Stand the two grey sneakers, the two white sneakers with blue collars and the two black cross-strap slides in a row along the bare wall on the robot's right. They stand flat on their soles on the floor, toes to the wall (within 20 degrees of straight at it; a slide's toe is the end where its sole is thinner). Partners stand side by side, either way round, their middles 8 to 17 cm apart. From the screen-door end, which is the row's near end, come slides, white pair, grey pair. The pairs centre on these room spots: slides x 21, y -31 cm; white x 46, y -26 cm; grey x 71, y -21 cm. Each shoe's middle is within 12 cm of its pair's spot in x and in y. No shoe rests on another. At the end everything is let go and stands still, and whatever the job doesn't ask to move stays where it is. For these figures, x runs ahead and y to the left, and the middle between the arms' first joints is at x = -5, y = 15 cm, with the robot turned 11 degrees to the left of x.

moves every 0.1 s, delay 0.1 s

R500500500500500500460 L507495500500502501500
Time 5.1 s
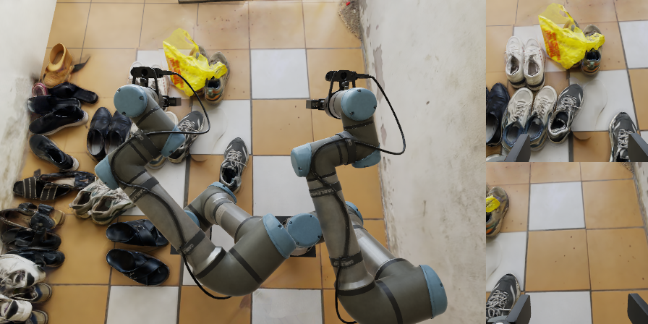C572 R566754377500588547600501498087 L432753382501587549600500497087

R500499500500500500460 L514491501500504502500
R500499500500500500460 L529481500501509503500
R500499500500500500475 L539475500501512504500
R493506501499501500491 L552466496502516505500
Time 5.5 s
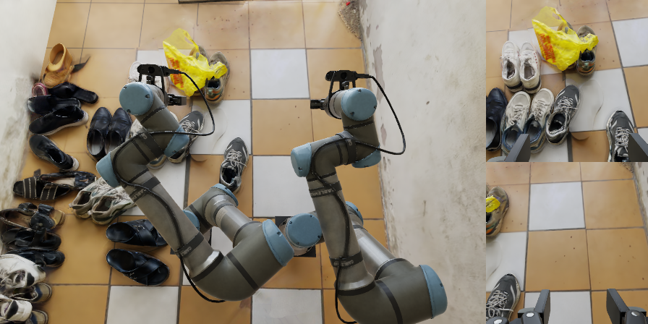C572 R566753377500588547600501498051 L439749382503587549599503490087

R485512503 L559462493502518506500
R469524506496505500500 L563459486503520506500
R459531508494508500500 L563458483503520506500
R445541509490511501500 L561459477504519506500
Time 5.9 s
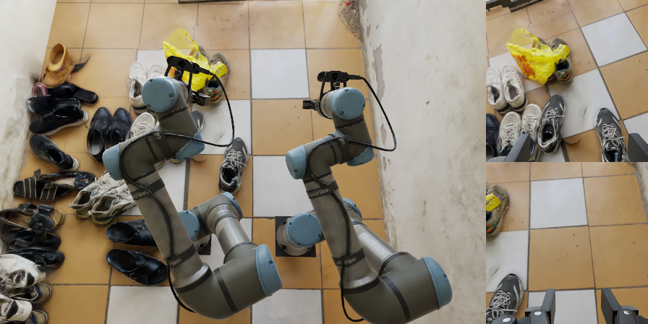C572 R559759379502589545600501494046 L461735378508586551594510467087

R439547509489512501500 L560459473504519506500
R434550509489512502500 L557460467505519505500
R434550508490512502500 L555459463505520505500
R433548507491511503500 L550460458505520504500
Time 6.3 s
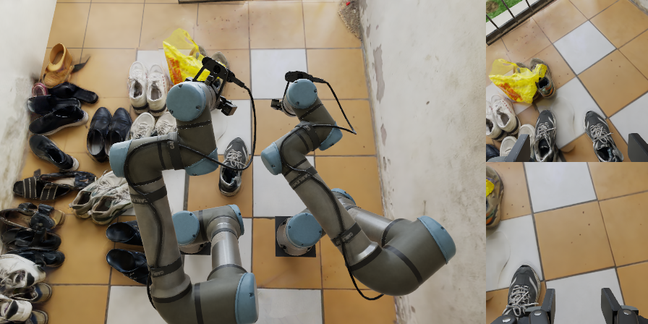C572 R534778383506595530597501477046 L485718366516583553580520444087

R432548506491511502500 L548459454506520504500
R432548506491510503500 L542460450506519504500
R432548506491510503500 L539460446507519503500
R431546505491510504500 L530465449506517503500
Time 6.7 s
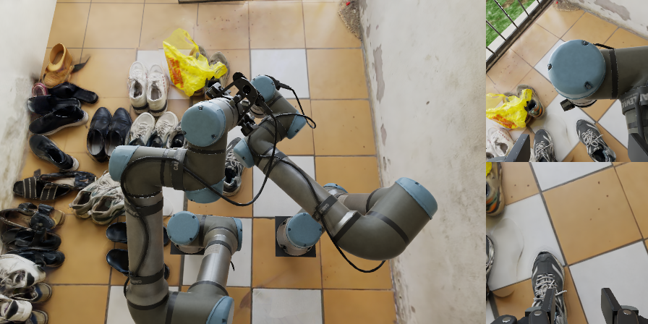C572 R512793385506598520594501465046 L499705350524581554565528429087

R431546504492511503500 L524470455505516502500
R432547504493510503500 L515478467503511501500
R433549504494508503500 L510484476502508501500
R434551504495506503500 L505493488501504500500
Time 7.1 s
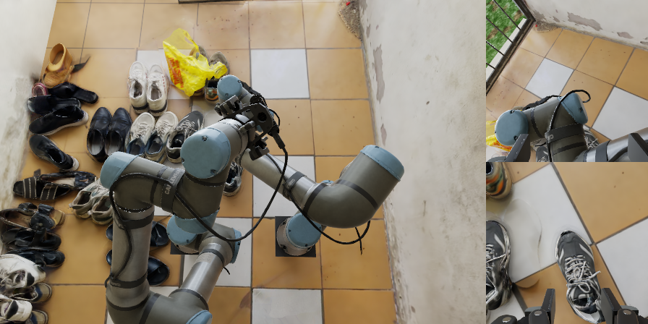C572 R487810388504599510589501454046 L507695335532578553551533420087

R435552503496505503500 L502497495
R436554503497504502500
R437554503497504501500
R438556503497503501500
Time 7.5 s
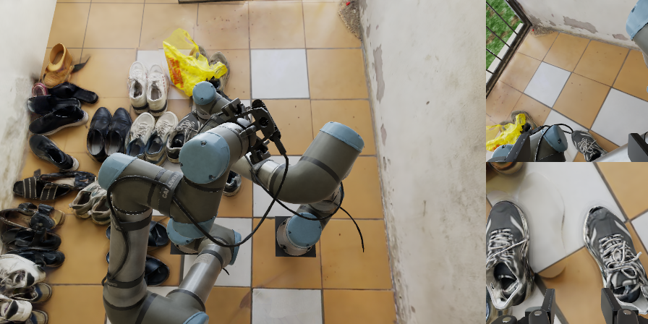C572 R461832389501600504585502448046 L508694333534578553549534419087

R439556503498503501500
R441558503498502501500
R442560503
R451558502499501501500
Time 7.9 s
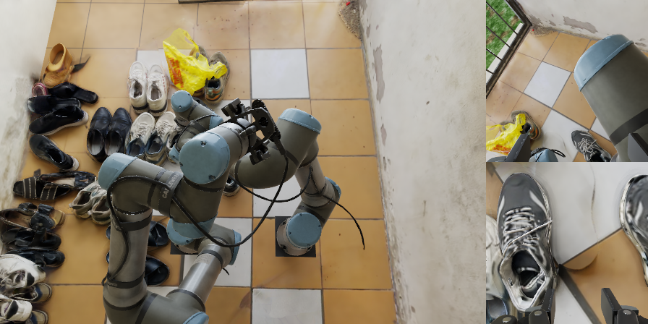C572 R442850391500600502584501445046 L508694333534578553549534419087

R460554501
R477541500499501501500
R487532500
R497516500
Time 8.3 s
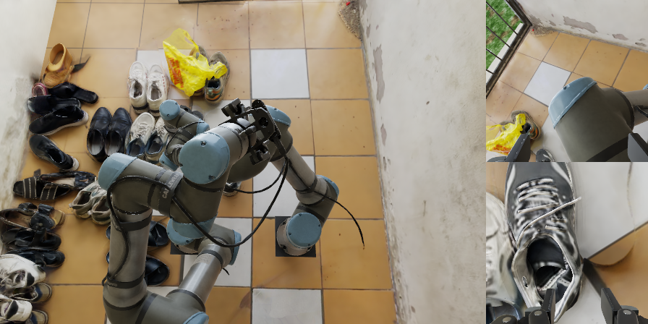C572 R429868392499600501583502444046 L508694333534578553549534419087

R499507501
hold
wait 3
R500508500
R500516499
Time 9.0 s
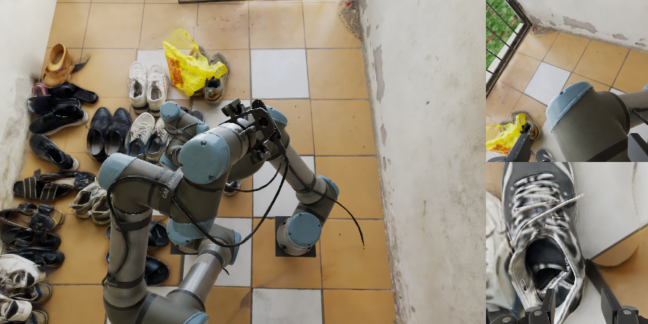C572 R428871392499600501583502444046 L508694333534578553549534419087

R500523499
R501525499500499500500
R500526499
R501526499
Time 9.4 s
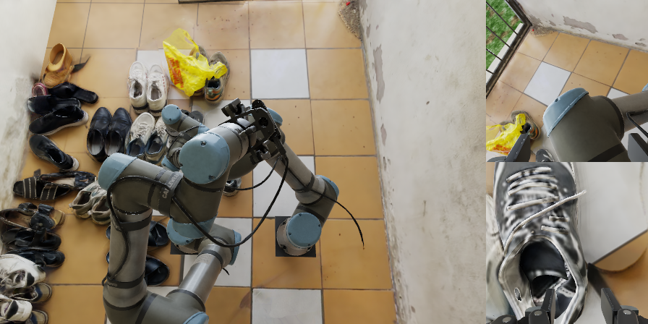C572 R428879392498600501583502444046 L508694333534578553549534419087

R501526499
R501526499
R500522499
R500518499
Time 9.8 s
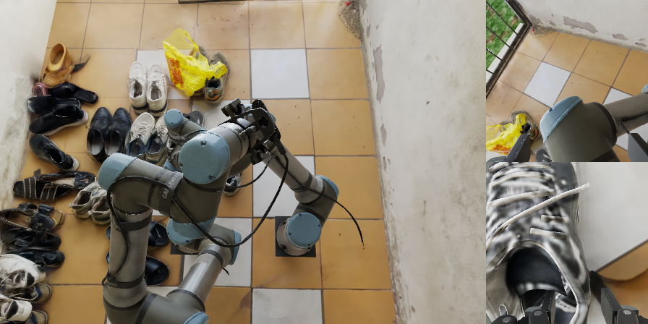C572 R428888392498600501583502445046 L508694333534578553549534419087

R499510500
R500505500
hold
hold
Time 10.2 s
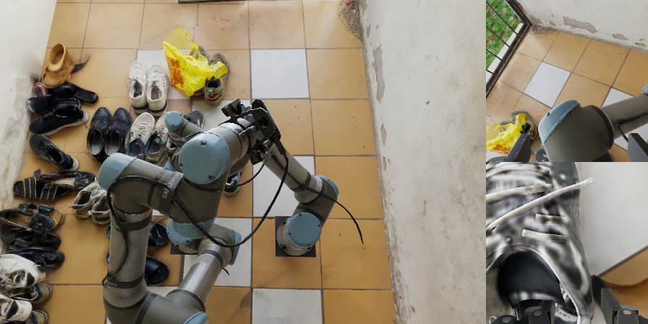C572 R428891392498600501583502445046 L508694333534578553549534419087

hold
R500500499500500499460
R500500499500500499460
R500500500500500500460
R500500500500500500471
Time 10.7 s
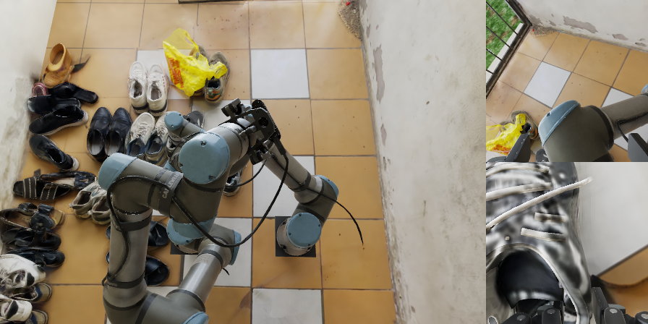C572 R428892392499600501583501445024 L508694333534578553549534419087

R500500500500500500480
R500500500500500500480
R500491500500500500480
R500483500
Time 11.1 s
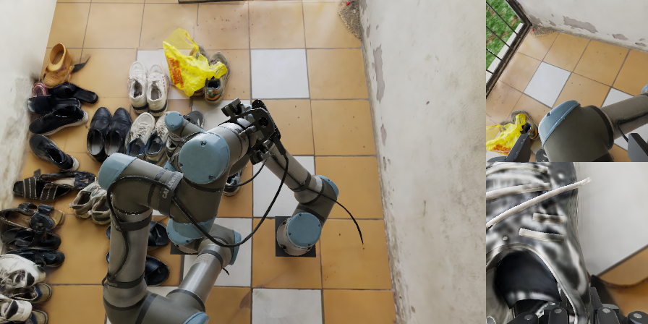C572 R428891392499600501583502445020 L508694333534578553549534419087

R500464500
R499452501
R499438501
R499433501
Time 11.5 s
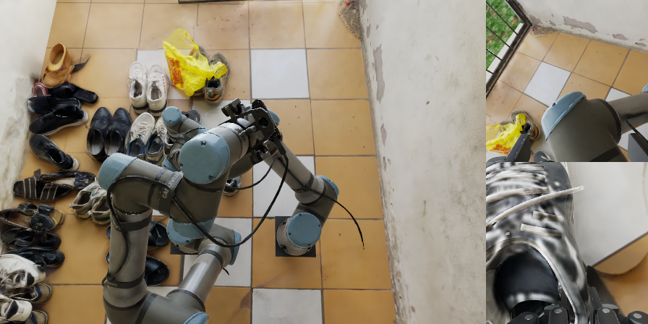C572 R428879391499600501583501445019 L508694333534578553549534419087

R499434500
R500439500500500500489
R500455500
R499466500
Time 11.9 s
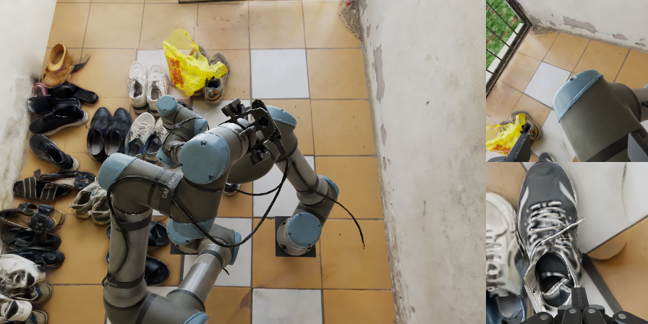C572 R428857392499600501583501445000 L508694333534578553549534419087

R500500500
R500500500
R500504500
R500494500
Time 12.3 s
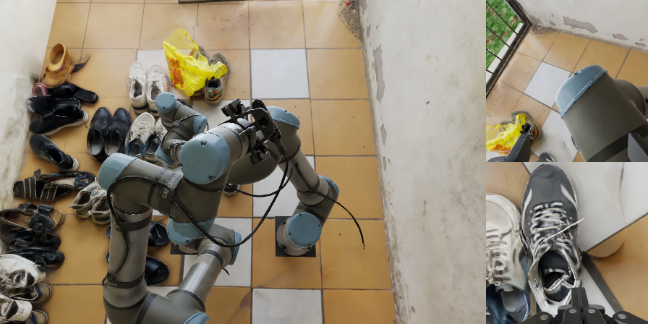C572 R428853392499600501583501445000 L508694333534578553549534419087

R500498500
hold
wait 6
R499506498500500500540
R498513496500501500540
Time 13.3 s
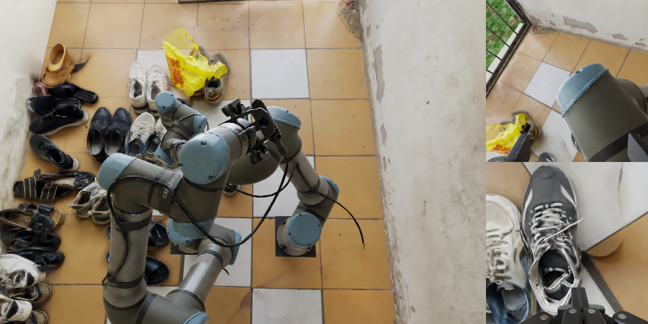C572 R428853391499600501583501445000 L508694333534578553549534419087

R495527491500502500540
R493538488500503500532
R492544486500502500520
R493544486500502500507
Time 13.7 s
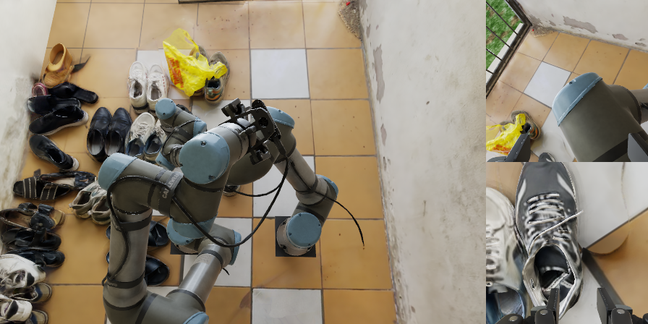C572 R426862388499600501582501443042 L508694333534578553549534419087

R495534489
R496526491500502500500
R498513496
R499507498
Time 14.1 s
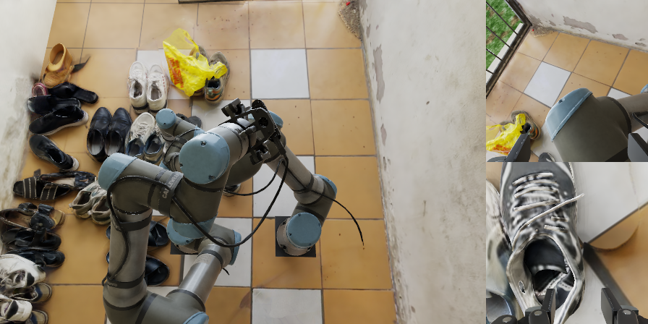C572 R424873385499600501581502441045 L508694333534578553549534419087

hold
hold
R500508501
R501514502500499500500
R501520502
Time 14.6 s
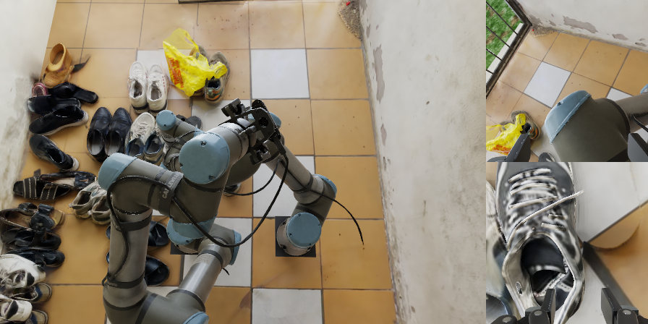C572 R424875384499600501581502441045 L508694333534578553549534419087

R501521501
R501523500
R500523500
R500523500
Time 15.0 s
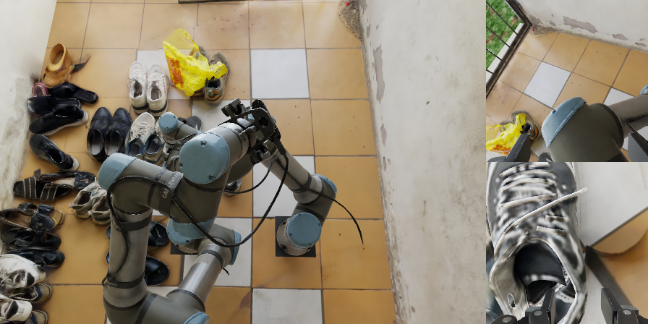C572 R425883385499600501581502442045 L508694333534578553549534419087

R500523500
R500519500
R500516500
R500509500
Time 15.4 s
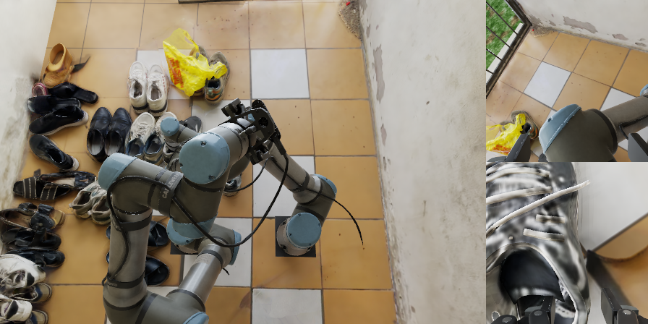C572 R425890385499600501581502442045 L508694333534578553549534419087

R500504500
R499500501
hold
R499500501500499500460
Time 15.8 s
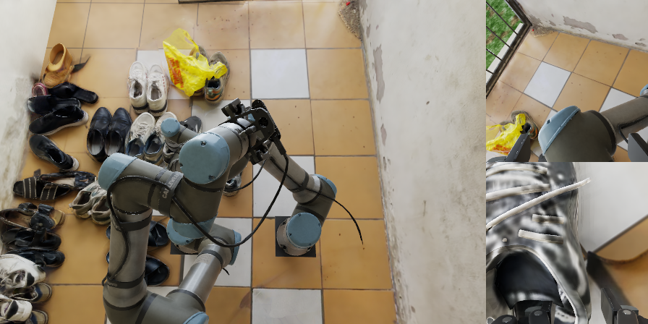C572 R425892385499600501581502442045 L508694333534578553549534419087

R500501500500499500460
R500501500500500500460
R500500500500500500471
R500500500500500500480
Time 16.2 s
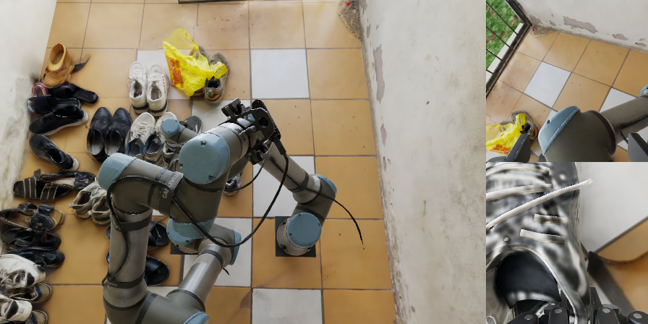C572 R425892385499600501581502442020 L508694333534578553549534419087

R500500500500500500480
R500500500500500500480
hold
R500490500
R500481500
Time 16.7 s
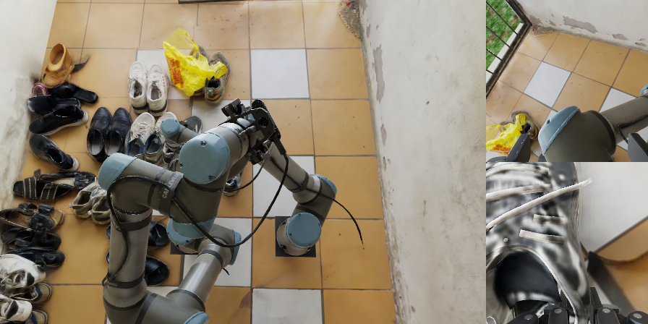C572 R425891385499600501581502442020 L508694333534578553549534419087

R500472500
R499471500
R499480500
R499490500
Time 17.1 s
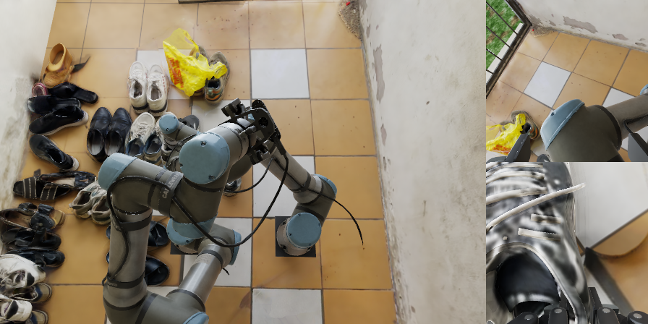C572 R425882385499600501581501442019 L508694333534578553549534419087

R499498500
R499498500
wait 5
R500491500
R500482500
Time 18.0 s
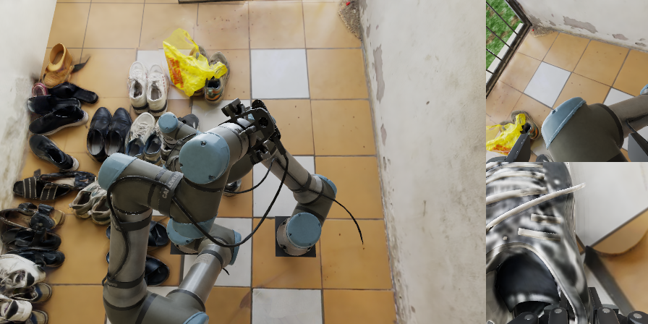C572 R425882385499600501581502442019 L508694333534578553549534419087

R500463500
R500450501
R501439502
R504438503
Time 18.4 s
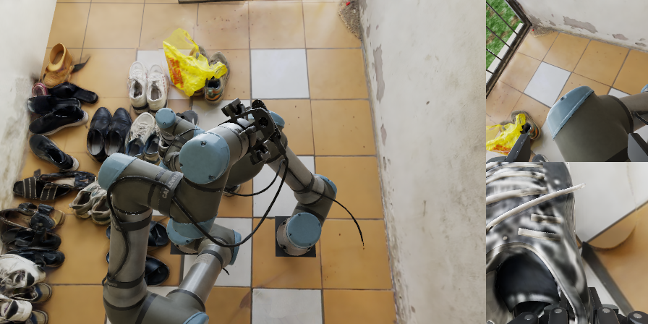C572 R425868385499600501581501442019 L508694333534578553549534419087

R522445513500503500490
R538453522500505500490
R556462531500507499490
R562466533501507499490
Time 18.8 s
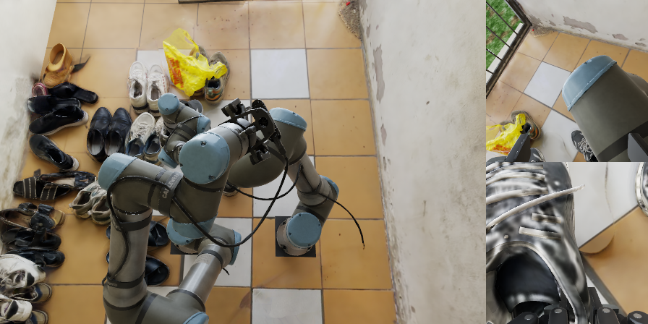C572 R434848390499600501579501439019 L508694333534578553549534419087

R567471536501508499490
R568475536501508500490
R570479536500510500490
R570481536500511500490
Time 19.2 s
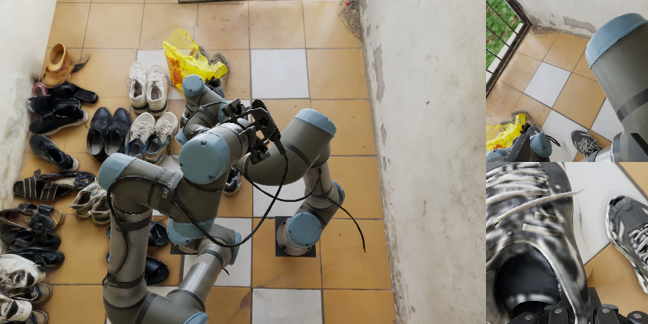C572 R458838402500600502572501431019 L508694333534578553549534419087

R571485537500513499490
R571488536500513499490
R573494536501516499490
R573498536501518499490
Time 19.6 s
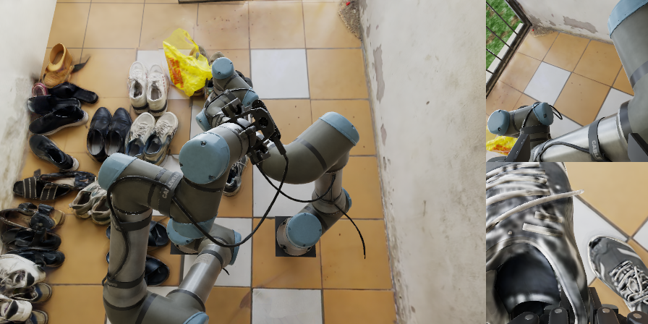C572 R484832415501600502560501420019 L508694333534578553549534419087

R573505536501522499490
R573509535500524499490
R573511535500527499490
R573511535500527498490
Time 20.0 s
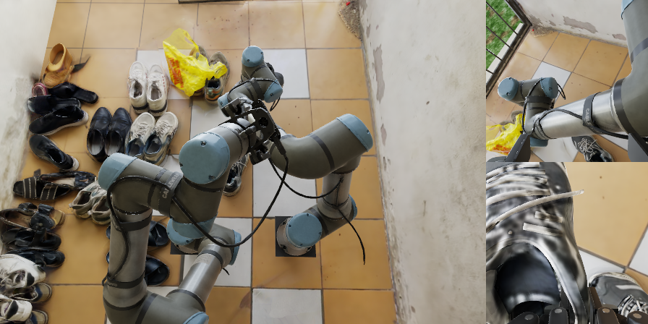C572 R511834427503600502536501407019 L508694333534578553549534419087

R573512535500526498490
R573513534500524498490
R573517533500521499490
R572520532500519499490
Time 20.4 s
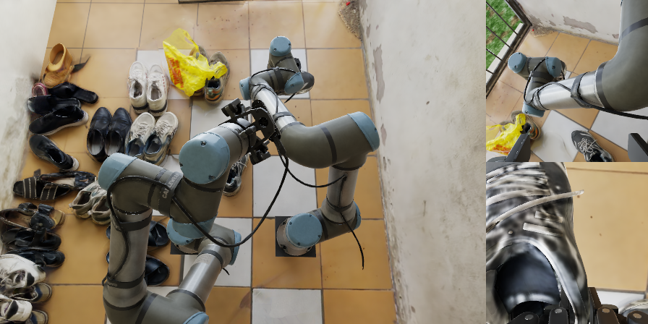C572 R538838439505600501505501400019 L508694333534578553549534419087

R571526532500516499490
R570529531500514499490
R569534530499511499490
R568536529499510499490
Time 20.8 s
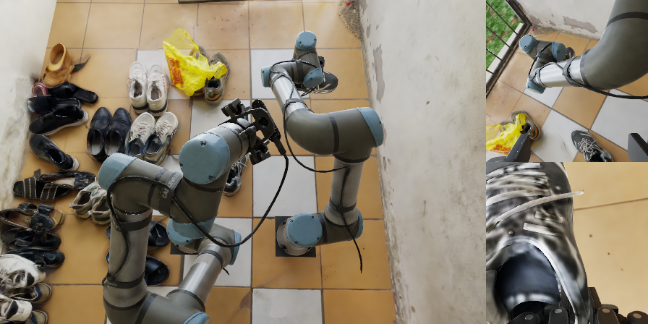C572 R564847450506600500485501401019 L508694333534578553549534419087

R566540529500508500490
R565542527500508500490
R562546526500506500490
R560549525499506499490
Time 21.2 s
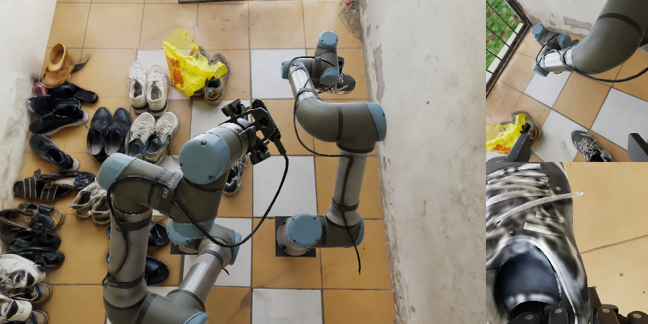C572 R588860460507600499474501403019 L508694333534578553549534419087

R547553519500504499490
R534554514500503500490
R516549505
R507542502
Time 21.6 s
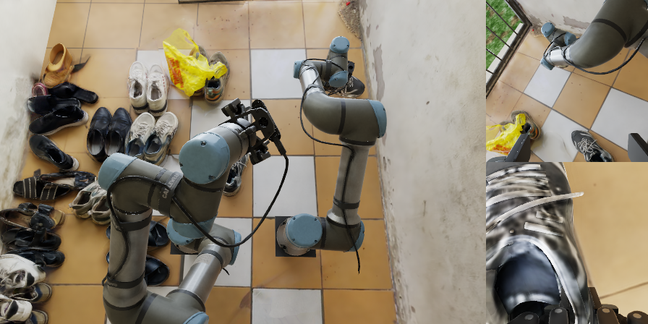C572 R604879467507600498469501405019 L508694333534578553549534419087

R500530499
R500524499
R500513499
R501508499
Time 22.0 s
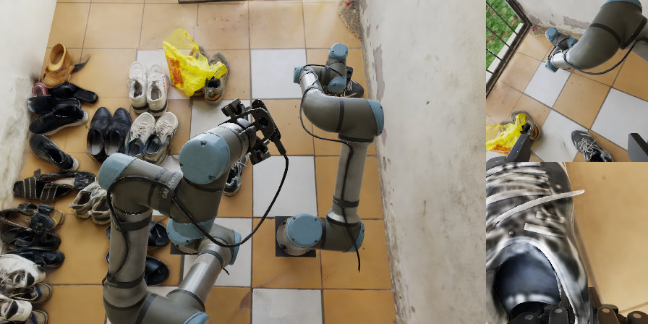C572 R605889467507600498469501405019 L508694333534578553549534419087

R501503499
R501503499
R501502499
hold
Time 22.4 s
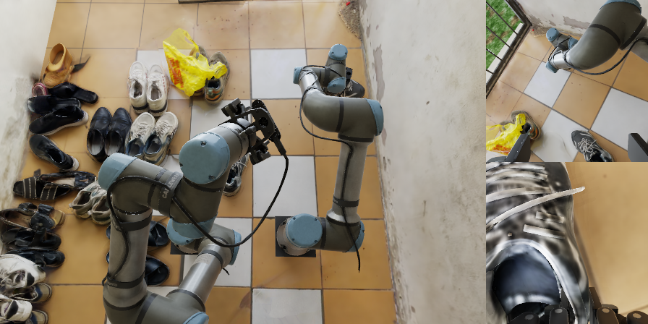C572 R605890467507600498469501405019 L508694333534578553549534419087

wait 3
R500500500500500500520
R500500500500500500520
R500500500500500500520
R500499500500500500512
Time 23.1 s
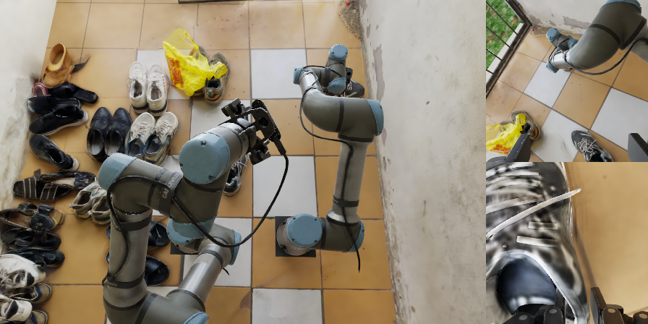C572 R605890467507600498469500405032 L508694333534578553549534419087

R499491500
R499483500
R498465500
R497453500500499500500
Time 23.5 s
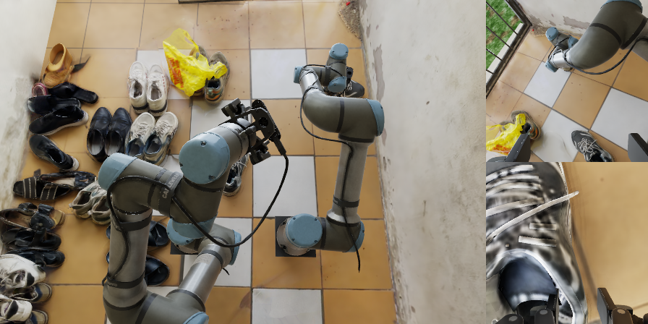C572 R605887467507600498469500405038 L508694333534578553549534419087

R479448492499494500500
R462452485499490501500
R444457478499487501500
R438460475499487501500
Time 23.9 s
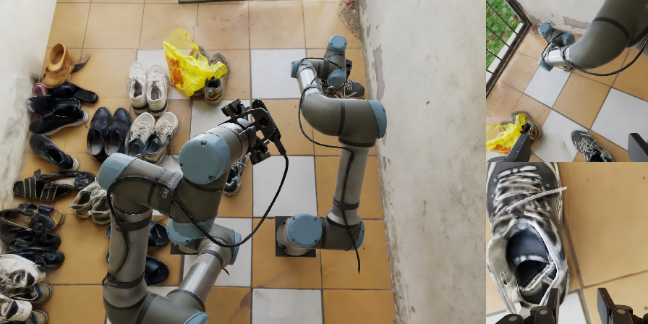C572 R596870463507600497477499403038 L508694333534578553549534419087

R432464472498487501500
R431467471498487501500
R430470471498487501500
R430472471498486501500
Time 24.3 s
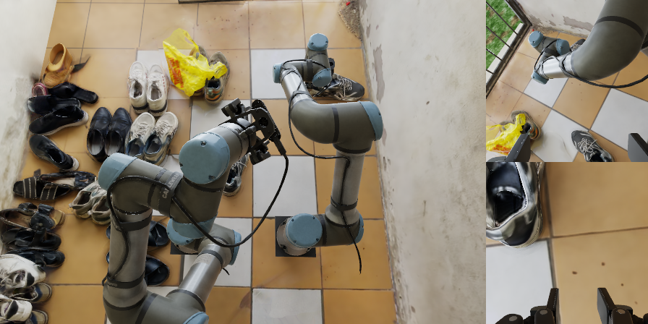C572 R572858453506600495493496400038 L508694333534578553549534419087

R429474470498486501500
R428476470498485501500
R427480469498483501500
R427483470497481501500
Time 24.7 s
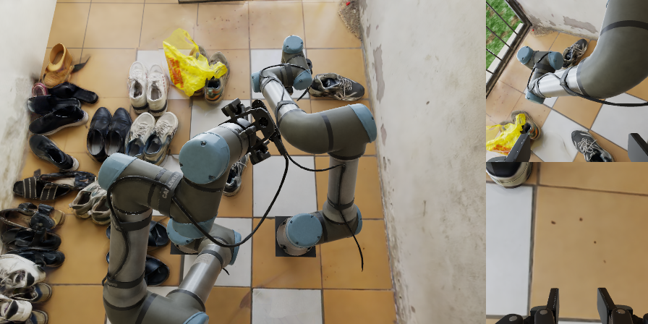C572 R546849442506600494512493401038 L508694333534578553549534419087

R427488469497479500500
R426491470496477500500
R425494469496475500500
R426495469495474500500
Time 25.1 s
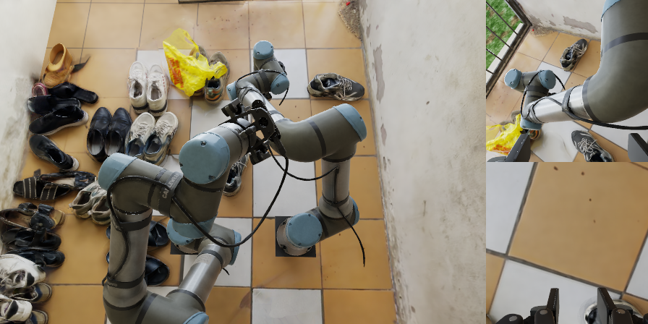C572 R519846431508599491538488408038 L508694333534578553549534419087

R425495469496474499500
R426495470496474499500
R425498470497477499500
R426501470497480499500
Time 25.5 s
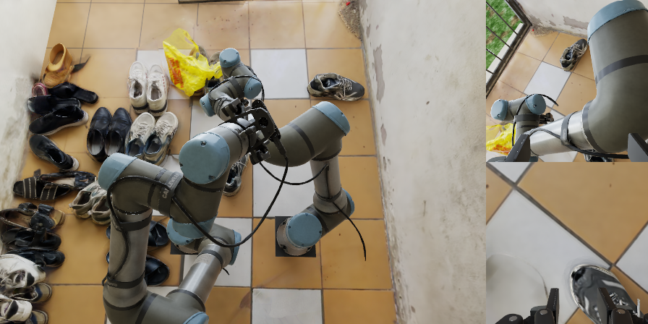C572 R492844421513599489565483426038 L508694333534578553549534419087

R425505469498485499500
R426508470498487499500
R426512470499491499500
R427514471499492499500
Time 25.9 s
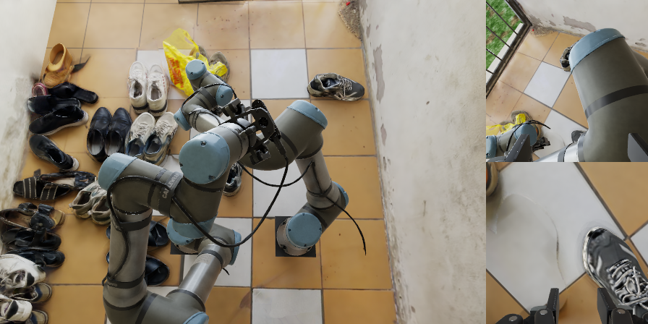C572 R465847410516598489578480441038 L508694333534578553549534419087

R427517471499494499500
R427518471499494499500
R428521470499495499500
R429523471500495500500
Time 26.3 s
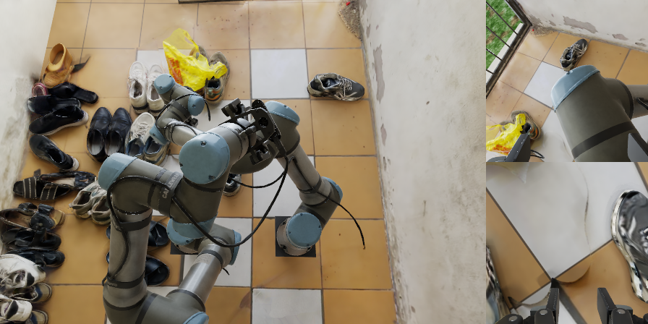C572 R438853400519598489583478448038 L508694333534578553549534419087

R430527471499496500500
R430529472500496500500
R441532476499497500500
R451533480500497500500
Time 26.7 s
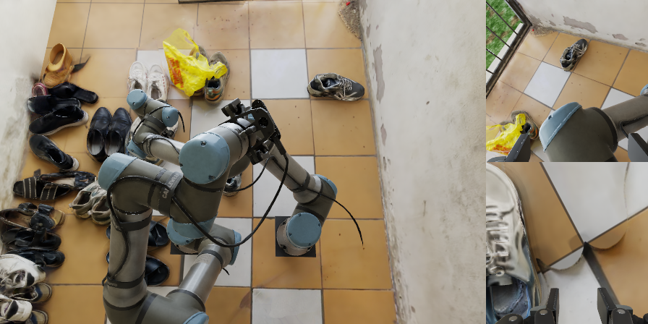C572 R413863390519598490585478453038 L508694333534578553549534419087

R473530489
R486526494
R498514499
R499506499
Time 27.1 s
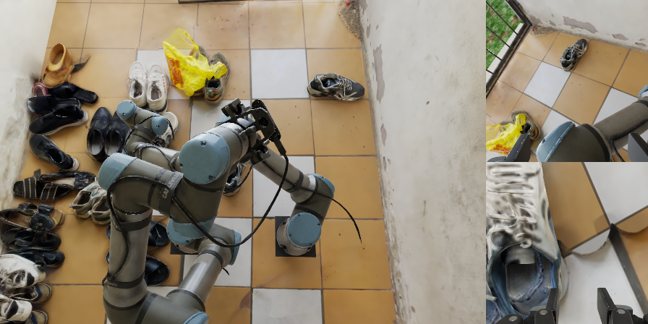C572 R403874386520598490586478455038 L508694333534578553549534419087

hold
hold
R496505499500502500507
R494512498500504500507
R494519498500504500507
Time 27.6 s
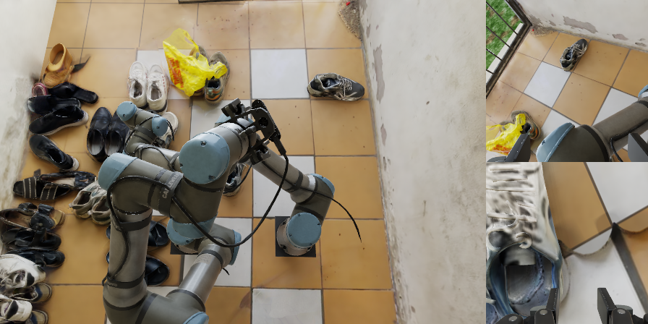C572 R402875386520598490586478454042 L508694333534578553549534419087

R497521498
R498522499
R499523499
R500524500
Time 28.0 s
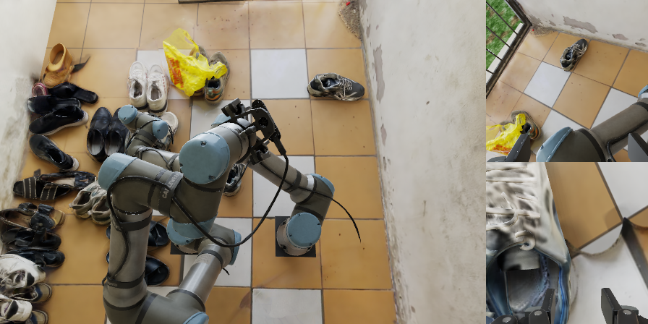C572 R401883386519598489585478451046 L508694333534578553549534419087

R500523500
R500520500
R500516500
R500509500
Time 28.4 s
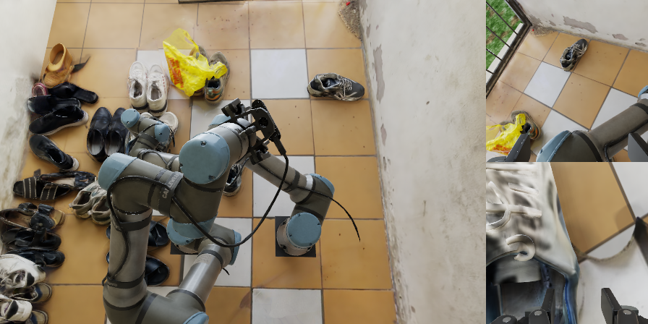C572 R401891386519597489584478451046 L508694333534578553549534419087

R499503500
hold
hold
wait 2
R500500500500501500460
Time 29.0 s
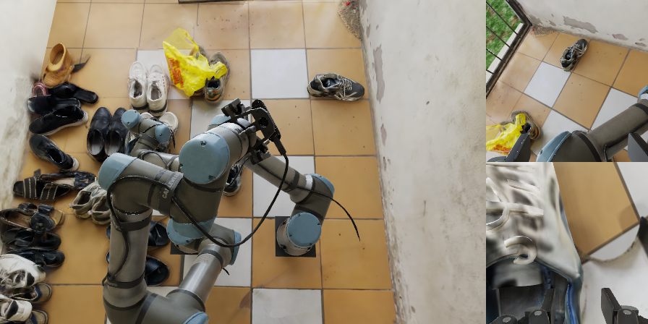C572 R401892386519598489585478451046 L508694333534578553549534419087

R500500500500501500460
R500500500500500500460
R500500500500500500471
R500500500500500500486
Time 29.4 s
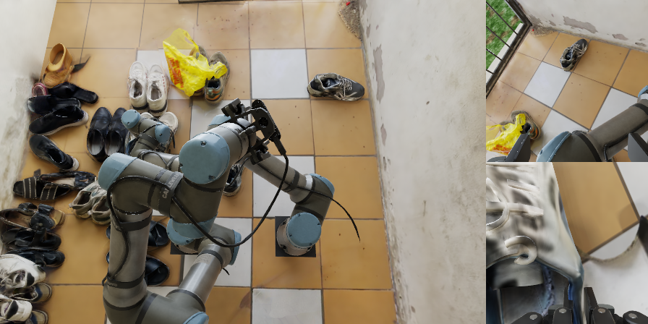C572 R401892386519598489584478451011 L508694333534578553549534419087

R500500500500500500492
R500490500500500500492
R500481500500500500492
R500458501
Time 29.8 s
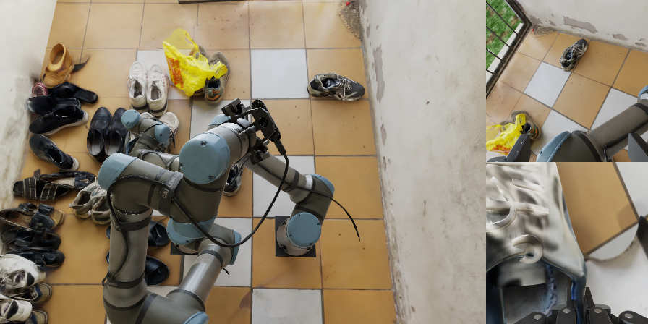C572 R401891385520597489584478451008 L508694333534578553549534419087

R499442501
R499431501
R499432501
R499446501
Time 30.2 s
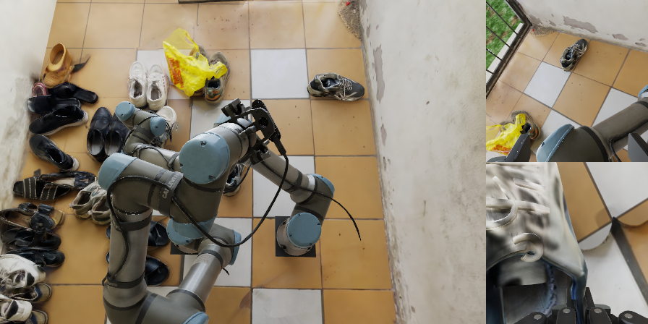C572 R401872385520597489584477451008 L508694333534578553549534419087

R499460501
R499480501
R499490501
R499497501
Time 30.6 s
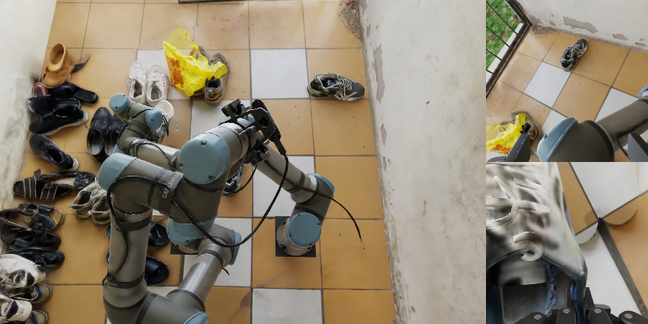C572 R401859385520597489584477451008 L508694333534578553549534419087

R500497500
R500498500
R500498500
R499498501
R499498501
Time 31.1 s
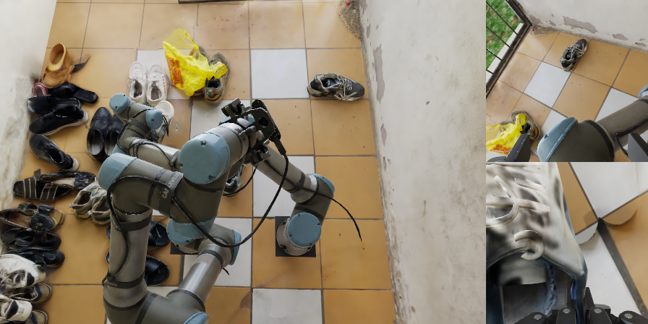C572 R401859385520597489584477451008 L508694333534578553549534419087

hold
hold
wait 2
R509499500
R517498500
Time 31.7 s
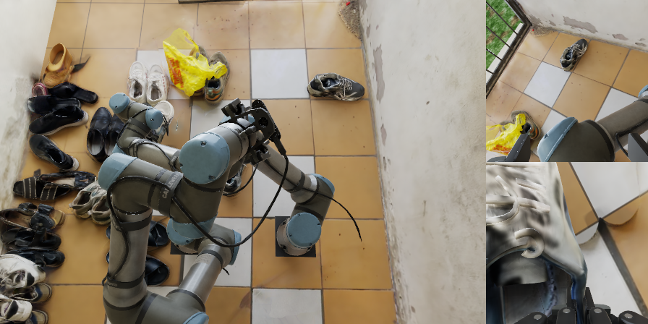C572 R401858386519598489584478451008 L508694333534578553549534419087

R536495500500501500492
R547494501500503500492
R564491502500506500492
R571491504500507500492
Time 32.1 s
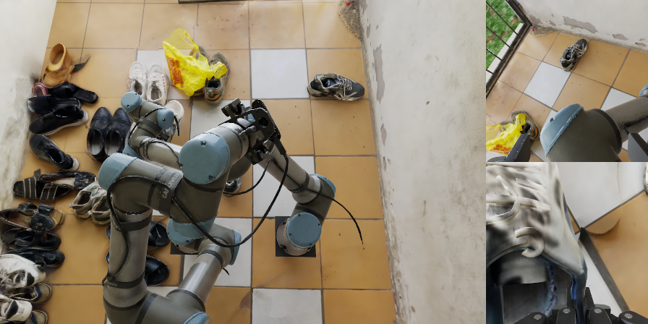C572 R415857386519597489583478449008 L508694333534578553549534419087

R577490505500510500492
R577491506500511500492
R577492506500514500492
R577493507500515499492
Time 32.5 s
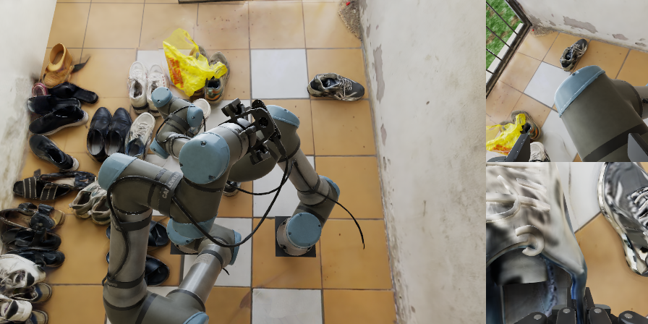C572 R443853387518597486576478438008 L508694333534578553549534419087

R577494507501517499492
R577495508501518499492
R578496508501520500492
R578496508500521500492
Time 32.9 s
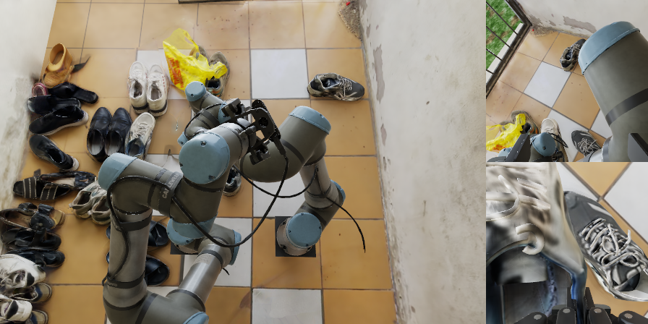C572 R471851389515597484560478423008 L508694333534578553549534419087

R578497507500523499492
R577497507500524499492
R578498507500525499492
R578497506500525499492
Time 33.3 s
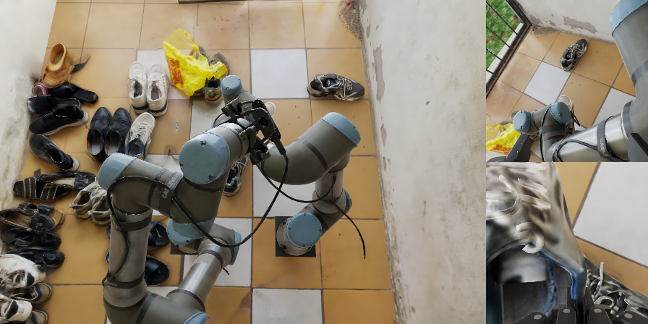C572 R500849392511597480535477409008 L508694333534578553549534419087

R578500506500523499492
R577503505500522499492
R577509504500518500492
R577512503500516500492
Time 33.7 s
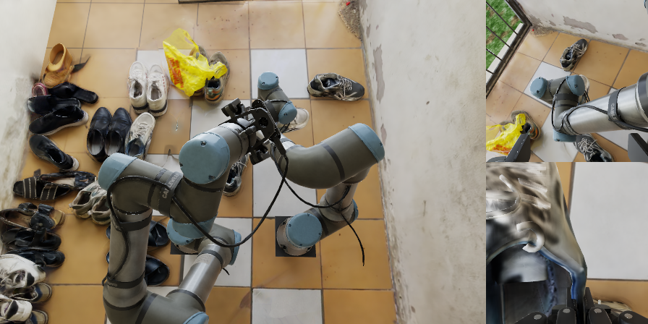C572 R528849394505597478507477403008 L508694333534578553549534419087

R577517503500512500492
R577520504500511499492
R576524503499509499492
R575525502499508499492
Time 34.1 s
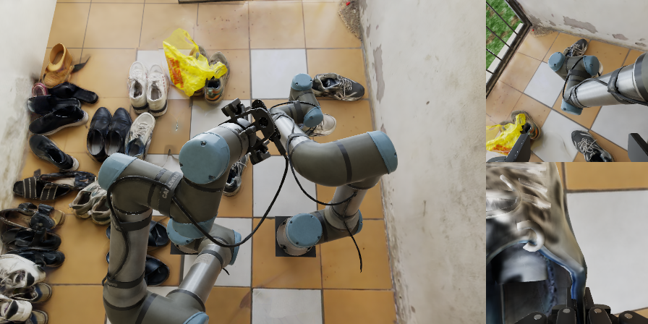C572 R557855395502597478491478403008 L508694333534578553549534419087

R574528502499507500492
R572530503500506500492
R569535503500505500492
R567538503500505500492
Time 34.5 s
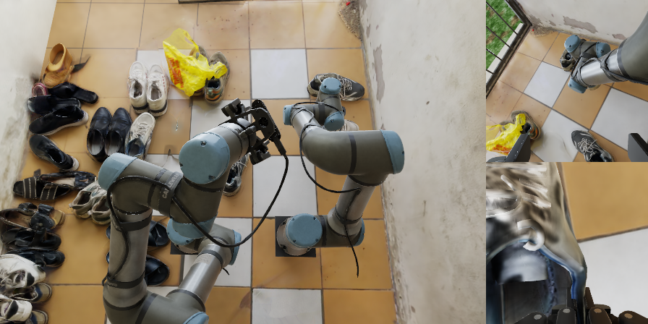C572 R584865395500597477482477404008 L508694333534578553549534419087

R550544502499504500492
R534547501
R513544500
R506538499
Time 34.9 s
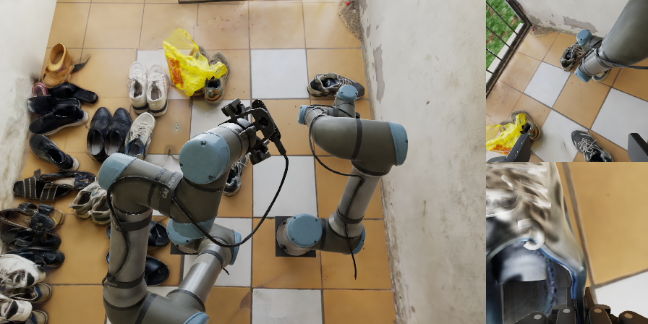C572 R601880396499597477477477405008 L508694333534578553549534419087

R500528499
R500522499
R500511499
R500506499
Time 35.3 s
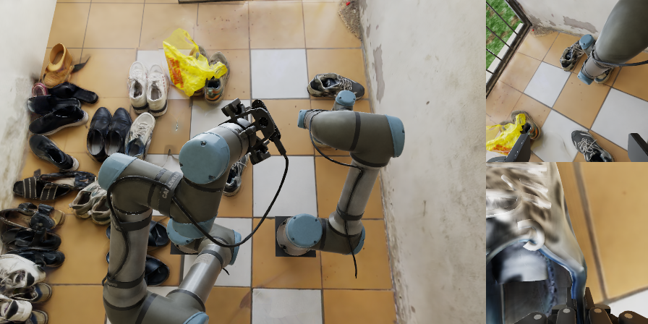C572 R602889396499597477477477405008 L508694333534578553549534419087

R500502499
R500502499
R500502499
R500502499
hold
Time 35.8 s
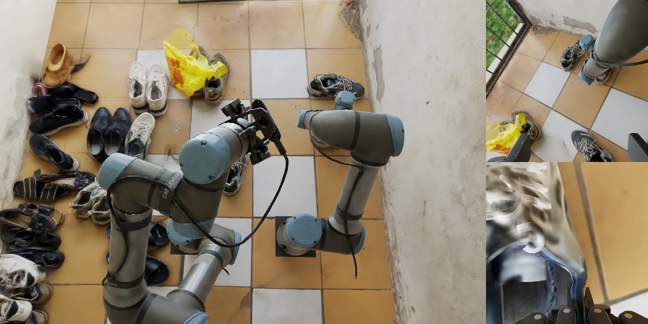C572 R602890396499597477478477405008 L508694333534578553549534419087

hold
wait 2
R500500499500500500520
R500499500500500500520
R500499500500500500520
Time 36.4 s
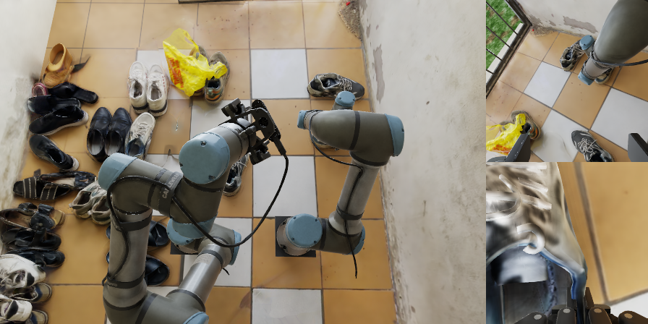C572 R602890396499597476478477405013 L508694333534578553549534419087

R499499500500500500510
R499490500
R500482500
R498464500
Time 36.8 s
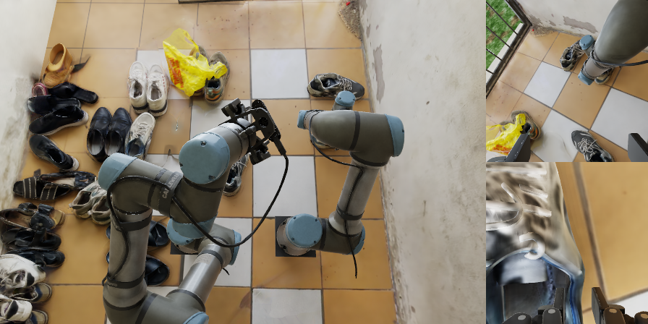C572 R601889396499597476478477405028 L508694333534578553549534419087

R496454500
R476447502502496500500
R458449503502494500500
R438454503503491500500
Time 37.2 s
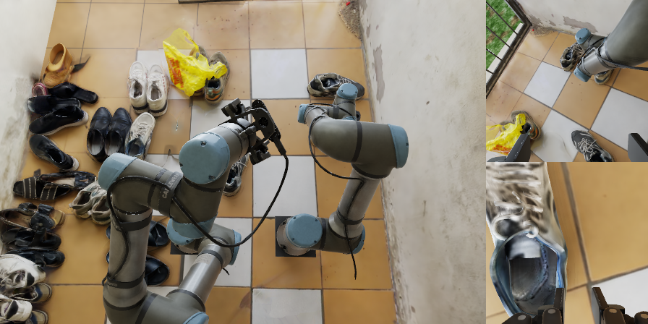C572 R597873396500597477480478405028 L508694333534578553549534419087

R433457502502490500500
R427463502503488500500
R426465502503488500500
R424470502503487501500
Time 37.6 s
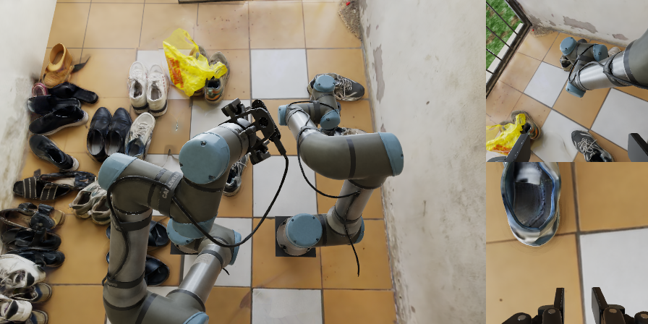C572 R572857398503598481493481402028 L508694333534578553549534419087

R424472501503486501500
R422477500503484501500
R420479500504483501500
R420485499505480501500
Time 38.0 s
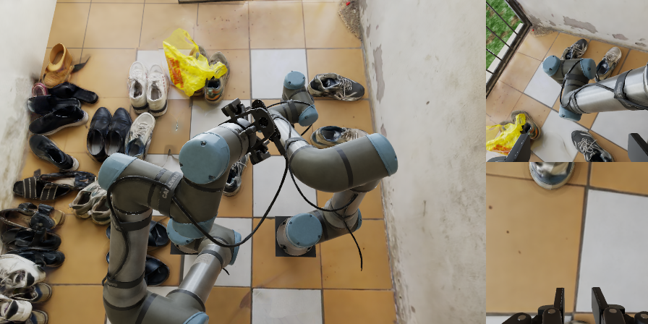C572 R544848399505599486512485402028 L508694333534578553549534419087

R419488500505478502500
R418493499505475503500
R418496498505474503500
R418498497505473504500
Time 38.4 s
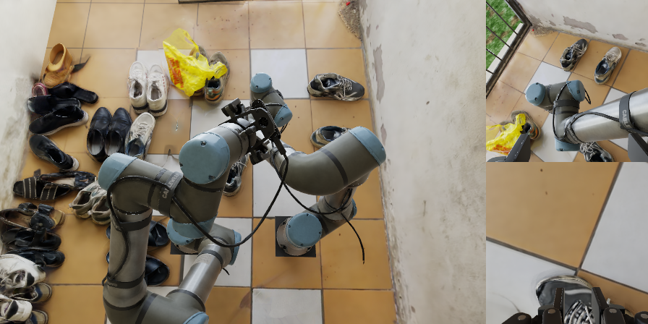C572 R514844399506600494540492409028 L508694333534578553549534419087

R418497498505472504500
R418496497505472505500
R418496496504473505500
R418498495503476505500
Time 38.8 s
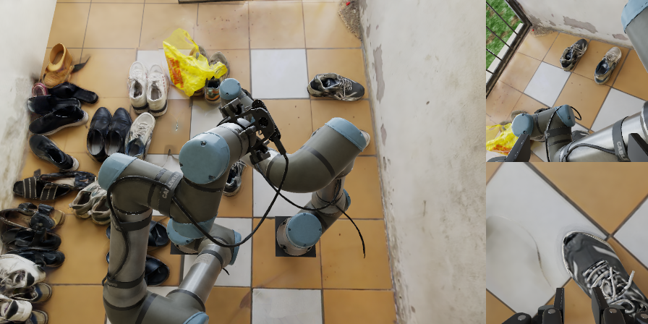C572 R484843398501600502569500428028 L508694333534578553549534419087

R418501494502478505500
R419506492502482504500
R419509491502484503500
R419513489501487503500
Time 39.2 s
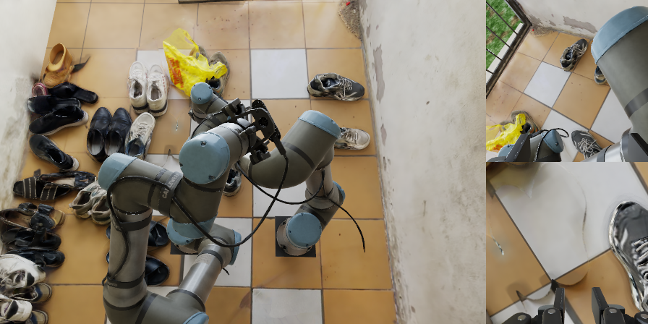C572 R454843397495600504586507449028 L508694333534578553549534419087

R420516488501488503500
R421520488500490502500
R422521488500491502500
R423525487500492502500
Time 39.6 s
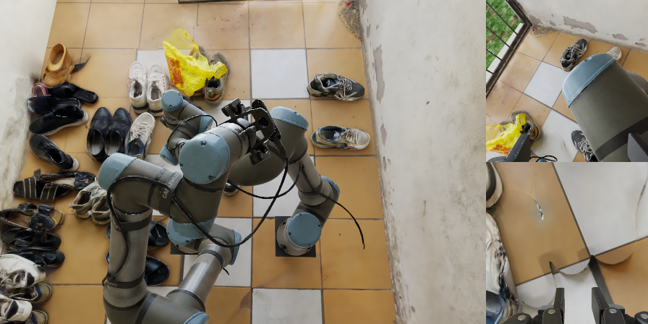C572 R425849393491599505592510462028 L508694333534578553549534419087

R424527486500492502500
R424530486500493501500
R426533487500493501500
R438536488500495501500
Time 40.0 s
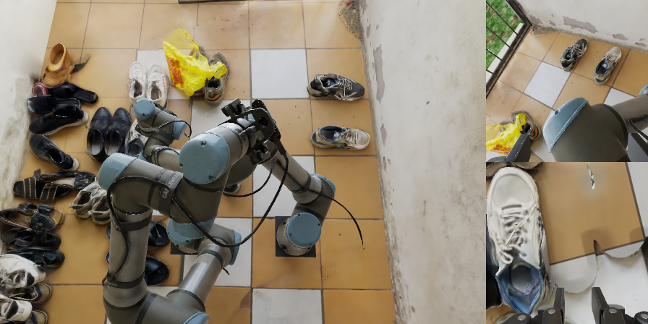C572 R397859389488599504595513471028 L508694333534578553549534419087

R449538490500496501500
R471534494
R485529497
R498516499
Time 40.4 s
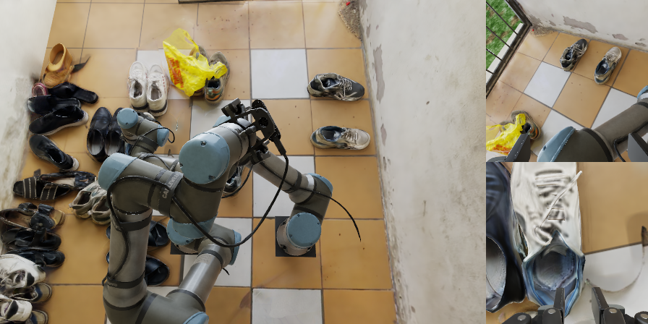C572 R380871387487599504596514476028 L508694333534578553549534419087

R499507499
hold
hold
R497507498500502500517
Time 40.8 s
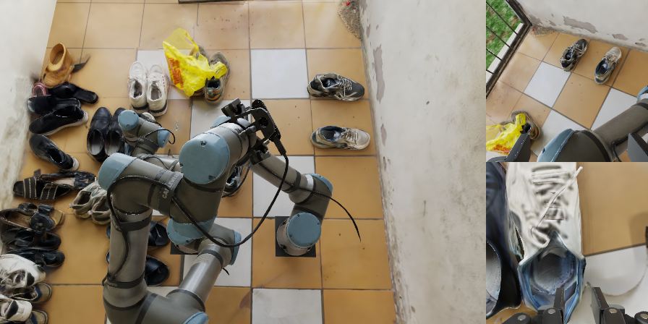C572 R380874387487599503596514476028 L508694333534578553549534419087

R495514498500503500517
R496521499500503500517
R498523500
R499524500
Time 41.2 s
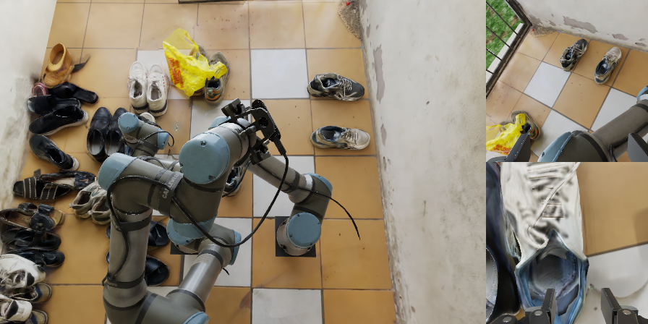C572 R379879386487599504595514473045 L508694333534578553549534419087

R499525499
R499524500
R500524500
R500520500
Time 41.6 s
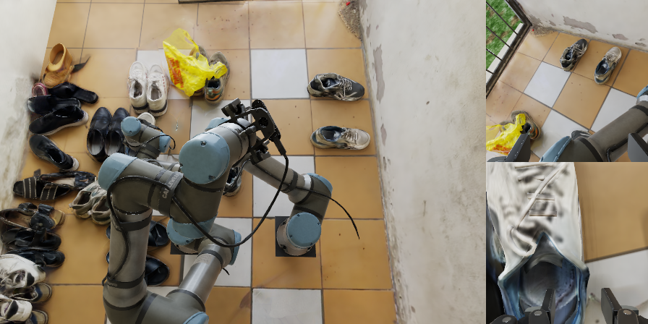C572 R378887386487599504595514473046 L508694333534578553549534419087

R500517500
R500509500
R500505500
hold
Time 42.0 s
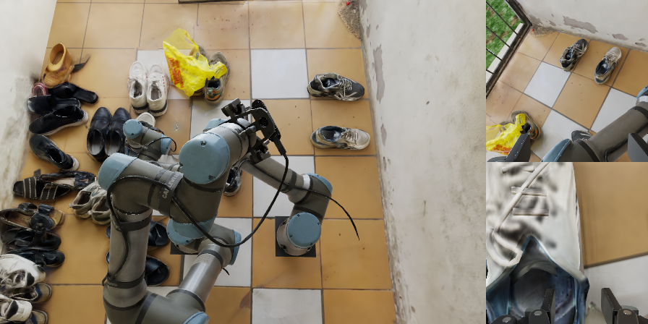C572 R378893386487599504595514473046 L508694333534578553549534419087

hold
R500501500500501500460
R500500500500501500460
R500500500500501500460
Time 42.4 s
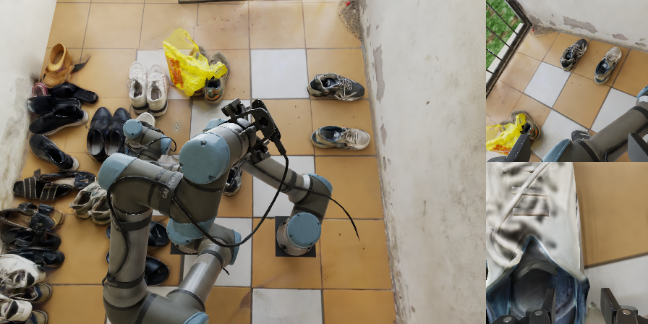C572 R378893386487599504595514472037 L508694333534578553549534419087

R501500500500500500471
R501500500500500500486
R501500500500500499493
R500490500500500499493
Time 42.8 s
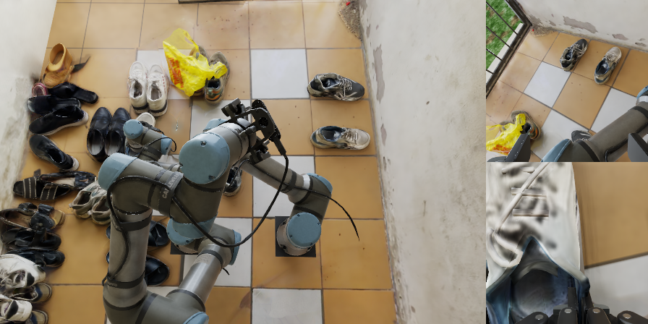C572 R378893386486599504595514472006 L508694333534578553549534419087

R500481500500500499493
R499458500
R499441500
R499431500
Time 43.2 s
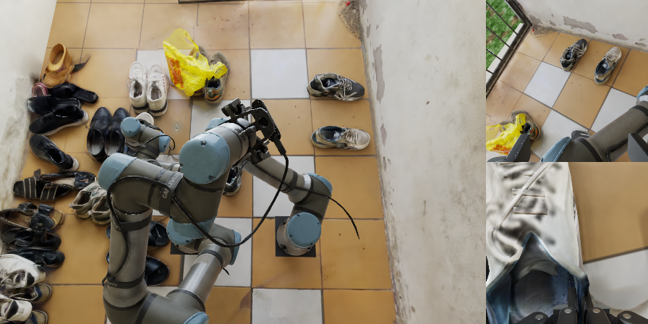C572 R379884386488599504595513472006 L508694333534578553549534419087

R498431501
R498446501
R498458501
R499480500
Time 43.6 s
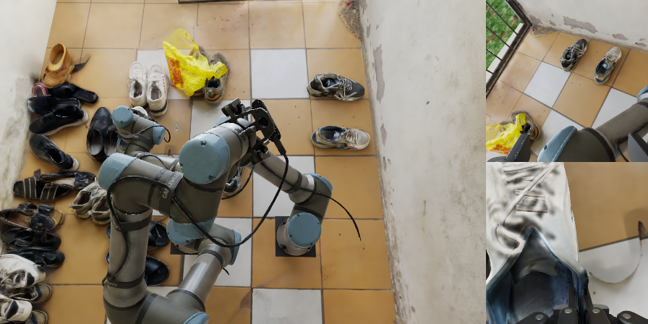C572 R379863386488599504595513472006 L508694333534578553549534419087

R499488501
R499496501
R499496501
R499496501
R499496501
R499497500
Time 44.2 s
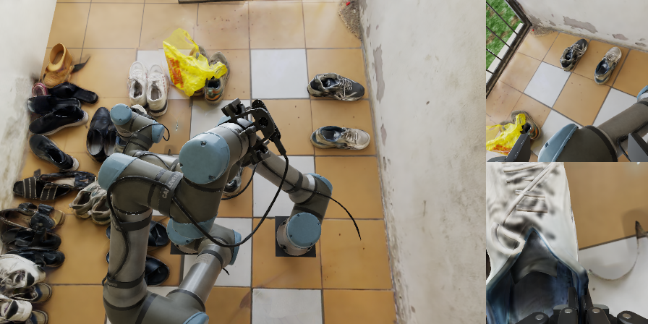C572 R379860386488599504595513472006 L508694333534578553549534419087

hold
hold
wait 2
R500491500
R500482500
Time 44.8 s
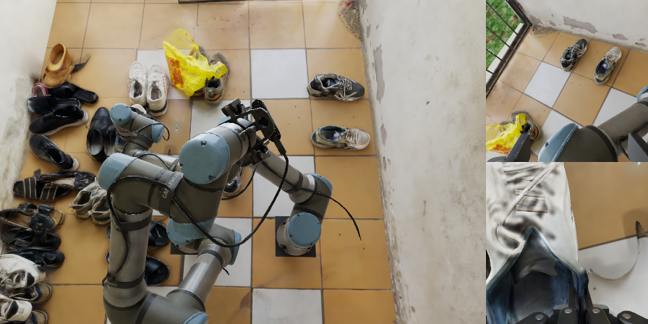C572 R378859386487599504595513472006 L508694333534578553549534419087

R512471503500501500494
R524466506500503500494
R549468512500506500494
R564472515501508500494
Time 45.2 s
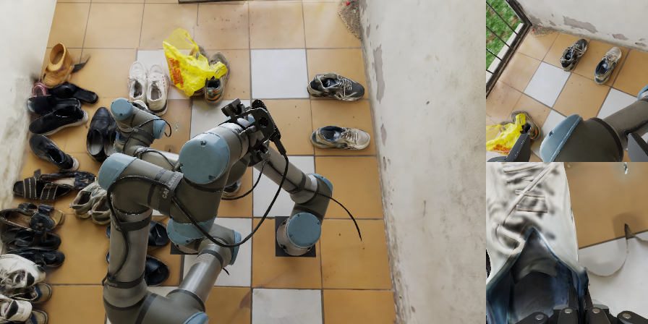C572 R384849387487599504595513470006 L508694333534578553549534419087

R577480517501509500494
R578483517501509500494
R580488516501510499494
R579489516501511499494
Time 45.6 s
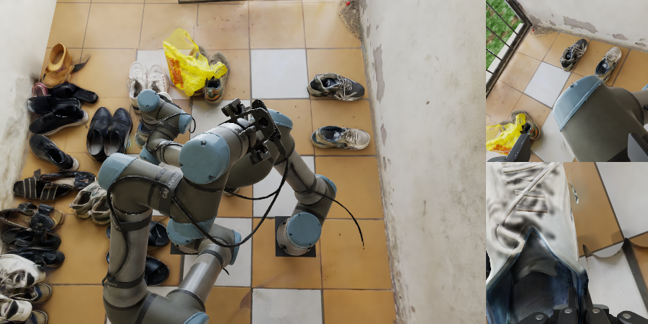C572 R411841393488599507591513460006 L508694333534578553549534419087

R580493514501512499494
R581495513501513499494
R581498510502514499494
R581500509502515499494
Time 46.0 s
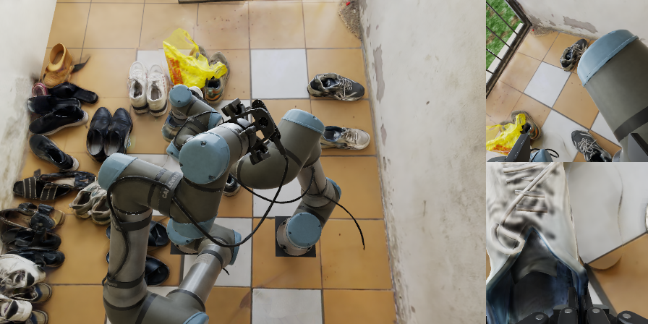C572 R441838397491599510584513447006 L508694333534578553549534419087

R582504507501517499494
R582506505501519499494
R581508501501520498494
R581510499502521498494
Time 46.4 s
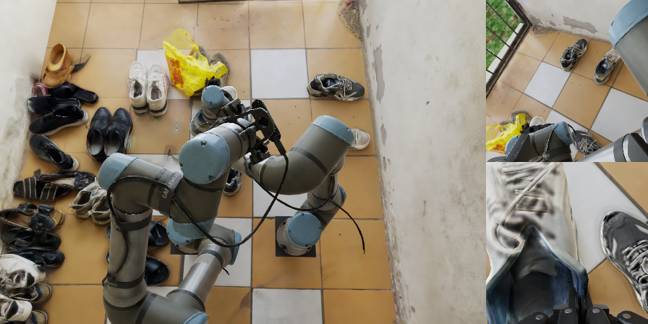C572 R471839399495599513570513430006 L508694333534578553549534419087

R581511496501522498494
R582512493501523498494
R581511490501524497494
R581511488501524497494
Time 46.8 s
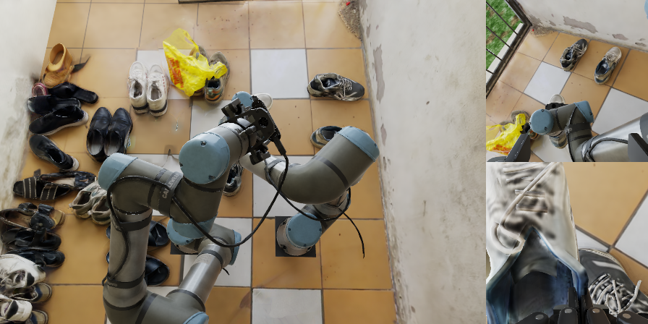C572 R505844396503599515545512411006 L508694333534578553549534419087

R580510485501524497494
R581510483500523498494
R579511480500521498494
R579513479500520498494
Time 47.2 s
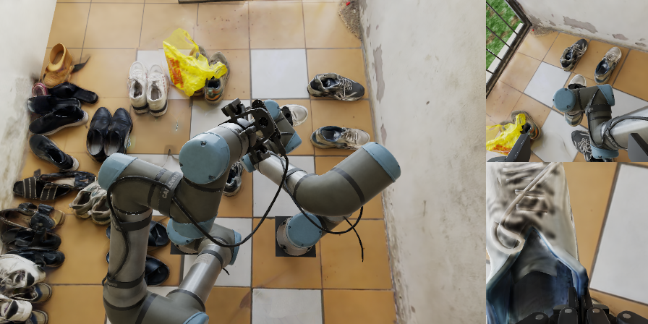C572 R530847391509599514521512403006 L508694333534578553549534419087

R577516476500519498494
R577518475500518498494
R575522473499515498494
R574524472499513498494
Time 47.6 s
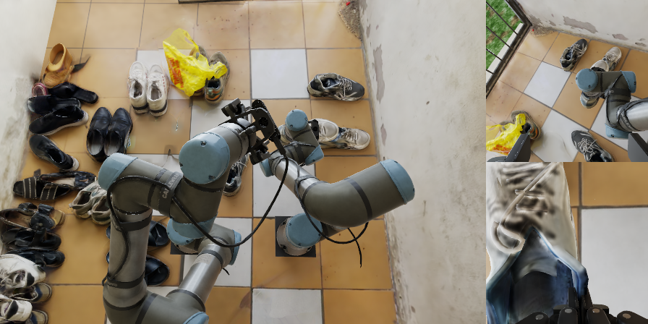C572 R558852382515598511497512401006 L508694333534578553549534419087

R572529471499512498494
R571531471499511499494
R567537471499510499494
R565540472499509499494
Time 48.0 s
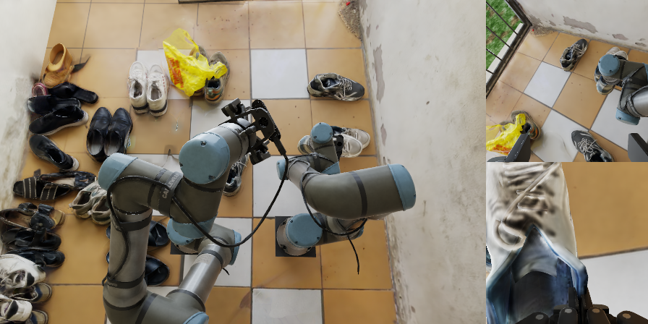C572 R585862371518598508482512402006 L508694333534578553549534419087

R547547478499506499494
R532549485499504499494
R512545492
R505538495
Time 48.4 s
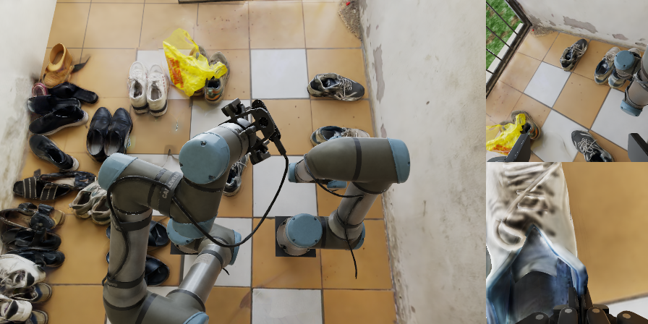C572 R601879364520598506475511404006 L508694333534578553549534419087

R500528498
R500522498
R500511499
R500505499
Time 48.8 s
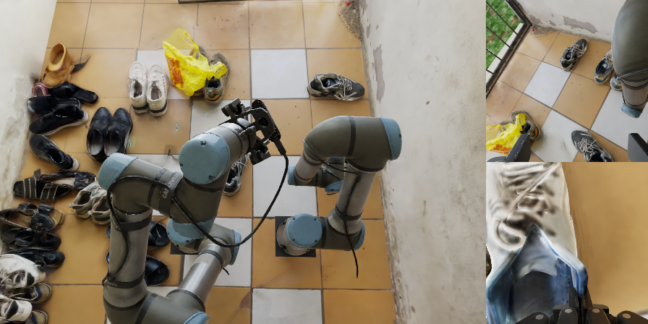C572 R601888364520598506475511404006 L508694333534578553549534419087

hold
hold
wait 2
R500500499500500500520
R500500499500500500520
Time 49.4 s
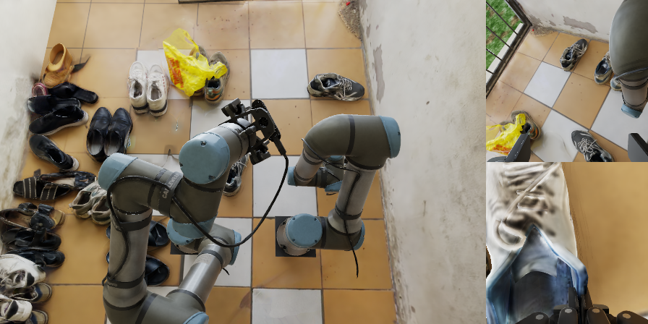C572 R601889364520598506475511404006 L508694333534578553549534419087

R500500499500500500520
R500500500500500500510
R500493500
R500485500
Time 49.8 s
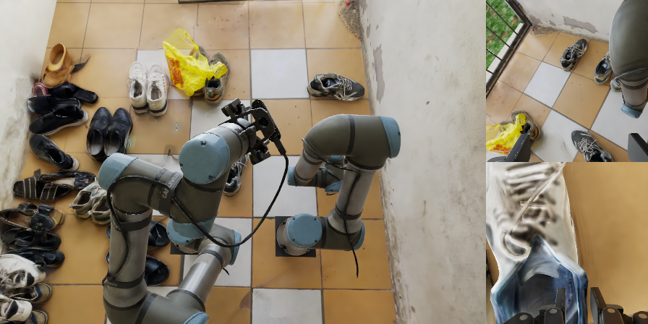C572 R601889363520598506475511404026 L508694333534578553549534419087

R500467500
R499455500
R484443503501493501500
R468440505501487502500
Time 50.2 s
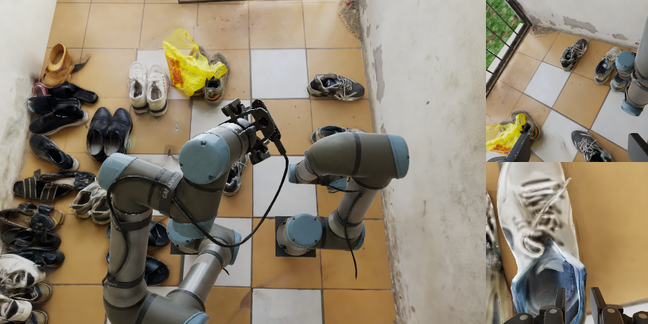C572 R601877363520598506475511404026 L508694333534578553549534419087

R449443507501480503500
R442449507501478503500
R434458506500473503500
R431462504500471504500
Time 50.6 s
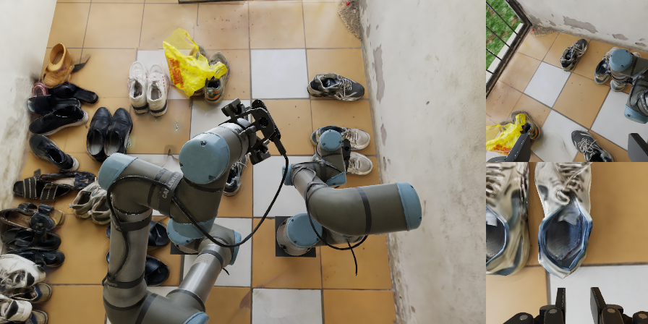C572 R583857366515598511499511401026 L508694333534578553549534419087

R428469503500467504500
R427473501500466505500
R427481498499464504500
R427485497498464504500
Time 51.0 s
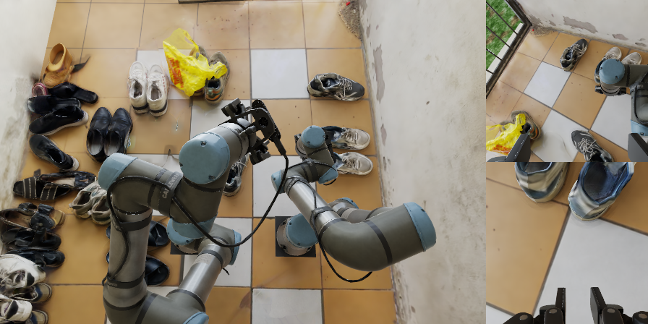C572 R557846367504599515539512409026 L508694333534578553549534419087

R428490495497463504500
R428492494497464504500
R425497492497464503500
R423500491497465503500
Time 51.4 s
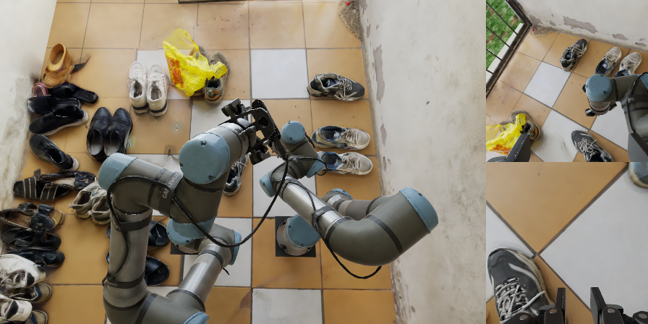C572 R531842366493599511575512436026 L508694333534578553549534419087

R422508489496467502500
R424514488496470502500
R426524487497474501500
R429530486498478501500
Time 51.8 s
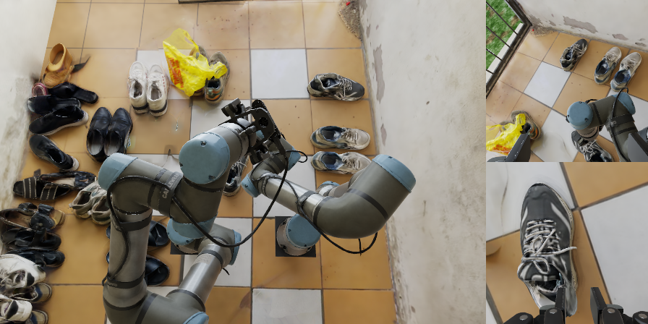C572 R502845362488599502595512471026 L508694333534578553549534419087

R434540485498482501500
R438545486498485501500
R453548489498489500500
R464547491499492500500
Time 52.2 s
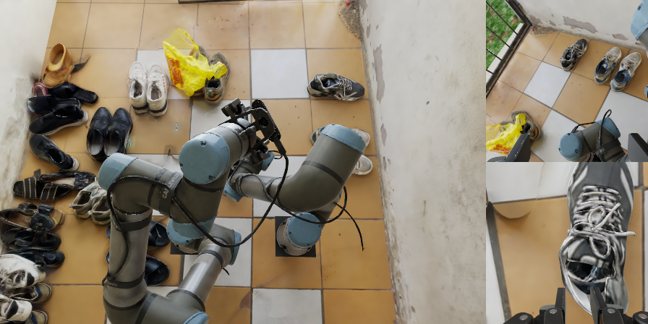C572 R479860358487599497599513492026 L508694333534578553549534419087

R482538495499496500500
R491529498
R499514500
R500506500
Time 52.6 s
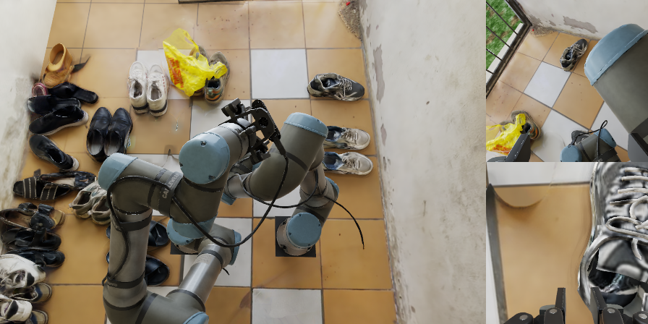C572 R472873356487599495599513498026 L508694333534578553549534419087

hold
hold
R501506496500500500520
R501512493500500500520
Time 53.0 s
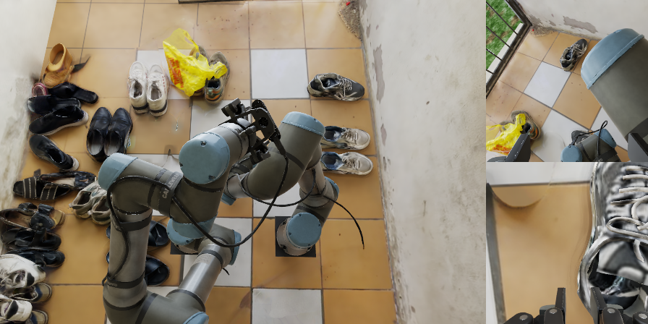C572 R472874356487599495599513498026 L508694333534578553549534419087

R501519493500500500519
R501521496500500500506
R501524499
R501524499
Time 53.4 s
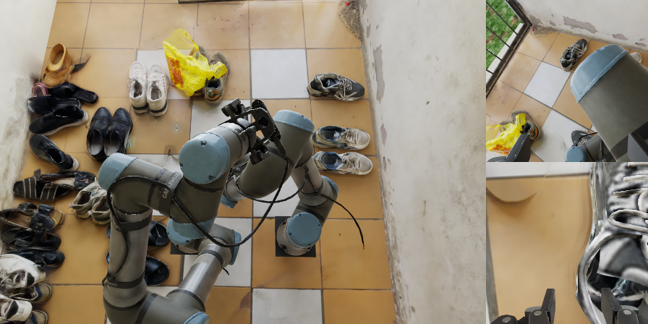C572 R472880354487599495599513498046 L508694333534578553549534419087

R500524500
R500523500
R500520500
R500516500
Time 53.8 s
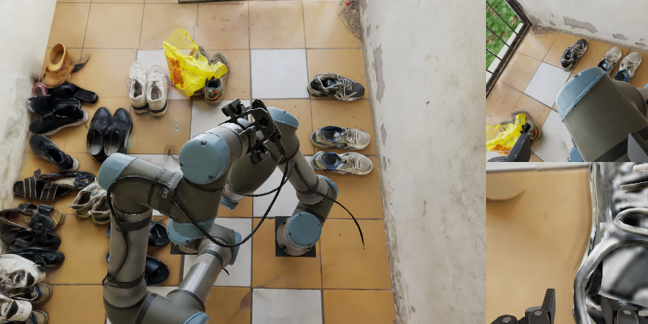C572 R472889354487599495599513498045 L508694333534578553549534419087

R499509500
R499504500
hold
hold
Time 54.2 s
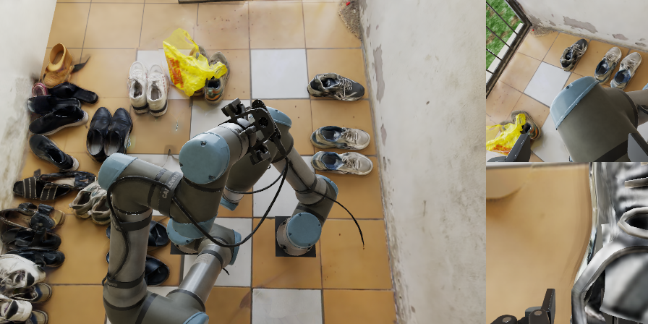C572 R472892354487599495599513498045 L508694333534578553549534419087

hold
R500500500500500500460
R500500500500500500460
R500500500500500500460
R500500500500500500471
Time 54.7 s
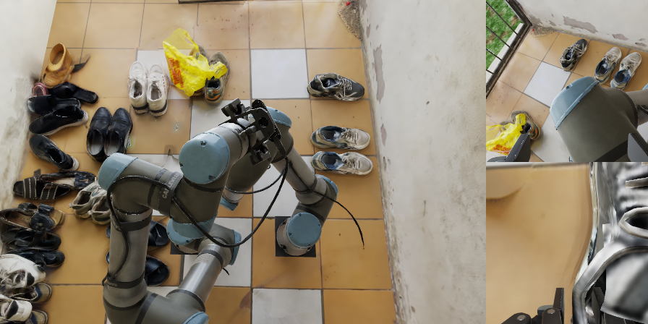C572 R472892354487599495599513498021 L508694333534578553549534419087

R500500500500500500486
R500500500500500500486
R500490500500500500486
R500480500
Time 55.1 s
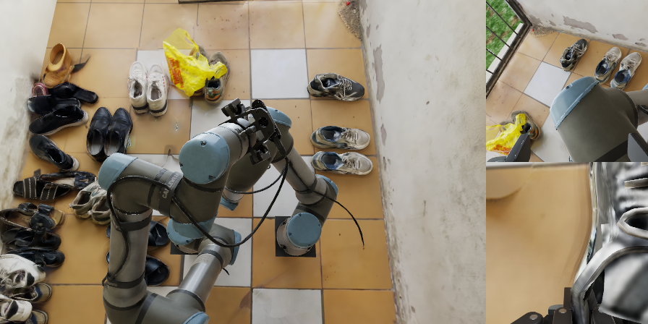C572 R472892354487599495599513498013 L508694333534578553549534419087

R500458500
R500445500
R500434500
R500435500
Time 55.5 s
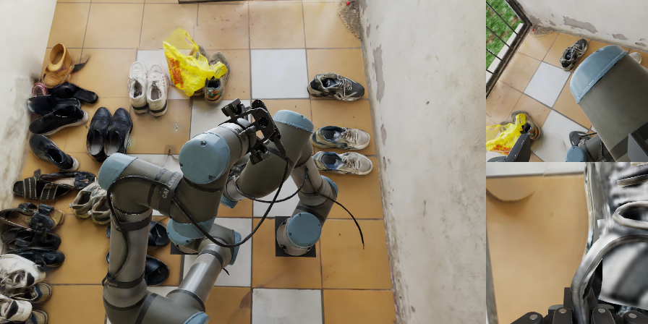C572 R472877354487599495599512498013 L508694333534578553549534419087

R499448501
R499462501
R500482500
R500491500
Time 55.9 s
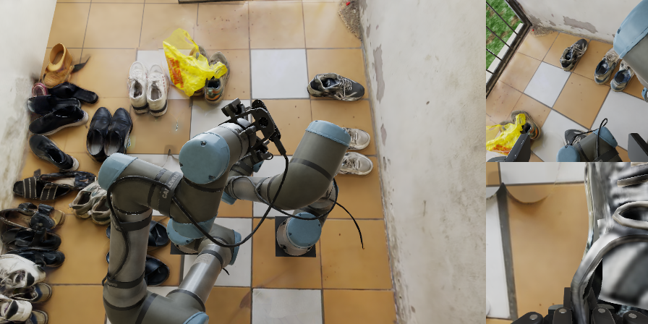C572 R472860354487599495599513498013 L508694333534578553549534419087

hold
hold
R507499506 L500500500500500500460
R514498511500502500490 L500499500500500500460
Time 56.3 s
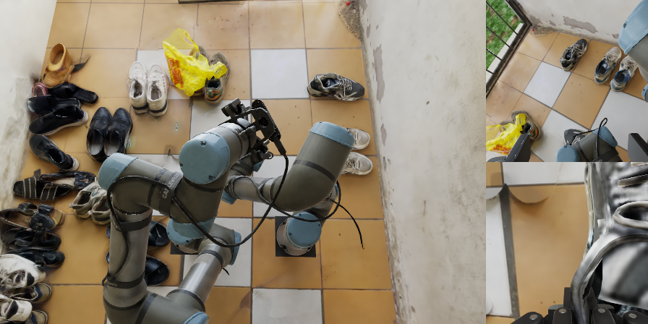C572 R472858354487599495599513498013 L508694333534578553549534419087

R529496523501507500490 L498508500498502501460
R539495530501511500490 L497517500497503502475
R554494541501517500490 L492536500493508504491
R560493546501521500490 L489548500490512506500
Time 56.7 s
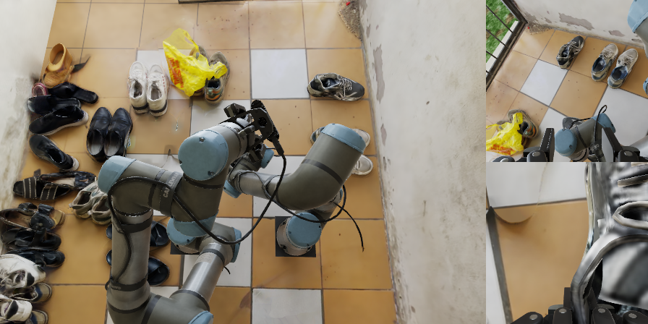C572 R483857363487599497598513488013 L507698333534580550545532417046

R564493549501524499490 L479562500486517508500
R564493550502524499490 L473569499485519509500
R564493550502524499490 L462571498485519510500
R564494550501525499490 L458569497486518511500
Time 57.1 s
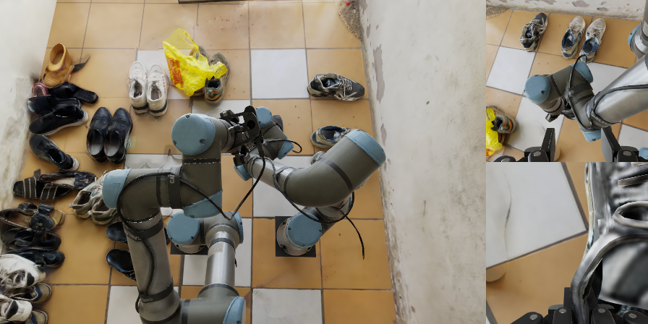C572 R507854380488599503591513460013 L499720333533590528524521405045

R564494550501525499490 L451565496488516511500
R564493550501525499490 L449562495489515510500
R564493549501526499490 L444558494491513509500
R564492549501526498490 L442556493492513509500
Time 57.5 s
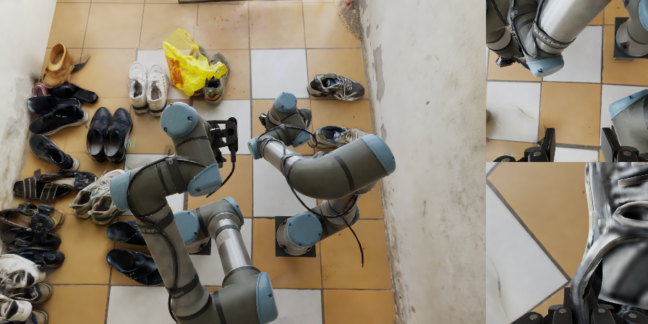C572 R531852398490599508574512434013 L481744332524597508502508400045

R564495549501526498490 L439553492493511509500
R565497549501525498490 L438551491493511509500
R565504549500524499490 L436549490494510508500
R565508548500523499490 L435548488495510507500
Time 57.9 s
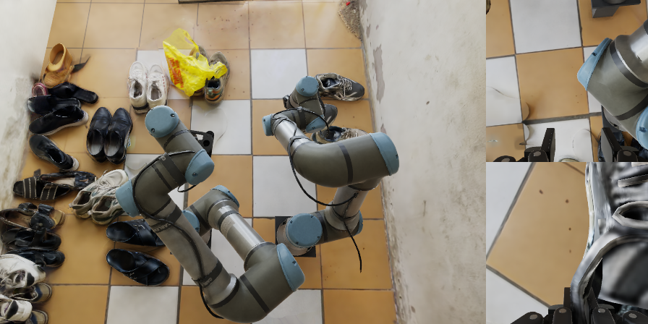C572 R554850416496599511549512414013 L459764329513599496487498401045

R563516547500520499490 L435546486495509507500
R562521546500518499490 L435546484495508507500
R561529545500514499490 L435544482496508507500
R560532544500513499490 L434543480497507506500
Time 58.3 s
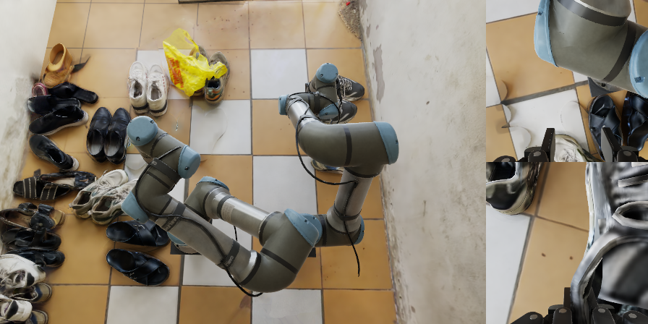C572 R578856433500599512526512404013 L434781325503599489476490403045

R557540542500511499490 L435541476497507506500
R555544541500511499490 L435541474497507506500
R541551530500507500490 L437541470497507506500
R529552521500505500490 L438542469497506506500
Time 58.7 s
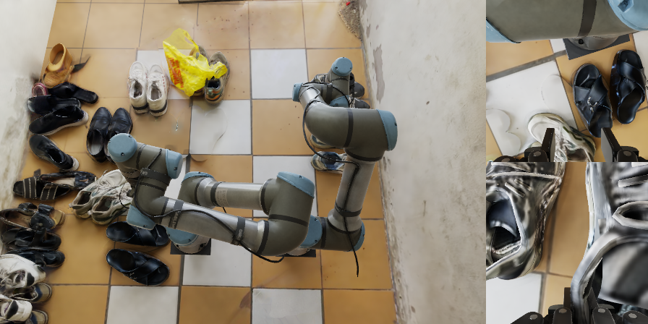C572 R598870448503599512512512401013 L410796316494599486469485406045

R512548508 L442543464497505505500
R506540504 L444544462497505505500
R501528500 L450546456498505504500
R500521500 L454548455498505504500
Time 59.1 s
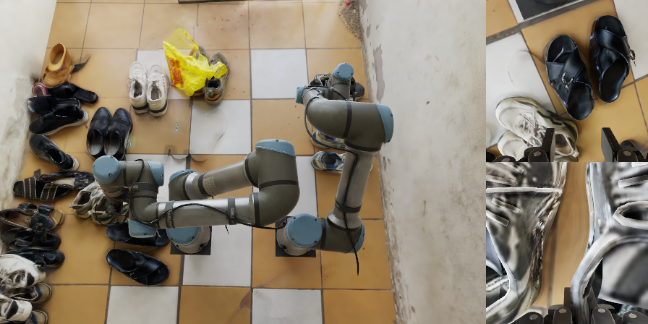C572 R603887451503599512509511401013 L388812303486597483464479409045

R500510500 L461550450499504503500
R500505500 L466551448499504503500
L475552445499504503500
L480553445499503503500
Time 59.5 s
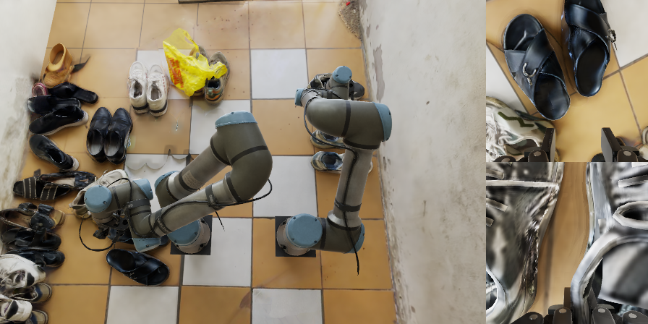C572 R603890451503599512509511401013 L374830285480596482460475412045

L487552447499503502500
L490550450
L494547455500502501500
L496546459
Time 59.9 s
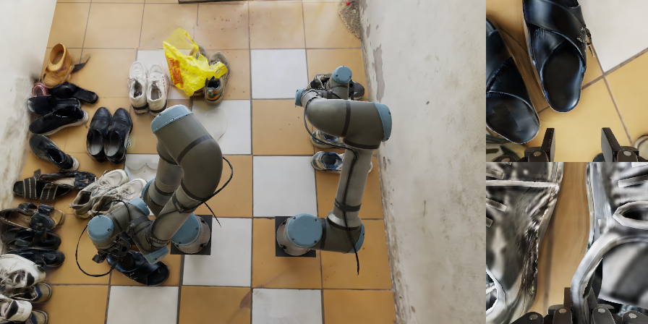C572 R603891451503599512509511401013 L368848266477596482457473414045

L499544465500501501500
L500544469
L501539480500501501500
L501536489
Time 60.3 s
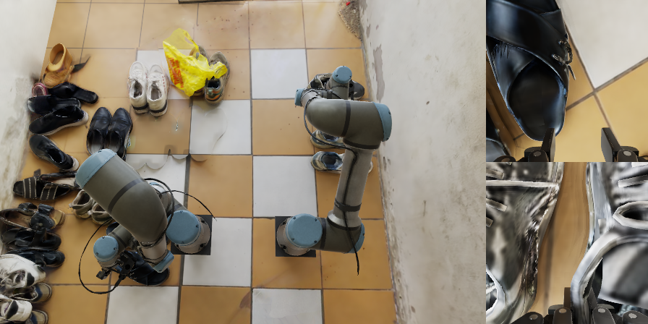C572 R603891451503599512509511401013 L367864253476595482457472414045

L501525497
L501519499
L500508500
L500504501
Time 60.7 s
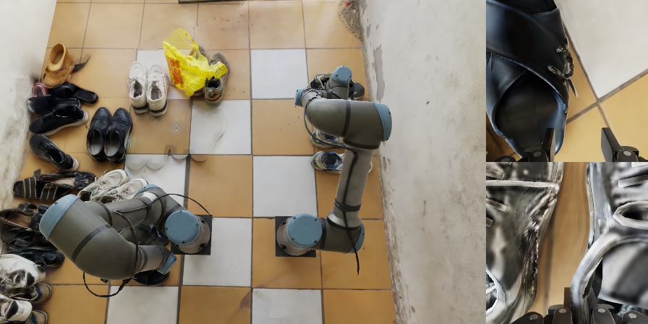C572 R603891451503599512509511401013 L367873251475595482457472414045

hold
hold
hold
R500500500500500500520 L502506498
R500499500500500500520 L504512496500501500500
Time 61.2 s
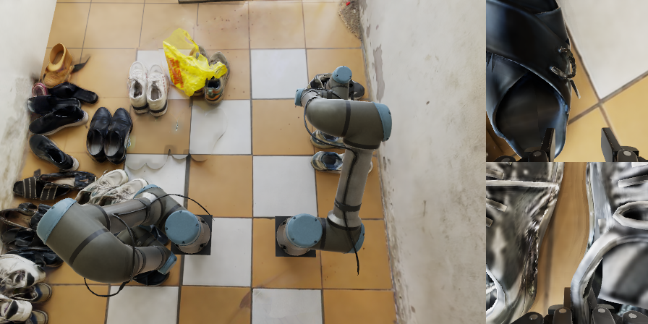C572 R603891451503599512509511401013 L367874251475595482457472414045

R500499500500500500520 L505519496
R500500500500500500511 L503521498
R500493500 L502523500
R500485500 L500522500
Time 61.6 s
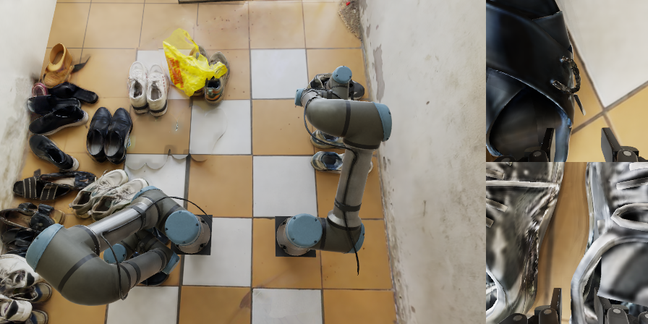C572 R603890451503599512509511401033 L368880250475595482456472415045

R500471500 L500519500
R500463499 L500516500
R500466499 L500509500
R500474499 L500504500
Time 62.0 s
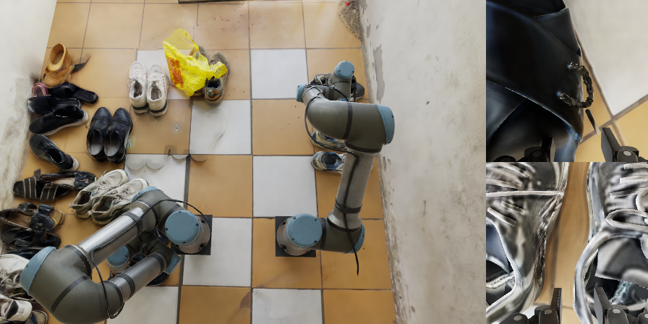C572 R603881452503599512509512401033 L368887250475595482456473415045

R500487500
R500493500
hold
hold
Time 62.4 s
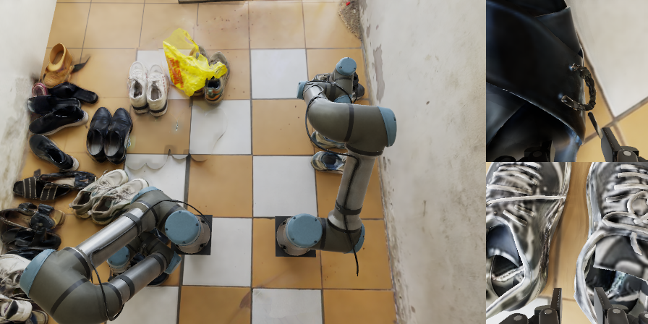C572 R603876451503599512509511401033 L368887250475595482456473415045

hold
L500500500500500500460
L500499500500500500460
L500499500500500500460
L500500500500500500471
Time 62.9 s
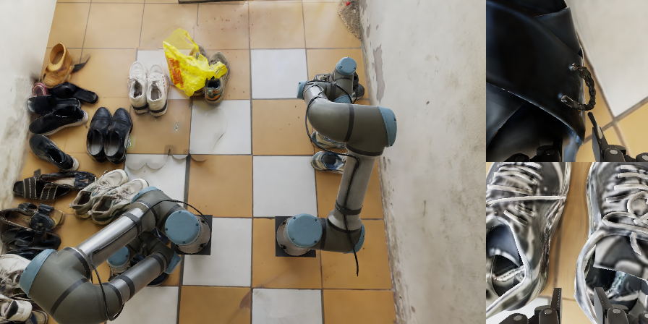C572 R603876451503599512509512401033 L368887250475595482456473415021

L500500500500500500486
L500500500500500500491
L500494500500500500491
L500489500500500500491
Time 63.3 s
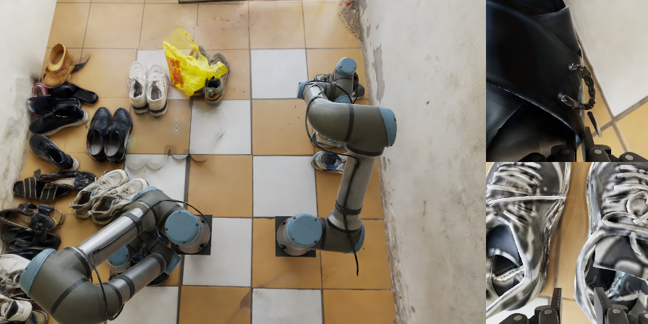C572 R603876451503599512509511401033 L368887250475595482456473415009

L500476500
L500469500
L500460500
L500459500
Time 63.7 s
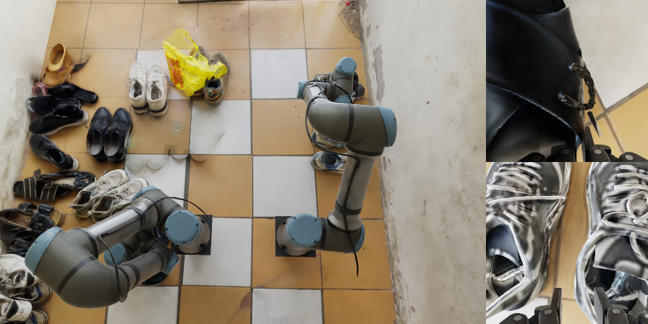C572 R603876451503599512509511401033 L368879250475595483456473414008

L500458500
L500459500
L499461499
L499463499
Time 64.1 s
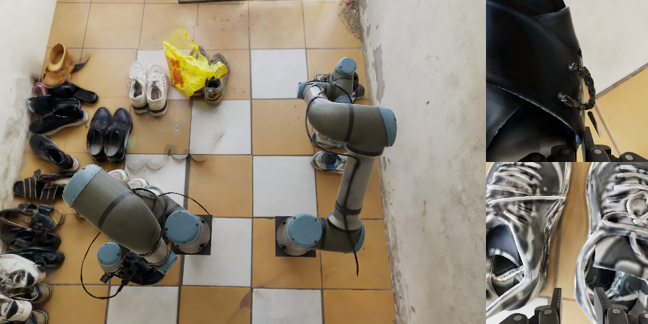C572 R603876451503599512509511401033 L369864250475595483456473414008

L499472499
L499479499
L500490499
L500496499
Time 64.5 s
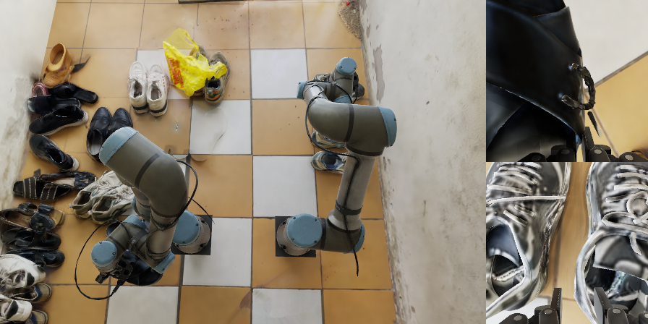C572 R603876451503599512509511401033 L368854250475595482456473415008

hold
hold
hold
hold
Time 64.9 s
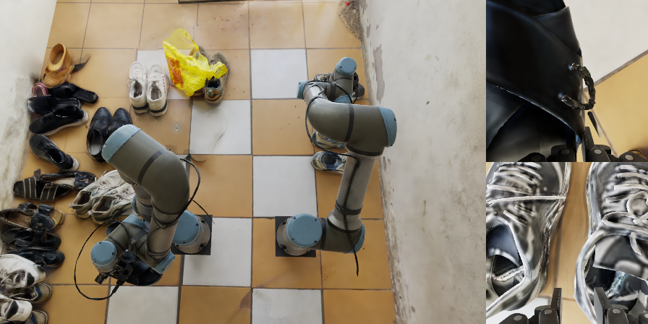C572 R603876451503599512509511401033 L368854250475595482456472415008

R500491499 L498499509
R501482498 L497499517
R502464490 L496499536
R504452482 L497499548
R506438470 L498498565500498500491
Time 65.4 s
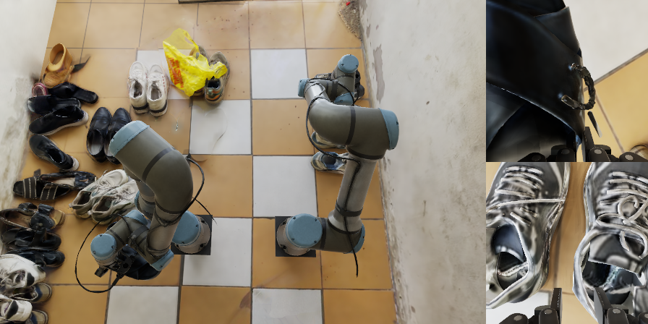C572 R604865448503599512509511401033 L367853261475595482456473415008

R507432465 L501498572500497500491
R508430459 L508499578500496500491
R509430457501501500500 L514499578499496500491
R509432455 L524499575499495500491
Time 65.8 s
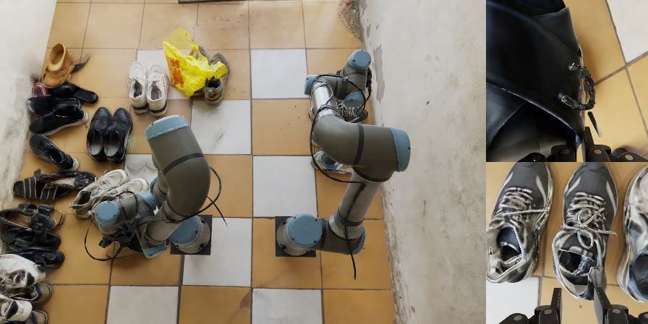C572 R606843436503599512509511401033 L369853285476595481459473413008

R509432455502502499500 L530499573500494500491
R509433454 L541499566500494500491
R509433453502502499500 L548498561500494500491
R509434452503502500500 L558498551499495500491
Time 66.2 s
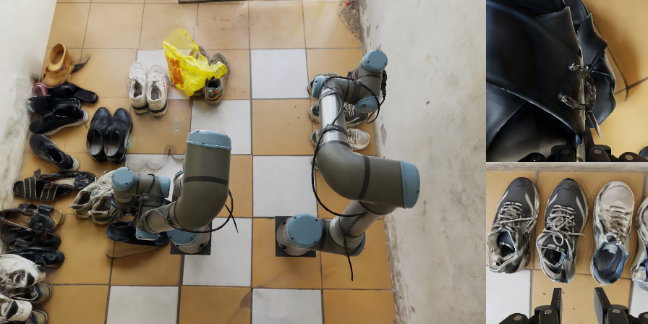C572 R609818419504599514507513401033 L382853310477595479465472410008

R509435451504503499500 L562498545500495500491
R509436450504504499500 L568499537500495501491
R509436450504504499500 L571498533500494501491
R509436449505505499500 L574497526500494501491
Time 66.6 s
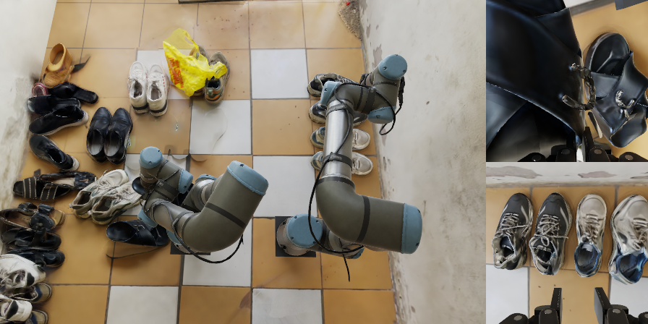C572 R612794401506598518504518402033 L406853326479595478471472408008

R509436450506505498500 L575496522500495500491
R509436449506506497500 L576496518500495500491
R509437449506507497500 L577496516500495500491
R509437448507507497500 L578495512500495500491
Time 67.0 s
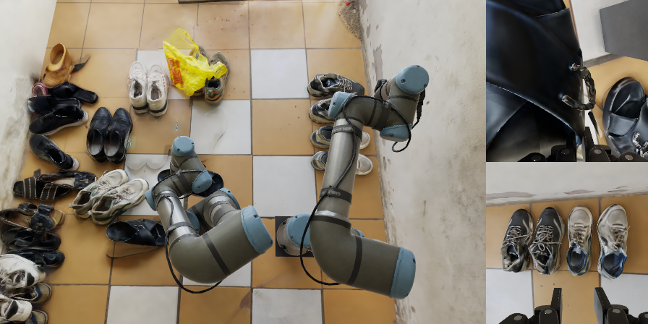C572 R614770382510597524498524403033 L434852334480595476478472407008

R508437448508508497500 L578494510500496500491
R508437447508508497500 L579493507500496500491
R508437447508508496500 L579493505500496500491
R508438447508509495500 L579494500500496500491
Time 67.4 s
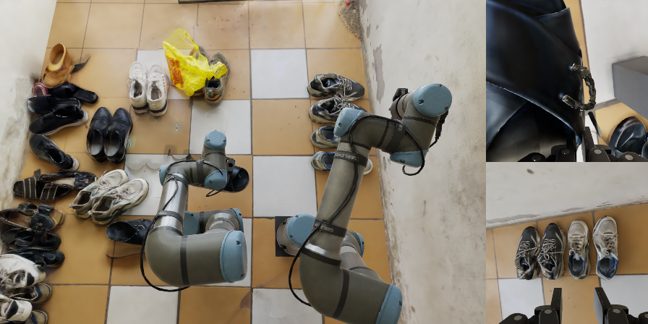C572 R617747363516593532490534406033 L463850337482595475483472406008

R507437447508509495500 L579494498499496500491
R507437447509510495500 L579496493499496501491
R507437447509510494500 L579497491500496501491
R506438446509511493500 L579500486500496500491
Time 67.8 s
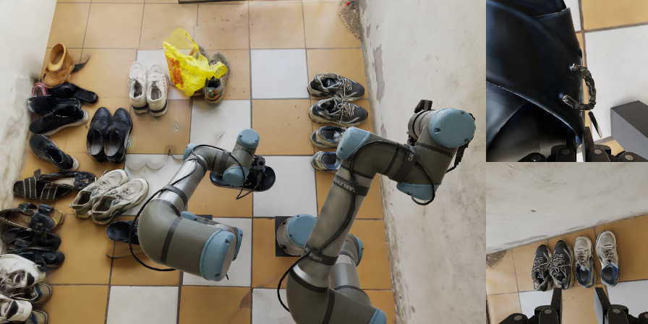C572 R619724343526588539482544412033 L492848335483595473488471405008

R505438446509510493500 L578501485500497500491
R504444451508509494500 L578503481500497500491
R503449457506507495500 L577505480
R501464469503505497500 L576508477500498500491
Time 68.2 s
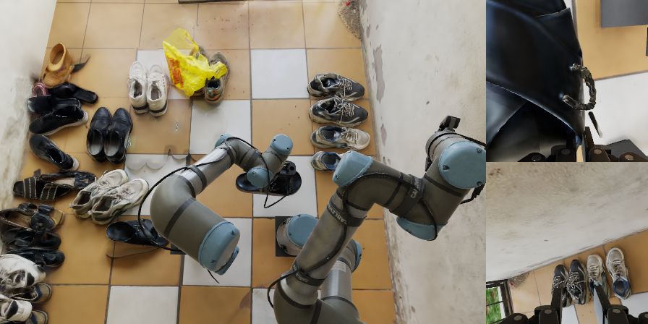C572 R620702324539581544475555420033 L521848328483595473492471405008

R501474478502503498500 L575509476
R501489491 L575511474500498500491
R501495497 L574512473
L574514472500498500491
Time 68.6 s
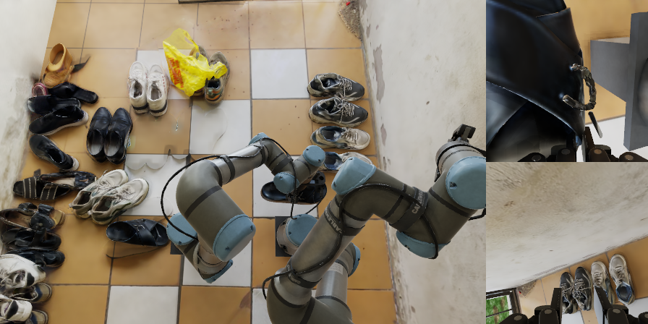C572 R621694316542579545474558423033 L548852319484595473494471404008

L573515471
L573517470500498500491
L571518470
L571521469500498500491
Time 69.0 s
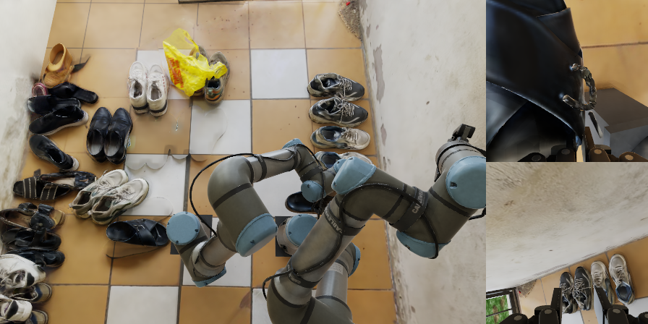C572 R620694316542579545474558423033 L575858308485595472495471404008

L570522469
L567526469
L564528471
L548534478500499500491
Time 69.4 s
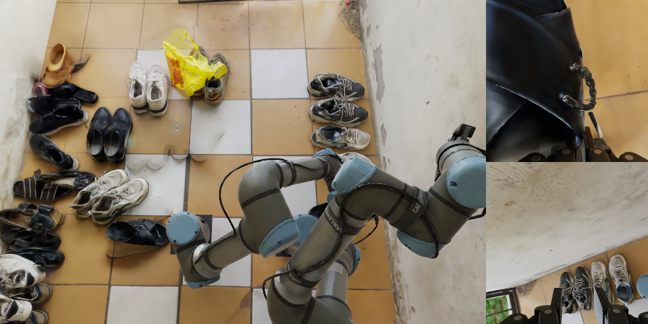C572 R621694316542579545474558423033 L600866296485595472497471404008

L533538484
L514538493
L507535496
L500527500
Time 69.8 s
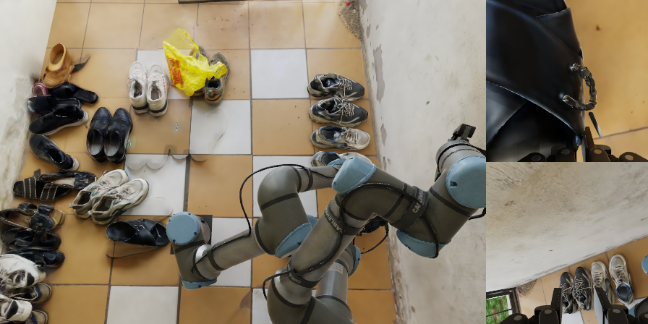C572 R621694317542579545474558423033 L611879291485595472497471404008

L499522499
L499511499
L500505500
hold
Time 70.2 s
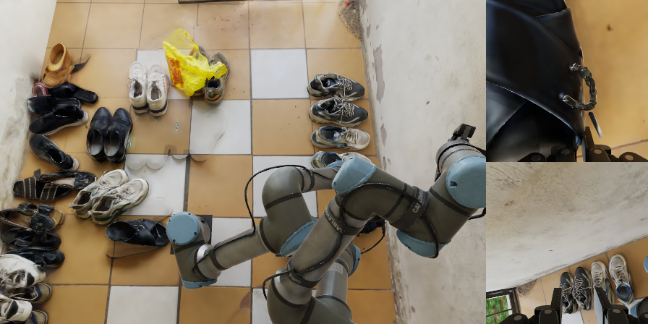C572 R621694317542579545474558423033 L611886291485595472497471404008

hold
L500500500500500500520
L500500500500500500520
L500500500500500500520
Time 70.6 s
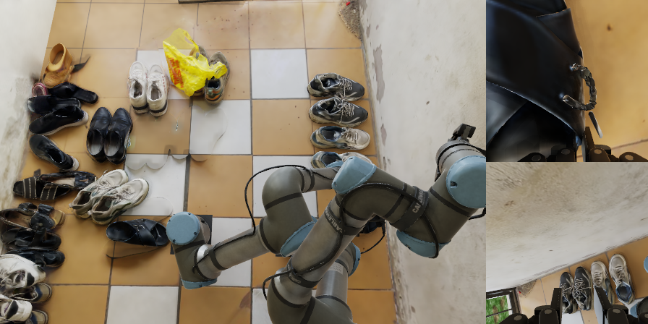C572 R621694317542579545474558423033 L611886291485595472497471404013

L500500500500500500511
L500491500
L500482500
L499465501
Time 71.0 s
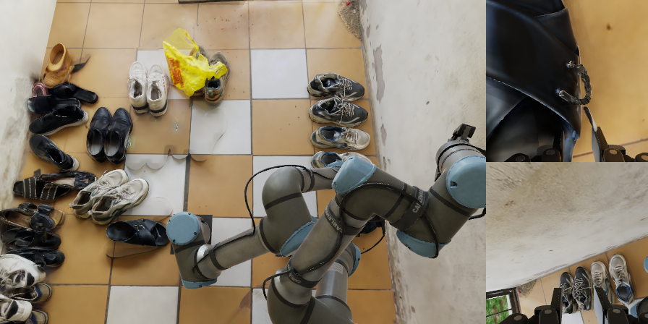C572 R621694317542579545474558423033 L611884291485595472498471404028

L498455502
L479455512
L461464522
L441472532
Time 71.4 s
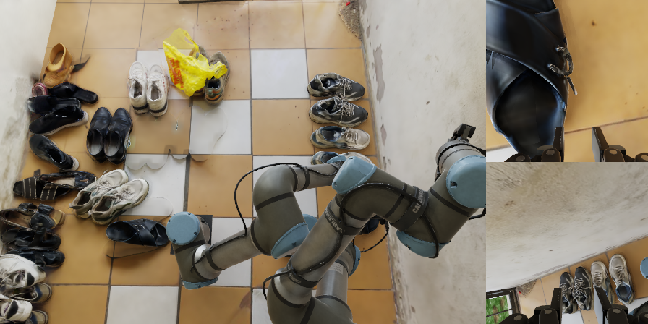C572 R621694317542579545474558423033 L606871293485595472498471404028

L436476535
L429481537501499499500
L429483537
L427485536
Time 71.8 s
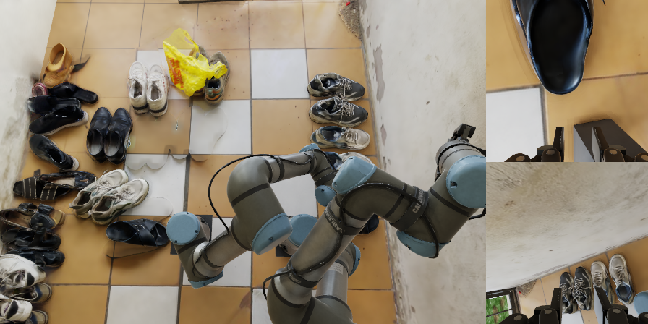C572 R621694317542579545474558423033 L583863306486595472498471404028

L427487535
L426489534501500499500
L425490532
L424491530501499498500
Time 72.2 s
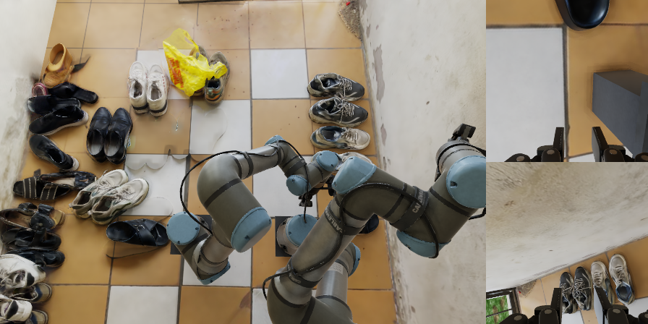C572 R621694317542579545474558423033 L556858319486595472498472404028

L423493528
L422495525
L421496522501499499500
L420497518
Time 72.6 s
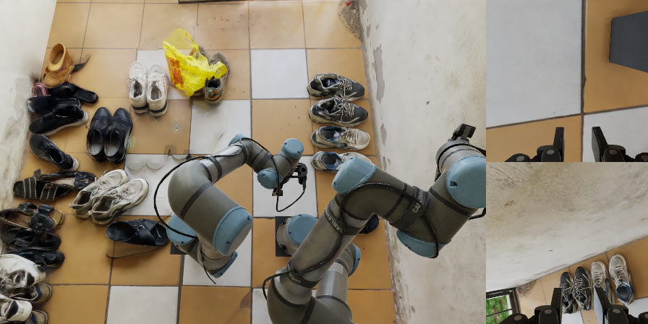C572 R621694317542579545474558423033 L524856330488595473499472404028

L419498515502499499500
L419500511502499499500
L418500508
L418500504502499498500
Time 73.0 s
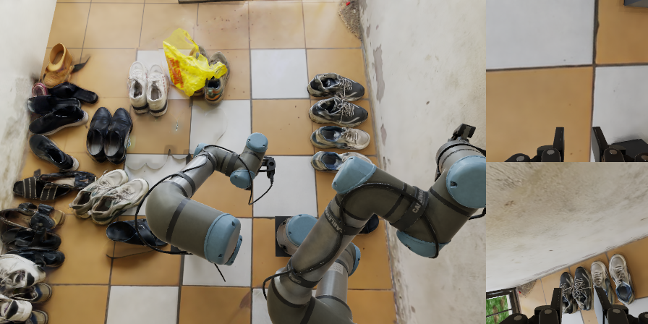C572 R621694317542579545474558423033 L498856335490596474500474403028

L418500501
L418499498502499498500
L418498496
L419495493502499499500
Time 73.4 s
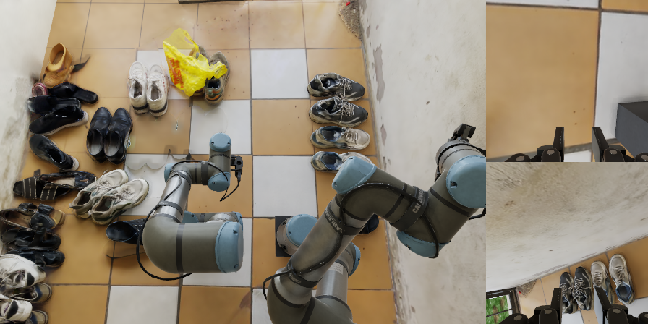C572 R621694317542579545474558423033 L468856336492597476500476403028

L420495490501499499500
L422494486502498498500
L423495483
L425495477
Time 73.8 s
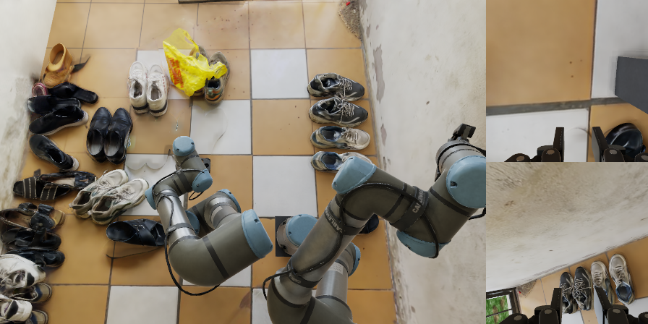C572 R621694317542579545474558423033 L438854333495597477502477403028

L427497472501499499500
L429500463
L431502458501499499500
L435506452501499499500
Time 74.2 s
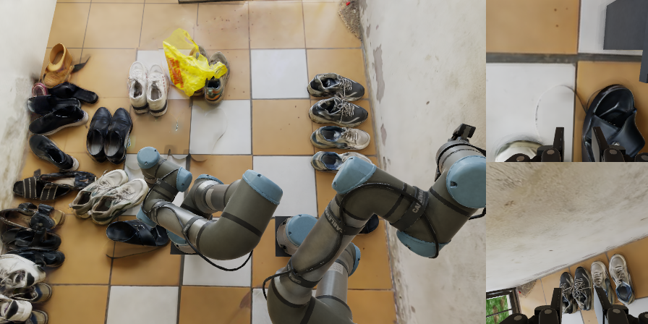C572 R621694317542579545474558423033 L411853322496598479503479402028

L438509448
L443514444
L446516442501500499500
L449522440
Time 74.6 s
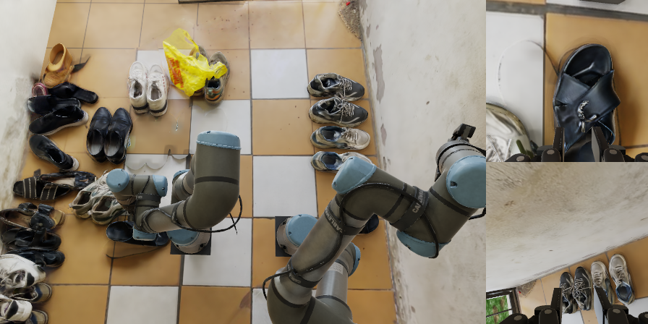C572 R621694317542579545474558423033 L388856304498598480503480402028

L450524440
L460531450500499499500
L469534459
L485530478
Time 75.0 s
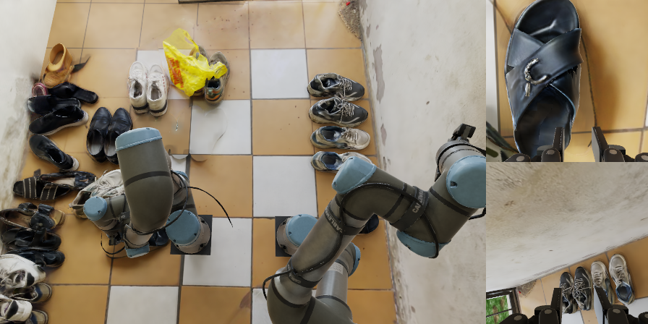C572 R621694317542579545474558423033 L371866284499598480504480402028

L493523490
L500511500
L501505501
hold
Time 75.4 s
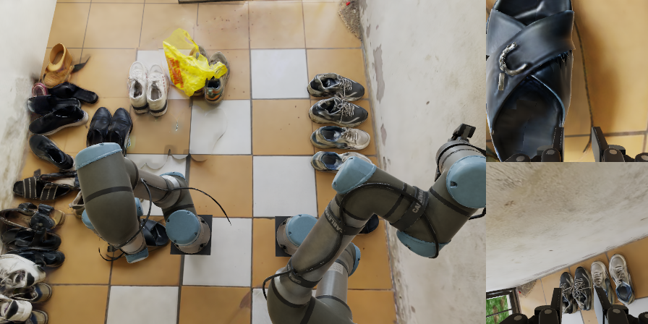C572 R621694317542579545474558423033 L368874280499598480504481402028

hold
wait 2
L501506501500501500517
L501512502500501500517
L502518502500502500517
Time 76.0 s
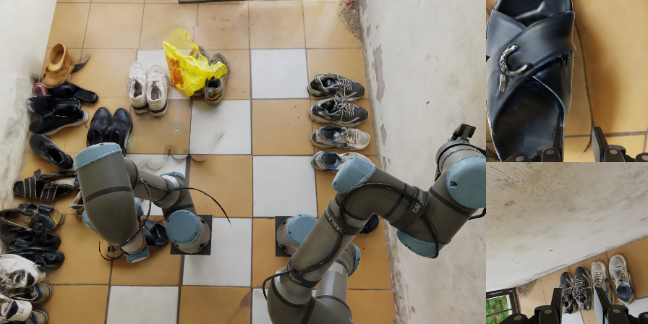C572 R621694317542579545474558423033 L368875280499598480503480402035

L501519502
L501521501
L500521501
L500518500
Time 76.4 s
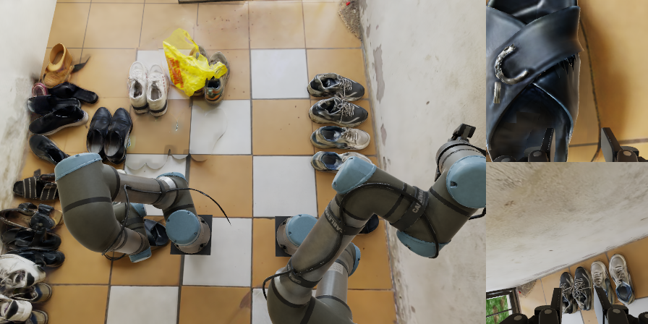C572 R621694317542579545474558423033 L369882280499598480502480402045

L500514500
L500508500
L499503500
hold
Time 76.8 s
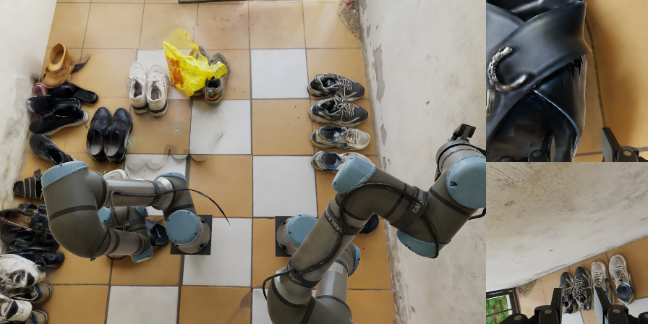C572 R621694317542579545474558423033 L369886281499598481502481402045

hold
hold
hold
L500500499500500500460
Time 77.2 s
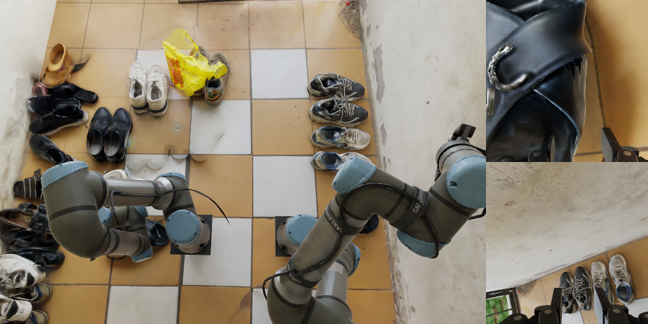C572 R621694317542579545474558423033 L369886281499598481502481402045

L500499499500500500460
L500499500500500500460
L500500500500500500471
L500501500500500500486
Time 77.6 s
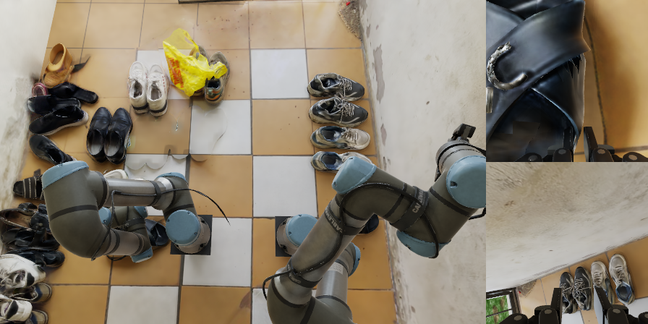C572 R621694317542579545474558423033 L369886281499598480502480402010

L500500500500500500493
L500493500500500500493
L500487500500500500493
L500472500
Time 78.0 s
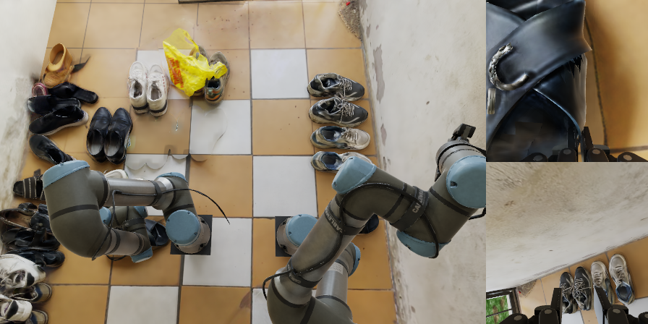C572 R621694317542579545474558423033 L369885281499598480502481402006

L501463500
L500451500
L500448500
L499447499
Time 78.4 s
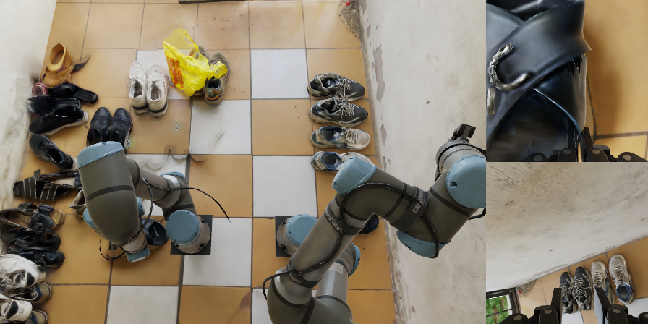C572 R621694317542579545474558423033 L369871281499598481502481402006

L499451500
L499463500
L499473500
L500488499
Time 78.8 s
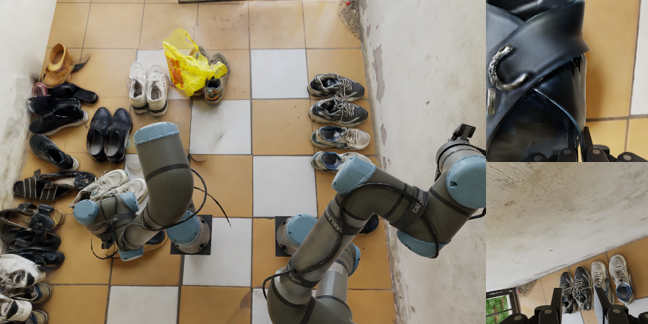C572 R621694317542579545474558423033 L369855281499598481502481402006

L499494499
hold
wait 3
L504500509
L507499517
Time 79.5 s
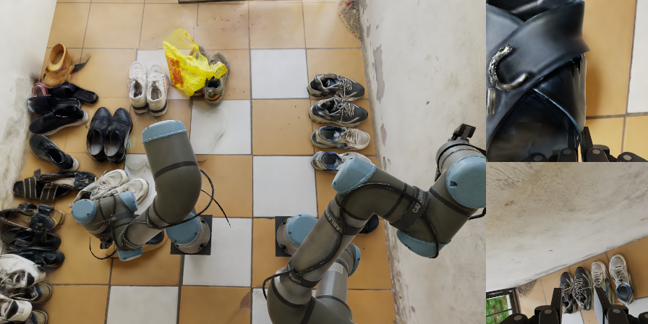C572 R621694317542579545474558423033 L369852281499598480502481402006

L517499534
L523498545
L535498558
L541498563
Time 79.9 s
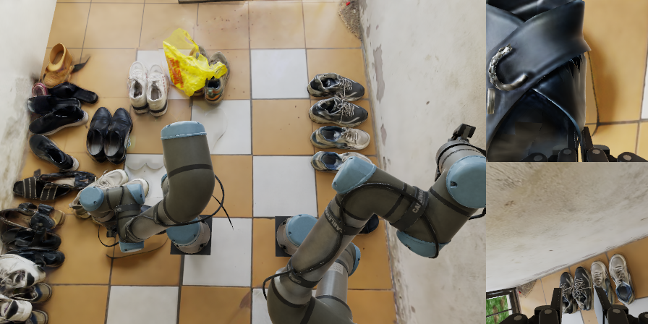C572 R621694317542579545474558423033 L375852294499598481502481402006

L551498563
L554498561
L560497554500499500493
L563496551
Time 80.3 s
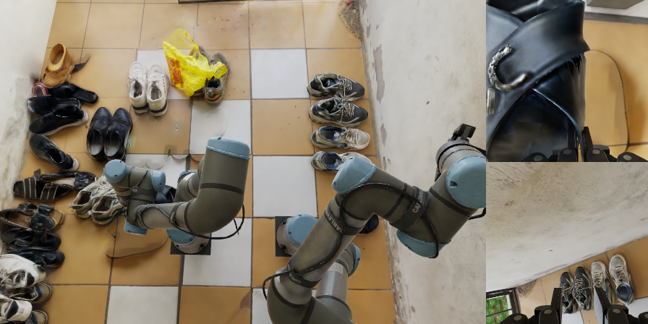C572 R621694317542579545474558423033 L393851316499598481502481402006

L567495545
L570494542
L572494537
L573493534501499500493
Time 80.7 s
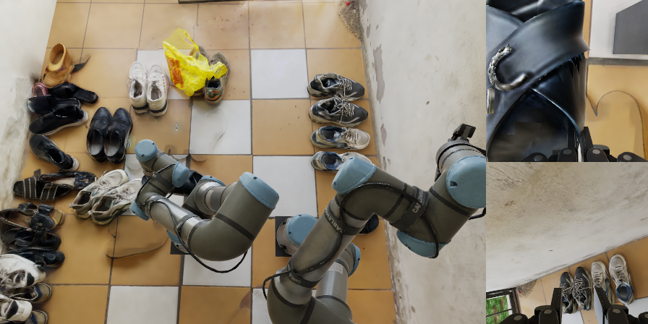C572 R621694317542579545474558423033 L419849332499598480503480402006

L574494530
L576493528
L578494523
L579494521
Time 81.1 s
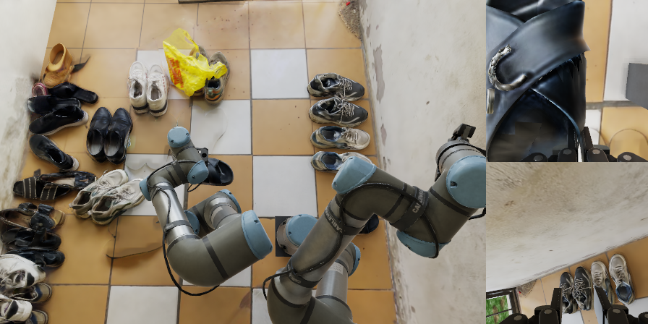C572 R621694317542579545474558423033 L446846343499598481504481402006

L579496516500499500493
L580496514
L580497510
L581498508
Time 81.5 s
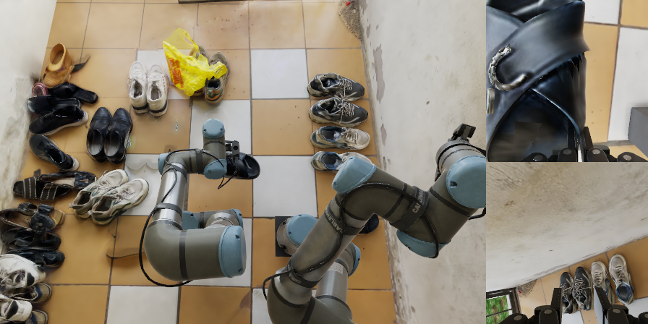C572 R621694317542579545474558423033 L475845348499598481505481402006

L581501504500499499493
L581502502
L581504497
L581506495
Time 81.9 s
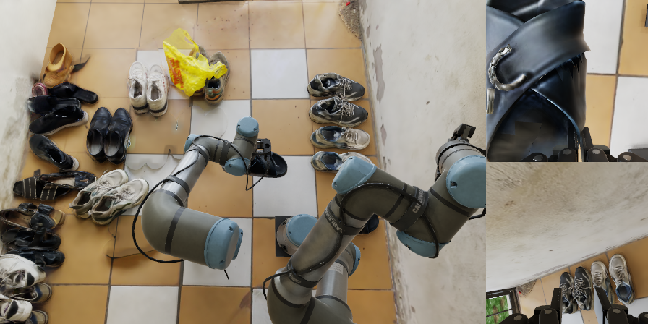C572 R621694317542579545474558423033 L505845349500598481505481402006

L581509491
L580510490
L579512487
L579513486
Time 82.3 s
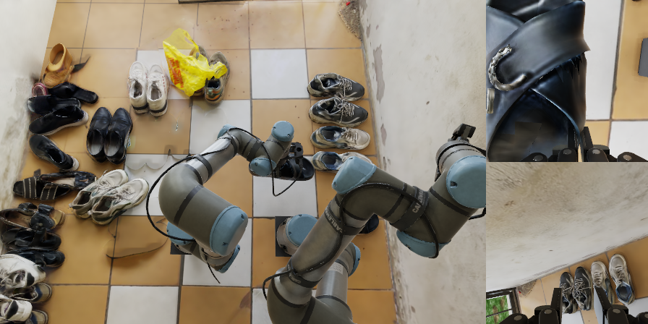C572 R621694317542579545474558423033 L535848346500598481505481402006

L578515484500499500493
L578516483
L577518481
L577520480
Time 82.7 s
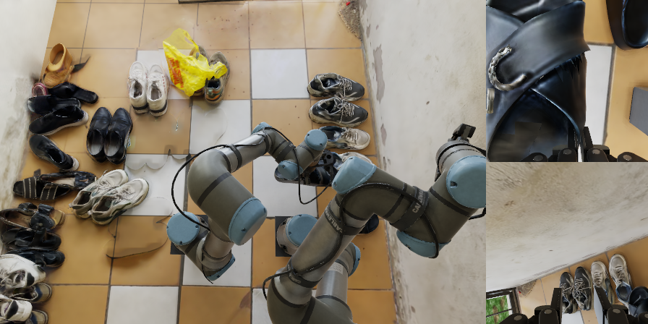C572 R621694317542579545474558423033 L563853340500598481506481402006

L576522479
L576524479
L572528479
L569531479
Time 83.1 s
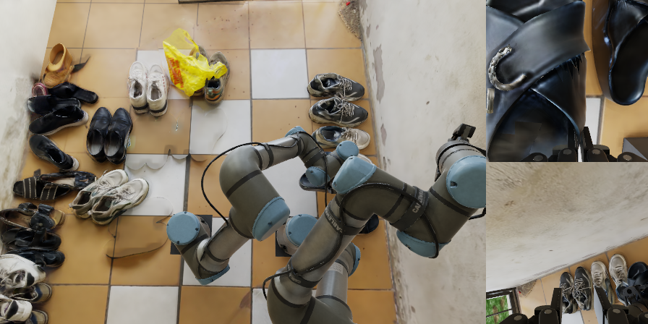C572 R621694317542579545474558423033 L592861332501598481506481402006

L552537483
L538541487
L516541494
L507538498
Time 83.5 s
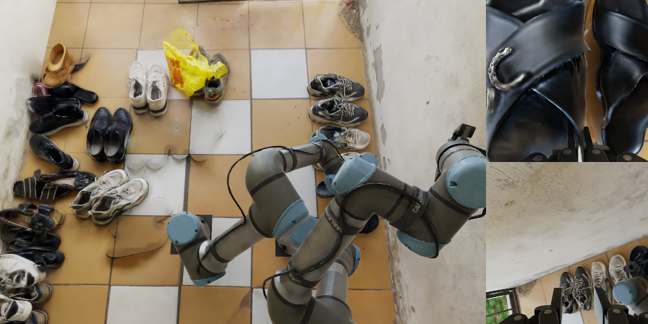C572 R621694317542579545474558423033 L610874326500598481506481402006

L500529500
L499524500
L499512500
L499506500
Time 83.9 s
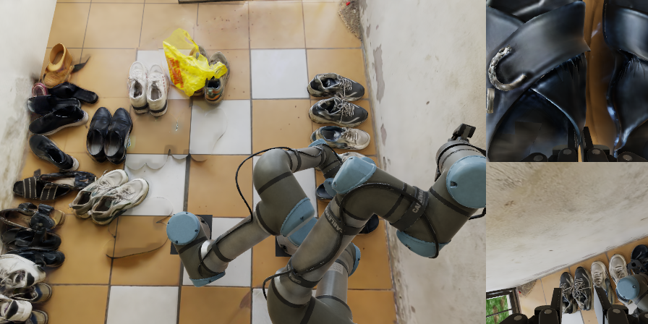C572 R621694317542579545474558423033 L611884326500598481506481402006

hold
hold
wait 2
L500500500500499500520
L500499500500499500520
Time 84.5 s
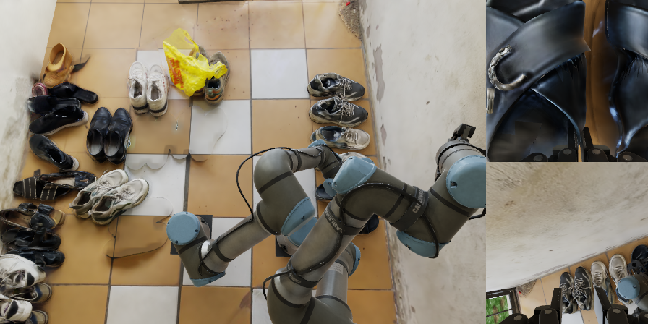C572 R621694317542579545474558423033 L610885326500598481506481402006

L500499500500500500520
L500499500500500500510
L500490500
L501481500
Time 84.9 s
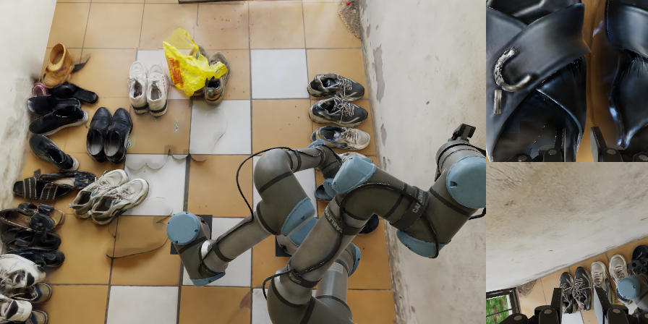C572 R621694317542579545474558423033 L610885326500598481506481402026

L499461501
L499447502
L485435515
L473434526
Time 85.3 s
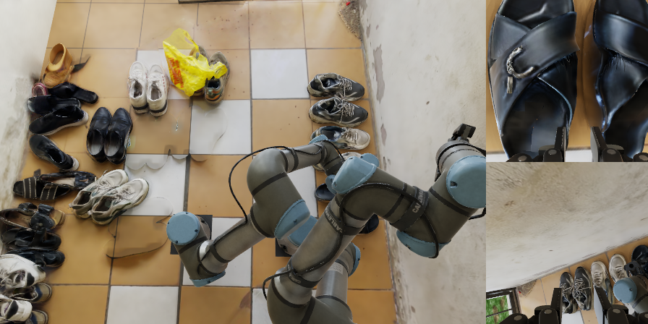C572 R621694317542579545474558423033 L609871326500598481507481402026

L457440540
L452449543
L445461549
L443467550
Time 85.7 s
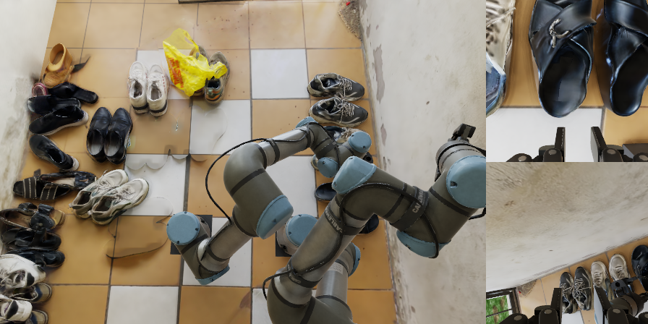C572 R621694317542579545474558423033 L594850340500598481507481402026

L446476547
L451481542
L465488531
L474491522
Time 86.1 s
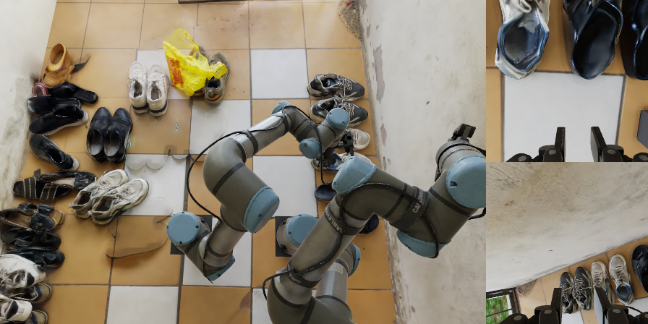C572 R621694317542579545474558423033 L576842357500598481507481402026

L488496510
L494498504
hold
hold
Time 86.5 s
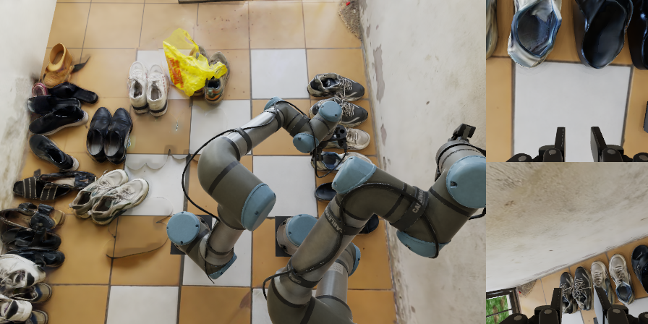C572 R621694317542579545474558423033 L571840361501598481507481402026

hold
hold
hold
hold
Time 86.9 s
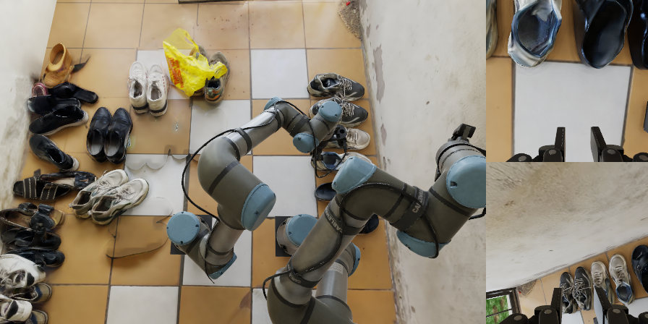C572 R621694317542579545474558423033 L571840361500598481507481402026

hold
hold
hold
hold
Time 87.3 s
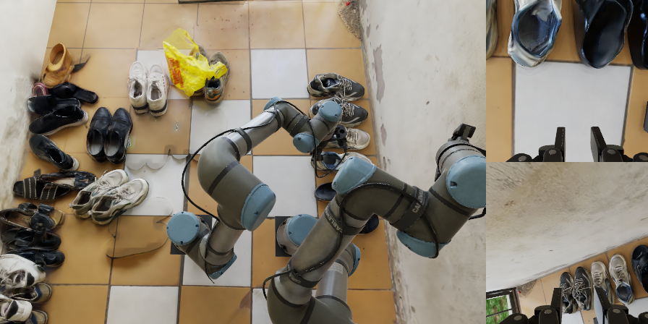C572 R621694317542579545474558423033 L571840361500598481507481402026

hold
hold
hold
hold
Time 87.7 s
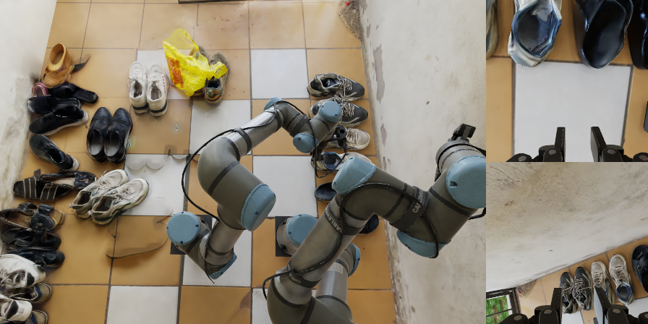C572 R621694317542579545474558423033 L571840361500598481507481402026

done
